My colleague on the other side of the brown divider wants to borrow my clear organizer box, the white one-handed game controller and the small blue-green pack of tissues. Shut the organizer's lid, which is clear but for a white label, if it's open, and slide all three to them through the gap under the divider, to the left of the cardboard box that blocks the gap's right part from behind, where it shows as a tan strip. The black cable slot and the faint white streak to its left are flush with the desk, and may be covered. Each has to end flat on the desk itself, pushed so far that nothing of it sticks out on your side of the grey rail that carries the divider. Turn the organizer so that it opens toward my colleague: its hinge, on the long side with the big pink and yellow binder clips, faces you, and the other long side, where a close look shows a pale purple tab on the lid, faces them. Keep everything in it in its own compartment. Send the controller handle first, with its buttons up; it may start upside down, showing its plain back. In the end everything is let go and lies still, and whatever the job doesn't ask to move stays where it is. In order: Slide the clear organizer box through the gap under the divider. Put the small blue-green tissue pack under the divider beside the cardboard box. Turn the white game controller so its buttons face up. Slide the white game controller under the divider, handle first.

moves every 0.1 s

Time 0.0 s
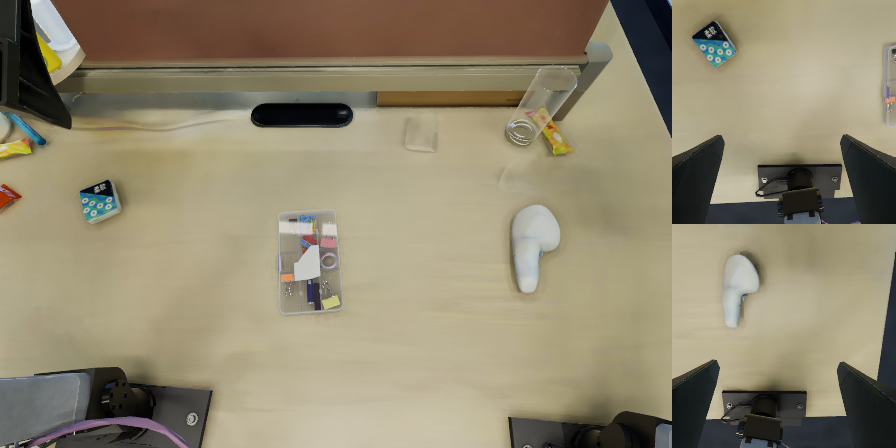C565 R598564297504589546599500490087 L422565312505589545600499491087

R493504500502492502500
R486508500503484503500
R475513499505477505500
R468512498508474505500
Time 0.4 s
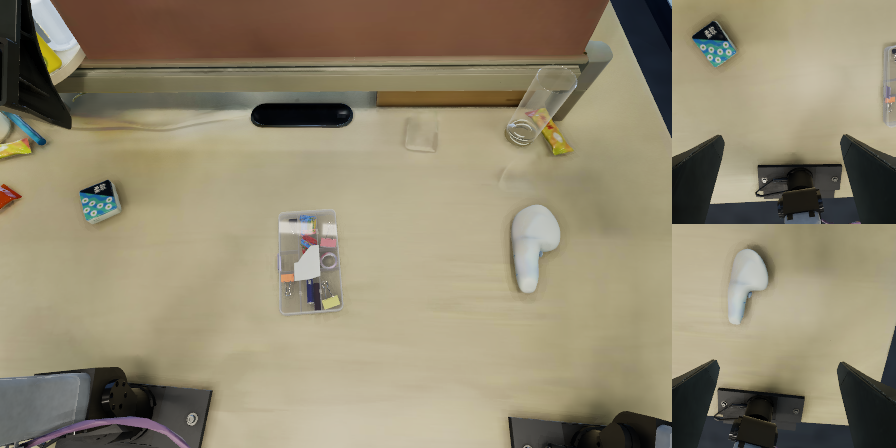C565 R594569297496589546600504502087 L422565312505589545600499491087

R461512497509473506500
R455514498509473506500
R463510498507478505500
R463512497506480505500
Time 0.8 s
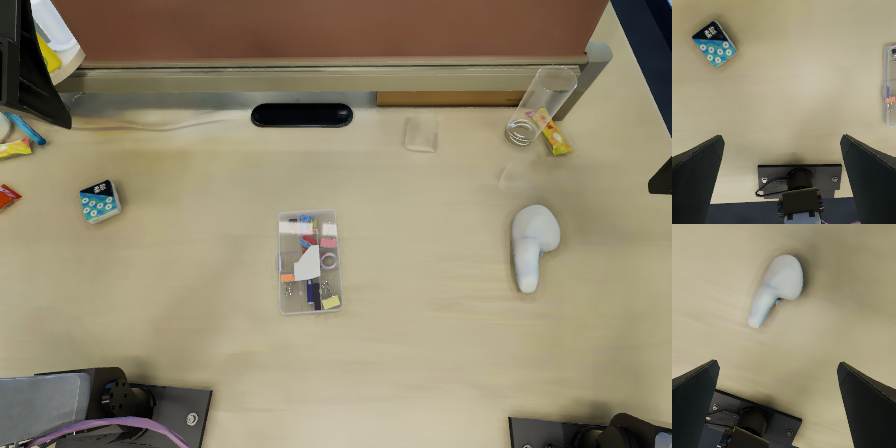C565 R584575297481585549597508525087 L422565312505589545600499491087

R461513499506480505500
R460514497505481505500
R460515497505482505500
R459516496506482505500
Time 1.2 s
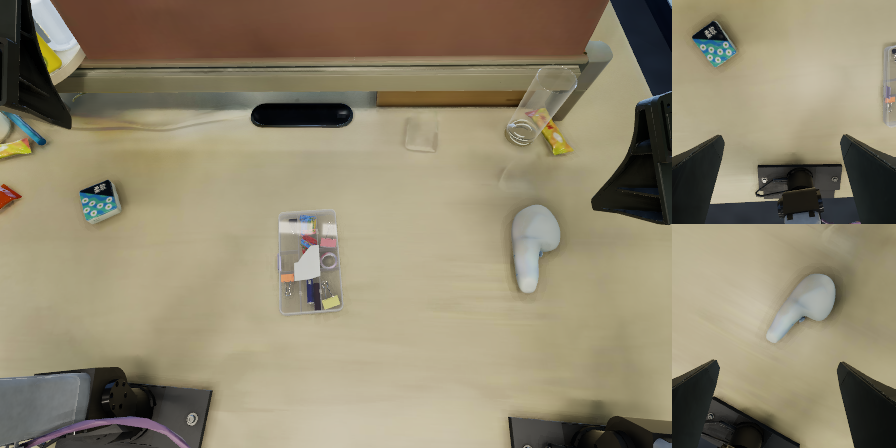C565 R572582298469582547590510542087 L422565312505589545600499491087

R457517495506482505500
R457518494505482505500
R458518494504482506500
R458518494504482506500
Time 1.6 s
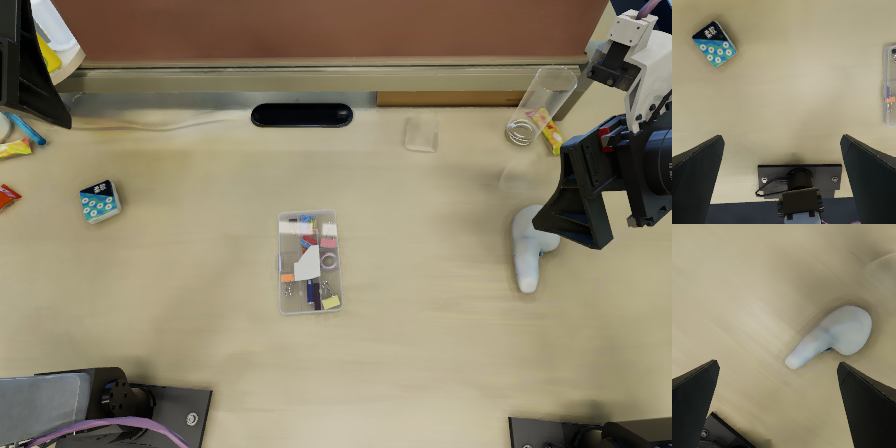C565 R559589297457579544580511558087 L422565312505589545600499491087

R469511494503487505500
R469511494503487504500
R465513496505486505500
R459518494504483505500
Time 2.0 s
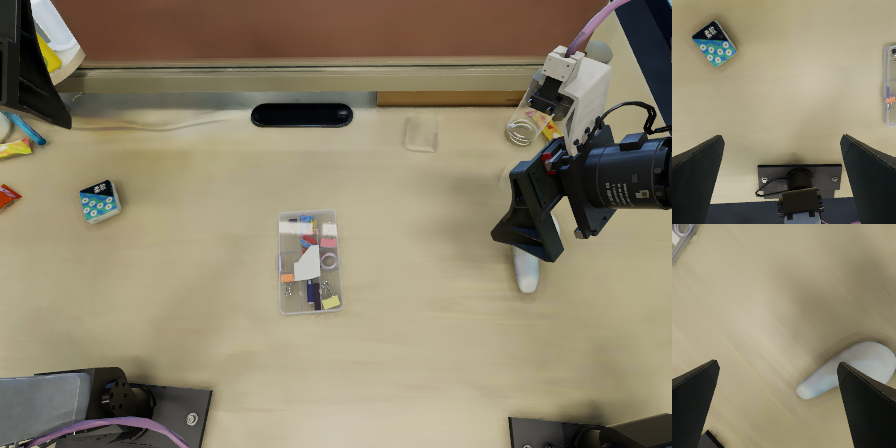C565 R549595297449576541571511569087 L422565312505589545600499491087

R470514492502487504500
R470514493502487504500
R466518495503485504500
R460524494502482505500
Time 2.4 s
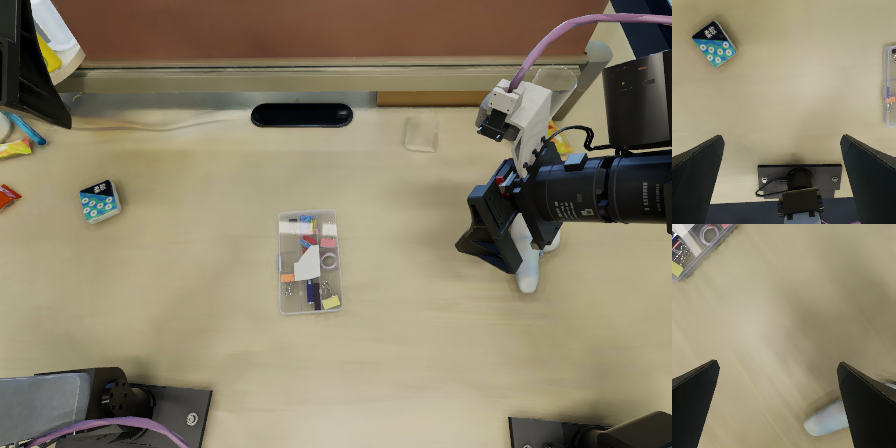C565 R539600297441572537561509579087 L422565312505589545600499491087

R473519493500487503500
R473518492500486503500
R467518494503484504500
R463521493503482505500
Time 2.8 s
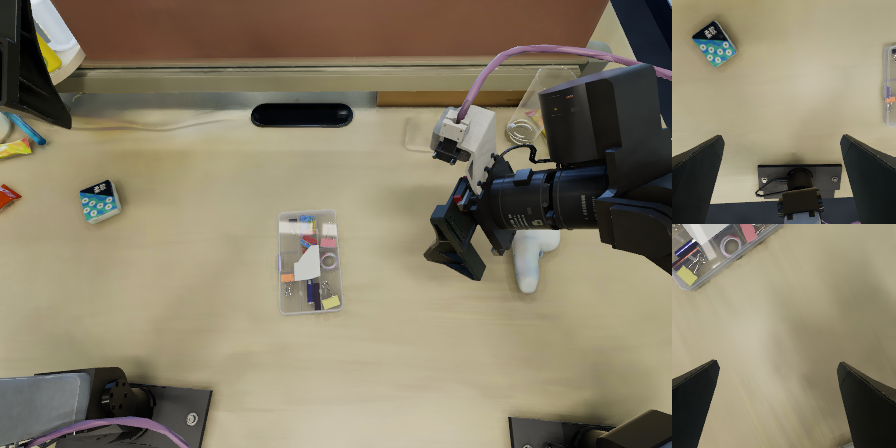C565 R529607297435569530549509587087 L422565312505589545600499491087

R464526490502480504500
R463525491502478505500
R469521491502481504500
R470521490503479505500
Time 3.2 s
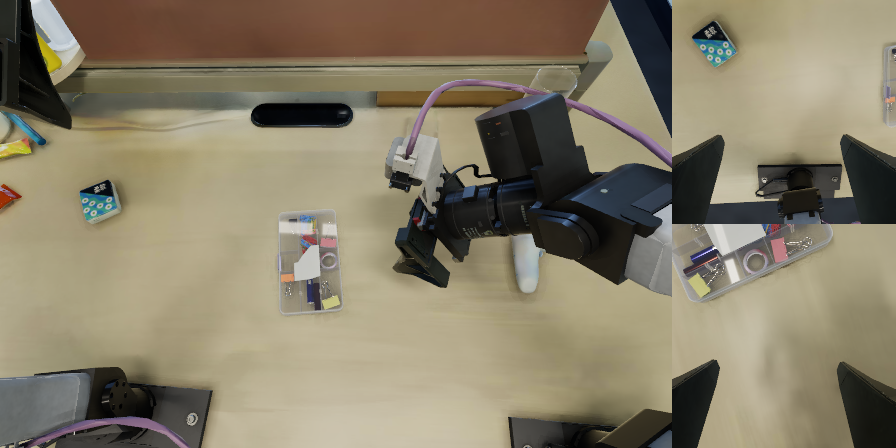C565 R519615297428566520533508594087 L422565312505589545600499491087

R468521490504476506500
R476516490503480505500
R479515490503479505500
R478510494506477507500
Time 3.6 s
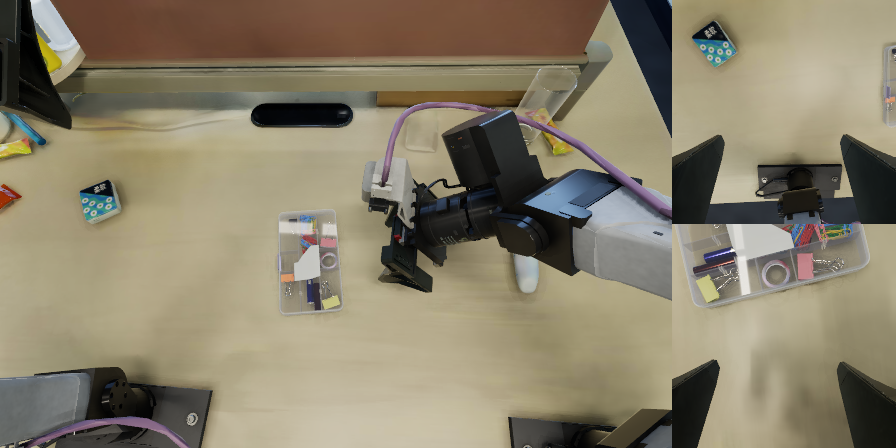C565 R514623295424564507515508599087 L422565312505589545600499491087

R481507495505480506500
R482504497506483507500
R482500500507486508500
R483503500506487507500
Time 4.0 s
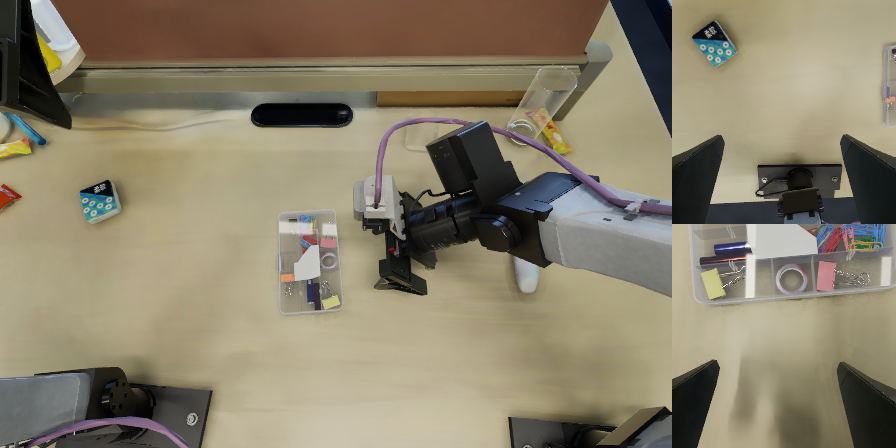C565 R511628294422562498501505600087 L422565312505589545600499491087

R487501499504490505500
R488500500503493505500
R488498501503495505500
R488501499502495504500
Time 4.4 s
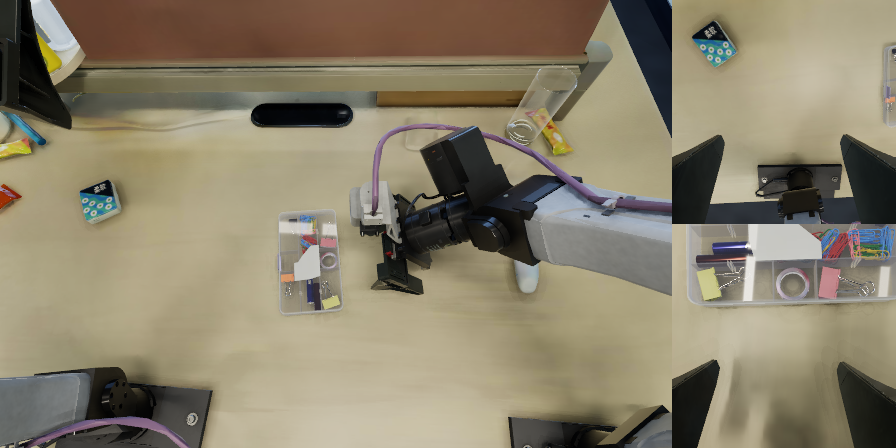C565 R509630294421561496497503600087 L422565312505589545600499491087

R490503497501496503500
R490504497501496503500
R492505496500497503500
R494504495499497502500
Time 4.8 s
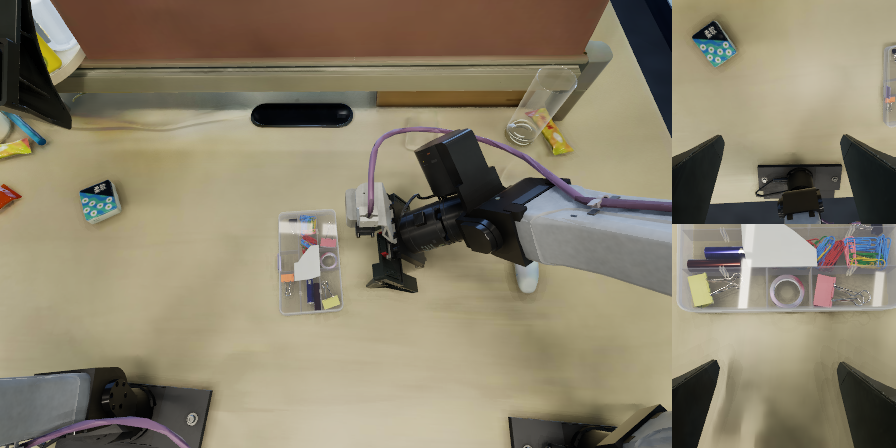C565 R508631295420560497496501600087 L422565312505589545600499491087

R495503493498497502500
R496502493498497502500
R496501493498497502500
R496501493499497502500
R496501493499497502500
R496501493499497502500
R496501493499497502500
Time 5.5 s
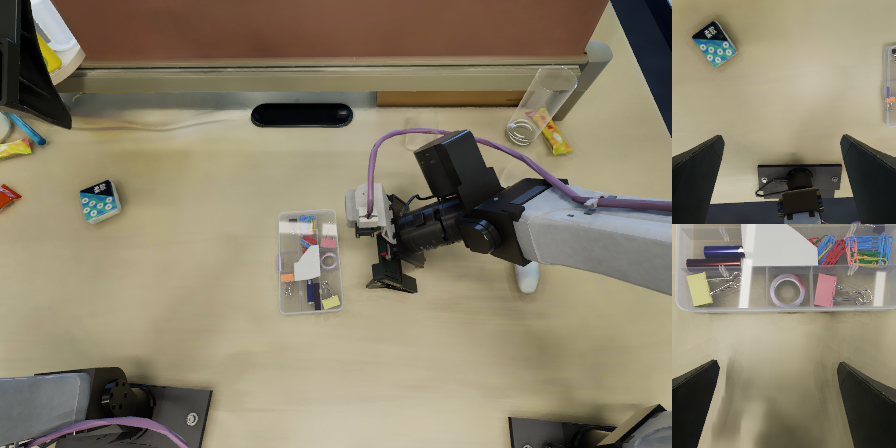C565 R508632295420560496496501600087 L422565312505589545600499491087

R496501493499497502500
R496501494499497501500
R497501496
R499500498
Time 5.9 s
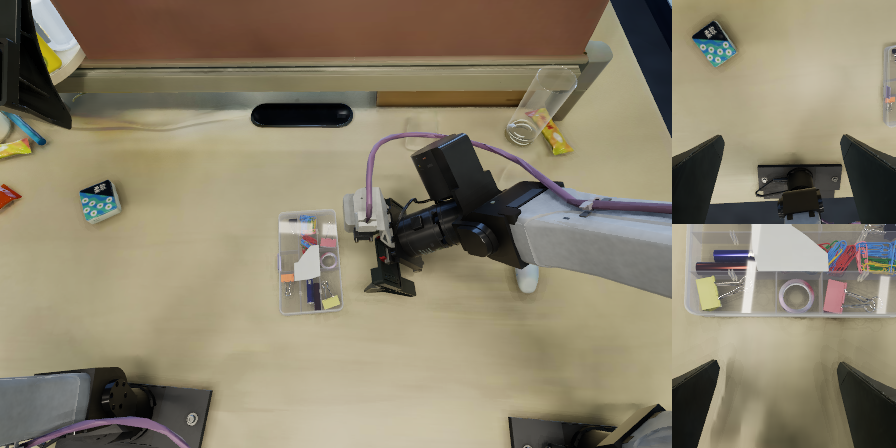C565 R507632294419559494494502600087 L422565312505589545600499491087

hold
hold
R490501498
R481502496
R475503494499501500500
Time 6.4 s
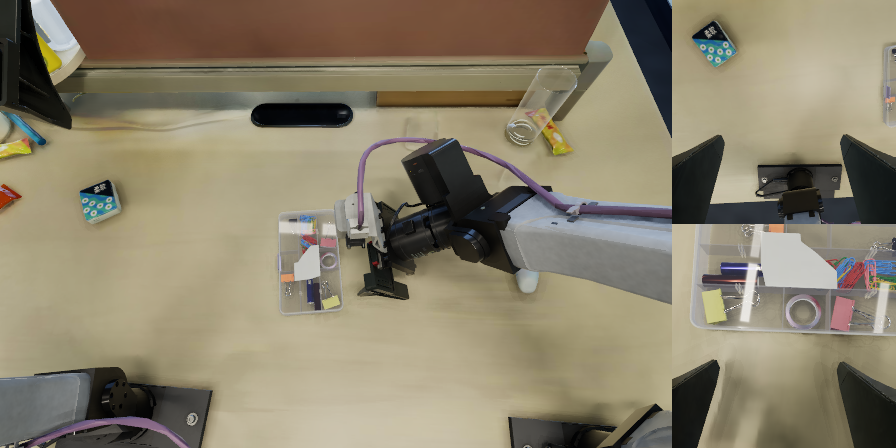C565 R503632292419558492491501600087 L422565312505589545600499491087

R475502496499504499500
R473501496499513498500
R471500495499521498500
R471503492496527497500
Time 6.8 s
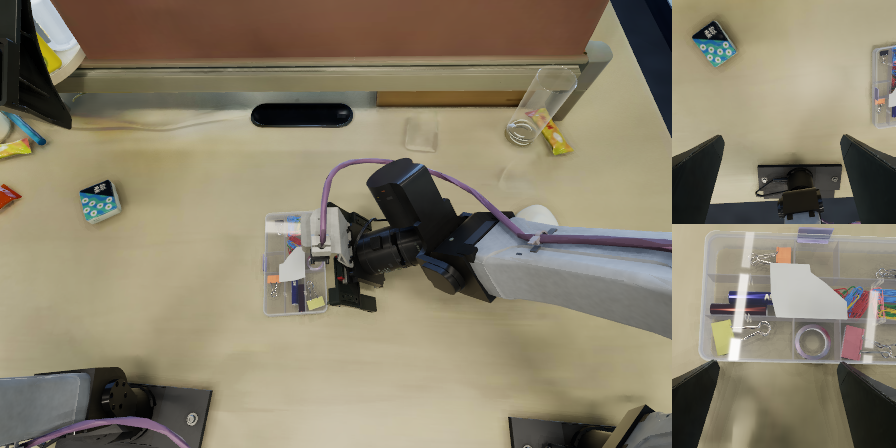C565 R491633288417556498497498600087 L422565312505589545600499491087

R472504494494532496500
R471501502496535496500
R470502506496536497500
R469502513497537497500
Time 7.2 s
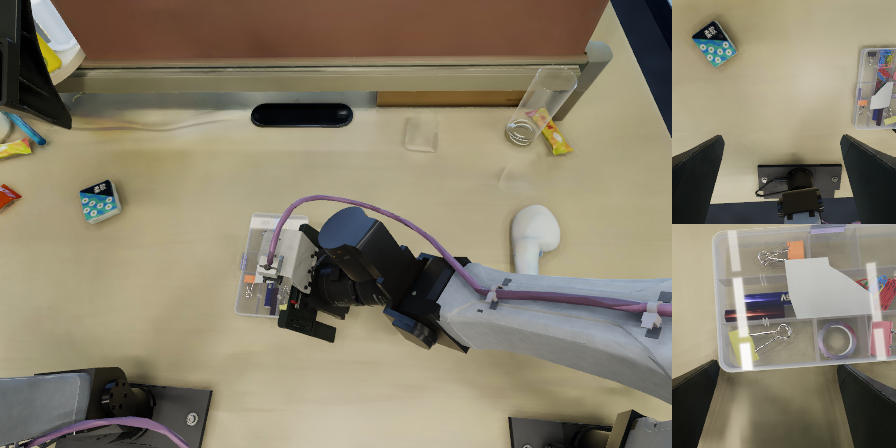C565 R480635283421560516521501598087 L422565312505589545600499491087

R464496519500538500500
R464494522501537501500
R465495523501537501500
R466495526501537501500
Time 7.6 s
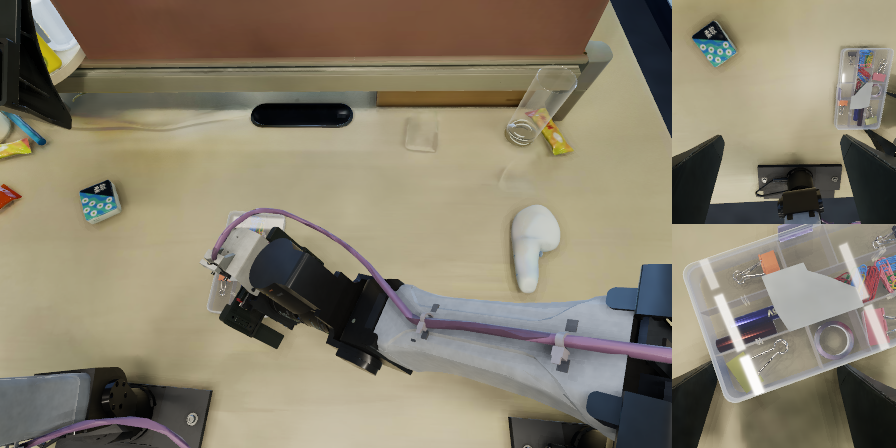C565 R467635284430561537547500588087 L422565312505589545600499491087

R467495527501537501500
R469495530502537502500
R470495531503537502500
R472495534503536502500
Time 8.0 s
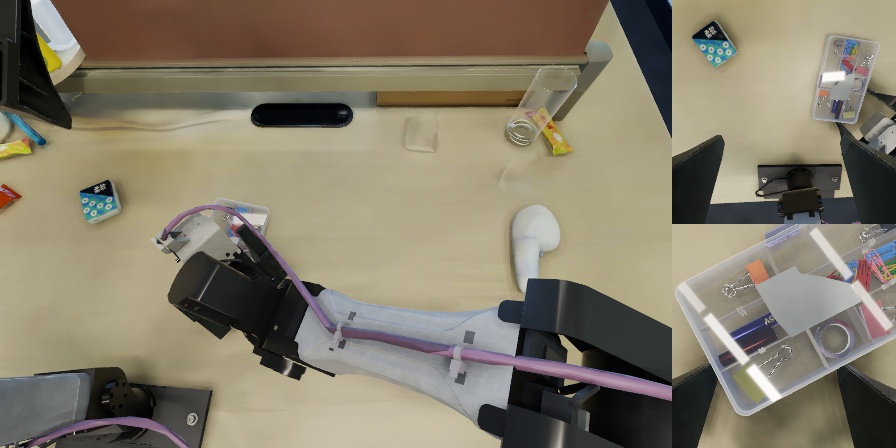C565 R454635289445563555571500571087 L422565312505589545600499491087

R475495534504534502500
R486496529504527503500
R490496527505525503500
R492496525504523501500
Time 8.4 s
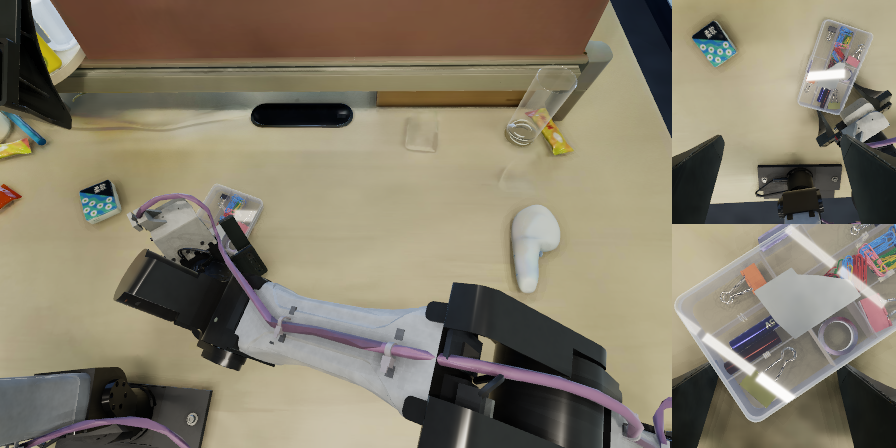C565 R447635295459563566585499553087 L422565312505589545600499491087

R491496525504521501500
R494497522505518502500
R496497520505516502500
R498497518504514501500
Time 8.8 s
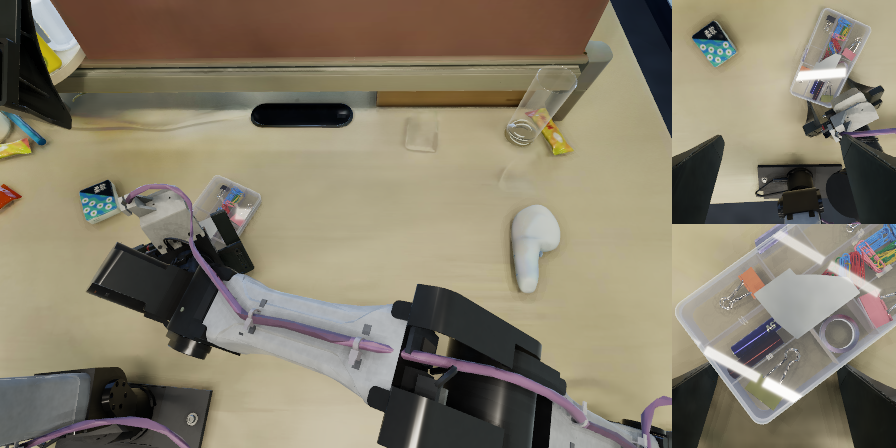C565 R443635299468562571591499542087 L422565312505589545600499491087

R498497517504513501500
R498497516504512501500
R498497517505512501500
R499497516505511501500
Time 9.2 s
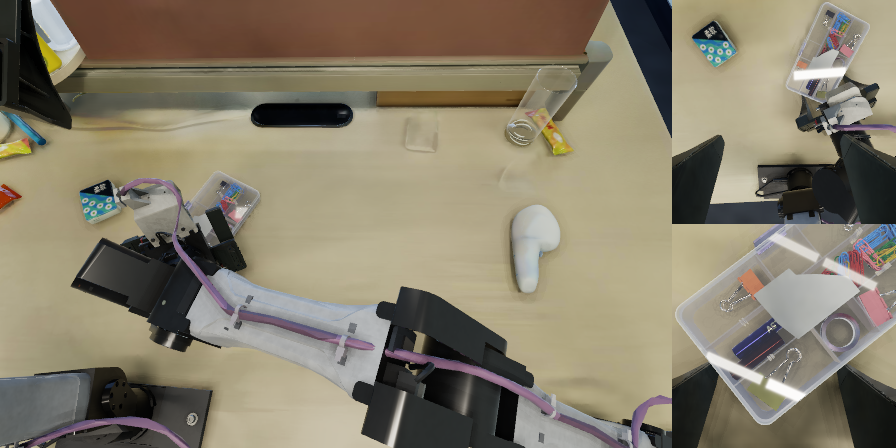C565 R441635301473562574594499535087 L422565312505589545600499491087

R501497514504509501500
R504498511504508500500
R505498510504507500500
R505497510504506500500
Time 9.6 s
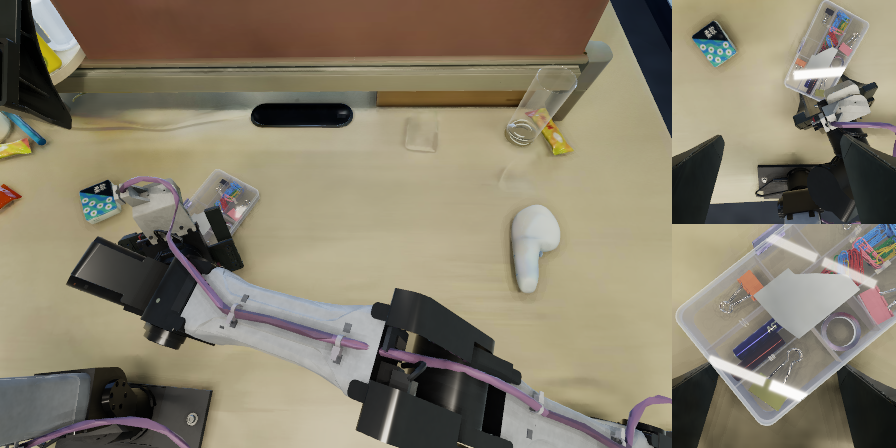C565 R440635302474562574594500533087 L422565312505589545600499491087

R505497510504506499500
R505497510504506499500
R505497510504506500500
R505497510504505500500
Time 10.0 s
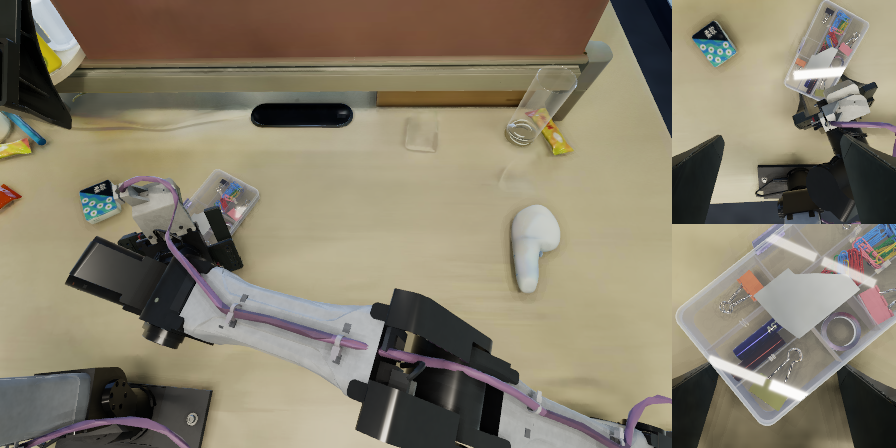C565 R440635302475562574595500533087 L422565312505589545600499491087

R505498510504505500500
R506498510504505499500
R506498509504505499500
R505498510504505499500
R505498510504505499500
R508488503504505500500
R510478496504505500500
R518468489501507499500
R523458484498508499500
R517457489499508502500
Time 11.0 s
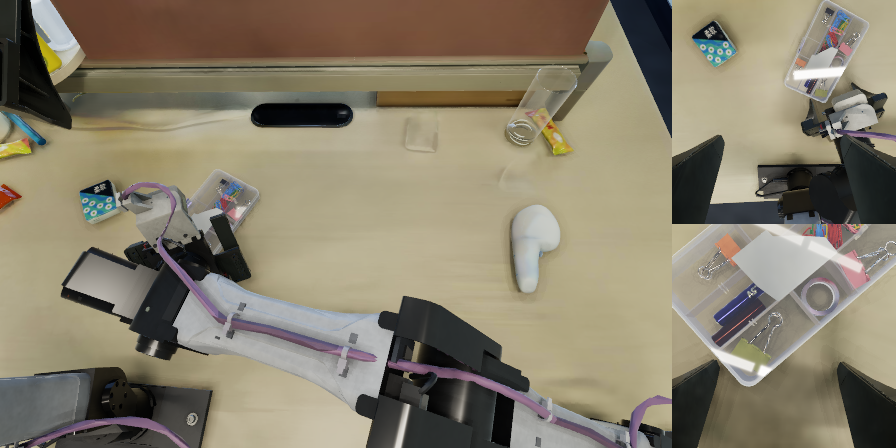C565 R446634297482567572595493530087 L422565312505589545600499491087

R519454495499510507500
R528454498498510507500
R537454497496510507500
R527459500498509507500
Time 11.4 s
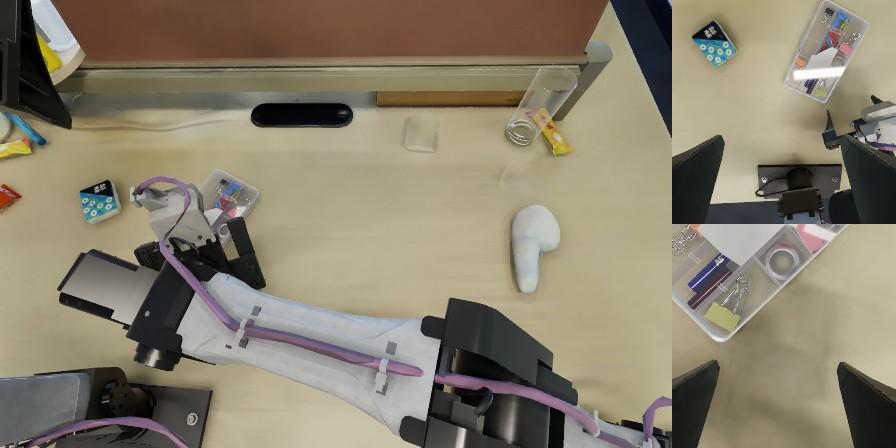C565 R454627292485571568597496525087 L422565312505589545600499491087

R529464502498509506500 L507506501501496501500
R537471505498509505500 L513512502502491501500
R546474505497509503500 L517515500503487501500
R534471508499508505500 L511507497504487501500
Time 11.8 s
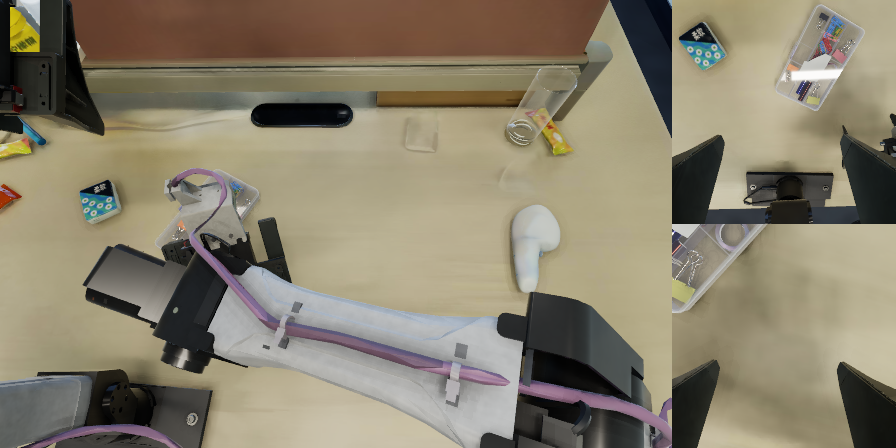C565 R466624289489576564598496521087 L427571313503589545600499496087

R532470508499508506500 L512506495505485502500
R538473506499508505500 L515509496505484502500
R545475506498508504500 L519514495505483502500
R533475509500507505500 L512509497504485502500
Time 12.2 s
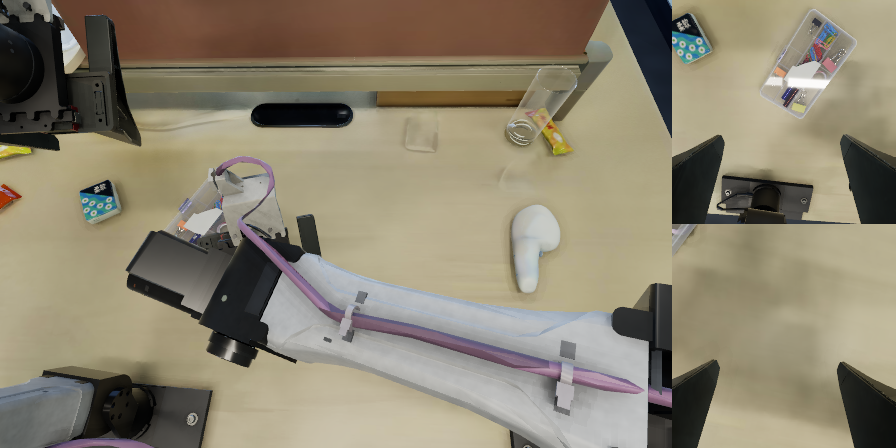C565 R477621288492579560599497517087 L434576312496588547600501506087

R532476509500507505500 L512510496505484502500
R537479507499507504500 L514512497506483502500
R544480506499507504500 L519516495506482502500
R533478508500506504500 L511510497506485502500
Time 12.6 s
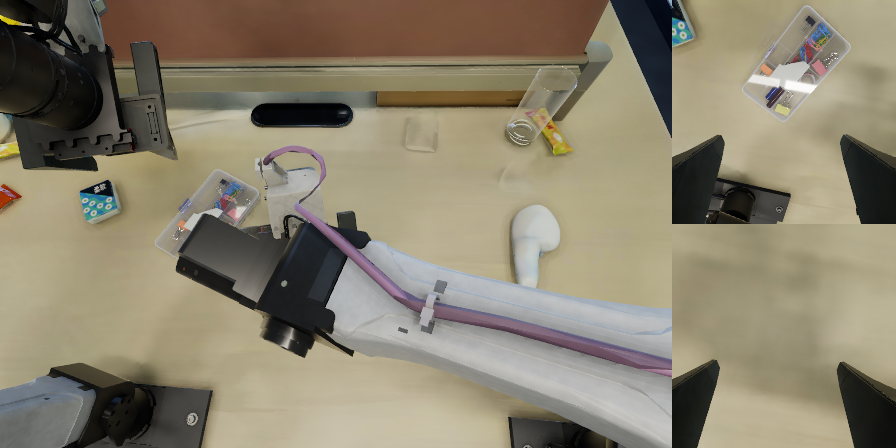C565 R489619287494582557599498513087 L441582311489587548598502518087

R533479508501506504500 L510511497507484502500
R538482506500506503500 L512514496507484502500
R546484506499506502500 L517519495507483502500
R534482508500505503500 L511513498507485501500
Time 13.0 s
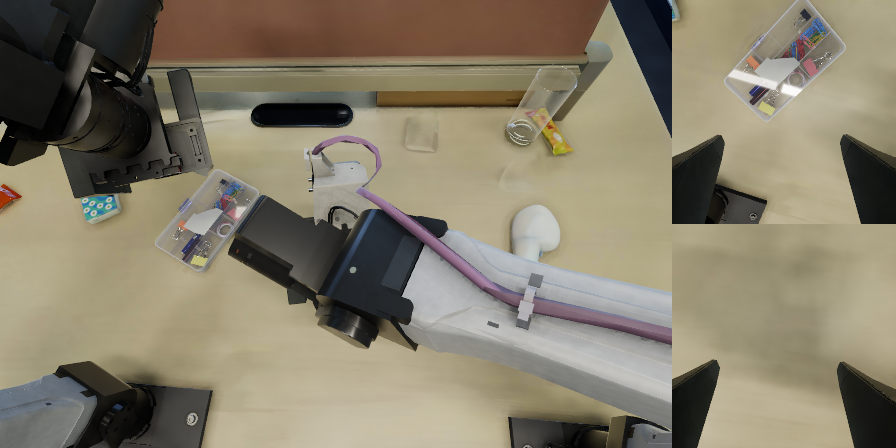C565 R500617287495584553600500508087 L447589308482586548596504529087

R534483507500505503500 L510515499507484501500
R540486504499504501500 L511520498507484502500
R548487504499505500500 L515526496506484503500
R537486505500504501500 L510520499505486503500
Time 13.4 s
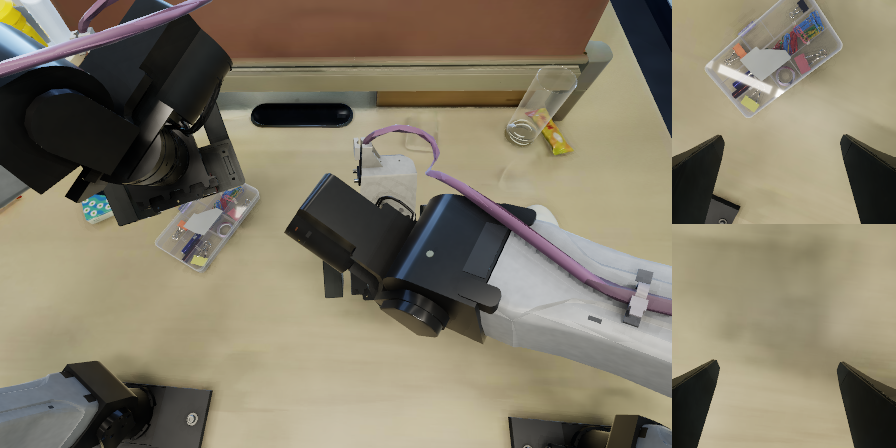C565 R512615287496587550600502504087 L453596306475584548592504540087

R536487504500503500500 L509521501506485502500
R541490503499503500500 L510523500508485502500
R549490503498504499500 L512530497507484502500
R538489503500503500500 L508522499506487502500
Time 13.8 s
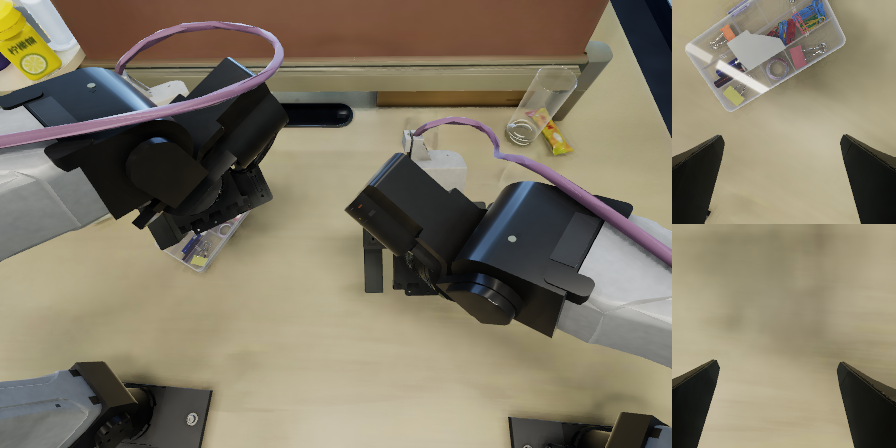C565 R524614286497589546600503501087 L457605304468582547586505550087

R536489503500503500500 L505522501507486502500
R541492501498503499500 L505524500508486502500
R549492502497504498500 L506530498507484503500
R537492502 L504522499506487502500
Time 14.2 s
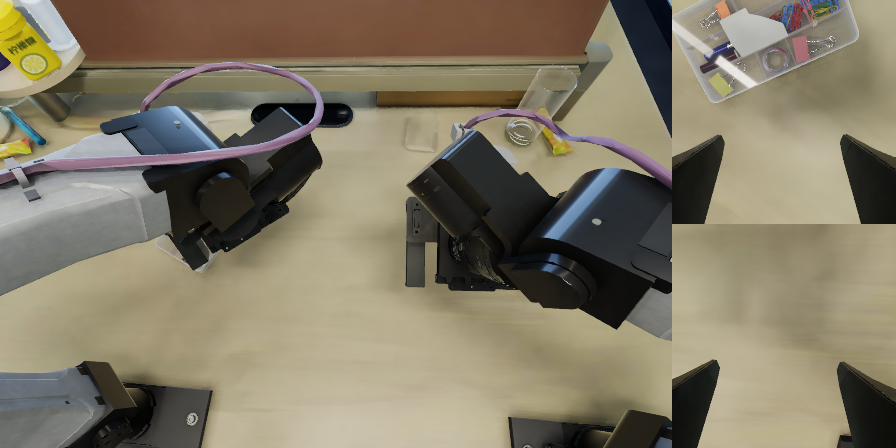C565 R536613286499591542600503496087 L460614302460580545579505561087

R536492501499502499500 L501520501507487501500
R541493500498502499500 L499521502508487501500
R549493500497503499500 L498526500507487503500
R536493500 L498520500506490503500
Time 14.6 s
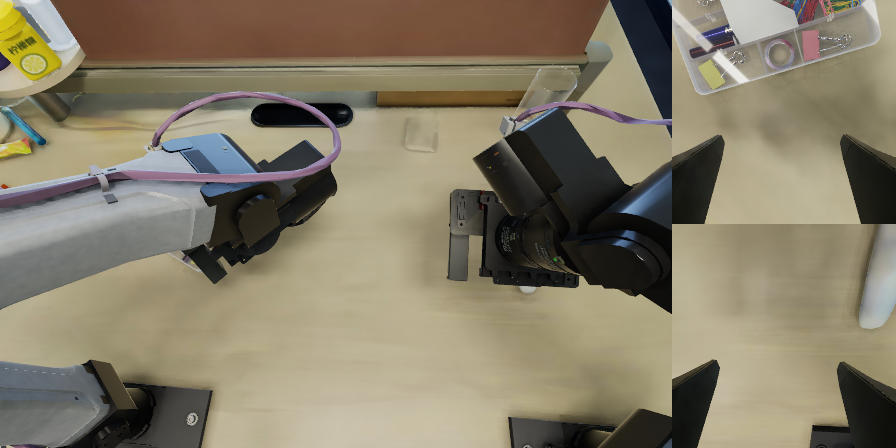C565 R548612286500592538600503492087 L460622301454578542571504570087

R535494499497501498500 L496517502506492502500
R540495498496502498500 L494515504506493502500
R545494499496503498500 L492517503505494503500
R536493498498501499500 L492514503504495503500
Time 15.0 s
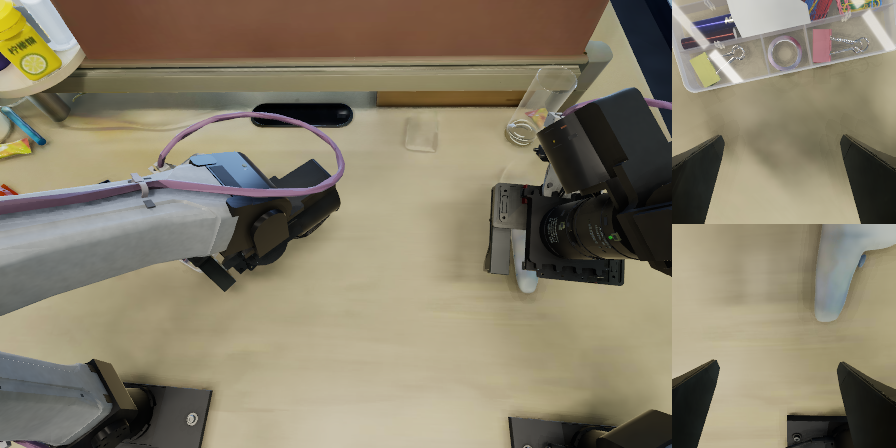C565 R559612286502595532599502488087 L459628301451577541566502575087

R529494498497500499500 L493510504503497503500
R526495497497501498500 L494507504503498502500
R524494498497502498500 L495507504502499503500
R521493500 L494506503502499503500
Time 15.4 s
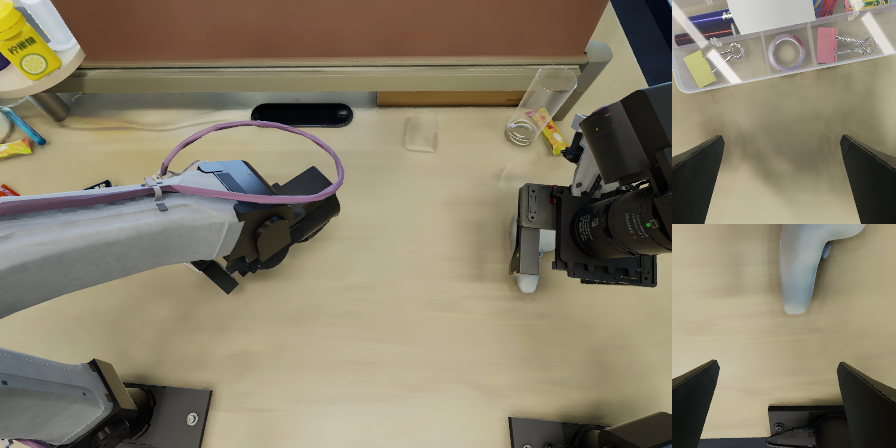C565 R566612284503596526599501486087 L459631301451577541565501576087

R518492502500501499500 L494505504502499503500
R516492503500501499500 L493504504502499503500
R515491503500502499500 L494503504502500503500
R514491504 L493503504502500503500
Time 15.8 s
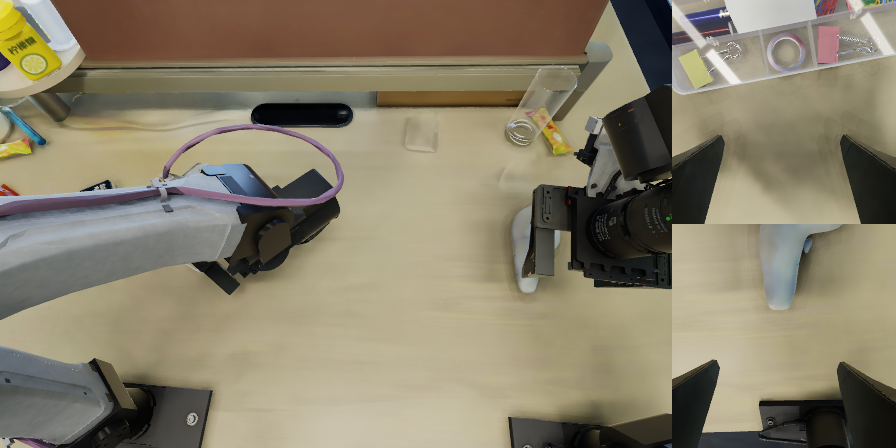C565 R570612283503597523599501485087 L459632301451577542565500576087

R514490505501502498500 L493503504502500503500
R513490505 L493503504501500503500
R510490506 L493502503501500504500
R508491506 L493501503501500504500
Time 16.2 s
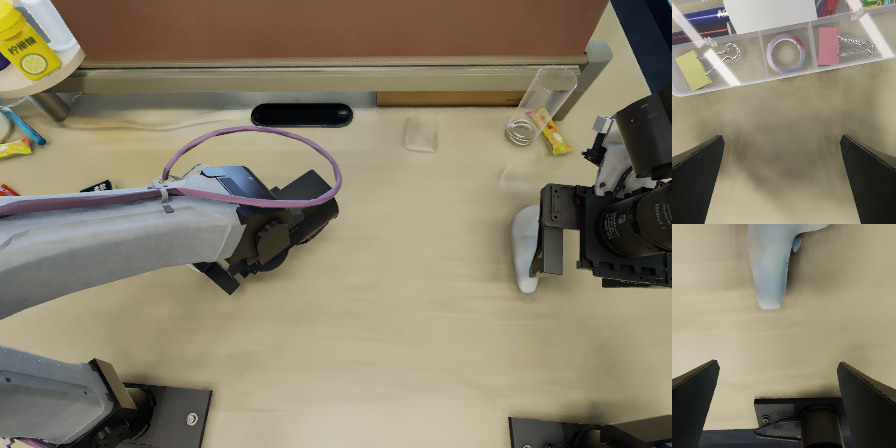C565 R572612283503598522599500485087 L459633302451577542565499576087

R507491505 L494501503501500504500
R506491505502502498500 L494500503501500503500
R506491505502502498500 L495500503501500503500
R506491506502502498500 L495500503502500503500
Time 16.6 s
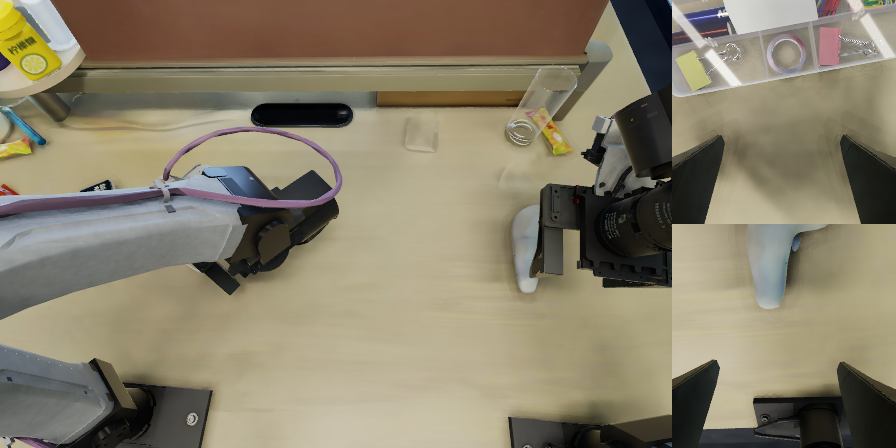C565 R572612283503598521599500485087 L459633302451577542565500576087

R506491506503502498500 L495500504502500503500
R506491506503502499500 L495500503501500503500
R506491505503502499500 L495500503501500503500
R506491505503502498500 L495500504502500503500
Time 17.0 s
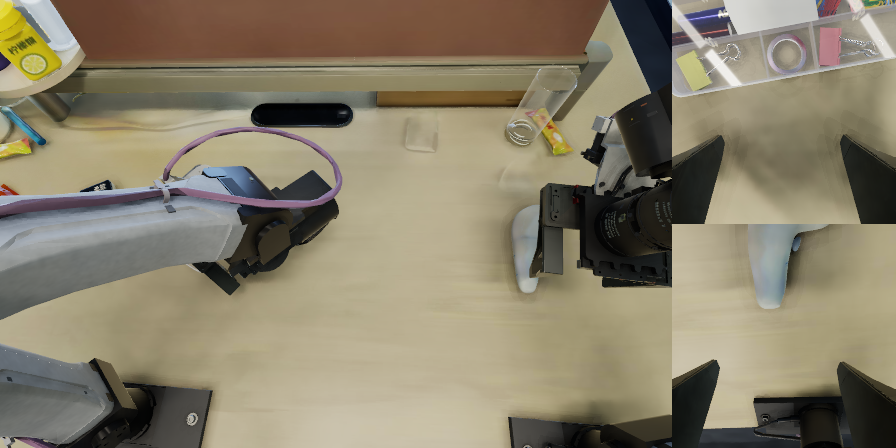C565 R572612283503598521599500485087 L459633302451577542565500576087

R506491505503502498500 L495500504502500503500
R507491505503502498500 L495500503501500503500
R506491505503502498500 L495500503501500503500
R506491505503502498500 L487499509501500503500
R507491505503502498500 L479499514502500503500
R507491505503502498500 L469498514501506503500
R506491505503502498500 L466495512501513504500
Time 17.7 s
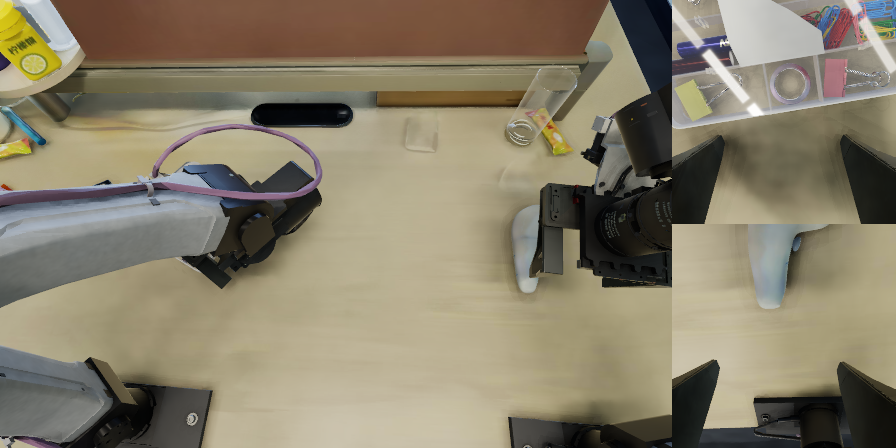C565 R572612283503598521599500485087 L454635305452577543564497576087

R506491505503502498500 L464491511501520505500
R507491505503502498500 L462492509500525508500
R506491505503502498500 L461494509499528510500
R506491505503502498500 L463495509498529511500
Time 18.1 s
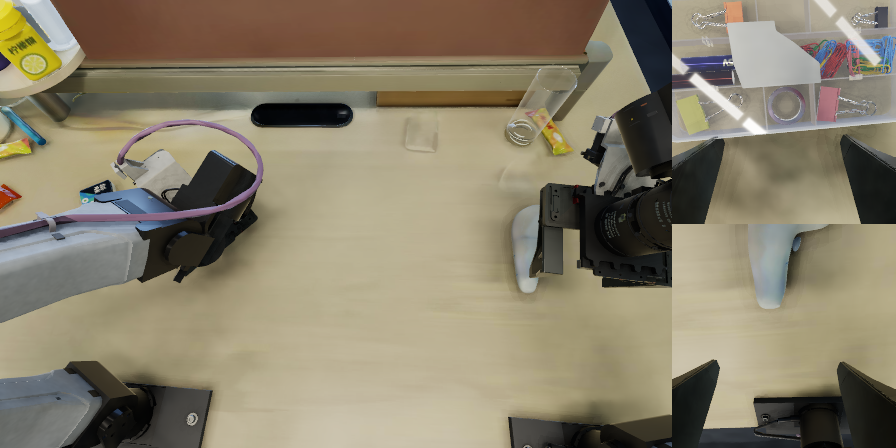C565 R572612283503598521599500485087 L443633311463573557577491563087

R506491505503502498500 L465497511497531512500
R506491505503502498500 L467498513498532512500
R506491505503502498500 L471499516499533511500
R506492505503502498500 L475500518500534511500
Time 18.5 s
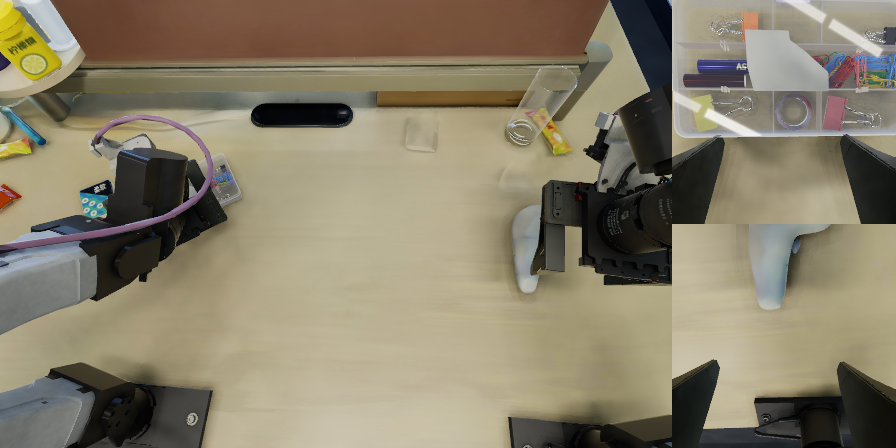C565 R572611284503597522599501484087 L432633318474568568591494541087

R505494503 L480500521502534509500
R504496502 L485500522504534508500
R504497501 L494502514501527507500
R504497501 L499505512501525506500
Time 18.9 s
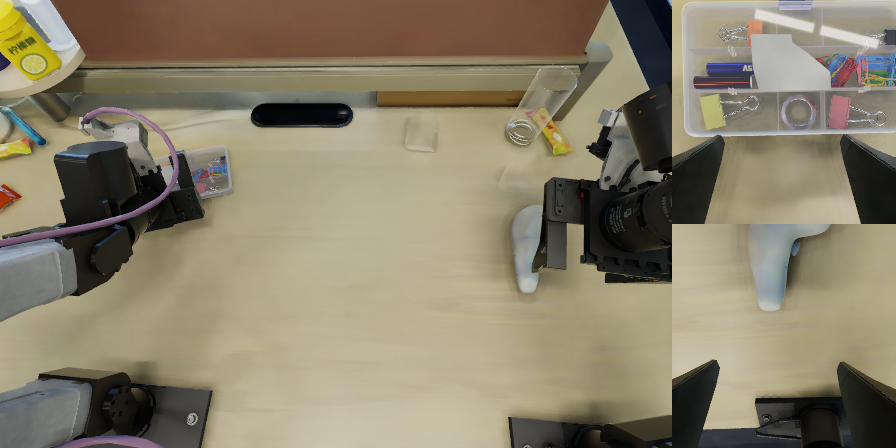C565 R573610284503597523599501484087 L426632325488563577599497517087

R504497501 L500503515503522503500
R504497501 L498501517505520502500
R504497501 L501502511503516502500
R504497501 L504500510505512502500
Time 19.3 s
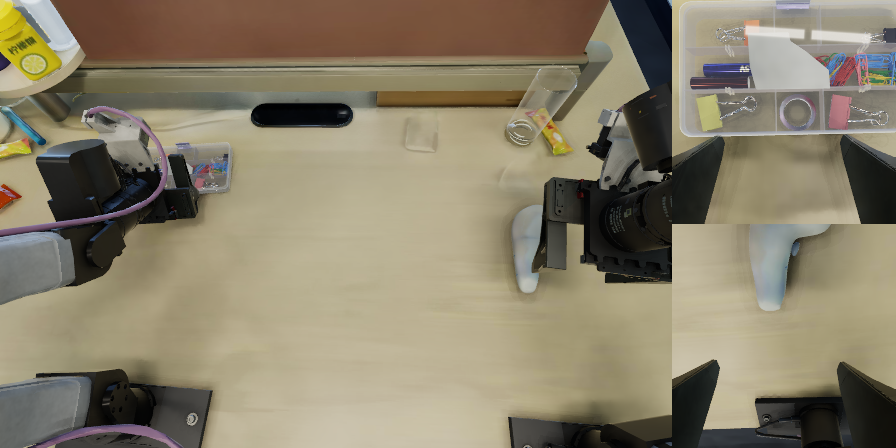C565 R573610284503597523599501484087 L424633330499559581600499502087

R504497501 L504498511506507501500
R504497501 L503500510506504501500
R503498501 L501502508505503500500
R502498500 L500502507504502500500
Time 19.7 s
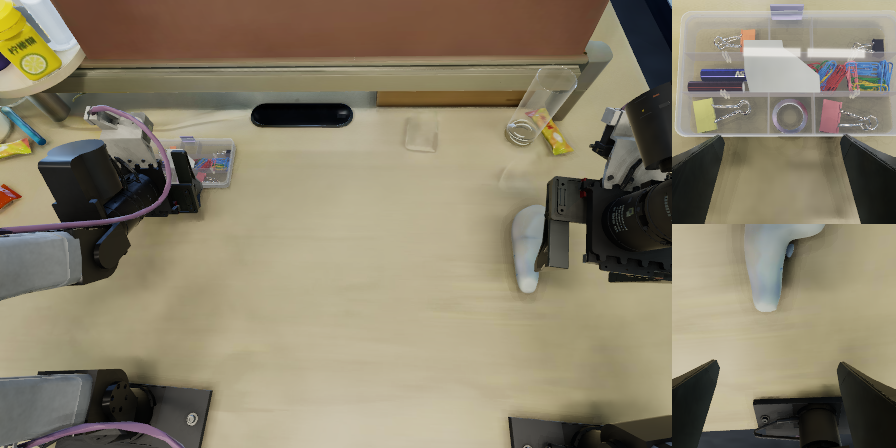C565 R573610284504597523599500483087 L425632334502552585600499498087

L500502507504502500500
L500501507505501501500
L500502504
L499503501
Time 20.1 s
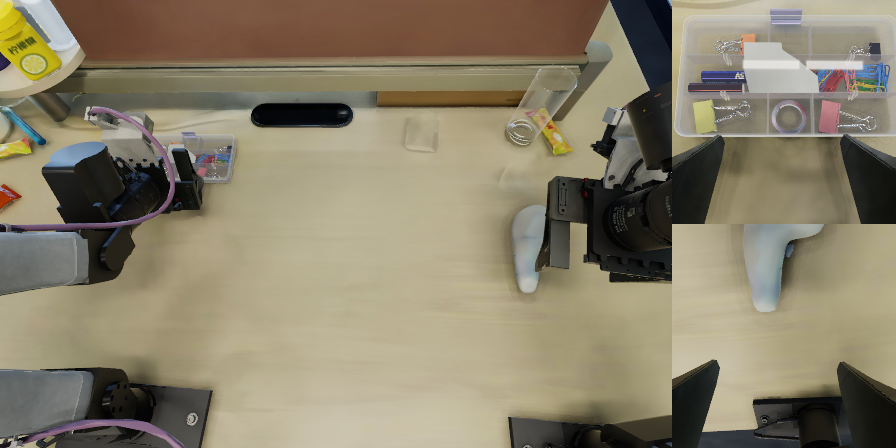C565 R574610284505597523599499483087 L425632336503548588600499497087

L499502499
hold
hold
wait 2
L500500511502501501500
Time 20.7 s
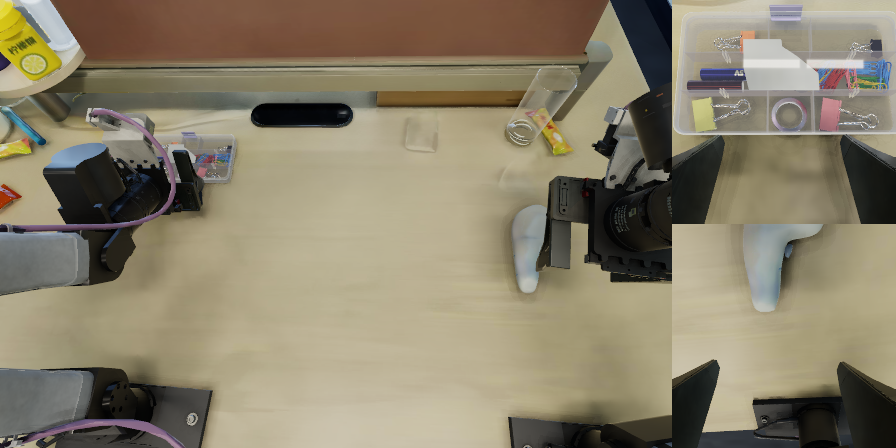C565 R574610284505597524599499483087 L425632336503548588600499497087

L500500521505501500500
L501500534507500500500
L502493546510500500500
L501492538508500500500
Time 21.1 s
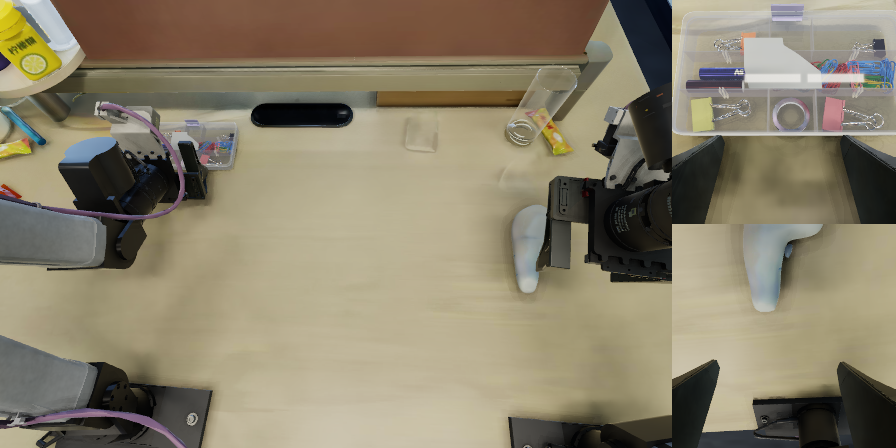C565 R574610284505597524599499483087 L425634344503542591600500497087

L501493538509500499500
L503492543510500499500
L503493539509500499500
L503493539509500499500
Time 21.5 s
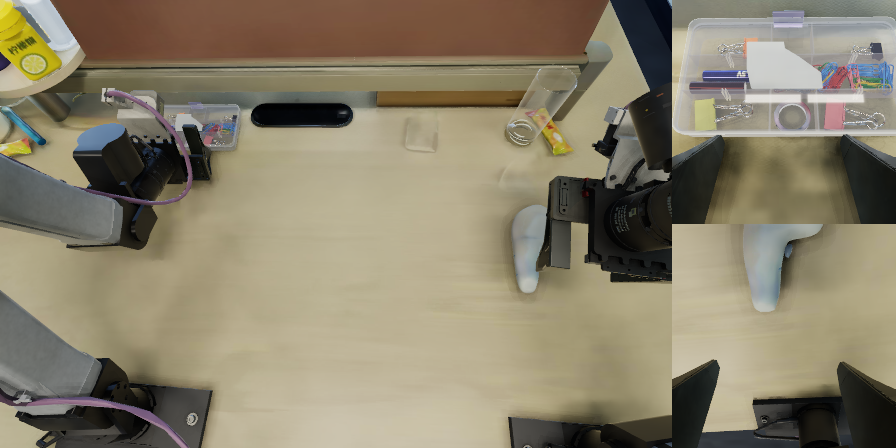C565 R574610284505597524599499483087 L425634355503534594600500497087

L504493541510500499500
L505493538509500499500
L505494534506500499500
L505494532505500499500
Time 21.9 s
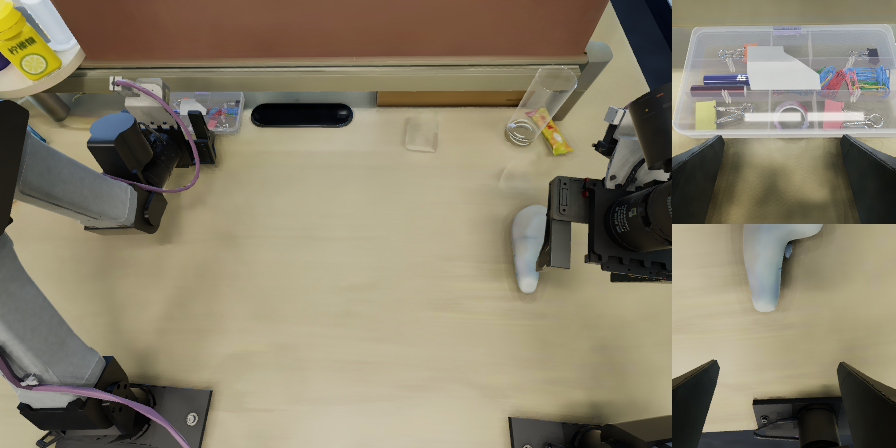C565 R574610284505597524599499483087 L425634365504527596600500496087

L504494531505499499500
L504494527504499499500
L503494520503499499500
L503495518
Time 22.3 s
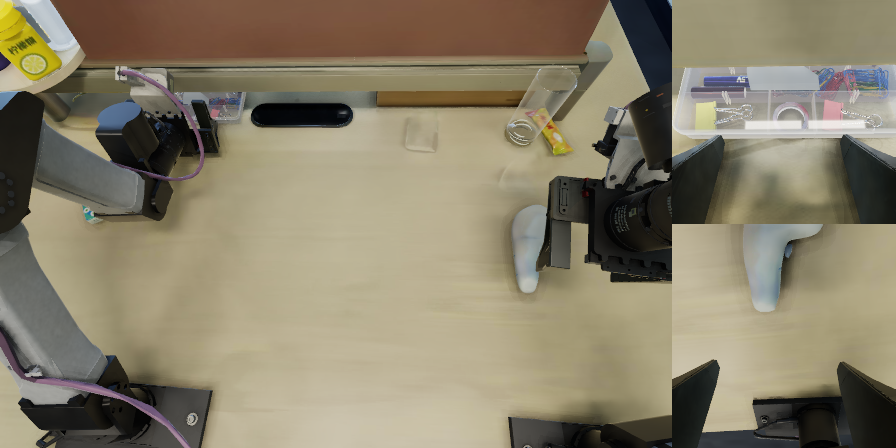C565 R574610284505597524599499483087 L426634371504524597600500496087

L503495517
L503495518
L503494518
L503494518
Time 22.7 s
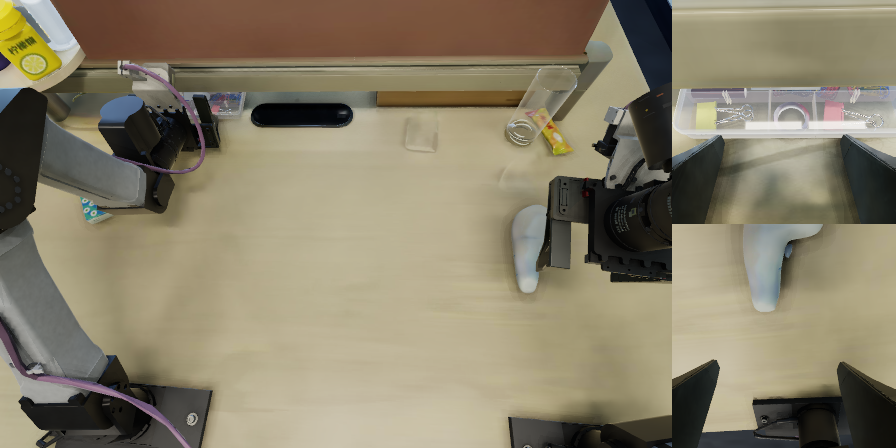C565 R574610284505597524599499483087 L426634374504525597600500496087

L503495517
L503495515
L504495512
L504495510
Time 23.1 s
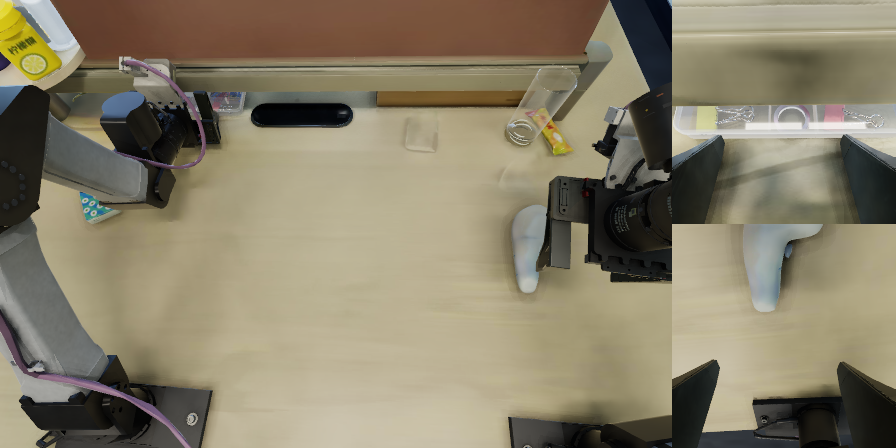C565 R574610284505597524599499483087 L426634376504524597600500496087

L503495510
L503495510
L503495509
L503495509
L503495509
L503495509
L503495509
L503495509
L503496507
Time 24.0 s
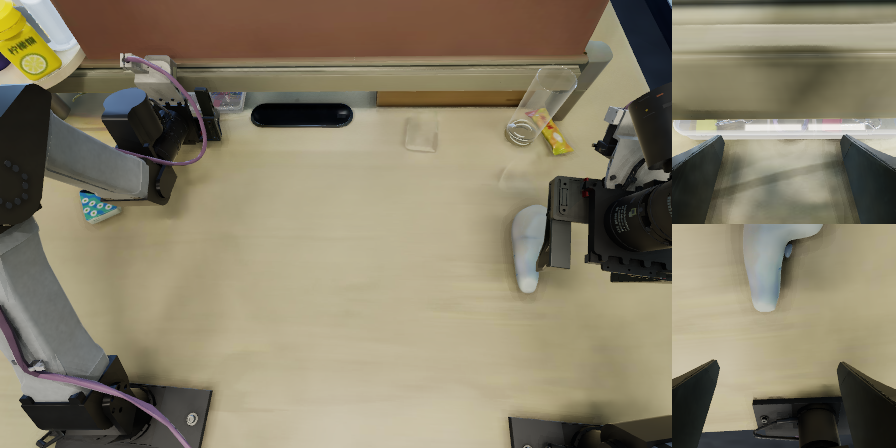C565 R574610284505597524599499483087 L426633377503524597600500496087

L502497504
L501499502
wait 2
L500498489
L500497477
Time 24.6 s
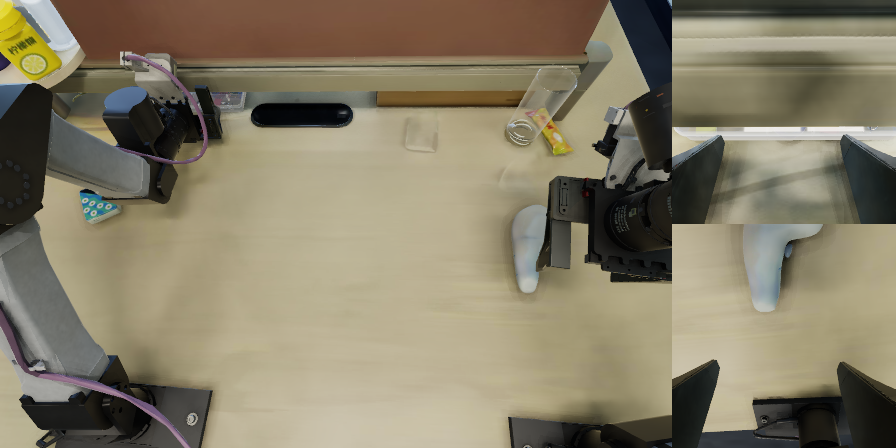C565 R574610284505597524599499483087 L427633377503523597600500497087

L494493464499494499500
L489484458499489499500
L489482467500489499500
L484480469501488500500
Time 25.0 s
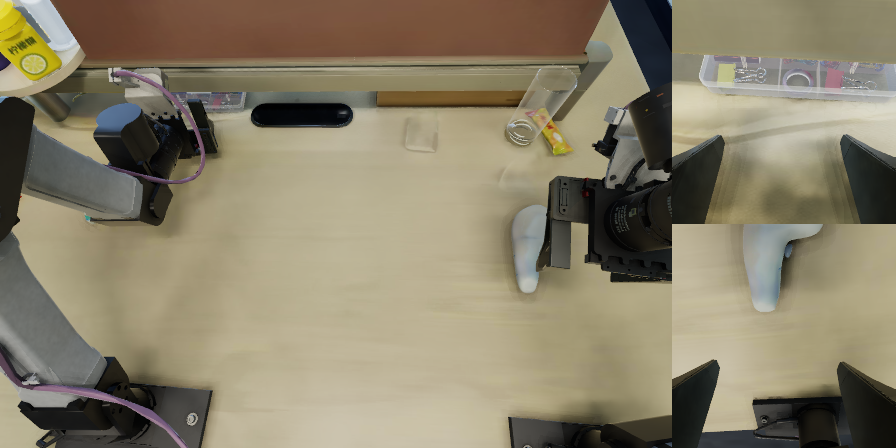C565 R574610284505597524599499483087 L424631367496525597600499505087

L479482464500487500500
L476482458499486499500
L480484469500489499500
L479485469500489499500
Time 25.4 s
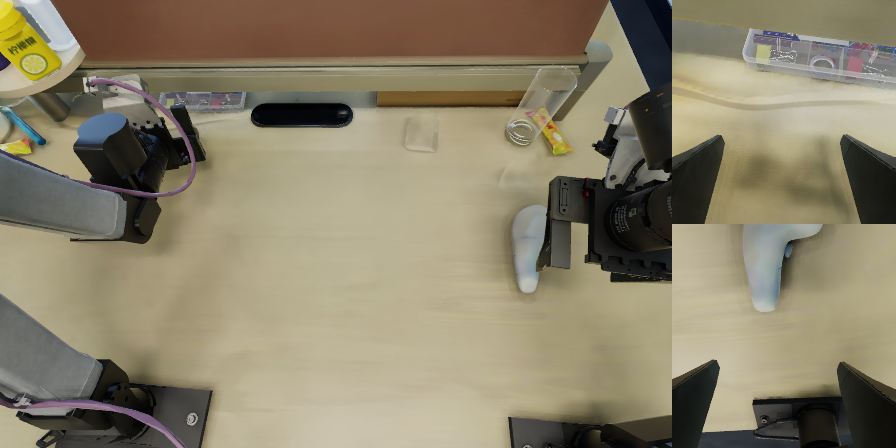C565 R574610284505597524599499483087 L420627357486526595599499515087

L475489464499489500500
L471487457499487500500
L476488467501490500500
L476489467501490500500
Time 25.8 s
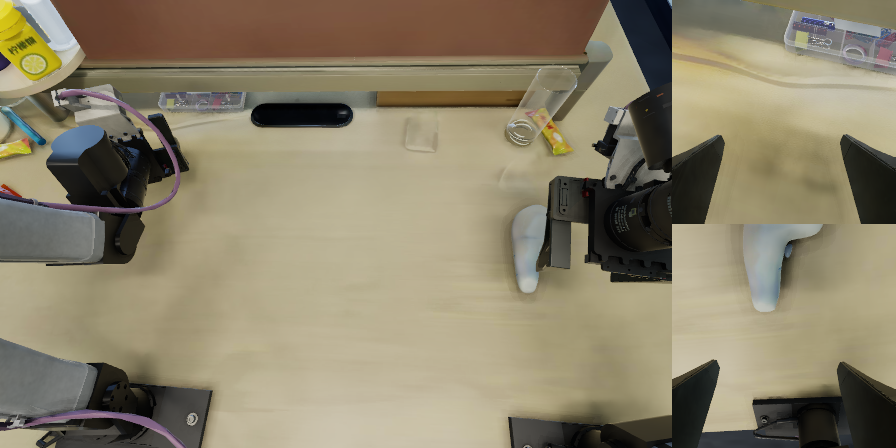C565 R574610284505597524599499483087 L414623347476527593597499525087

L474493462499489499500
L471492456499487499500
L478491467501490500500
L478495467500490500500
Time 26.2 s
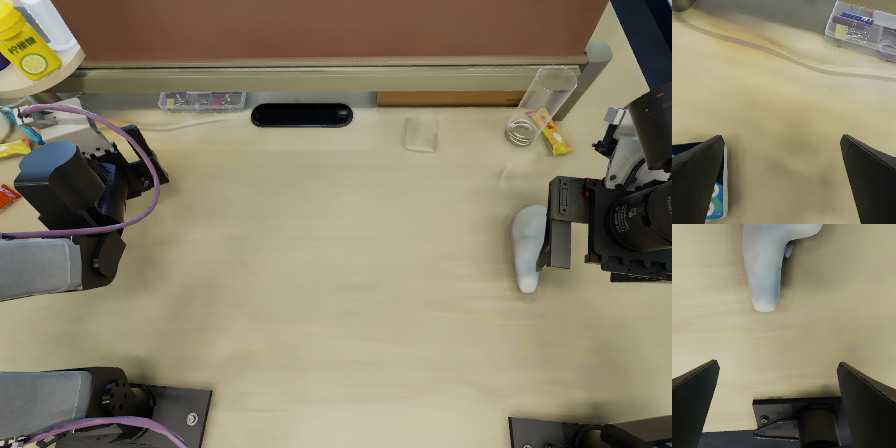C565 R574610284505597524599499483087 L407620338467528590594499534087

L476501462498488500500
L472500455498486499500
L479499467500489500500
L480505469500486500500
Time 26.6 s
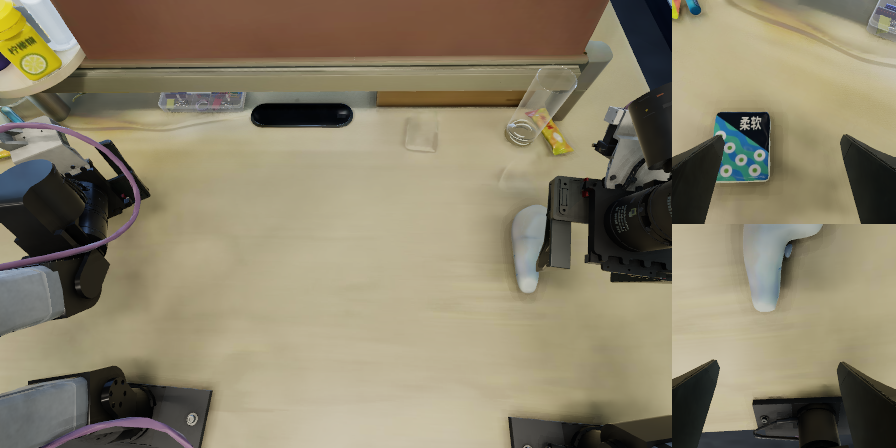C565 R574610284505597524599499483087 L400620328457530585589499545087

L481514469498484499500
L480515469498483499500
L483516478499487500500
L486518486500490500500
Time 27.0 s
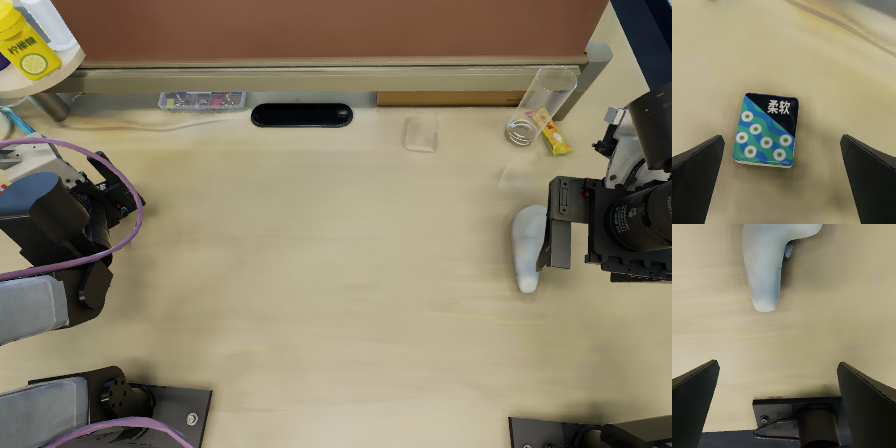C565 R574610284505597524599499483087 L396623324447530580583499556087

L490523489498493500500
L492524488496495499500
L494517488497496499500
L494514489497497500500
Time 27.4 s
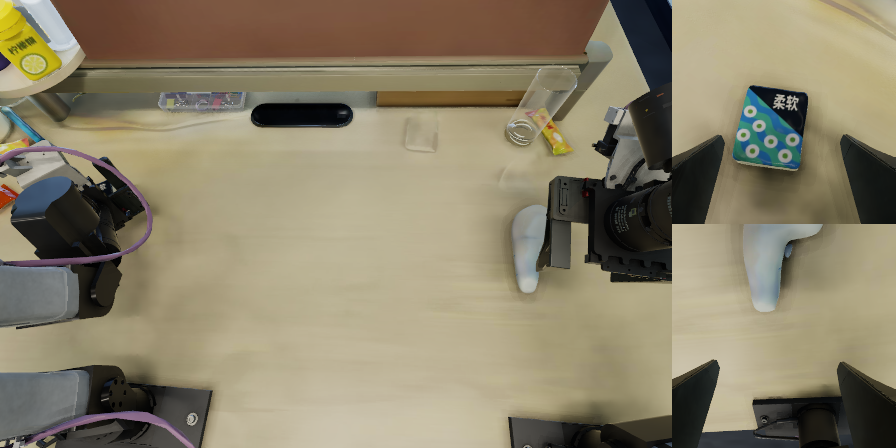C565 R574610284505597524599499483087 L395628324445531577581499558087

L495513490498497500500
L495515490498498500500
L495515490498498500500
L495516489497498500500
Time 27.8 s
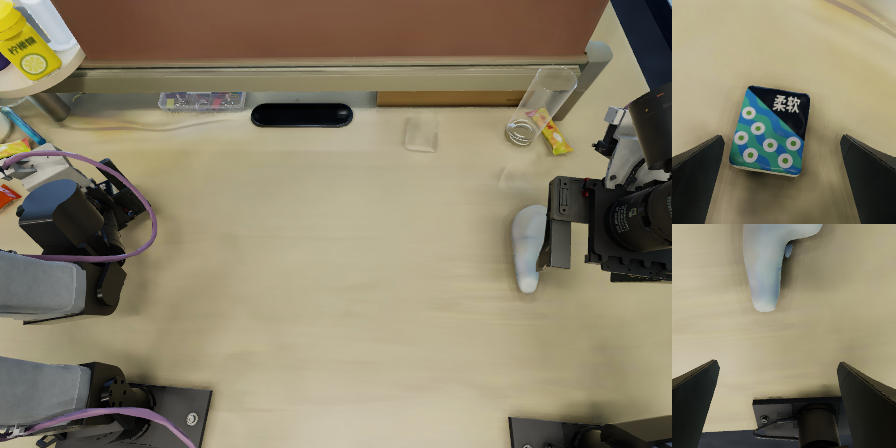C565 R574610284505597524599499483087 L394630325444530577581499559087

L496513489497498500500
L496509488497498500500
L497506489
L496505489
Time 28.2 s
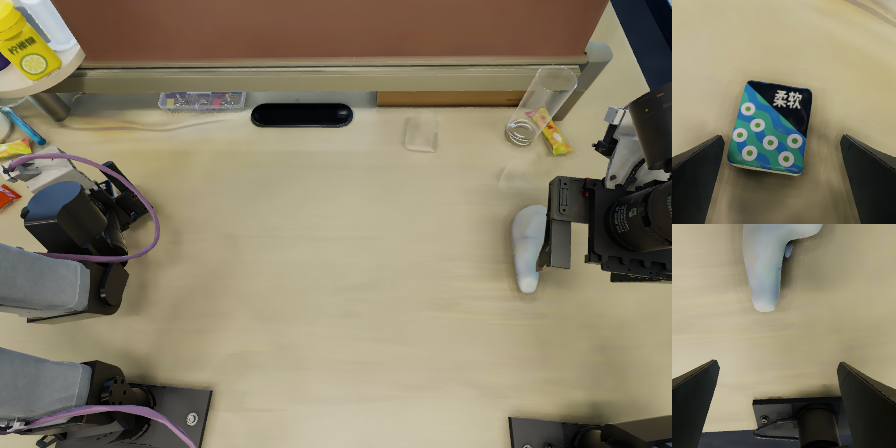C565 R574610284505597524599499483087 L394632325444531577581499559087

L497505489
L497505489
L497505489
L497505489
L497505489
L497505489
L497505489
L497503491
L498501495
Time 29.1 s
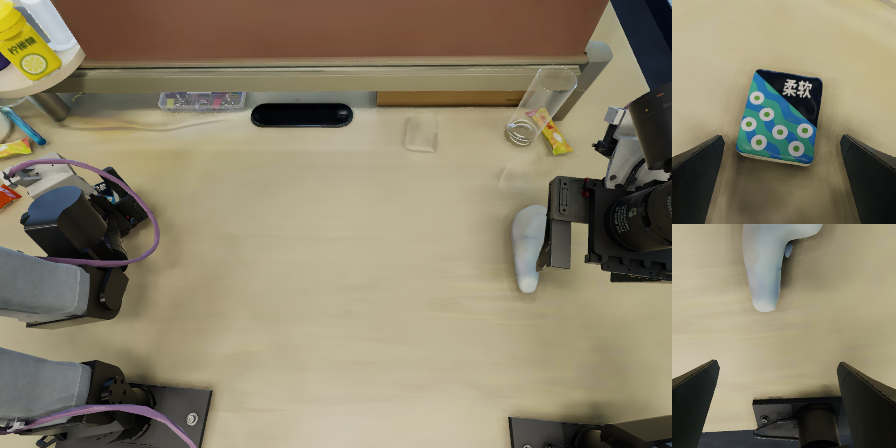C565 R574610284505597524599499483087 L393633322443533575580500560087

L499499498
L499499498
L499499499
hold
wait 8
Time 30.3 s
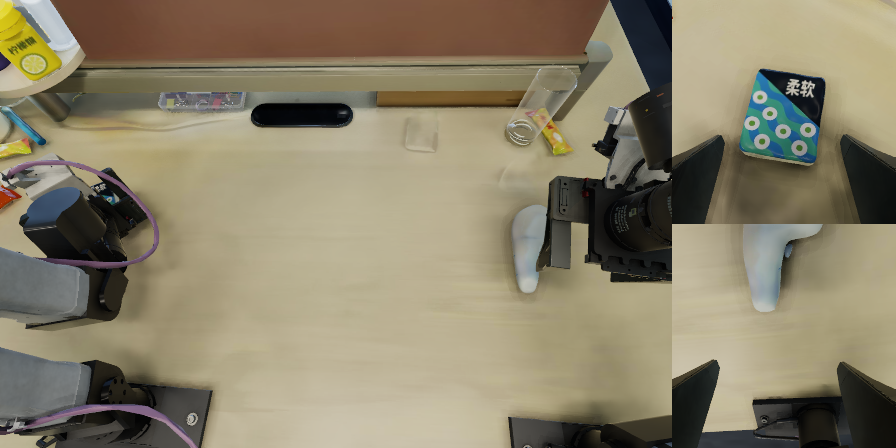C565 R574610284505597524599499483087 L393633322443532575580500561087

L499499500500501500460
L499499501500501500460
L500499502500501500477
L502499503500502500492
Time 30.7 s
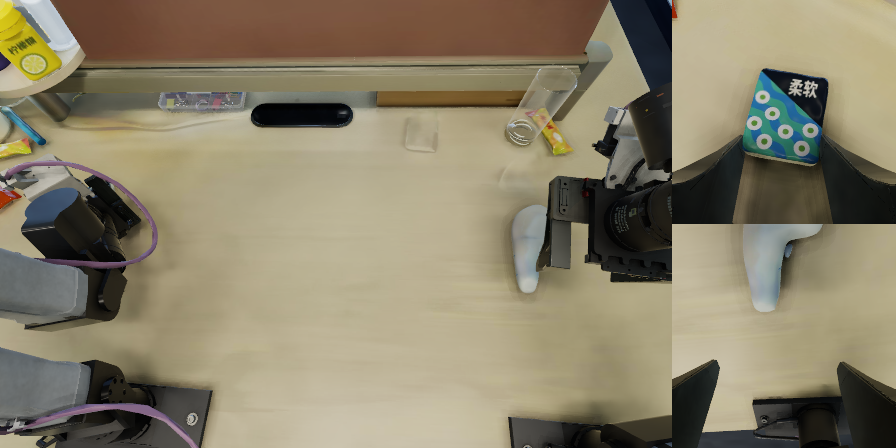C565 R574610284505597524599499483087 L392633322442532575579500561055

L501488507501503500492
L499478512501505500492
L515467520503510501490
L532457529507515501490
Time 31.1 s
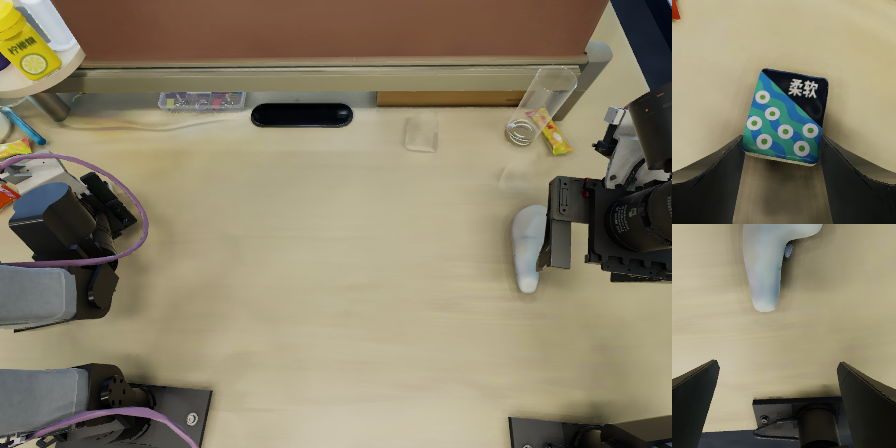C565 R574610284505597524599499483087 L393630321445536575581502559055

L543459532509516501490
L546465530508514501490
L545474525506511501490
L531478519506506501490
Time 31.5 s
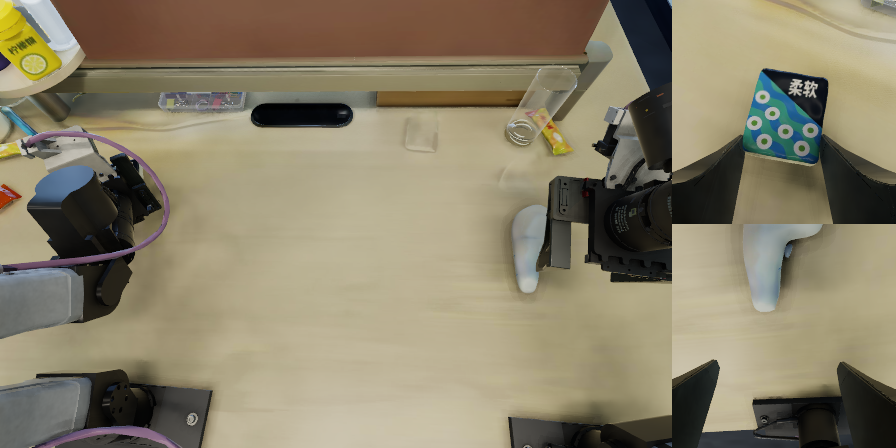C565 R574610284505597524599499483087 L408624328457532584590502544055

L530478518507503500490
L534479518506503499490
L542479520506504499490
L531482517506502499490
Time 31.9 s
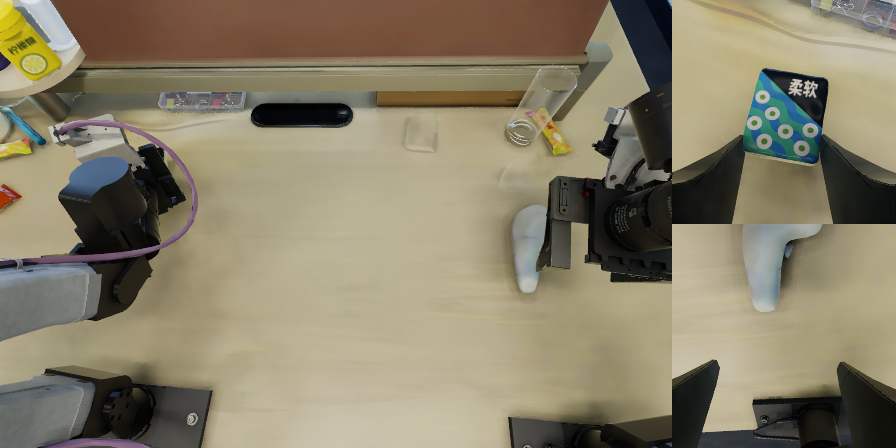C565 R574610284505597524599499483087 L419621331463529588592502538055

L531486516505501499490
L535490516504502499490
L543488518504503498490
L533488515504502498490
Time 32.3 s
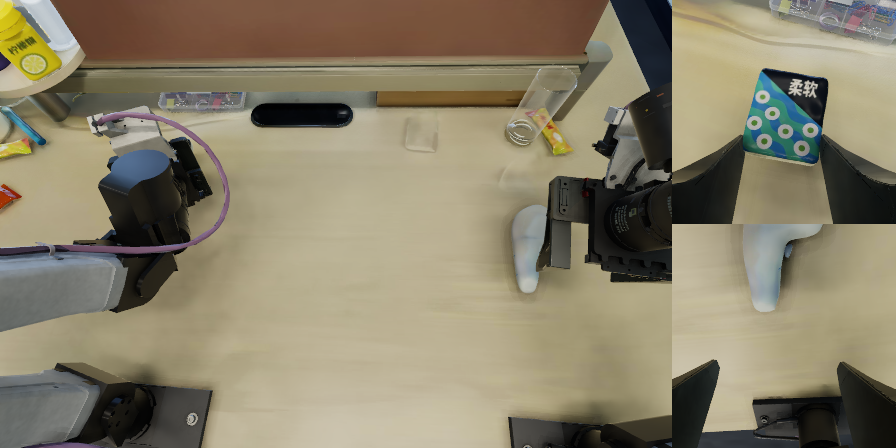C565 R574610284505597524599499483087 L431620334467528590594502534055

L533490515504502498490
L537492516504502498490
L546493518504504498490
L536491515505502498490
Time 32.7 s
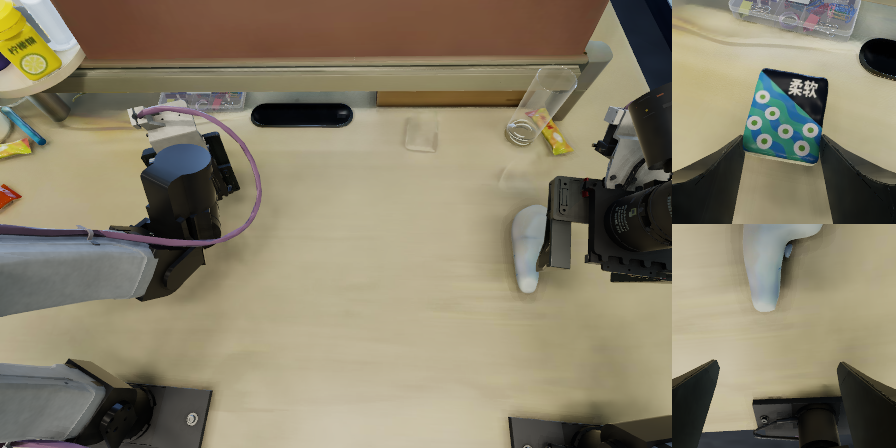C565 R574610284505597524599499483087 L442620337471527592596502529055

L536492515505502497490
L539493515504502498490
L547494517504504498490
L537493514504503497490
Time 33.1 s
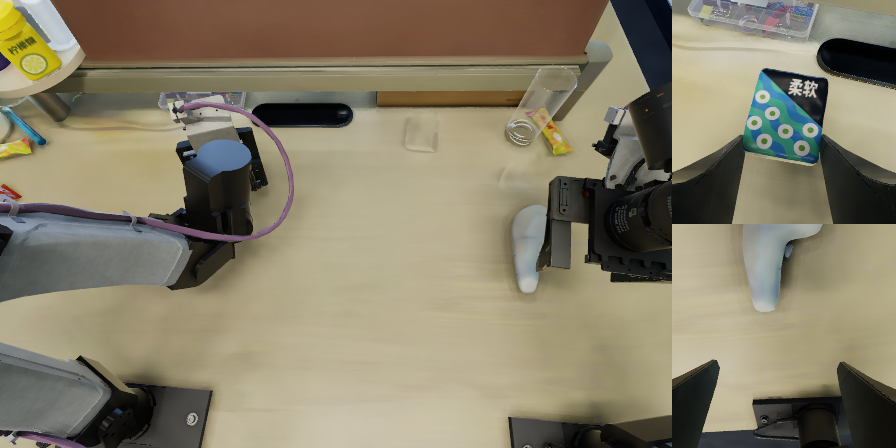C565 R574610284505597524599499483087 L453621340475526593597503525054

L536495514504502497490
L540496516504503497490
L548498517504504498490
L539497513503503498490
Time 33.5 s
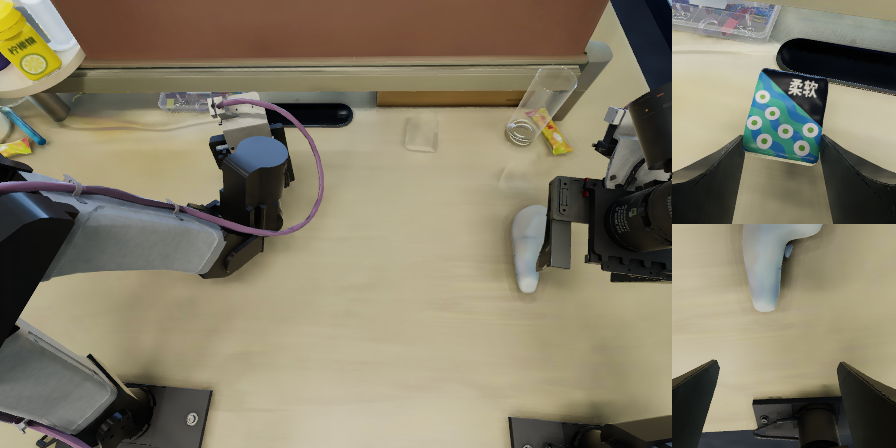C565 R574610284505597524599499483087 L464623344479524595598502521054

L538497514503503498490
L541498516504504497490
L548502517503505498490
L539501512502505498490
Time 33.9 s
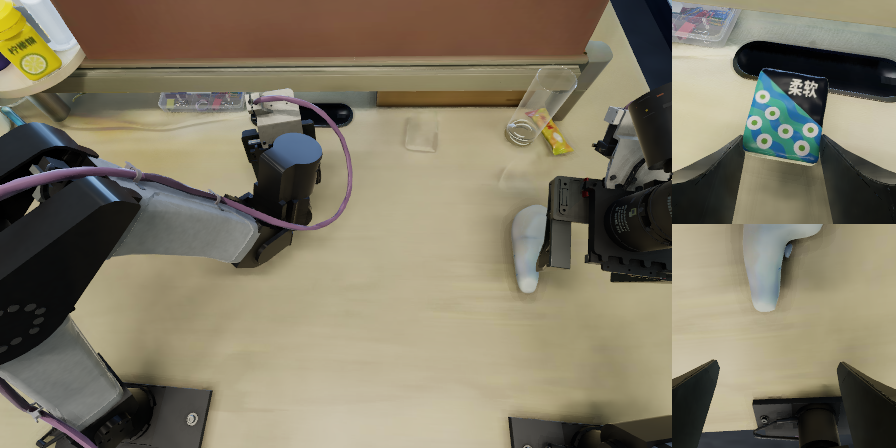C565 R574610284505597524599499483087 L475624348483523596599501517054

L539501513503505499490
L541502516503506499490
L548505518503507500490
L539503513502506500490
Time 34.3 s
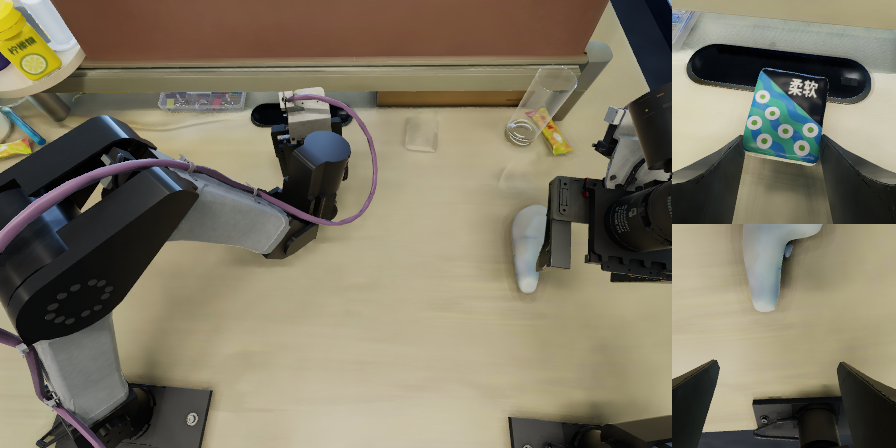C565 R574610284505597524599499483087 L486627352487521597599501513054

L539503516502508500490
L542505520503510499490
L548508523503512500490
L541510529502513501490
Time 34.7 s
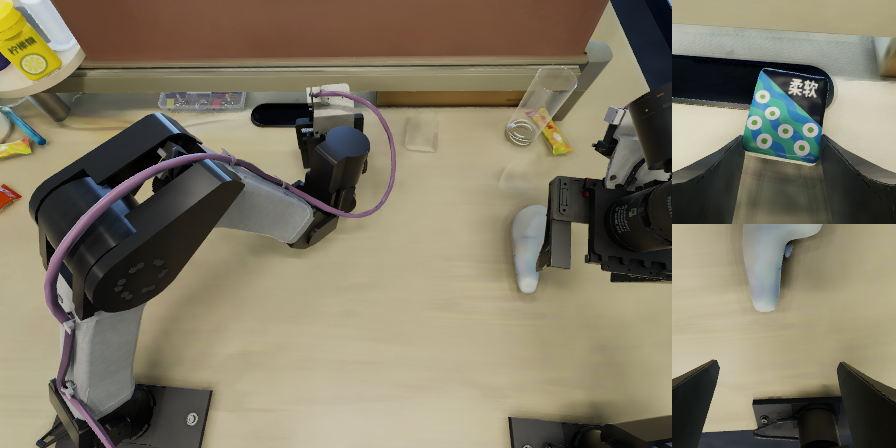C565 R574610284505597524599499483087 L495630359493519598600501507054

L533507533502512501490
L525502529502510500490
L516499529501507500490
L513498526501505499490
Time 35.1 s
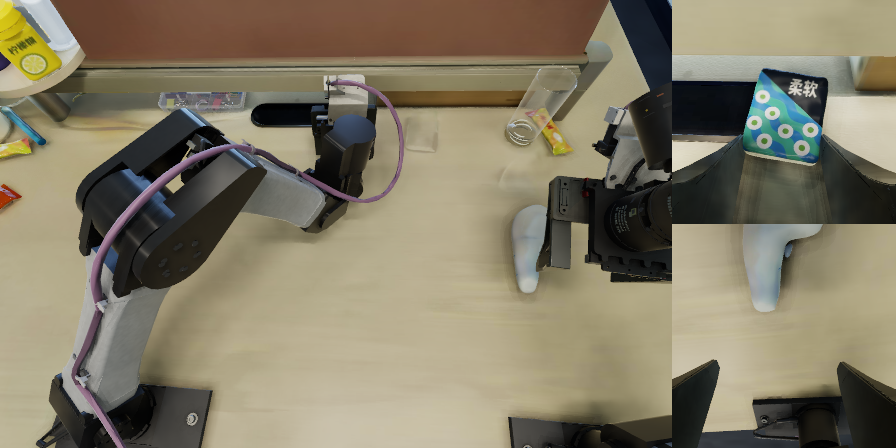C565 R574610284505597524599499483087 L500632367500517598600501500054

L512500524500504499490
L511502519500504500490
L510502516500504500490
L510501514500503500490
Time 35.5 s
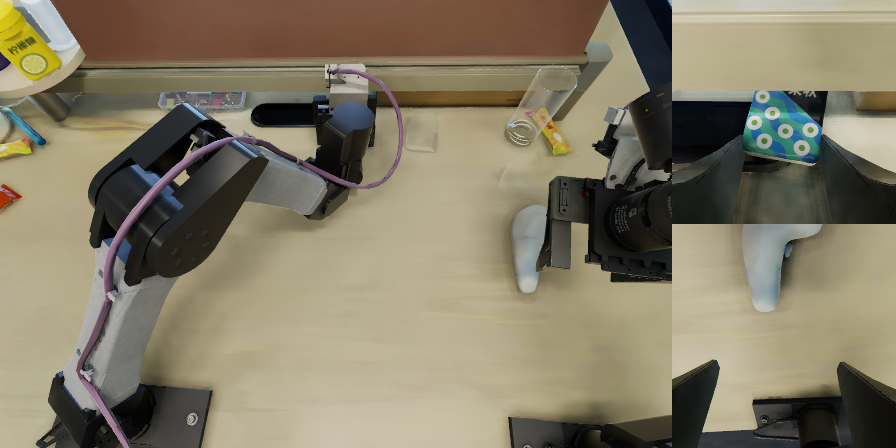C565 R574610284505597524599499483087 L501632372501518598600501498054

L510500514500503500490
L509501513
L508501513
L508501512
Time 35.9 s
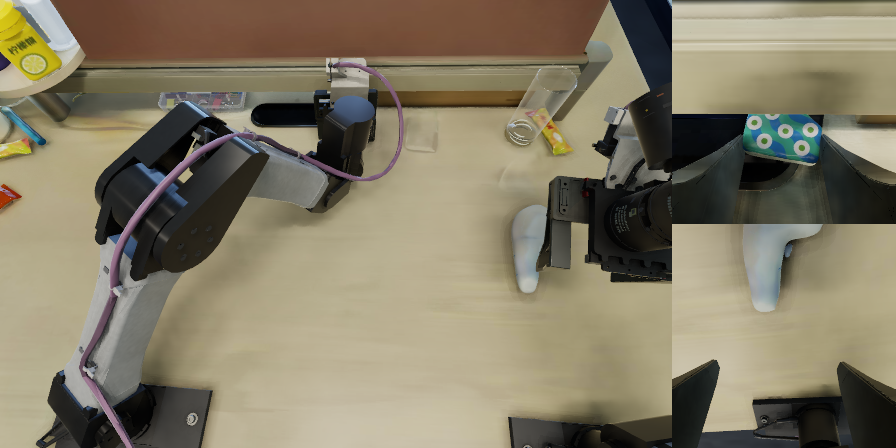C565 R574610284505597524599499483087 L502632375502517598600501498054

L508502509
L508501507
L508502505
L508501505
L508501505
L508501505
L507501505
L507501505
L507501504
L507501504
L507501504
L507501504
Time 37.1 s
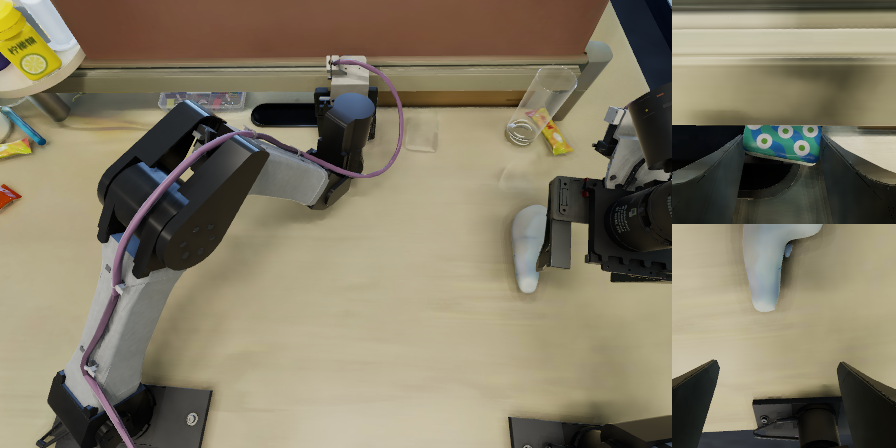C565 R574610284505597524599499483087 L502632376502517598600501498054

L507501504
L506502503
L504502502
L503501501
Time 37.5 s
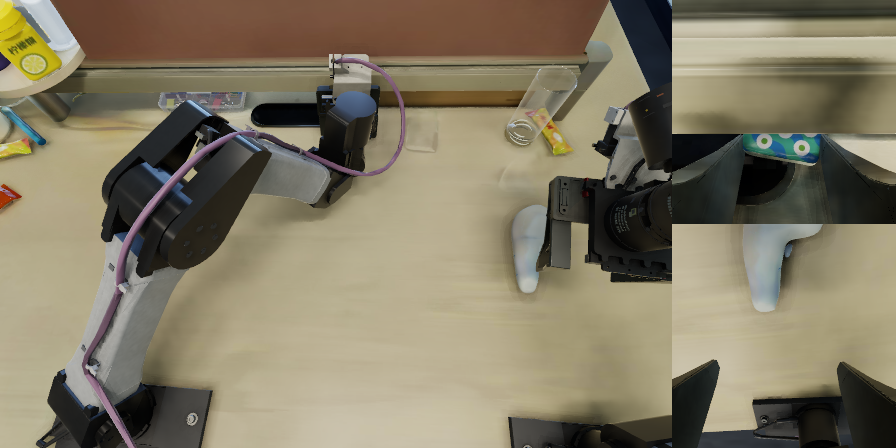C565 R574610284505597524599499483087 L503632377503517598600501497054

L502501501
L502501501
L502501500
L502501500
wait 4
L501503503
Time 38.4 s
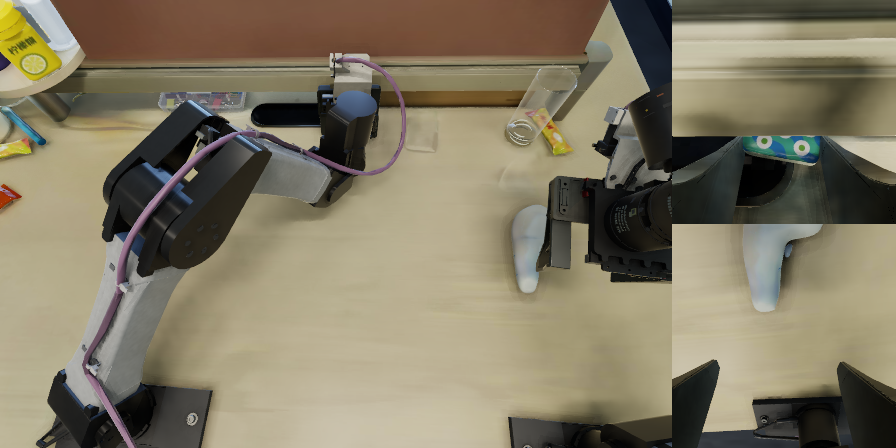C565 R574610284505597524599499483087 L503632377503517598600501497054

L501505505
L500506505
L498506503
L498506501
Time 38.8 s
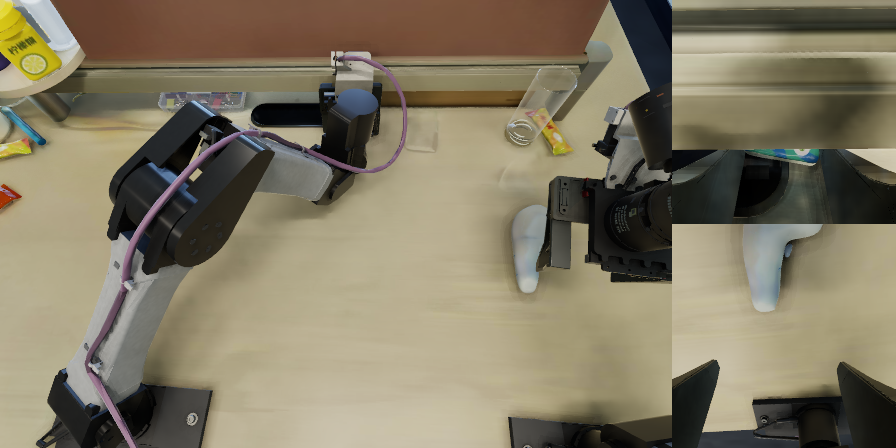C565 R574610284505597524599499483087 L504632379504516599600500496054

L497506500
L497505500
L497505499
L497505500
L497505499
L497505500
L497505499
L497505499
L497505499
L497505499
L497505500
R494513506500500500483 L497505500499500501533
R488526512500500500483 L497505499499500501533
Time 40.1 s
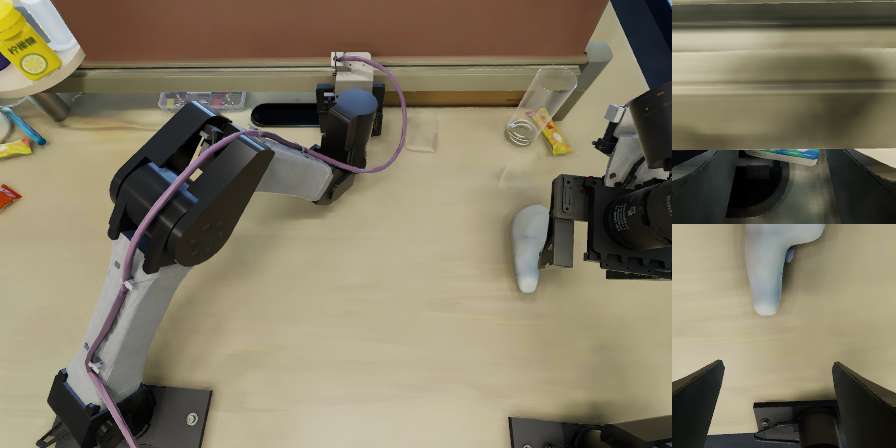C565 R573610287504596526599500483075 L504633379504517598600500496075

R490527509498500500490 L498504499499500501522
R491535502495500500500 L498500487
R492539506 L498499476
R492533502497500499500 L498500475
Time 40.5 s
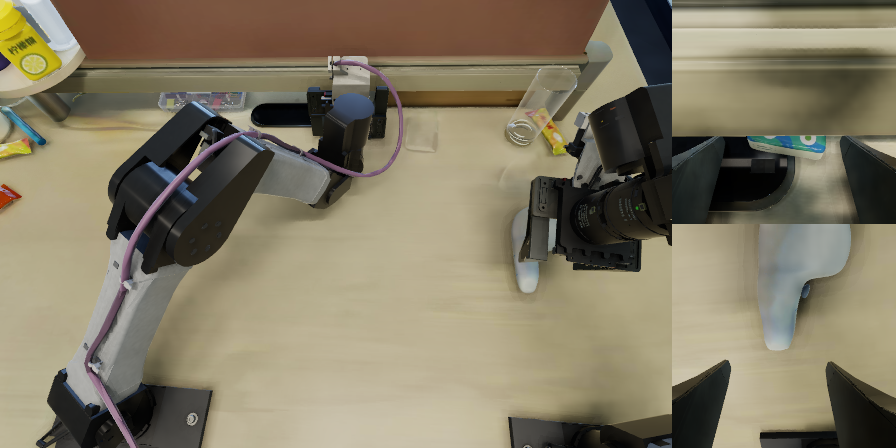C565 R571620291504596526599501483070 L503634377504516599600500496086

R495533497495500499500 L498497470496500499500
R497533500 L500496465493500498500
R499535500497501499500 L500490462486501494500
R500534496496501499500 L501484462482501490500
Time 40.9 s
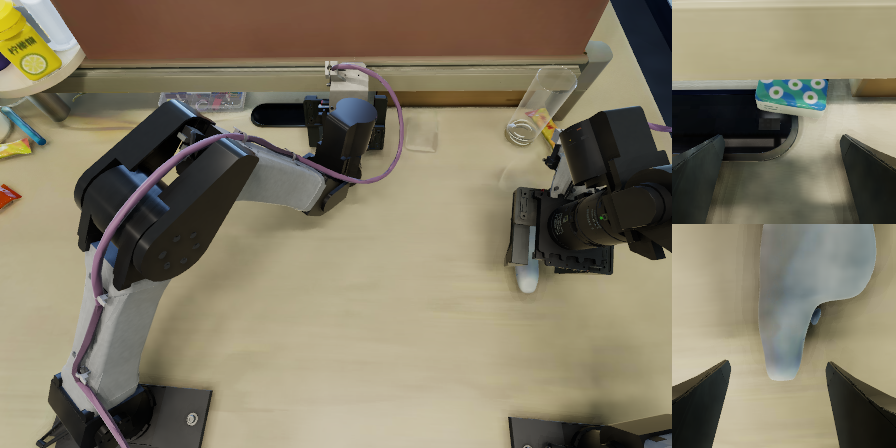C565 R570629292504596526599501484070 L501634368504529596600500496086

R500523495496501499500 L502474462481501486500
R500514495497501499500 L506467464484501484500
R500509495 L510462471490501483500
R500509496 L512459476494500483500
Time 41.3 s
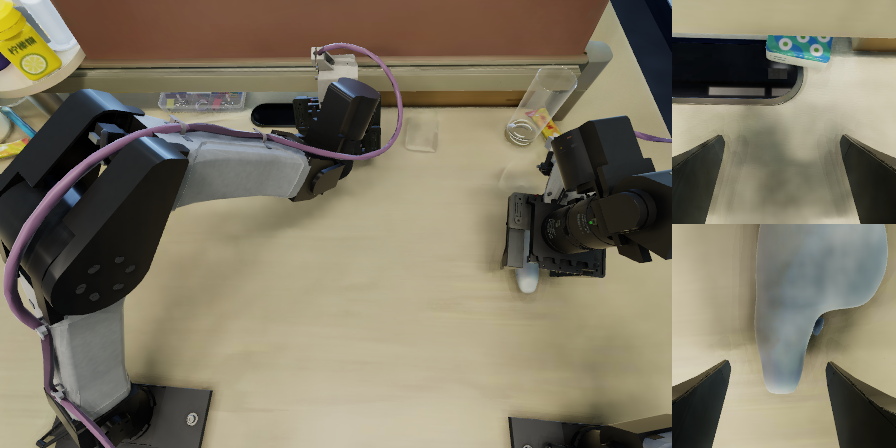C565 R570632292504597525599500484070 L500630358506549587600493497086

R500508496 L510465478495500486500
R500508496 L508468480496500488500
R500508496 L508469483498500489500
R500508496 L508469486500500490500
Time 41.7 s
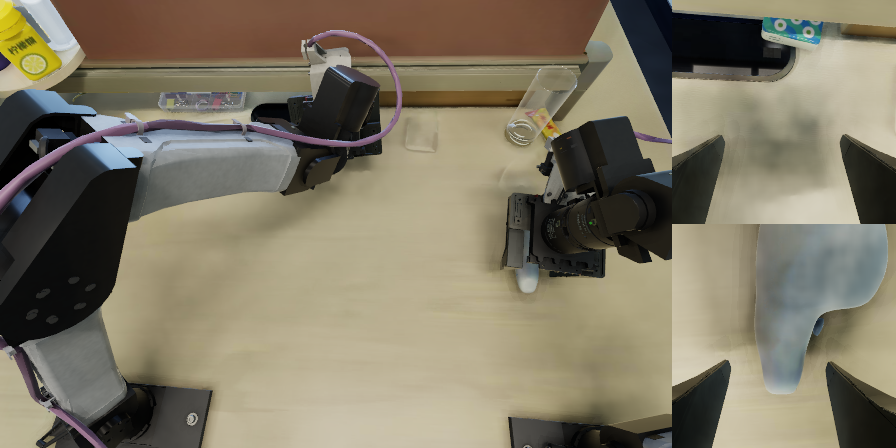C565 R570632292504597525599500484070 L500626353509555583599486498086

R500508496 L507471488500500491500
R500508496 L506473488500500493500
R500506496 L506473489500500493500
R500504497 L506470490501500493500
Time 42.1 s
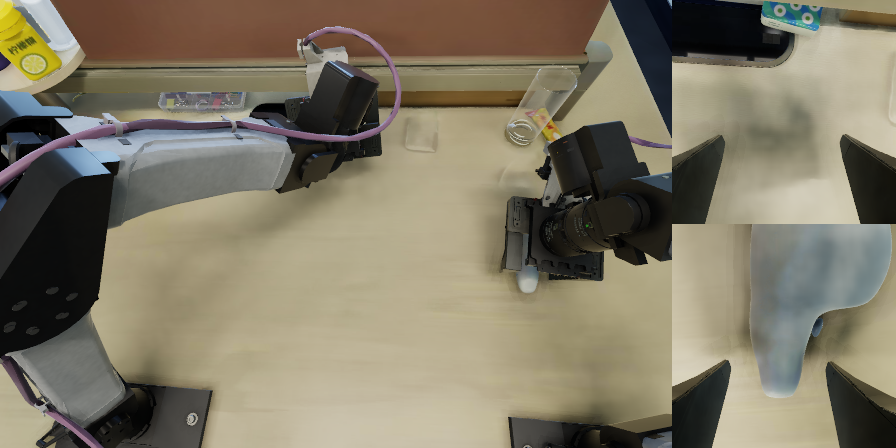C565 R570633291505597524598500483070 L500625350510560580599485499086

R499502499 L507468491502500492500
L508469495504500492500
L508472497504500493500
L507475497504500495500
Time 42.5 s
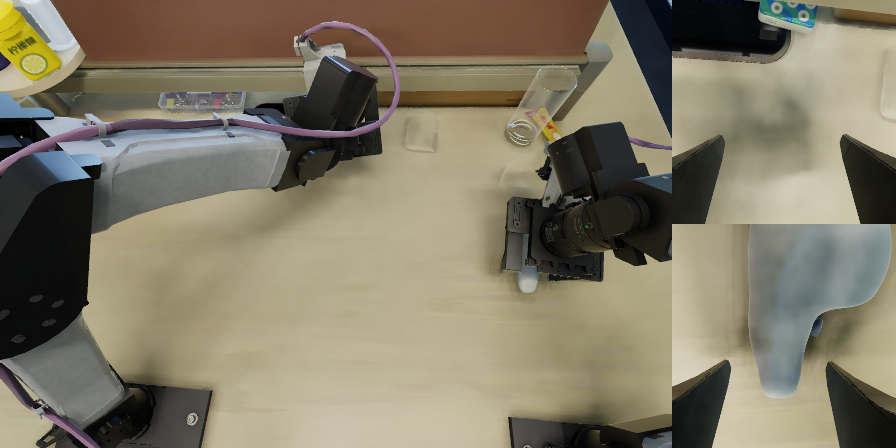C565 R570633291505597524598499482070 L500623349512560579598482499086

L506476497504499495500
L506475497504499495500
L506475498505499495500
L507475498505499495500
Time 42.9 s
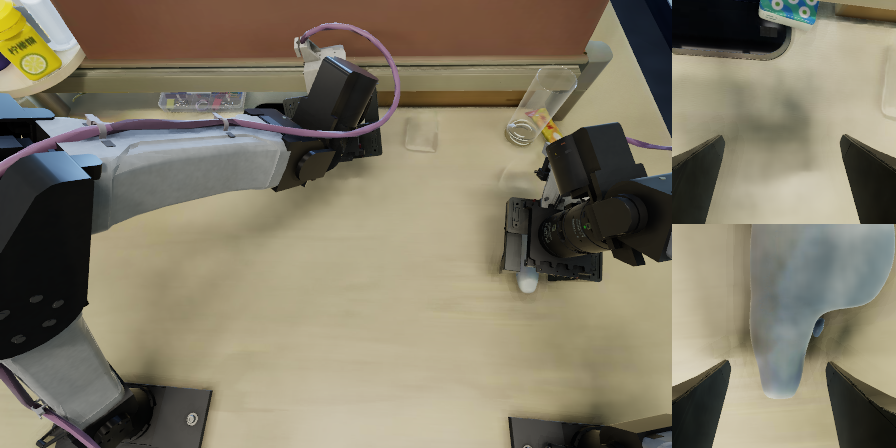C565 R570634291505597523598499483070 L500624349512561578598482499086

L506474499505499495500
L506474499505499495500
L506474499505499495500
L506474499505499495500
L505474499505499495500
L506474499505499495500
L500500500500500500500
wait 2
L502497499
L502496499
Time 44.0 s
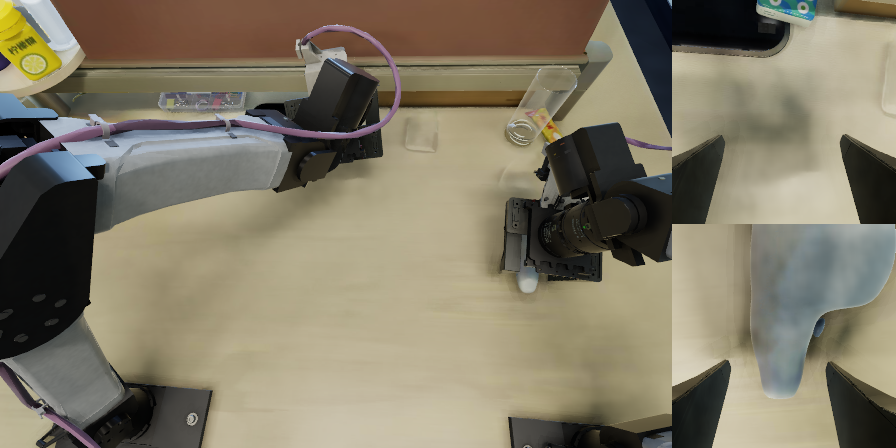C565 R570634291505597523598499483070 L501624348512561578598482498086

L502496499
R501502502 L501496500
R502504504500499500500 L501496500
R503504503 L501496500
R503502501 L502496499
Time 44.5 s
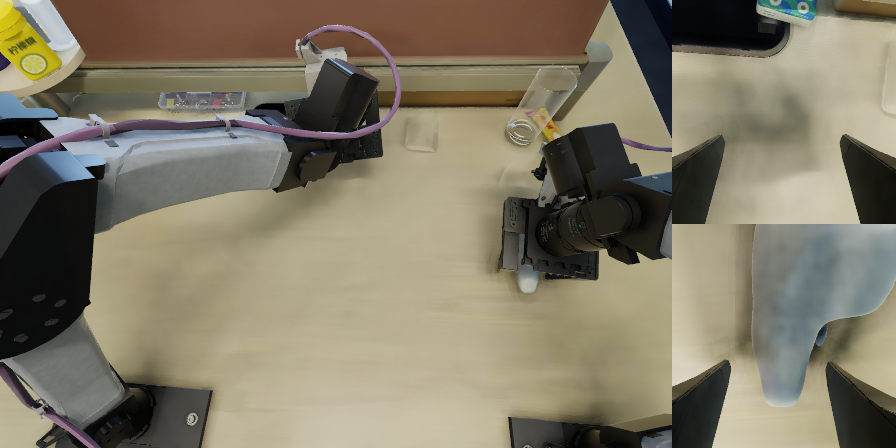C565 R570635292505597523599499483070 L501624348512561578598482498086

R502500500 L502496499
L501496500
R502500500 L500496500
R502500500 L501496500
R502500500 L501496500
R502499500 L501496500
R502499500 L500496500
R502499500 L501496500
R502499500 L500496500
R502499500 L500496501
R502499500 L500496501
R501499500 L500496500
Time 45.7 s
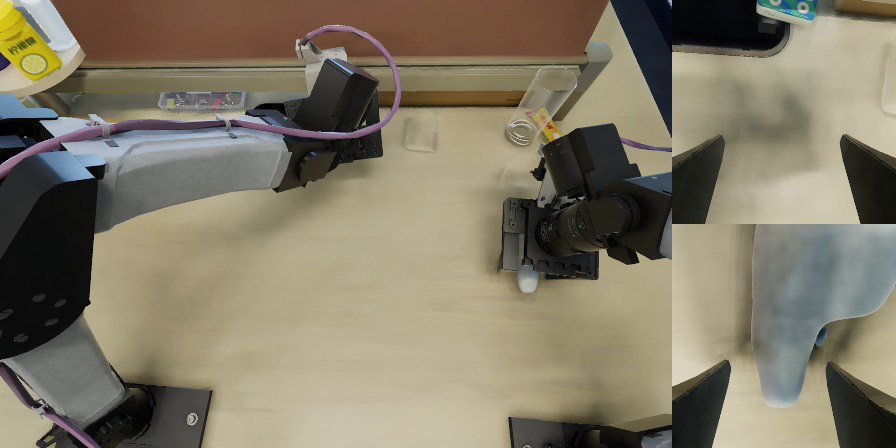C565 R570635292505597523599499484070 L501624348512561578598482498086

R501499500500500501460 L501490493497501497500
R501499500500500501460 L501485486493503494500
R501499500500500501466 L504474481492504490500
R501499501500500501485 L507459481493503485500
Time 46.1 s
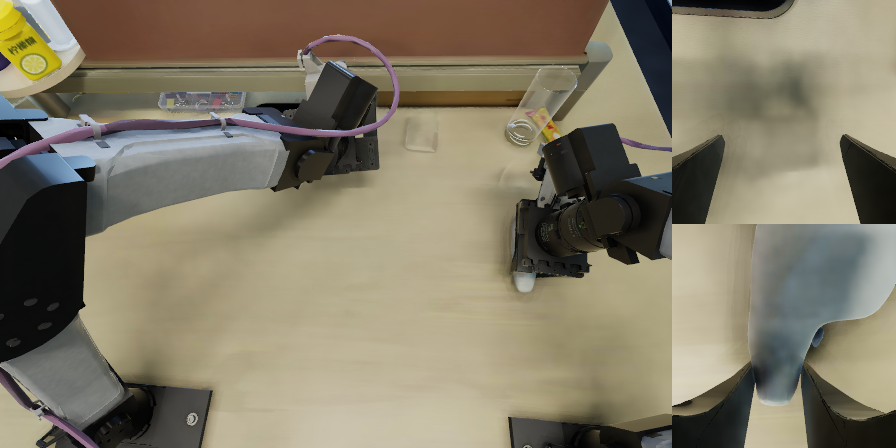C565 R570635292505597523599499485033 L499627342514571569599484497086

R501488500500500501486 L507450480494502483500
R501476500500501501486 L507449479493501483500
R499472509506498500490 L507449476493501483500
R497470523516495499490 L507449475492501484500
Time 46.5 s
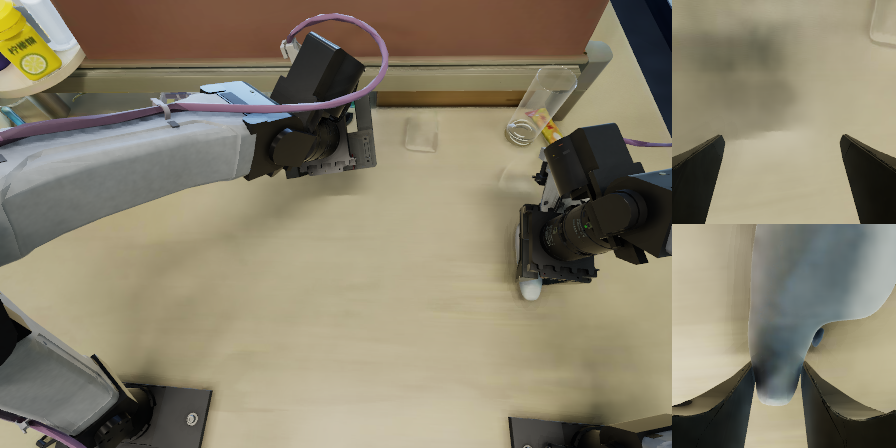C565 R571633289505598520599498486033 L499617332523578559597474497086

R493473531523491498490 L506447475493501484500
R491478530524489496490 L507446475493500484500
R487485520522488494490 L506447475493500485500
R486490513520488492490 L506447474493500485500
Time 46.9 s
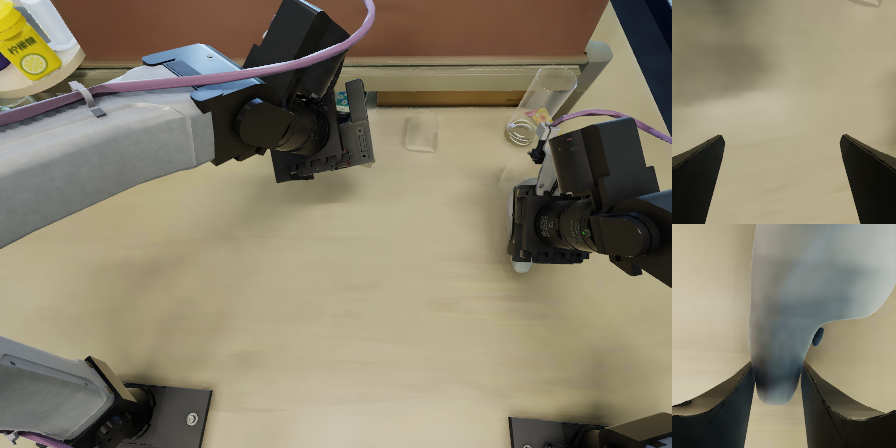C565 R567628299504589545600498497033 L499606323530582548594466500086

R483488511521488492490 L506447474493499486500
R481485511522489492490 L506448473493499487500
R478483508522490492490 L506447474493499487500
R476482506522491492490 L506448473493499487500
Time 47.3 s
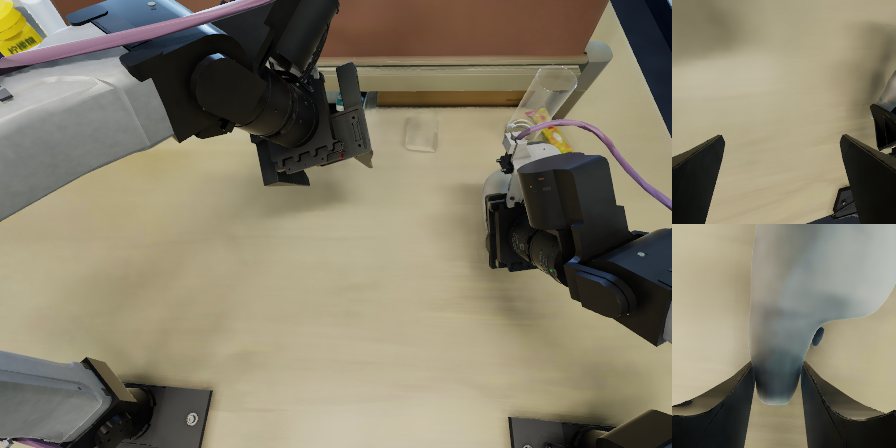C565 R558626301500577564599490511032 L498595314535585538592460505086

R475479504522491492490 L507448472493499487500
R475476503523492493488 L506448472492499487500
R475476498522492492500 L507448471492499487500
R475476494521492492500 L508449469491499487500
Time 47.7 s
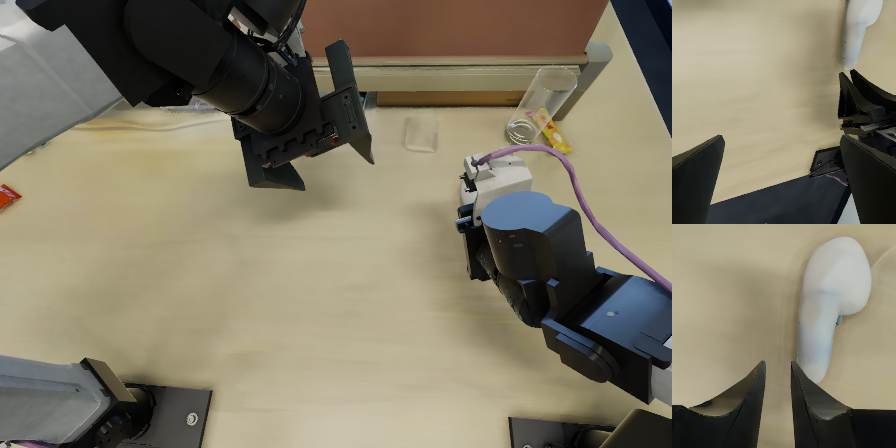C565 R546621302493559581596481522018 L498583306540587529589455511086

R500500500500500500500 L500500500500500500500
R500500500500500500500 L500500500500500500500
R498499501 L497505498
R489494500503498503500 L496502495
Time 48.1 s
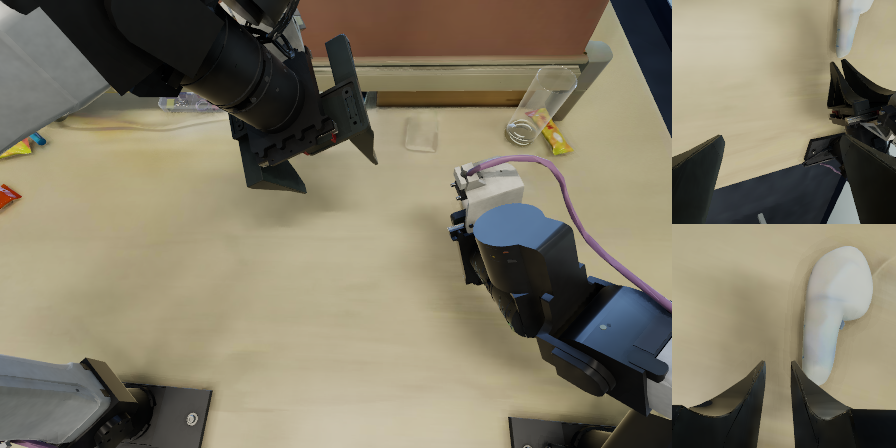C565 R545621301493557582595479523018 L499582305541587526588454512086

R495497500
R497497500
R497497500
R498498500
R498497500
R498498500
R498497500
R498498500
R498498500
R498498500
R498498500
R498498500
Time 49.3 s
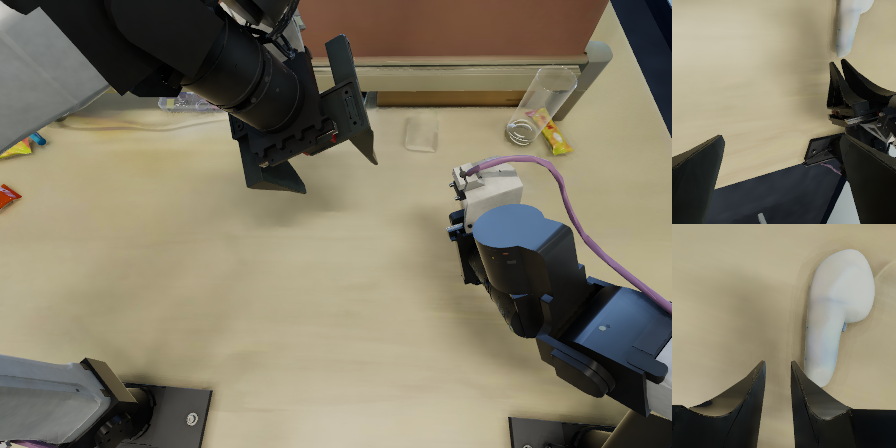C565 R545620301493557582595479523018 L499582305541587526588455512086

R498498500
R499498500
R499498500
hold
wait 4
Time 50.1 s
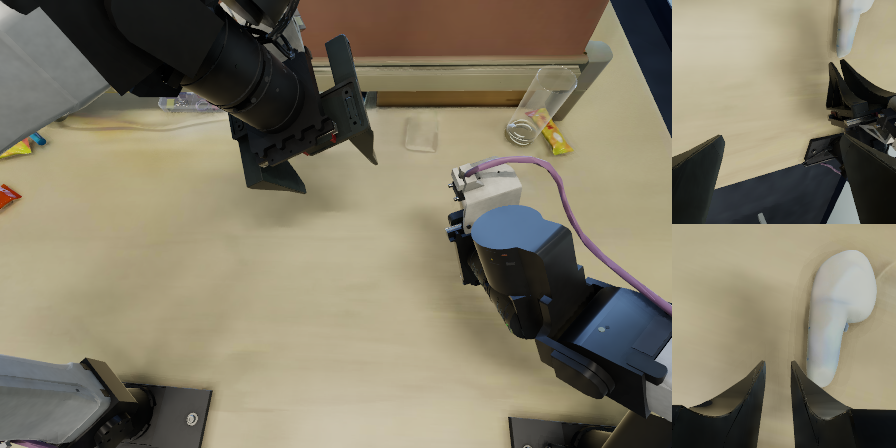C565 R544620301492556582595480523018 L499582305541587526588455512086

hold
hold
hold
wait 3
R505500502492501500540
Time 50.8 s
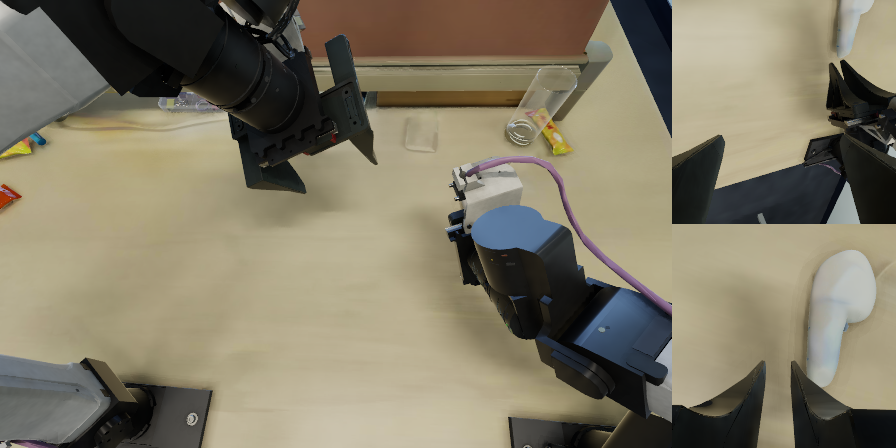C565 R545621301493557582595479523027 L499582305541587526588455512086

R510501505485503501540
R511498510481504504534
R508497513480504506512
R507500511478502507507
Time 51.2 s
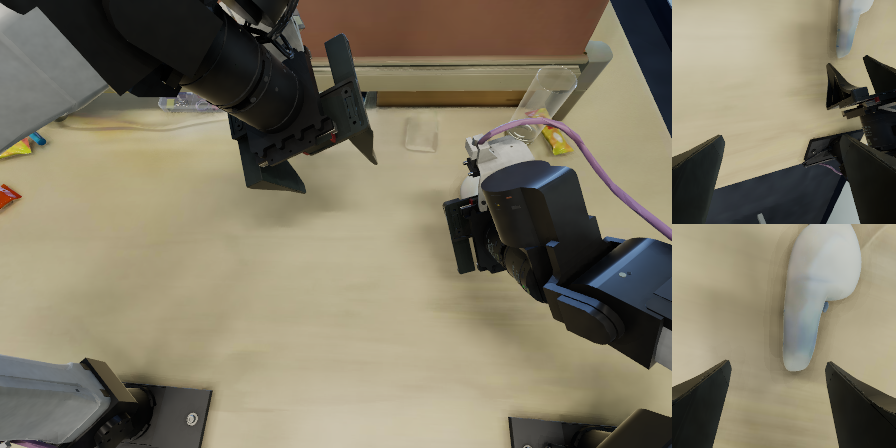C565 R551621302500573568596482520070 L499582305541587527588455512086

R506501510478502507500
R505501510478502507500
R505502510478502507500
R504504510478502507500
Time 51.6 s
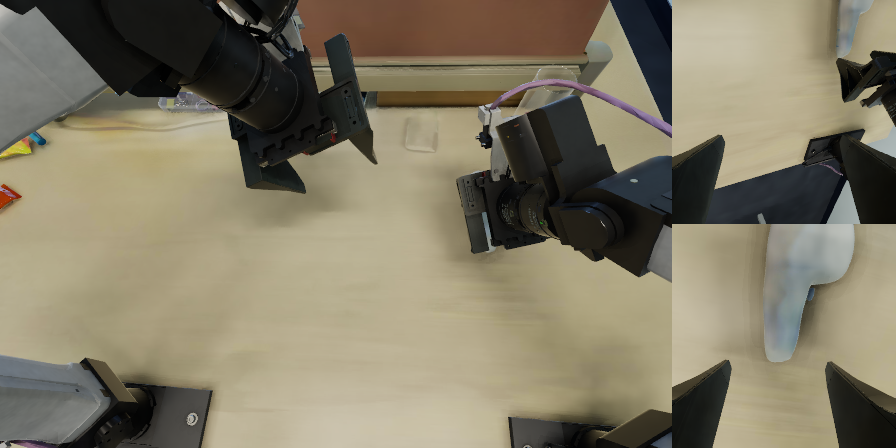C565 R556621304502588547598489517070 L499582305541587527588454512086

R503506509478502507500
R499512508480501507500
R497516508482501506500
R496520506488500505500
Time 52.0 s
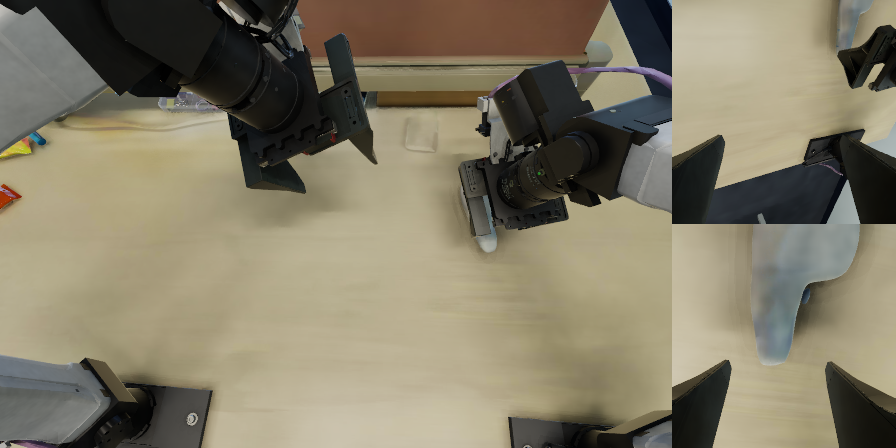C565 R558625306501596527599495514070 L499582305541587527588454512086

R496520506493499505500
R497517505497499504500
R498516504498499504500
R500516500497499503500
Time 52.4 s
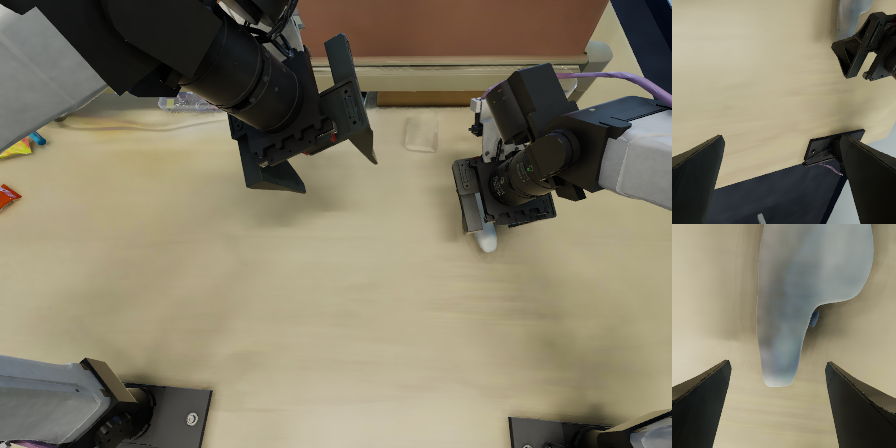C565 R556628308499596528599497514070 L499582305541587527588454512086

R501518497495499502500
R502519497495499501500
R502519497495499501500
R502519496495499501500
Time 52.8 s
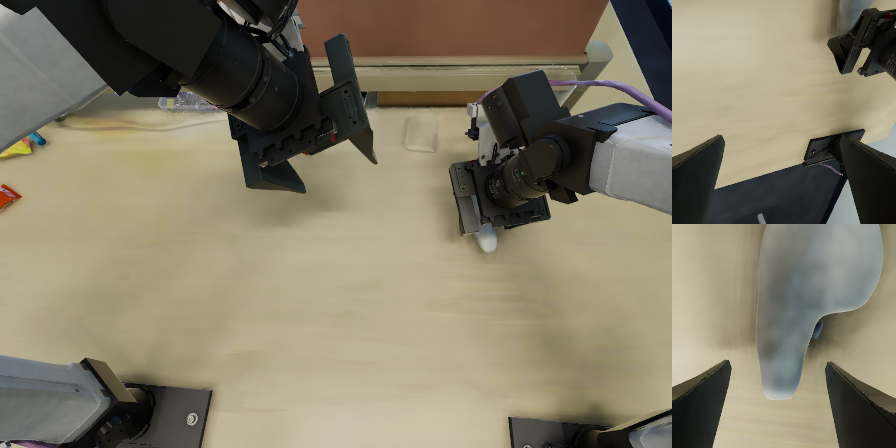C565 R556631309499596527599498514070 L499582305541587527588454512086

R502516496495499501500
R503513496496499502500
R503511496496499502500
R503510496496499502500
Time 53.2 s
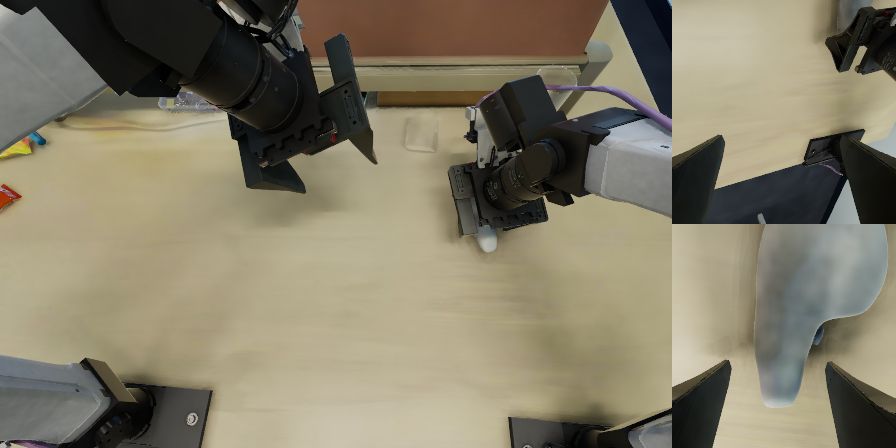C565 R556633309499596527599498514070 L499582305541587527588454512086

R502509496496499502500
R502509496496499502500
R502509496496499501500
R502509496496499501500
R502509496496499502500
R502509496496499502500
R502509496496499501500
R502509496496499501500
R502509496496499501500
R502509496496499502500
R502509498496501502500
R502507500496504501500
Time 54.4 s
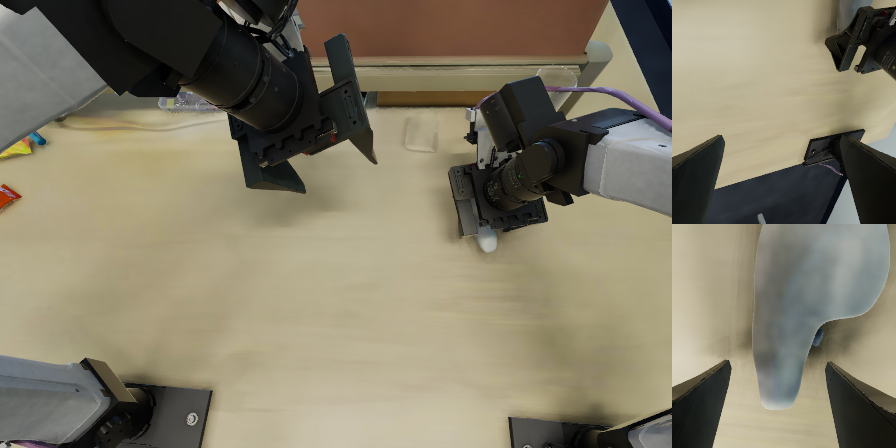C565 R556634309498597526599498513070 L499582305541587527588454512086

R502506500497504501500
R501504501498503502500
R501501501499502502500
hold
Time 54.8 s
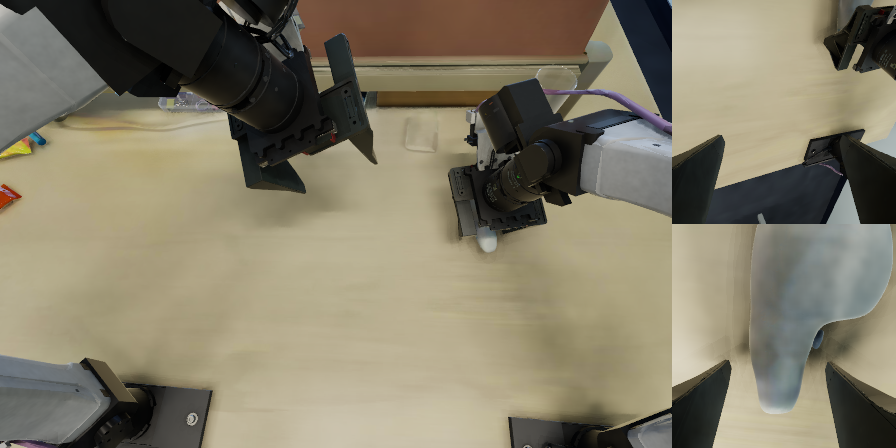C565 R557635308499597525599498512070 L499582305541587527588454512086

hold
R501501501
R501501501
hold
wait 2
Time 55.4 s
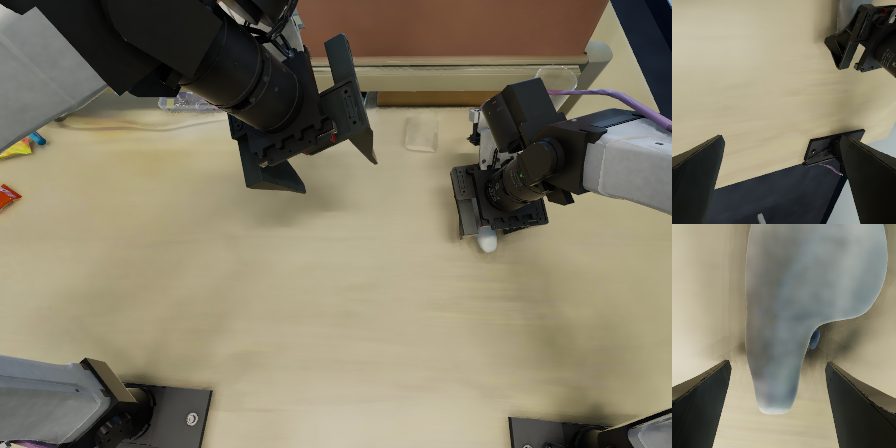C565 R557635308498597524599499511070 L499582305541587527588454512086

hold
hold
hold
hold
hold
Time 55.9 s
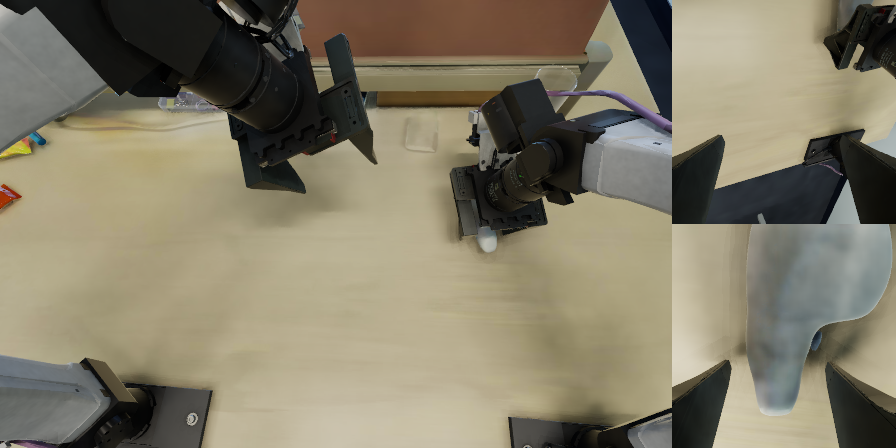C565 R557635308498597524599500511070 L499582305541587527588454512086

R500499502500500500460
R500499501500500500460
R500500500500500500464
R500500499500500499482
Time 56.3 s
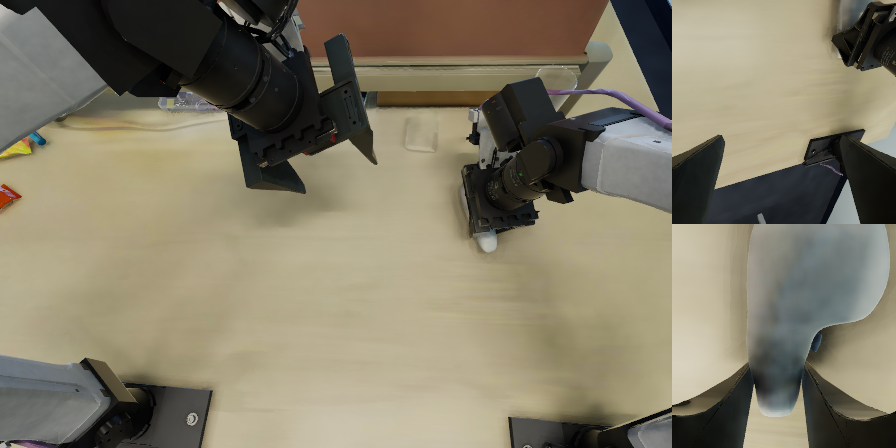C565 R557635309498597524599500511034 L499582305541587527588455512086

R500500499500500499482
R500500500500500499482
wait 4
R500494499
R499488499
R499479501
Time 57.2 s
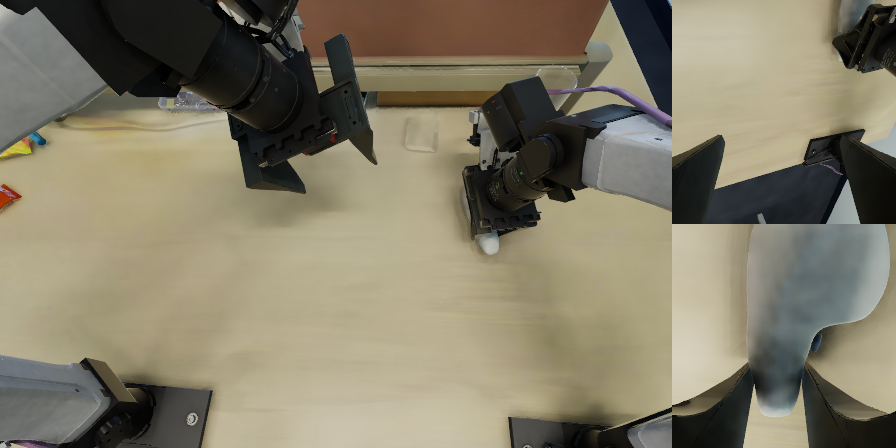C565 R557634307499598521599499510034 L499582305541587527588455512086

R498470504
R498474506504500501490
R498481506505500502490
R498485505505499502490
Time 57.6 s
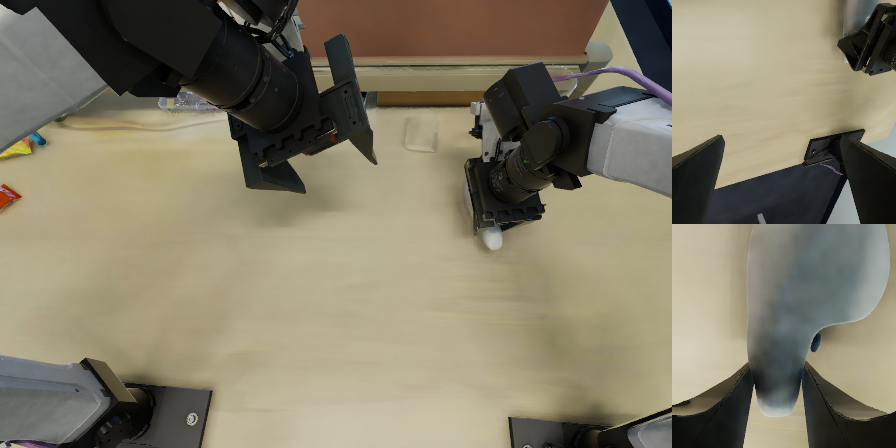C565 R557631308499598519599499510034 L499582305541587527588455512086

R498486503504499501490
R499486503504499501490
R499486504505500501490
R498487504505499501490
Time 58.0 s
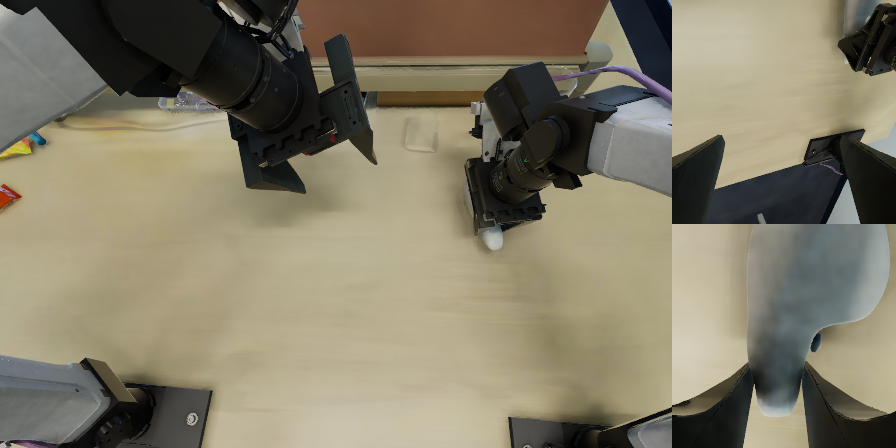C565 R557630308499598519599499510034 L499582305541587527588455512086

R498487504505499501490
R498487504505499501490
R498487504505499501490
R498487504505499501490
R498487504505500501490
R498487504505500502490
R499488504504500501490
R499490503504500501490
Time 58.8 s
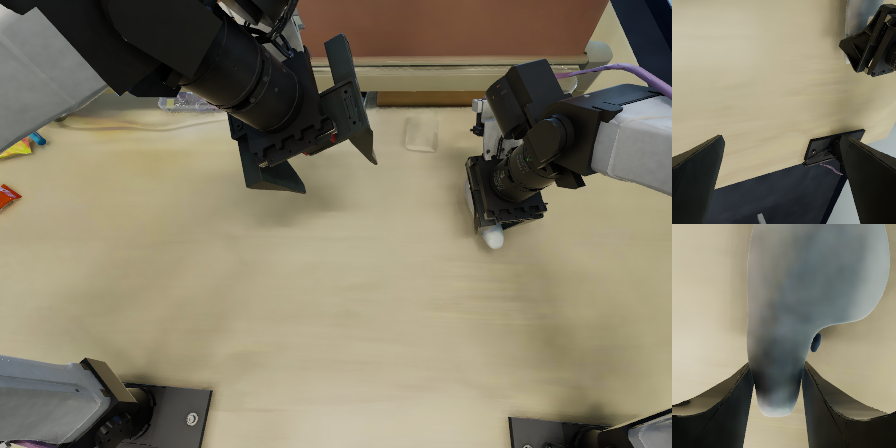C565 R557629308499598520599499510034 L499582305541587527588455512086

R499491503503499501490
R499491503503499501490
R498491503503499501490
R499491503503500501490
R499491502503500501490
R499491502503499501490
R499492502503499501490
R499492502503499501490
R499492502503500501490
R499492502503500501490
R498476502509497500490 L499501497496500499500
R497461502515494500490 L498502494492500498500
R499463502514495500490 L499501495492500497500
R497468498516492497490 L500500496491499496500
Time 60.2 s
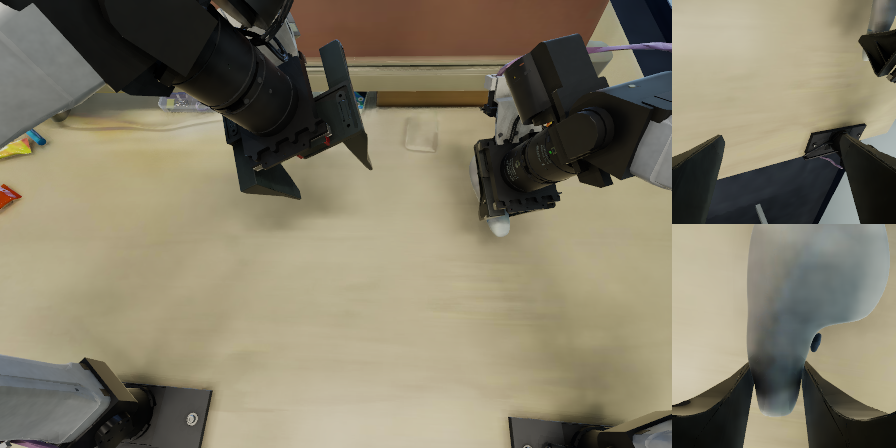C565 R556619310495594533599500512034 L497582303541588522588455514086

R496475494517490495490 L500501494488499495500
R492477490521489494490 L499501493486499495500
R491477489523489494490 L500501493485500494500
R489485487523489494490 L502501494485500494500
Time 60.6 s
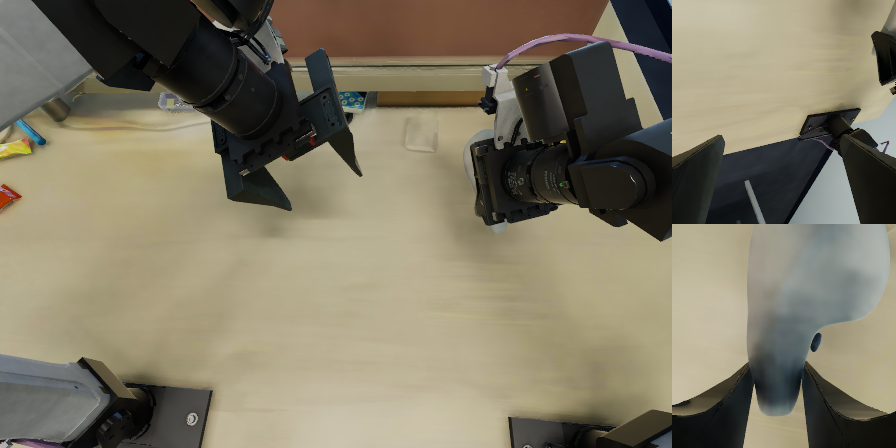C565 R551611308491584553597495523034 L494582300543589512587455522086

R488492486522490493490 L503502495485500494500
R486499483522490492490 L503502495485500494500
R485502482523491492490 L503500495485500493500
R484505481523492492490 L503500495485500493500
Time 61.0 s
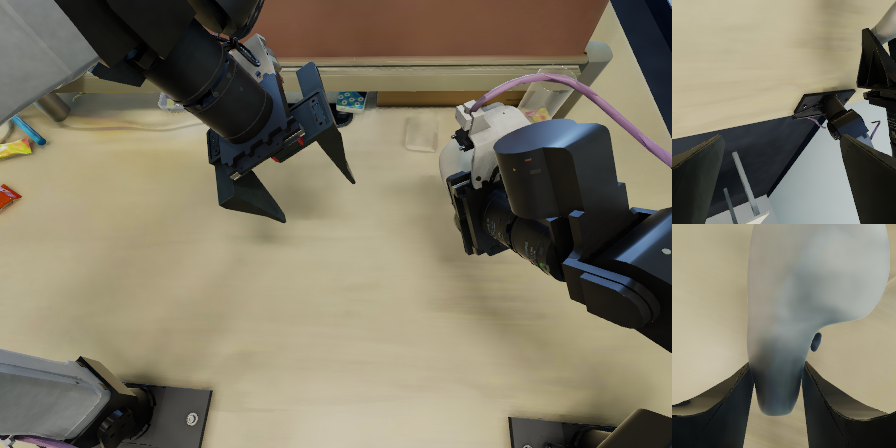C565 R541610303484568572593486534034 L493583297546589499585456529086

R483506481523494492490 L503501495485500493500
R482508480523495491490 L503502495485500493500
R482509479524495491490 L503503495484501493500
R483509479524496491490 L503505494484501494500
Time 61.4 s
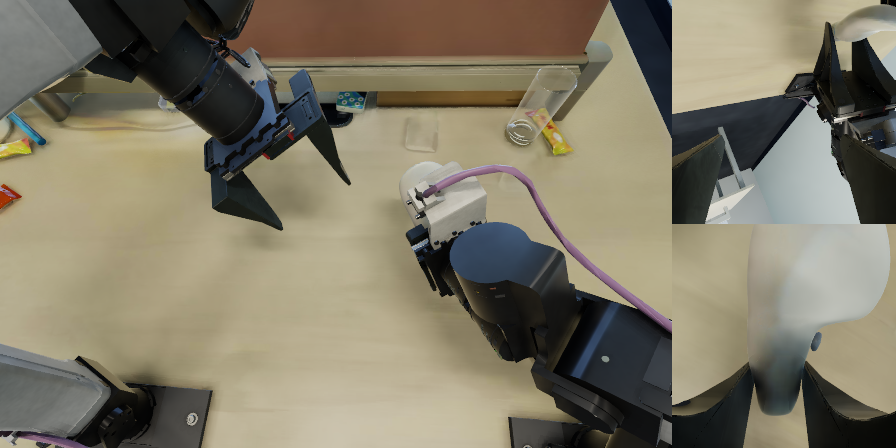C565 R528611296474547584588475541034 L492582295551585488582456537086

R484509479523497491490 L504506495484501494500
R496510486516501490490 L505505497488501495500
R498512486515501489490 L504505497487501495500
R493507486517501491490 L504506497486501495500
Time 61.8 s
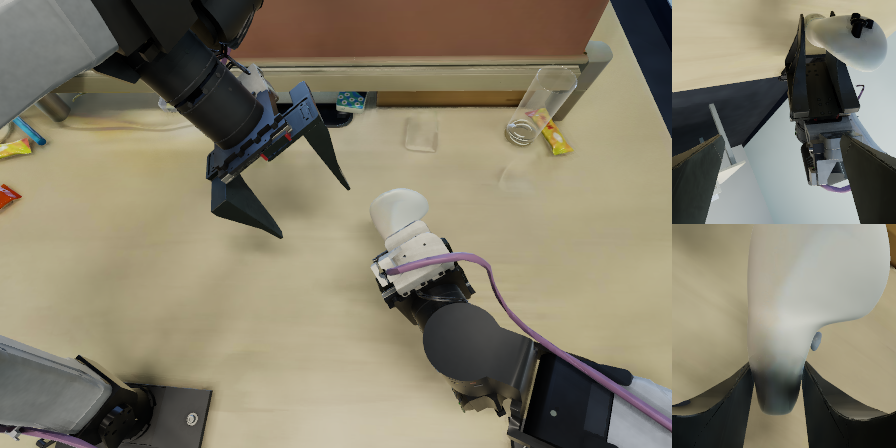C565 R519611291468529590585466541034 L492583293554582479581458542086

R496507487513500491490 L504506499489500495500
R500510488511501489490 L506508499490500495500
R499506489512501491490 L507508498491501496500
R496506487511500492490 L507508498491500497500
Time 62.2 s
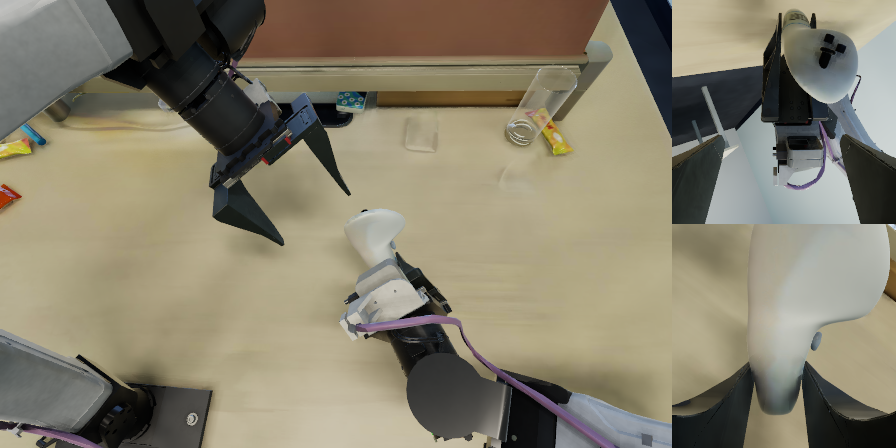C565 R512611287465517592583460539034 L492584292556579473580459545086

R504508491508501490490 L506508500493500497500
R506507493507502491490 L506508500493500497500
R504504494507502493490 L507507501494500497500
R503505493506501493490 L507507502494500498500
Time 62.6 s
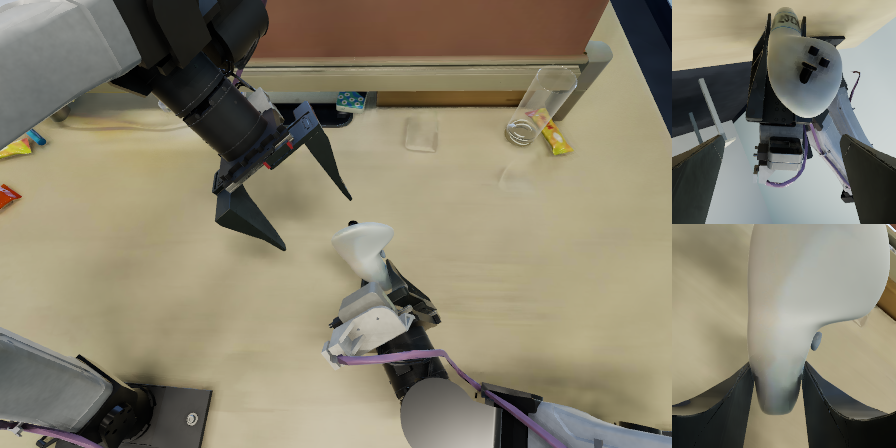C565 R510611285464511593581455537034 L493585291556577470579460546086

R504505493505501493490 L507507502494500498500
R503504493505500494490 L507508502494500498500
R502504493505500495490 L507507501495500498500
R502504494505500494490 L507508501495500498500
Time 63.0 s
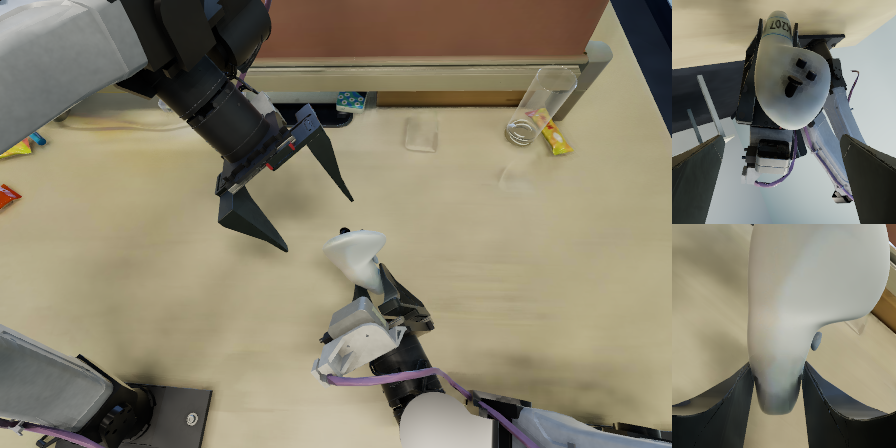C565 R508611284462507592580452536034 L493586291557576469579460547086

R504505495504501494490 L507507501495500498500
R506505496503501495490 L506506502495499498500
R507504497502502496490 L506505502495499498500
R507504498501502497490 L506505502495499499500
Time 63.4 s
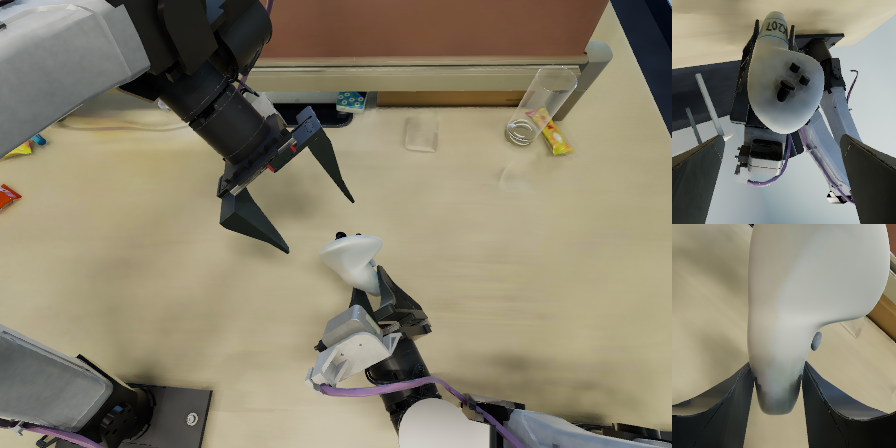C565 R507611283462506592579449535034 L494586291557576468579460547086

R507504498500501497490 L506505502496500499500
R506504498 L505505503496500499500
R506503498 L505505503496500499500
R506502498 L505505503496500499500
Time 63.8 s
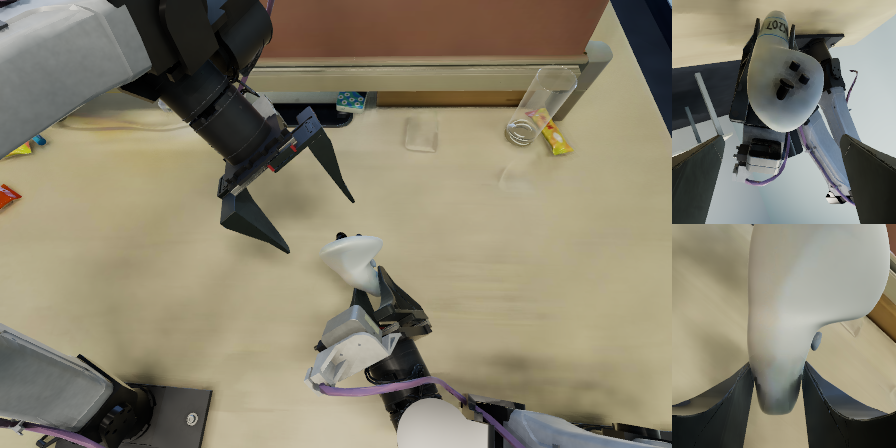C565 R507612283463507593578448535034 L494586291557576468579461548086

R506502498 L505504502496500498500
R505502498 L505504502497500498500
R505502498 L504502502497500499500
R505502498 L504502502
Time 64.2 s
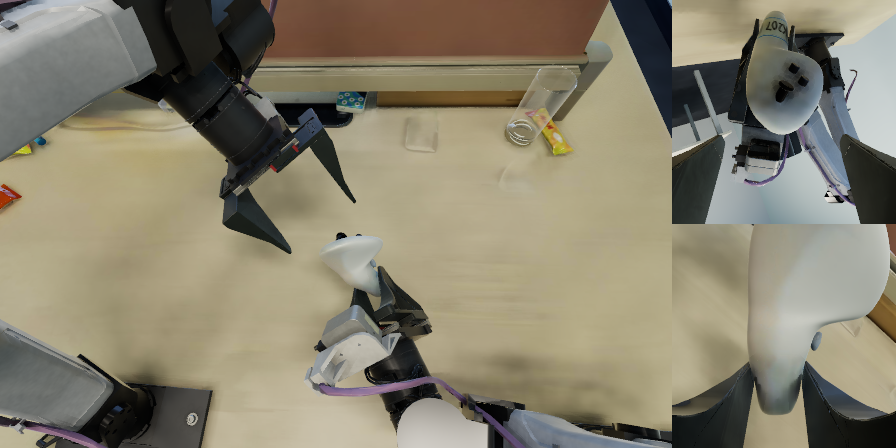C565 R507612283463507593578448535034 L494587291557575467579461548086

R505502498 L504502502
R506502498 L504501502
R506502498 L504501502
R505501498 L504501502
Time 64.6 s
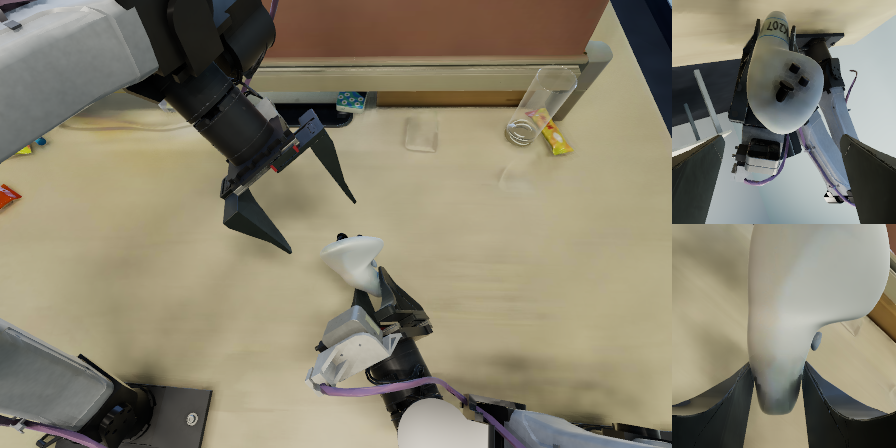C565 R508612283463507592578448535034 L494587291557575467579462548086

R504501498 L504501502
R504501498 L504501502
R504500498 L504501502
R504501498 L504501502
R504501499 L504501502
R505501499 L504501502
R504500499 L504501502
R504501499 L503500501
R504500499 L503498501
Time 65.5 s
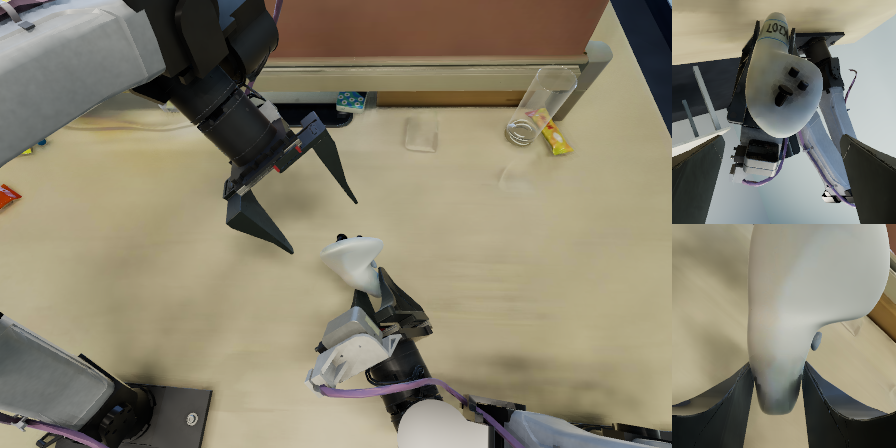C565 R508612283463507592578448535034 L494588291557574465579462549086

R504500499 L502498501
R504500499 L502498501
R504501499 L501498501
R504501499 L501498501
R504500499 L501498501
R504500499 L502498501
R504500499 L501498501
R504500499 L501498501
R503500499 L501498501
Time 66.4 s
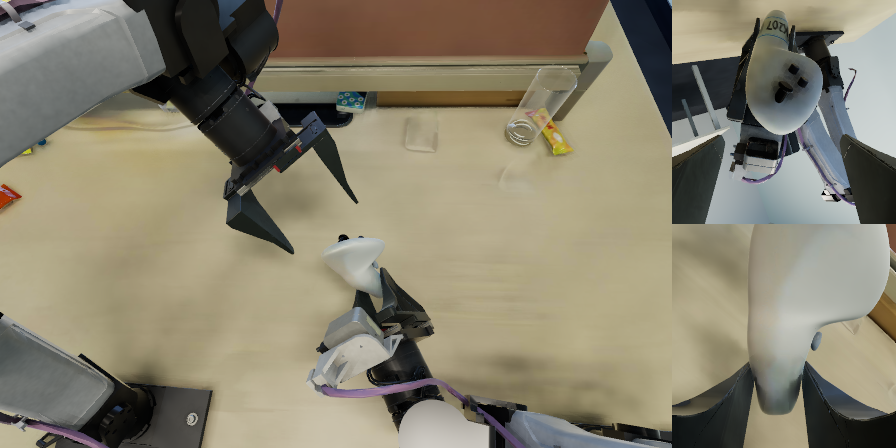C565 R508612283463507593577447535034 L495588291558574465578462549086

R502499499 L501498501
R502498499 L501498501
R502499499 L501498501
R502499499 L501499501
R501499499 L501499501
R501498499
R501498499
R501498499 L510508495500498498500
R501498500 L517516490500497498500
R501498500 L515519482497496499500
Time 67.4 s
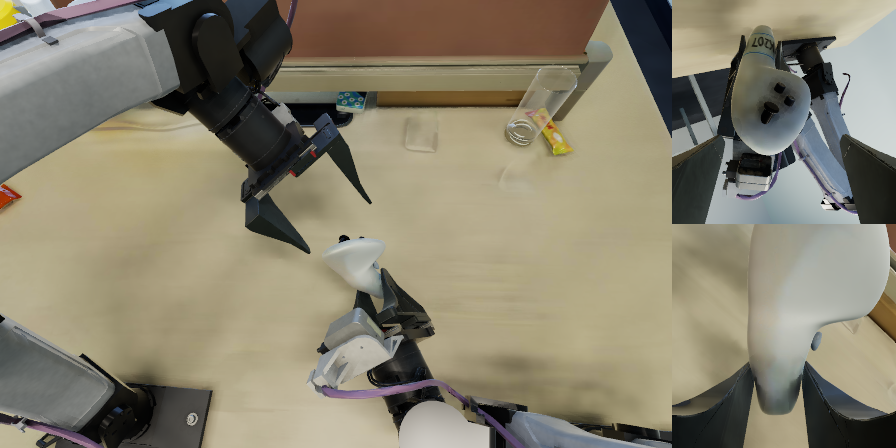C565 R508612282463507593577447535034 L499592292560573468577458549086

L510515480496496501500
L507509484497497501500
L506507486498498501500
L504508487
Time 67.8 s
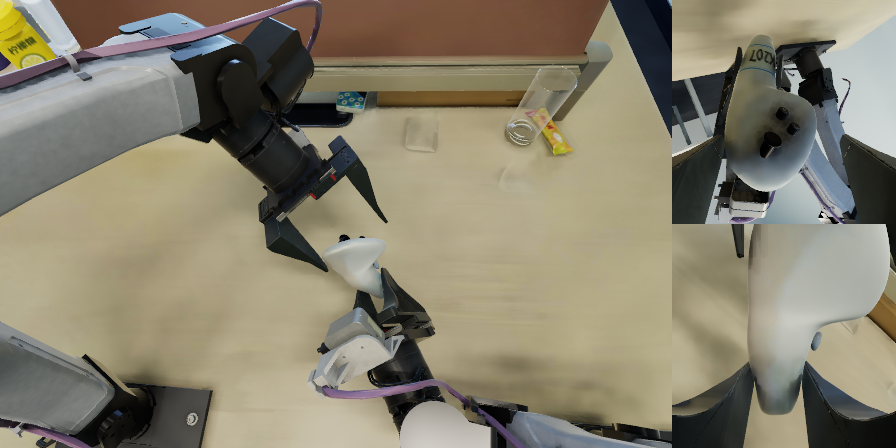C565 R508612283463507593578448535034 L504596288561572467576459551086

L501505489
L499504490
L500504491
L500505490
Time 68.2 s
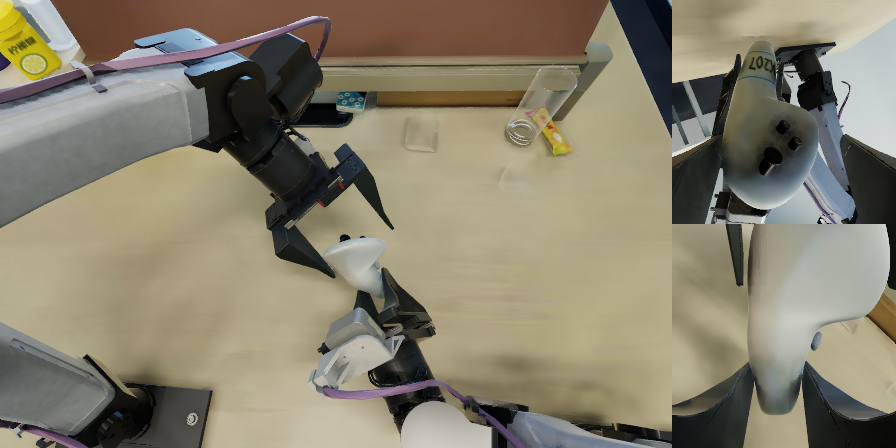C565 R509612283463507593578447535034 L505598287561572467576460552086

L500505490
L500505490
L499504491
L497503492
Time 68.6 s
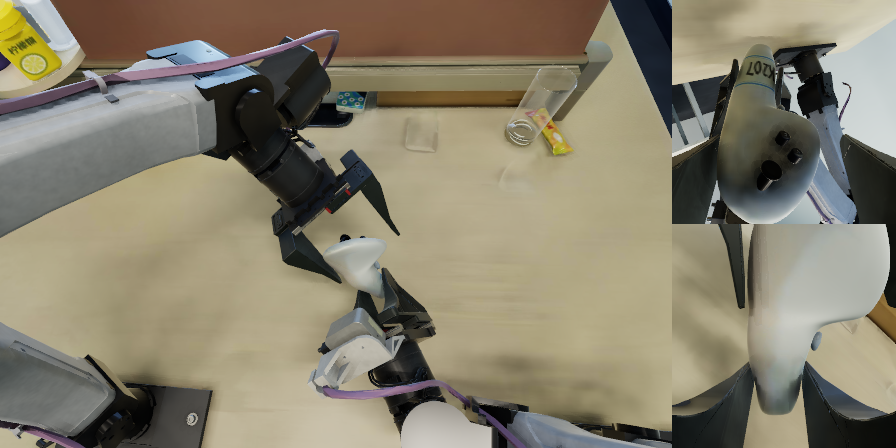C565 R509612283463507593578447535034 L507600286561572467575460552086

L495502494
L495501494
L495501494
L495501494
L495501494
L495501494
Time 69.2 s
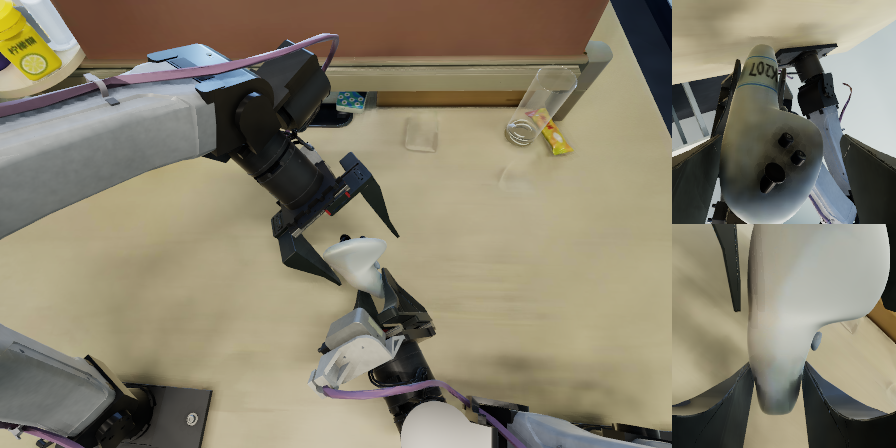C565 R509612283463507593578447535034 L507600286561572467575461552086

L496500495
L497499498
hold
hold
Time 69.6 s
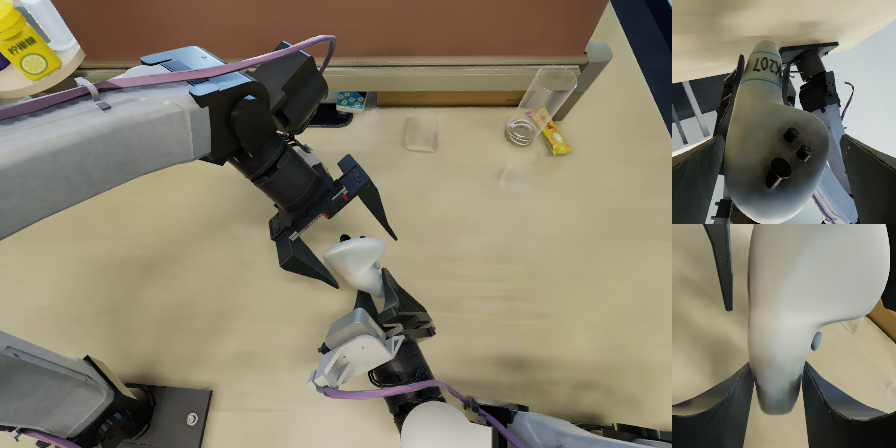C565 R509612283463507593578447535034 L506600285561572467575460552086

hold
hold
hold
hold
hold
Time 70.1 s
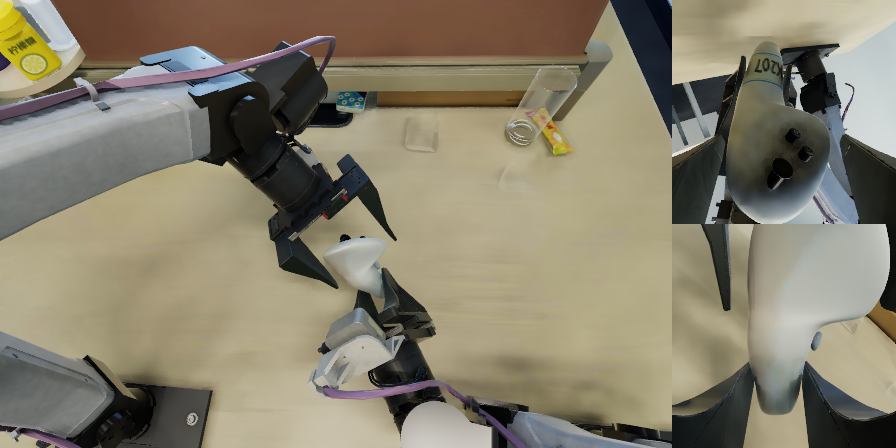C565 R509612283463507593578447535034 L506600285561573467576460552086

hold
L500500500500500500467
L500500500500500500467
L500500500500500500482
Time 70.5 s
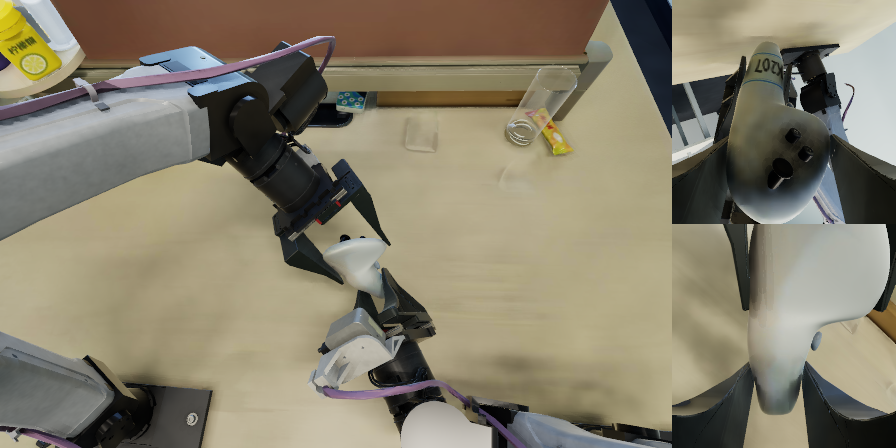C565 R509612282463507593578447535034 L506600285560573468576460552069

L500500500500500500486
L500500500500500500486
L500500500500500500486
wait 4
R500500500500500500531
R500500500500500500531
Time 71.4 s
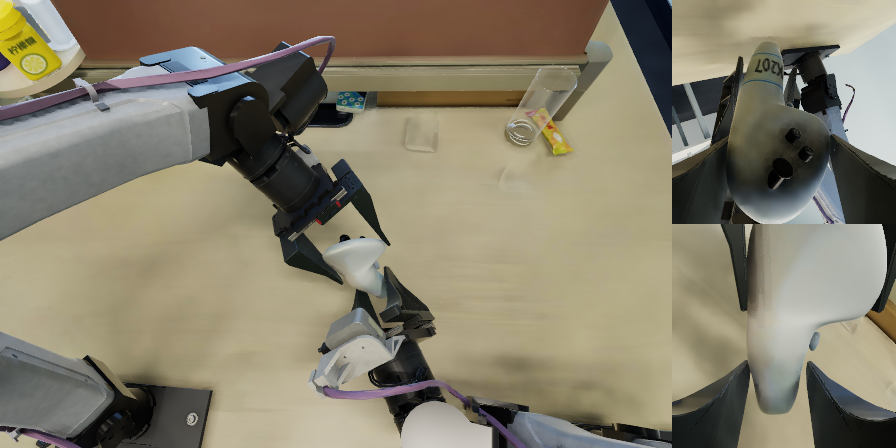C565 R509612282463507593578447535052 L506600285560573468576461552069

R500500500500500500522
L501498499
L501498499
L501498499
R506501486 L501497499
R511500472 L501497499
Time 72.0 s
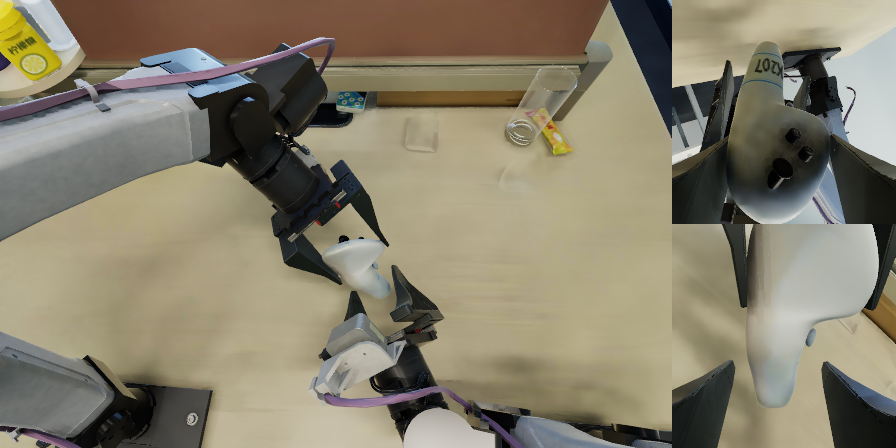C565 R509612280462507592577447536064 L506601285560574468576461552069

R516499465 L501497499
R519498468500503501500 L501497499
R516499482500505502500 L495489503502500499490
R511500494500505502500 L488481506504500501490
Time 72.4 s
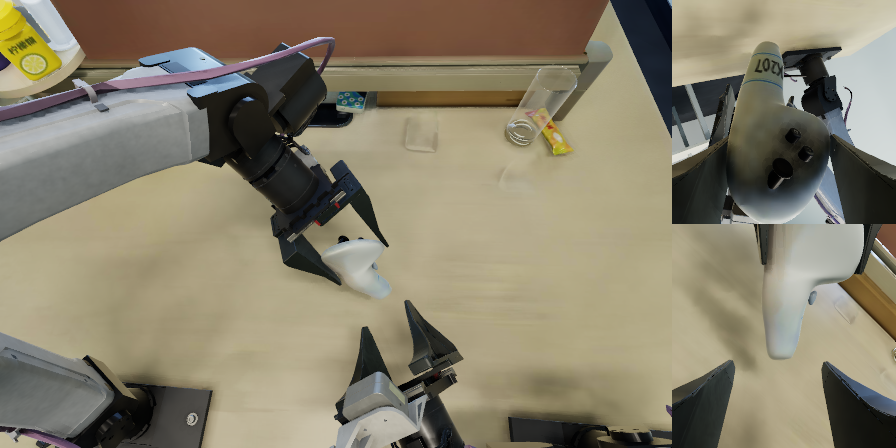C565 R512610270461506592576446536064 L505600284559574467577463552069

R508502501500504501500 L485473512512501503490
R505503501 L486467522522501505490
R503503500 L485465528528501506490
R501502500 L483467530529501508490
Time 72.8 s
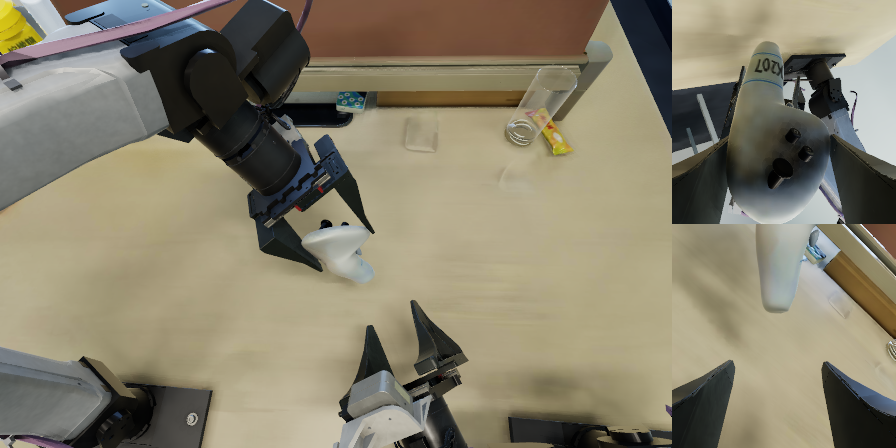C565 R514611270463506593577446534064 L500591287554581479579459545069

R501502500 L481473533529500510490
R501502500 L480478536529500511490
R501502500 L478482539529499512490
R501502500 L477485541529499513490
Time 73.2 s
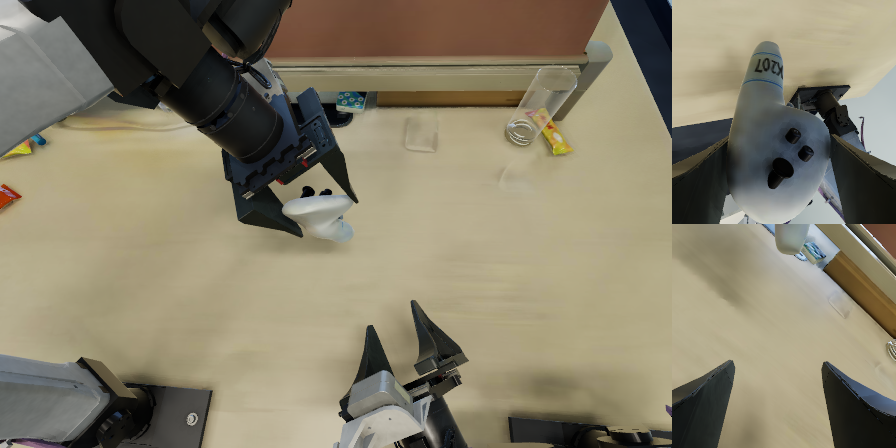C565 R514611270463506593577446534064 L495585295546589500584457533069

R501502500 L476490543529499513490
L475493544529499513490
L475499547530499513490
L475503548530499514490
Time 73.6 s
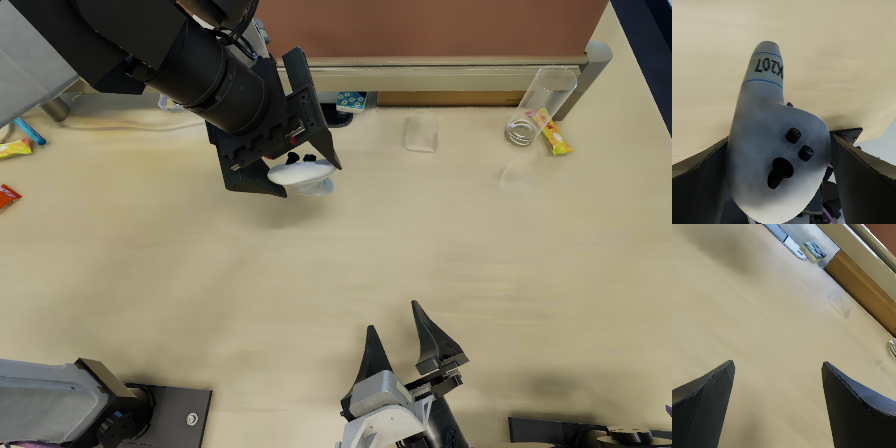C565 R514611270463506593577447534064 L491583306539589525588456520069

L473514545527499515490
L471524543525498517490
L475521531517498515490
L475522529516497514490
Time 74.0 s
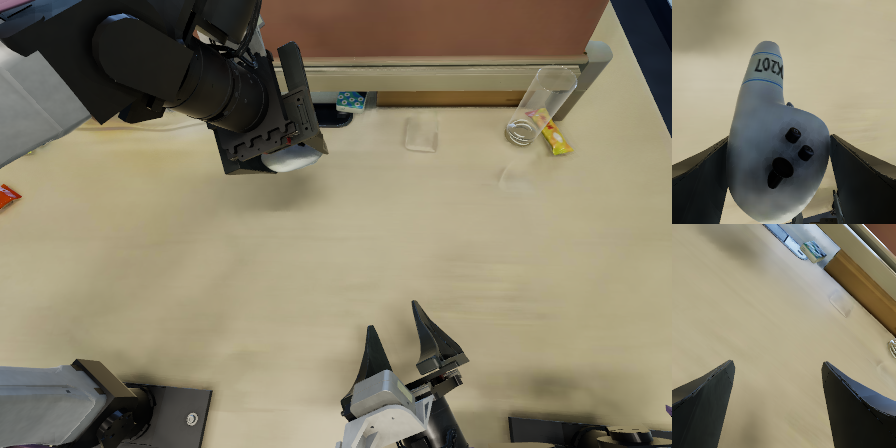C565 R514611270463506593578447534064 L486590317531584544592461510069

L478522533519498513490
L478521530518497512490
L476526529516497513490
L477527531517497513490
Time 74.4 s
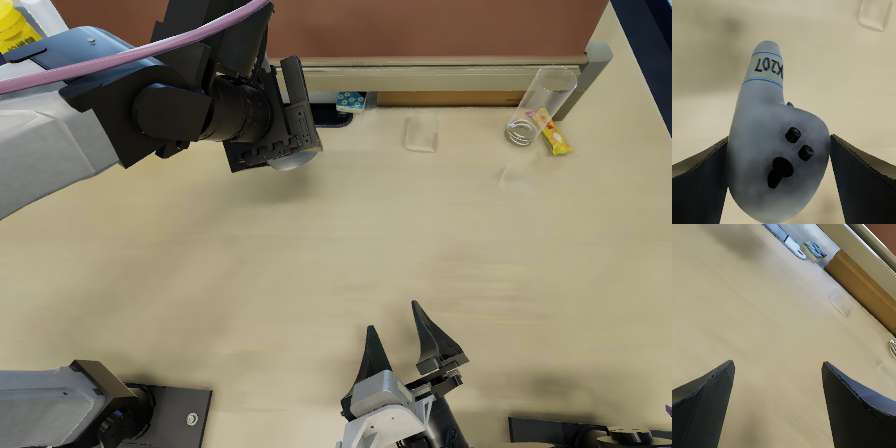C565 R514611270463506593578447534064 L484598325526576559594466503069

L477526530517497513490
L477529528516496514490
L477531530517496514490
L478529527514496513490
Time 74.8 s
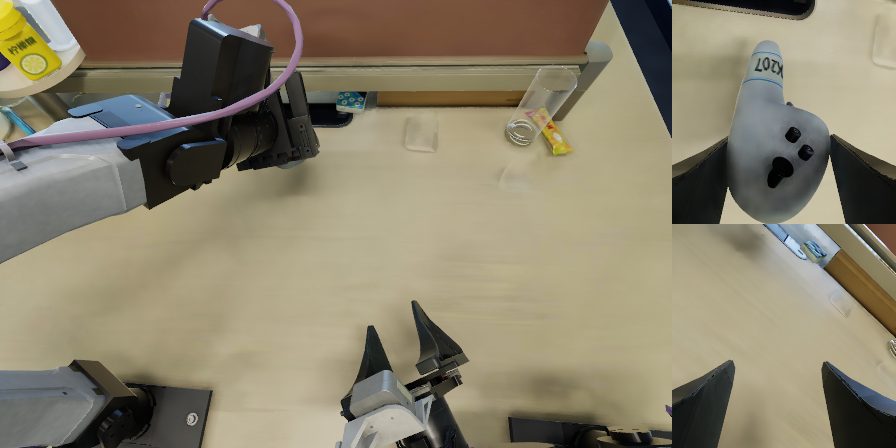C565 R514611270463506593578447534064 L482606333522564573595470497069

L477536526513495515490
L478542528513495515490
L479538522510495515490
L478540521509495516490
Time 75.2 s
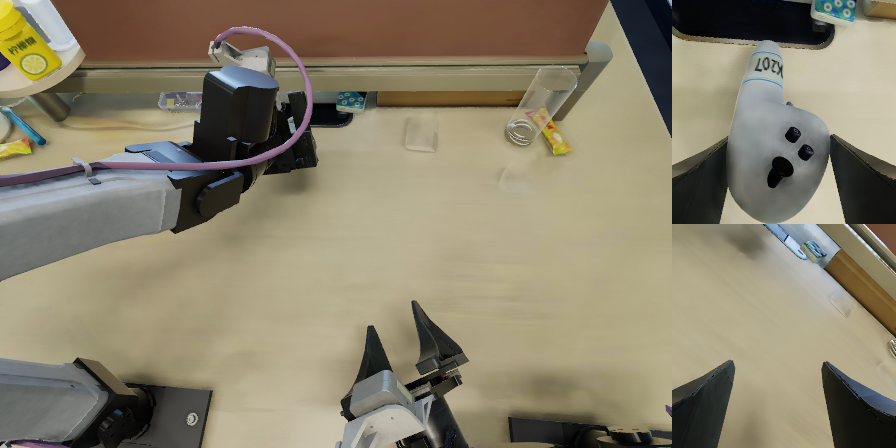C565 R514611270463506593578447534064 L480615341518553583597478493069

L480538525513495515490
L480540528515495515490
L478545525514494518490
L478541524514494518490
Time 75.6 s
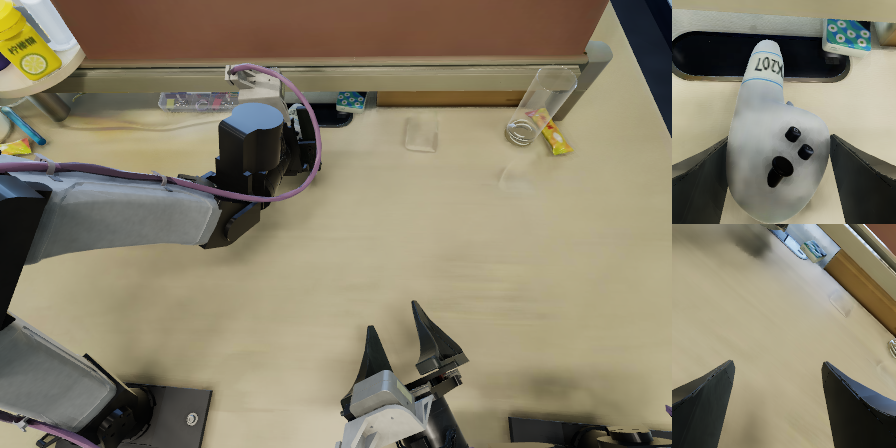C565 R514611270463506593578447534064 L479624350515534593598485490069

L479535524515494519490
L481528530509494516490
L482523536502494513490
L486510540501494508490
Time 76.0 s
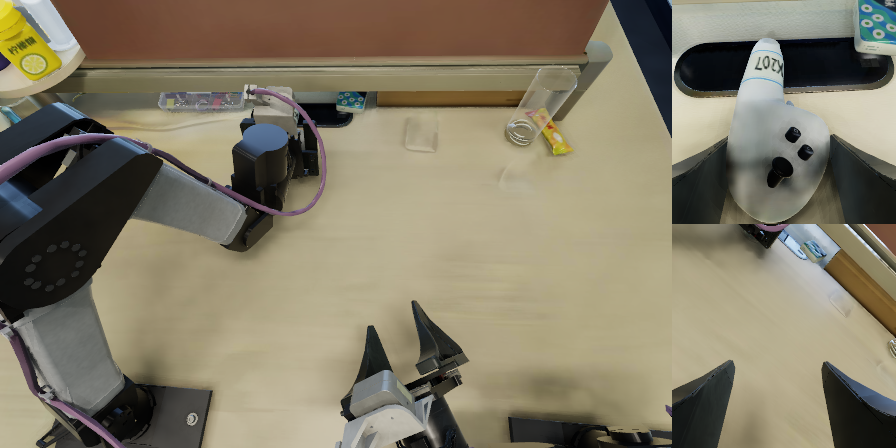C565 R514611270463506593578447534064 L476632358510528596600498491069

L493499541503495504490
L496501535502497502490
L497505531501498502490
L496505526501498502490
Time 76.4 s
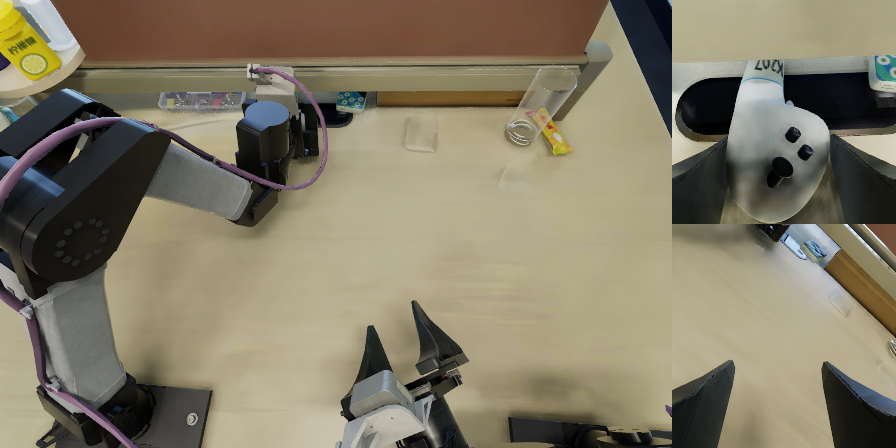C565 R514611270463506593578447534064 L476632367508527596600499492069

L496504523501497502490
L497503521501497502490
L497503520501497501490
L496503519501497501490
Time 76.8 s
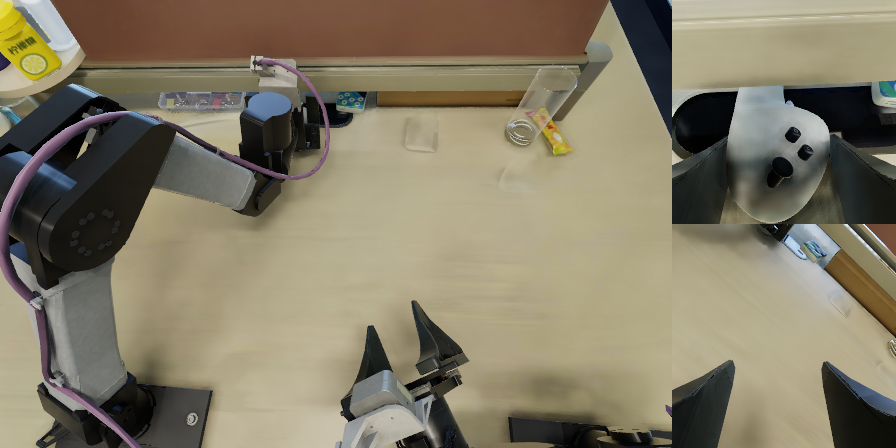C565 R514611270463506593578447534064 L476632371508527596600500492069

L495504519501497501490
L495504519501497501490
L495504517501497502490
L495503514501497502490
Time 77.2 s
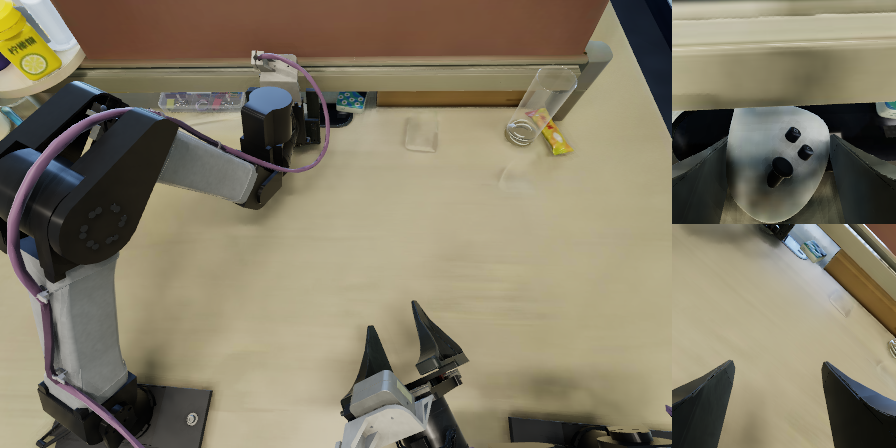C565 R514611270463506593578447534064 L476632373508527596600499492069

L495503512501497502490
L495503511501497501490
L494503511501497501490
L494503511501497501490
L494503511501497501490
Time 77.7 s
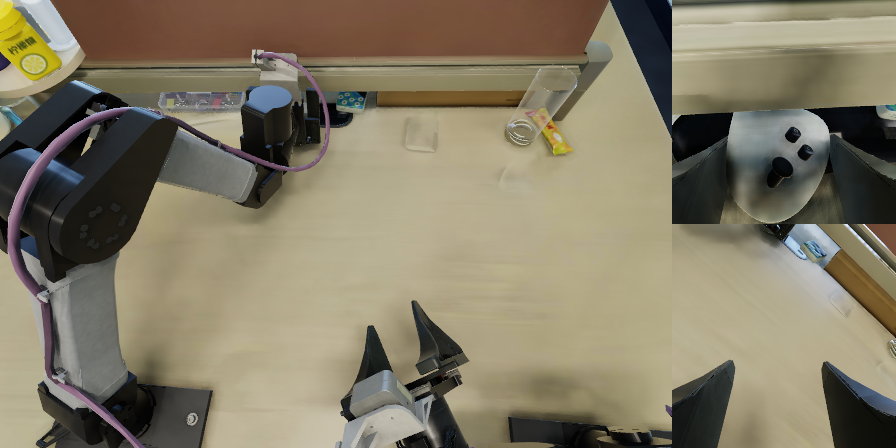C565 R514611270463506593578447534064 L477632373508527596600500491069

L495504510501497501490
L495503510501497501490
L495503510501497501490
L495503510501497501490
L495504510501497502490
L495503510501497501490
L494503508501497502490
L495502507501497501490
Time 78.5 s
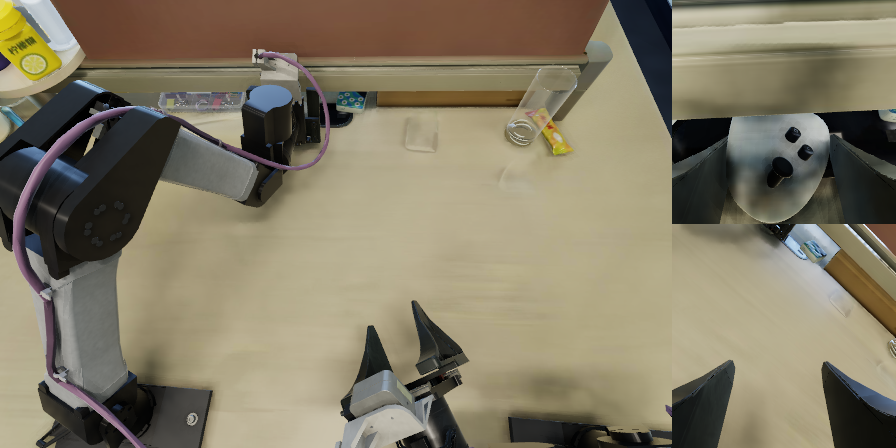C565 R514611270463506593578447534064 L476633374508527596600500491069

L495502507501497501490
L495502507501497501490
L495502507501497501490
L495502507501497501490
L495501505501497501490
L495502503
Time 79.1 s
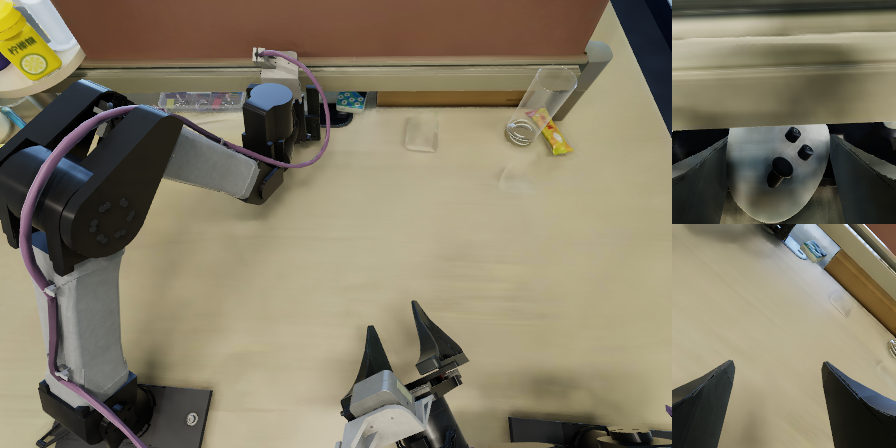C565 R514611270463506593578447534064 L476633376507526596600500493069

L496501502
L497502501
L497502501
L497502501
L497502501
L498502501
L498502501
L498502500
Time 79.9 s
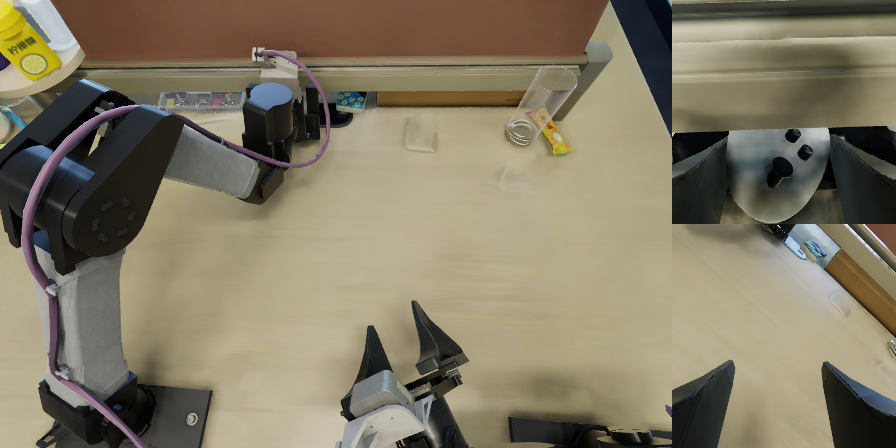C565 R514611270463506593578447534064 L476633376506526596600500494069

L498502500
L498502500
L498502500
L498502500
L498502500500500501516
L499502500500500501516
L499501499499500500512
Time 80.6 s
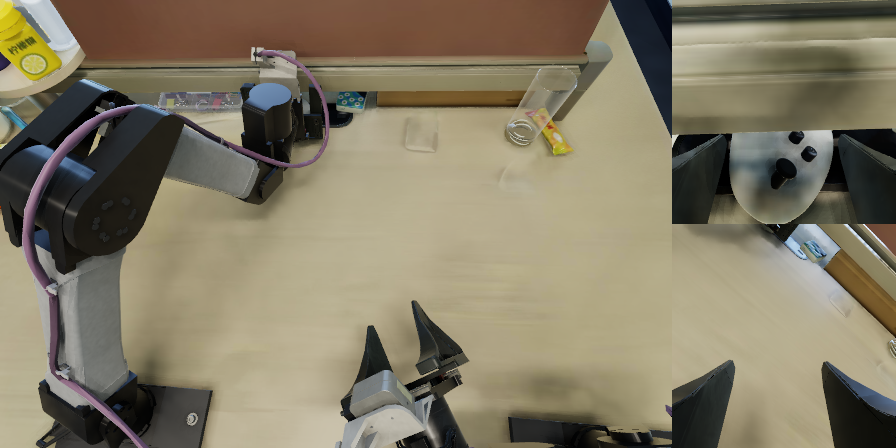C565 R514611270463506593578447534064 L475633376505525597600501494084

L501502499
L501502498
L502502498
L501502489502500500500
L501502480504500499500
L500509469504500501500
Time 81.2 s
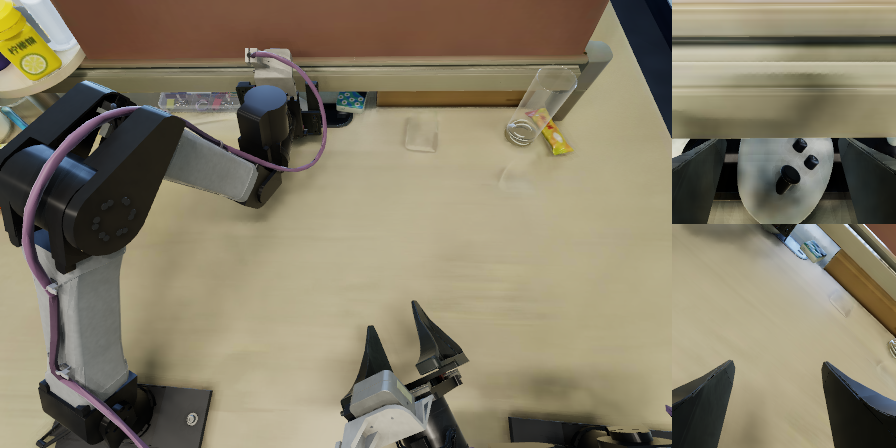C565 R514611270463506593578447534064 L474630376504518598600499496084

L499516462501500502500
L503512471
L502511473499501502500
L502506475502501501500
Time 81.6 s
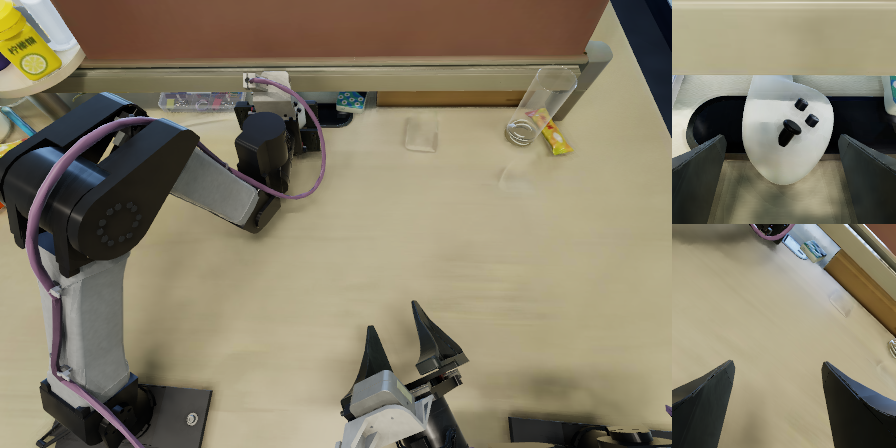C565 R514611270463506593578447534064 L473631369503513599600499497084

L502508473
L503510478499501502500
L502511480498501502500
L502509481499501502500
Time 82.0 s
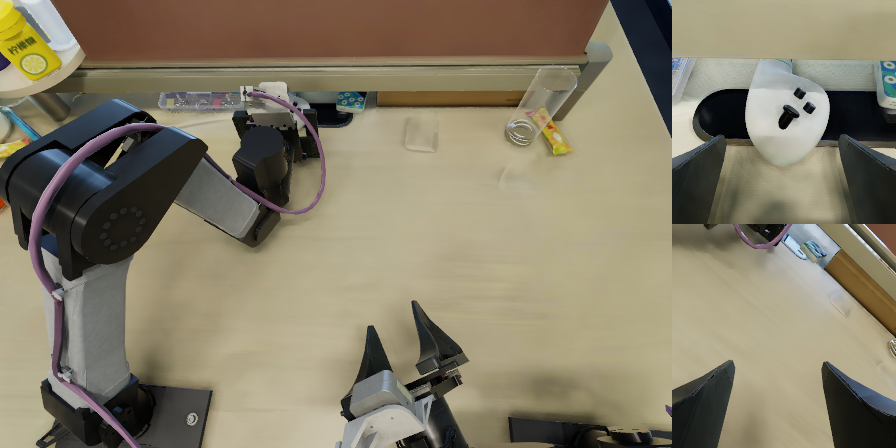C565 R514611270463506593578447534064 L473630366502509600600498498084

L502512479498502502500
L502513479498502502500
L502514479498502503500
L502514479498502503500
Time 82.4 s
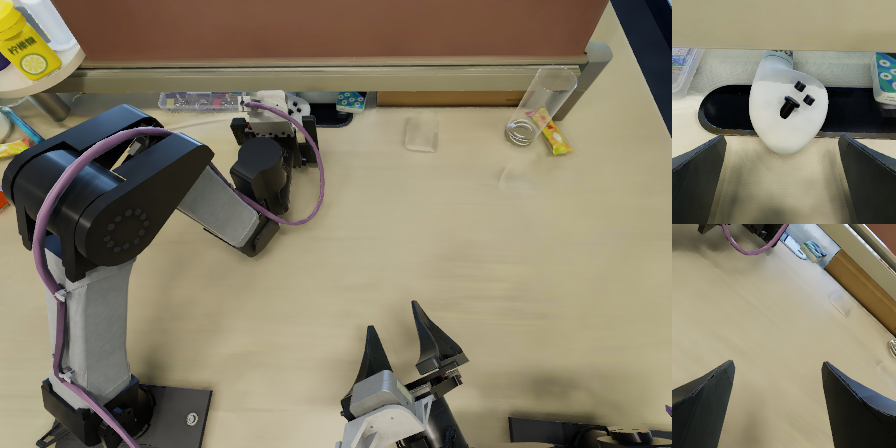C565 R514611270463506593578447534064 L473630363502505600600498498084

L503515482497502503500
L503514485496502503500
L502513488496502502500
L502512488496502502500
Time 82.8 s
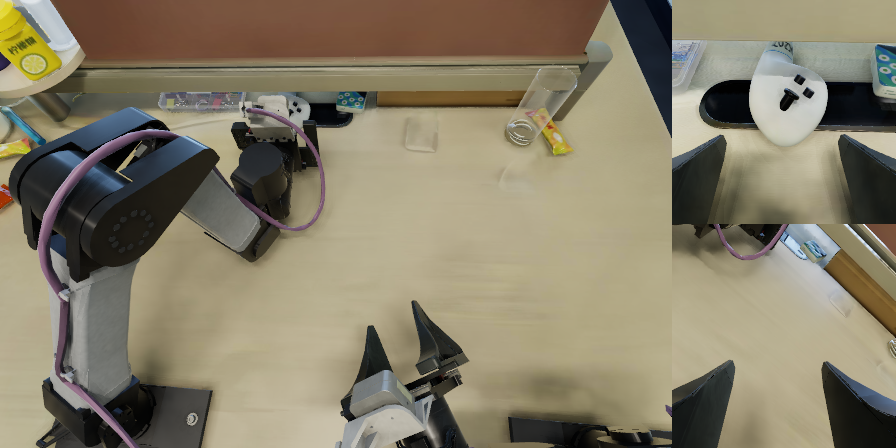C565 R514611270463506593578447534064 L473630362502505600600498498084

L502512488496502502500
L503512488496502502500
L503512488496503502500
L503512488496503502500
L503512488496503502500
L503512488496503502500
L503512488496503502500
L503512488496503502500
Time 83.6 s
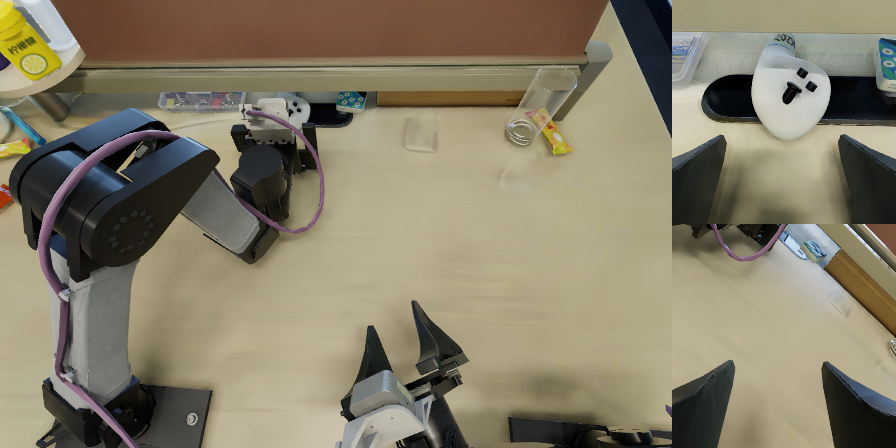C565 R514611270463506593578447534064 L473632360502506600600499498084

L504508491497503501500
L504504495
L503502498
L502501498
L502501498
L502501498
L502501498
L502501499
L502501499
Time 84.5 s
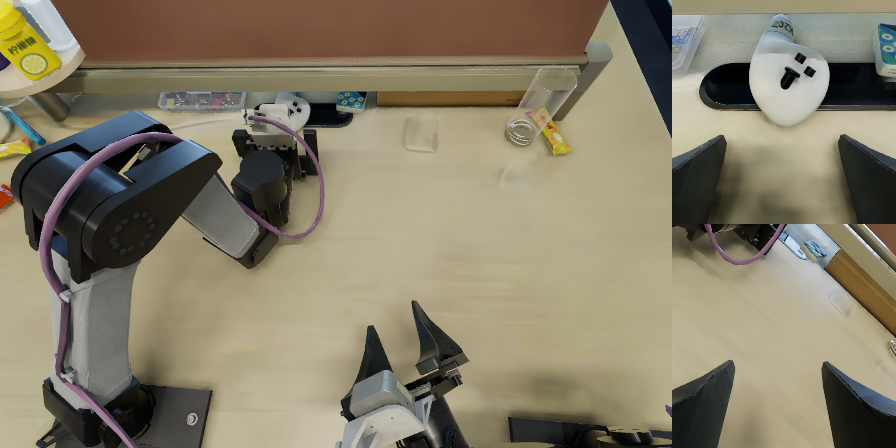C565 R514611270463506593578447534064 L473633359503508600600500497084

L502500499
L502500499
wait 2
L500499501500500500460
L498498503500500500460
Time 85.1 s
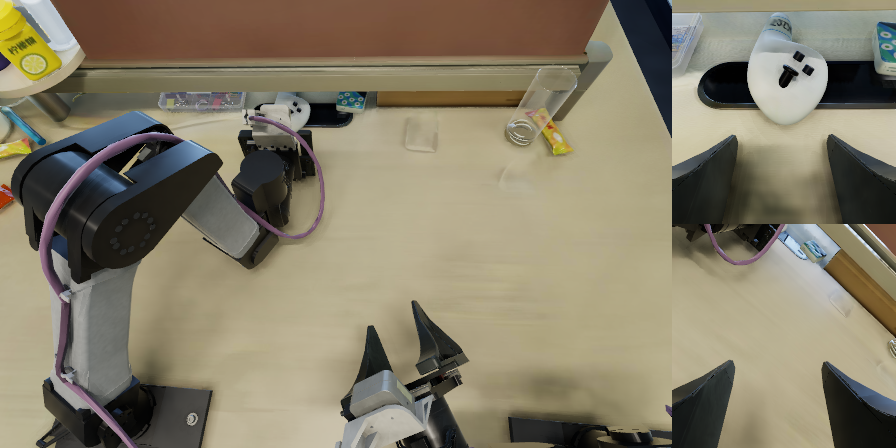C565 R514611270463506593578447534064 L473633359503509600600501497055

L497496504500500500460
L496495506500500499469
L497494512501500499477
L496494519501499500493
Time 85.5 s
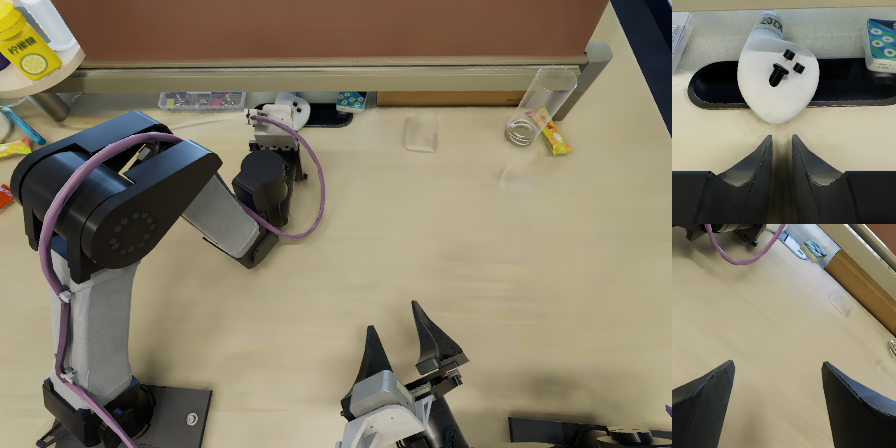C565 R514611270463506593578447534064 L475634359506509599600500494014

L495494525
L495494528
L497495528
L499495528
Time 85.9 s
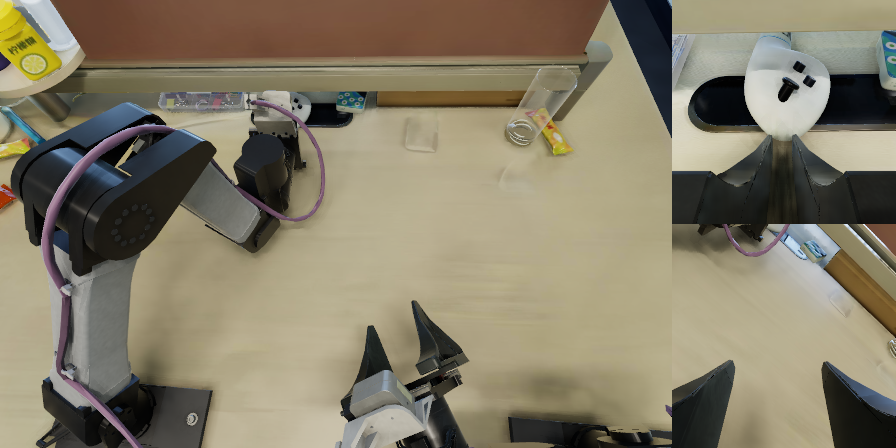C565 R514611270463506593578447534064 L474634365504510599600500496014

L499495527
L498495525
L498496522
L497496517
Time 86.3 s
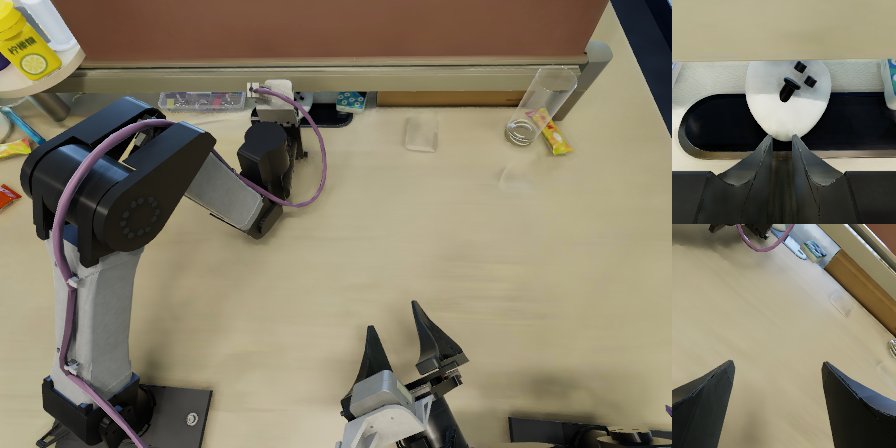C565 R514611270463506593578447534064 L474634370505510599600500495014

L497496516
L497496516
L497496518
L496496518
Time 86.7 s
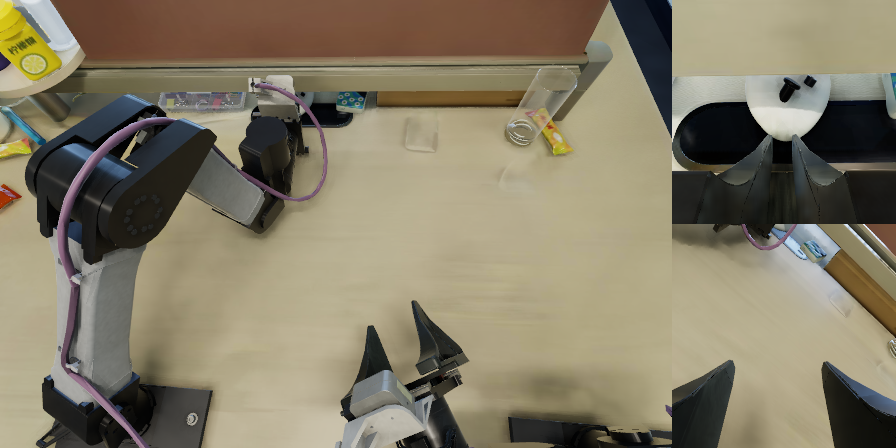C565 R514611270463506593578447534064 L475634373505510599600500495014

L496496517
L496496514
L496496511
L496496510
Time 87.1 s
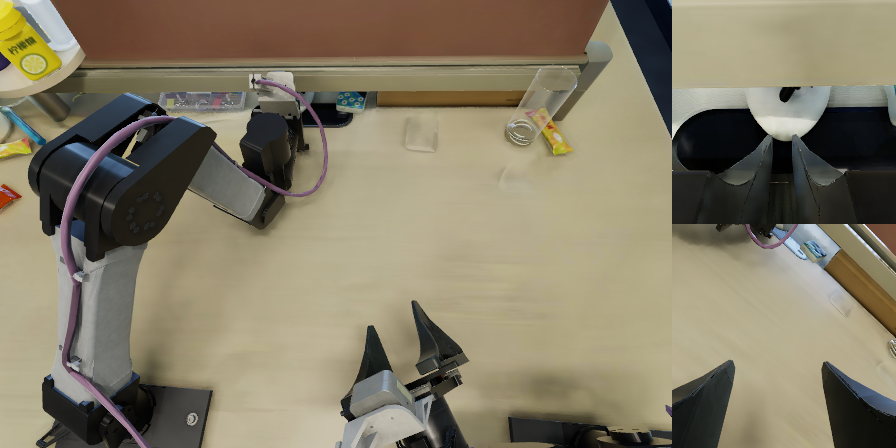C565 R514611270463506593578447534064 L475634374505510599600500495014

L496496510
L495496510
L496496510
L496496510
L496496510
L495496510
L496496510
L496496507
L497496506
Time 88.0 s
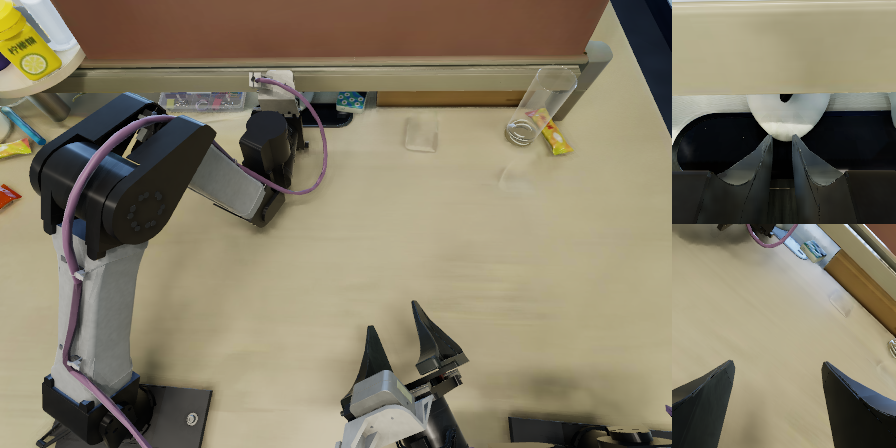C565 R514611270463506593578447534064 L474634375505510599600500495014

L497496506
L497496506
L497496506
L497497505
L498498503
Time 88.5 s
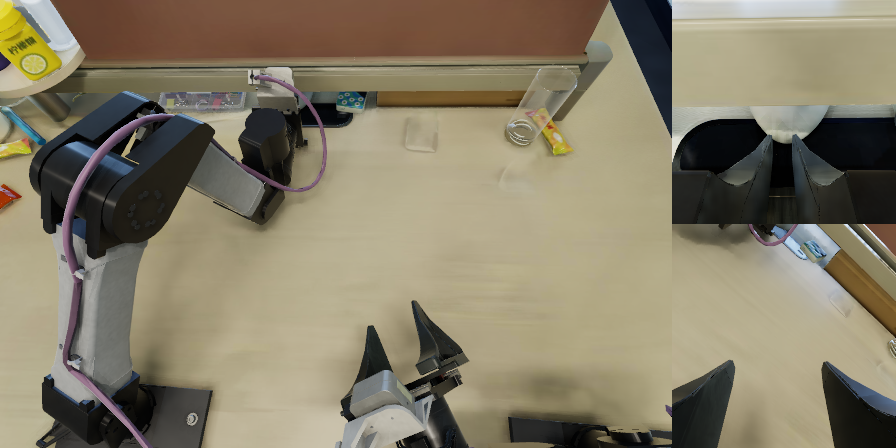C565 R514611270463506593578447534064 L474633377504509600600500496014

hold
hold
hold
L499498488500499500540
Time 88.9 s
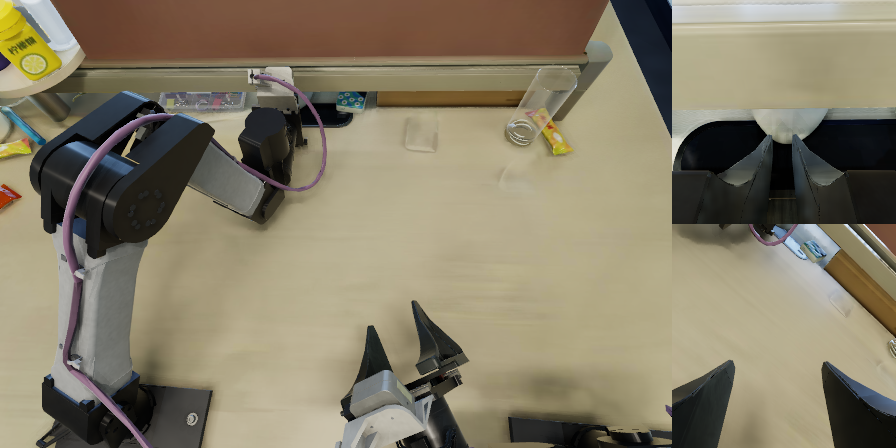C565 R514611270463506593578447534064 L474633377504508600600500496023

L499495477500499499540
L498488464497500500538
L497476457495500500517
L493461454492500499509
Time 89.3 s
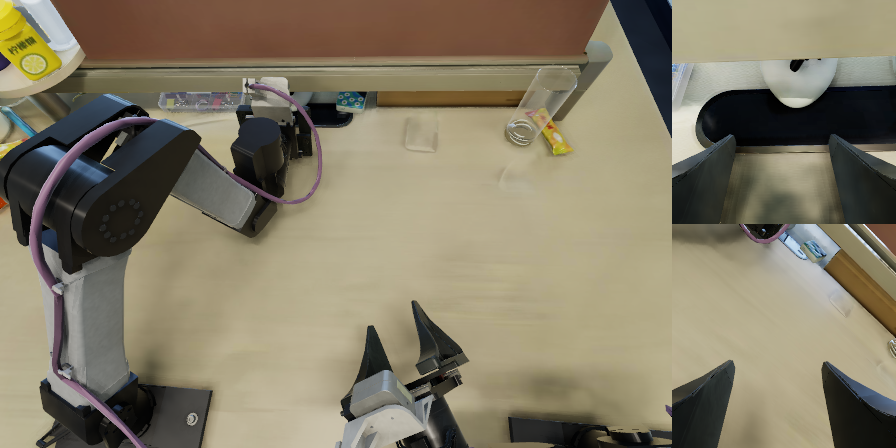C565 R514611270463506593578447534064 L471633367504516599600504495069

L487448455491500497500
L484453464494499495500
L488467473498499494500
L491491477496500496500
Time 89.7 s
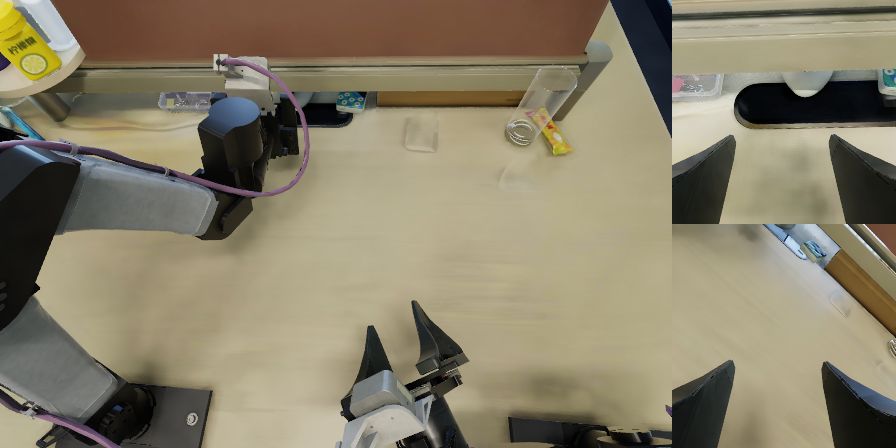C565 R514611270463506593578447534064 L467620358503524597600503496070

L490504478494500497500
L491499482496499497500
L493493485498499496500
L494493486499500496500
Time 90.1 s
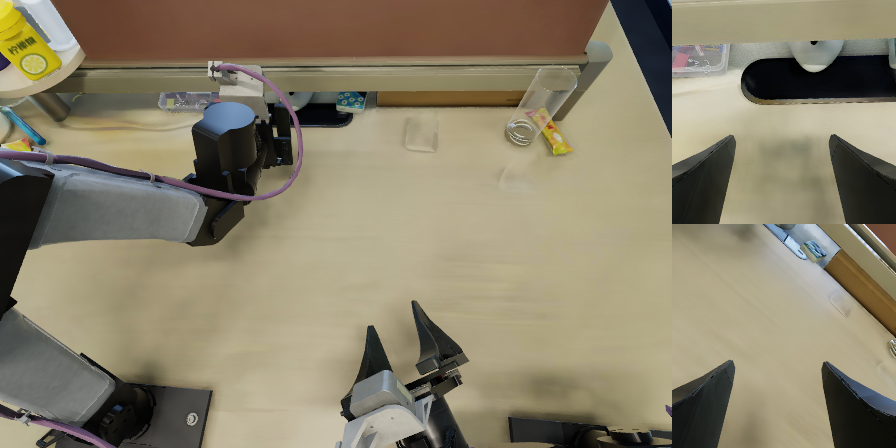C565 R514611270463506593578447534064 L465622354503530595600503496070

L493495486498500497500
L492496485498500497500
L494496487499500497500
L496495489500500497500
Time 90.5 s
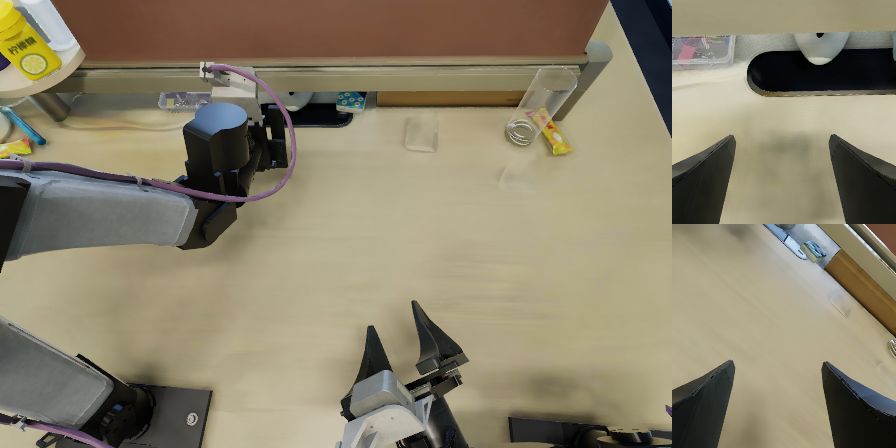C565 R514611270463506593578447534064 L463622352503532595600502496070

L497496491
L498496491
L498496491
L498496491
L498496491
L498495492
L498495492
L498495492
L498495492
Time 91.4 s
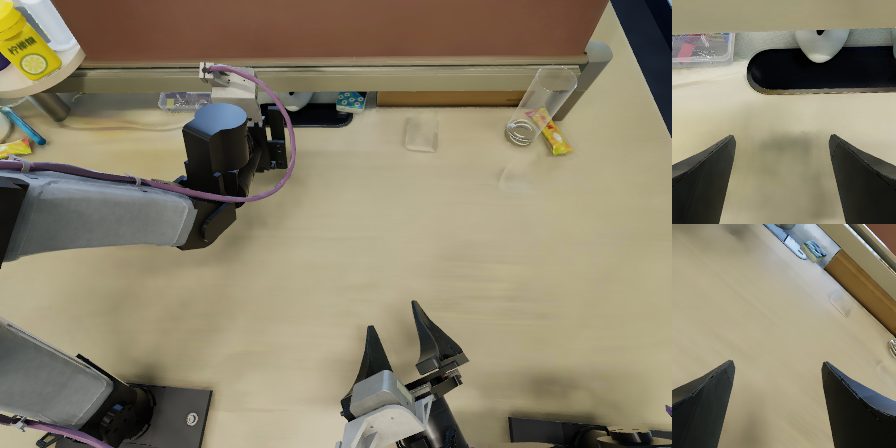C565 R514611270463506593578447534064 L463622351504533594600502496070

L498495492
L499496494
L499499496
L500501497
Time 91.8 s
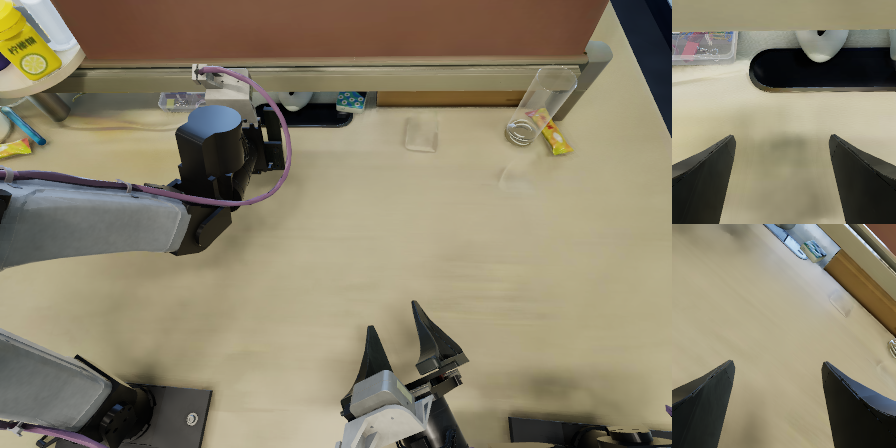C565 R514611270463506593578447534064 L463621350504532595600500496070

hold
hold
hold
hold
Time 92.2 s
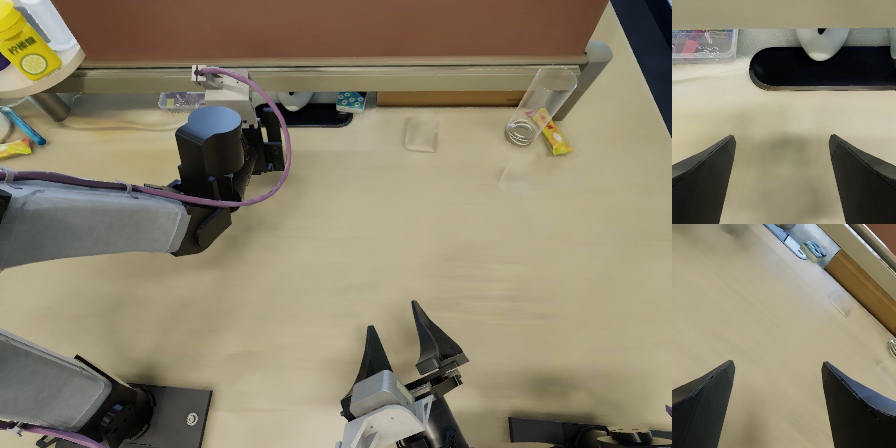C565 R514611270463506593578447534064 L463621350504532595600500496070

hold
hold
hold
hold
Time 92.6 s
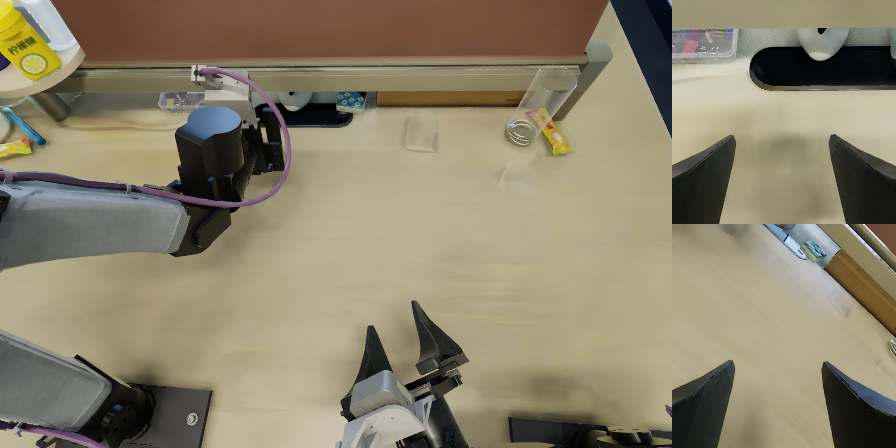C565 R514611270463506593578447534064 L463621350504532595600500496070

hold
hold
hold
hold
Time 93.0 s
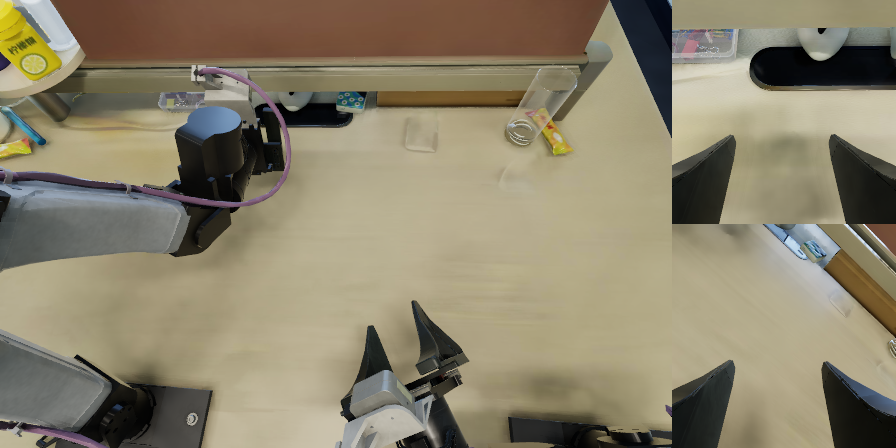C565 R514611270463506593578447534064 L463621350504532595600500496070

done
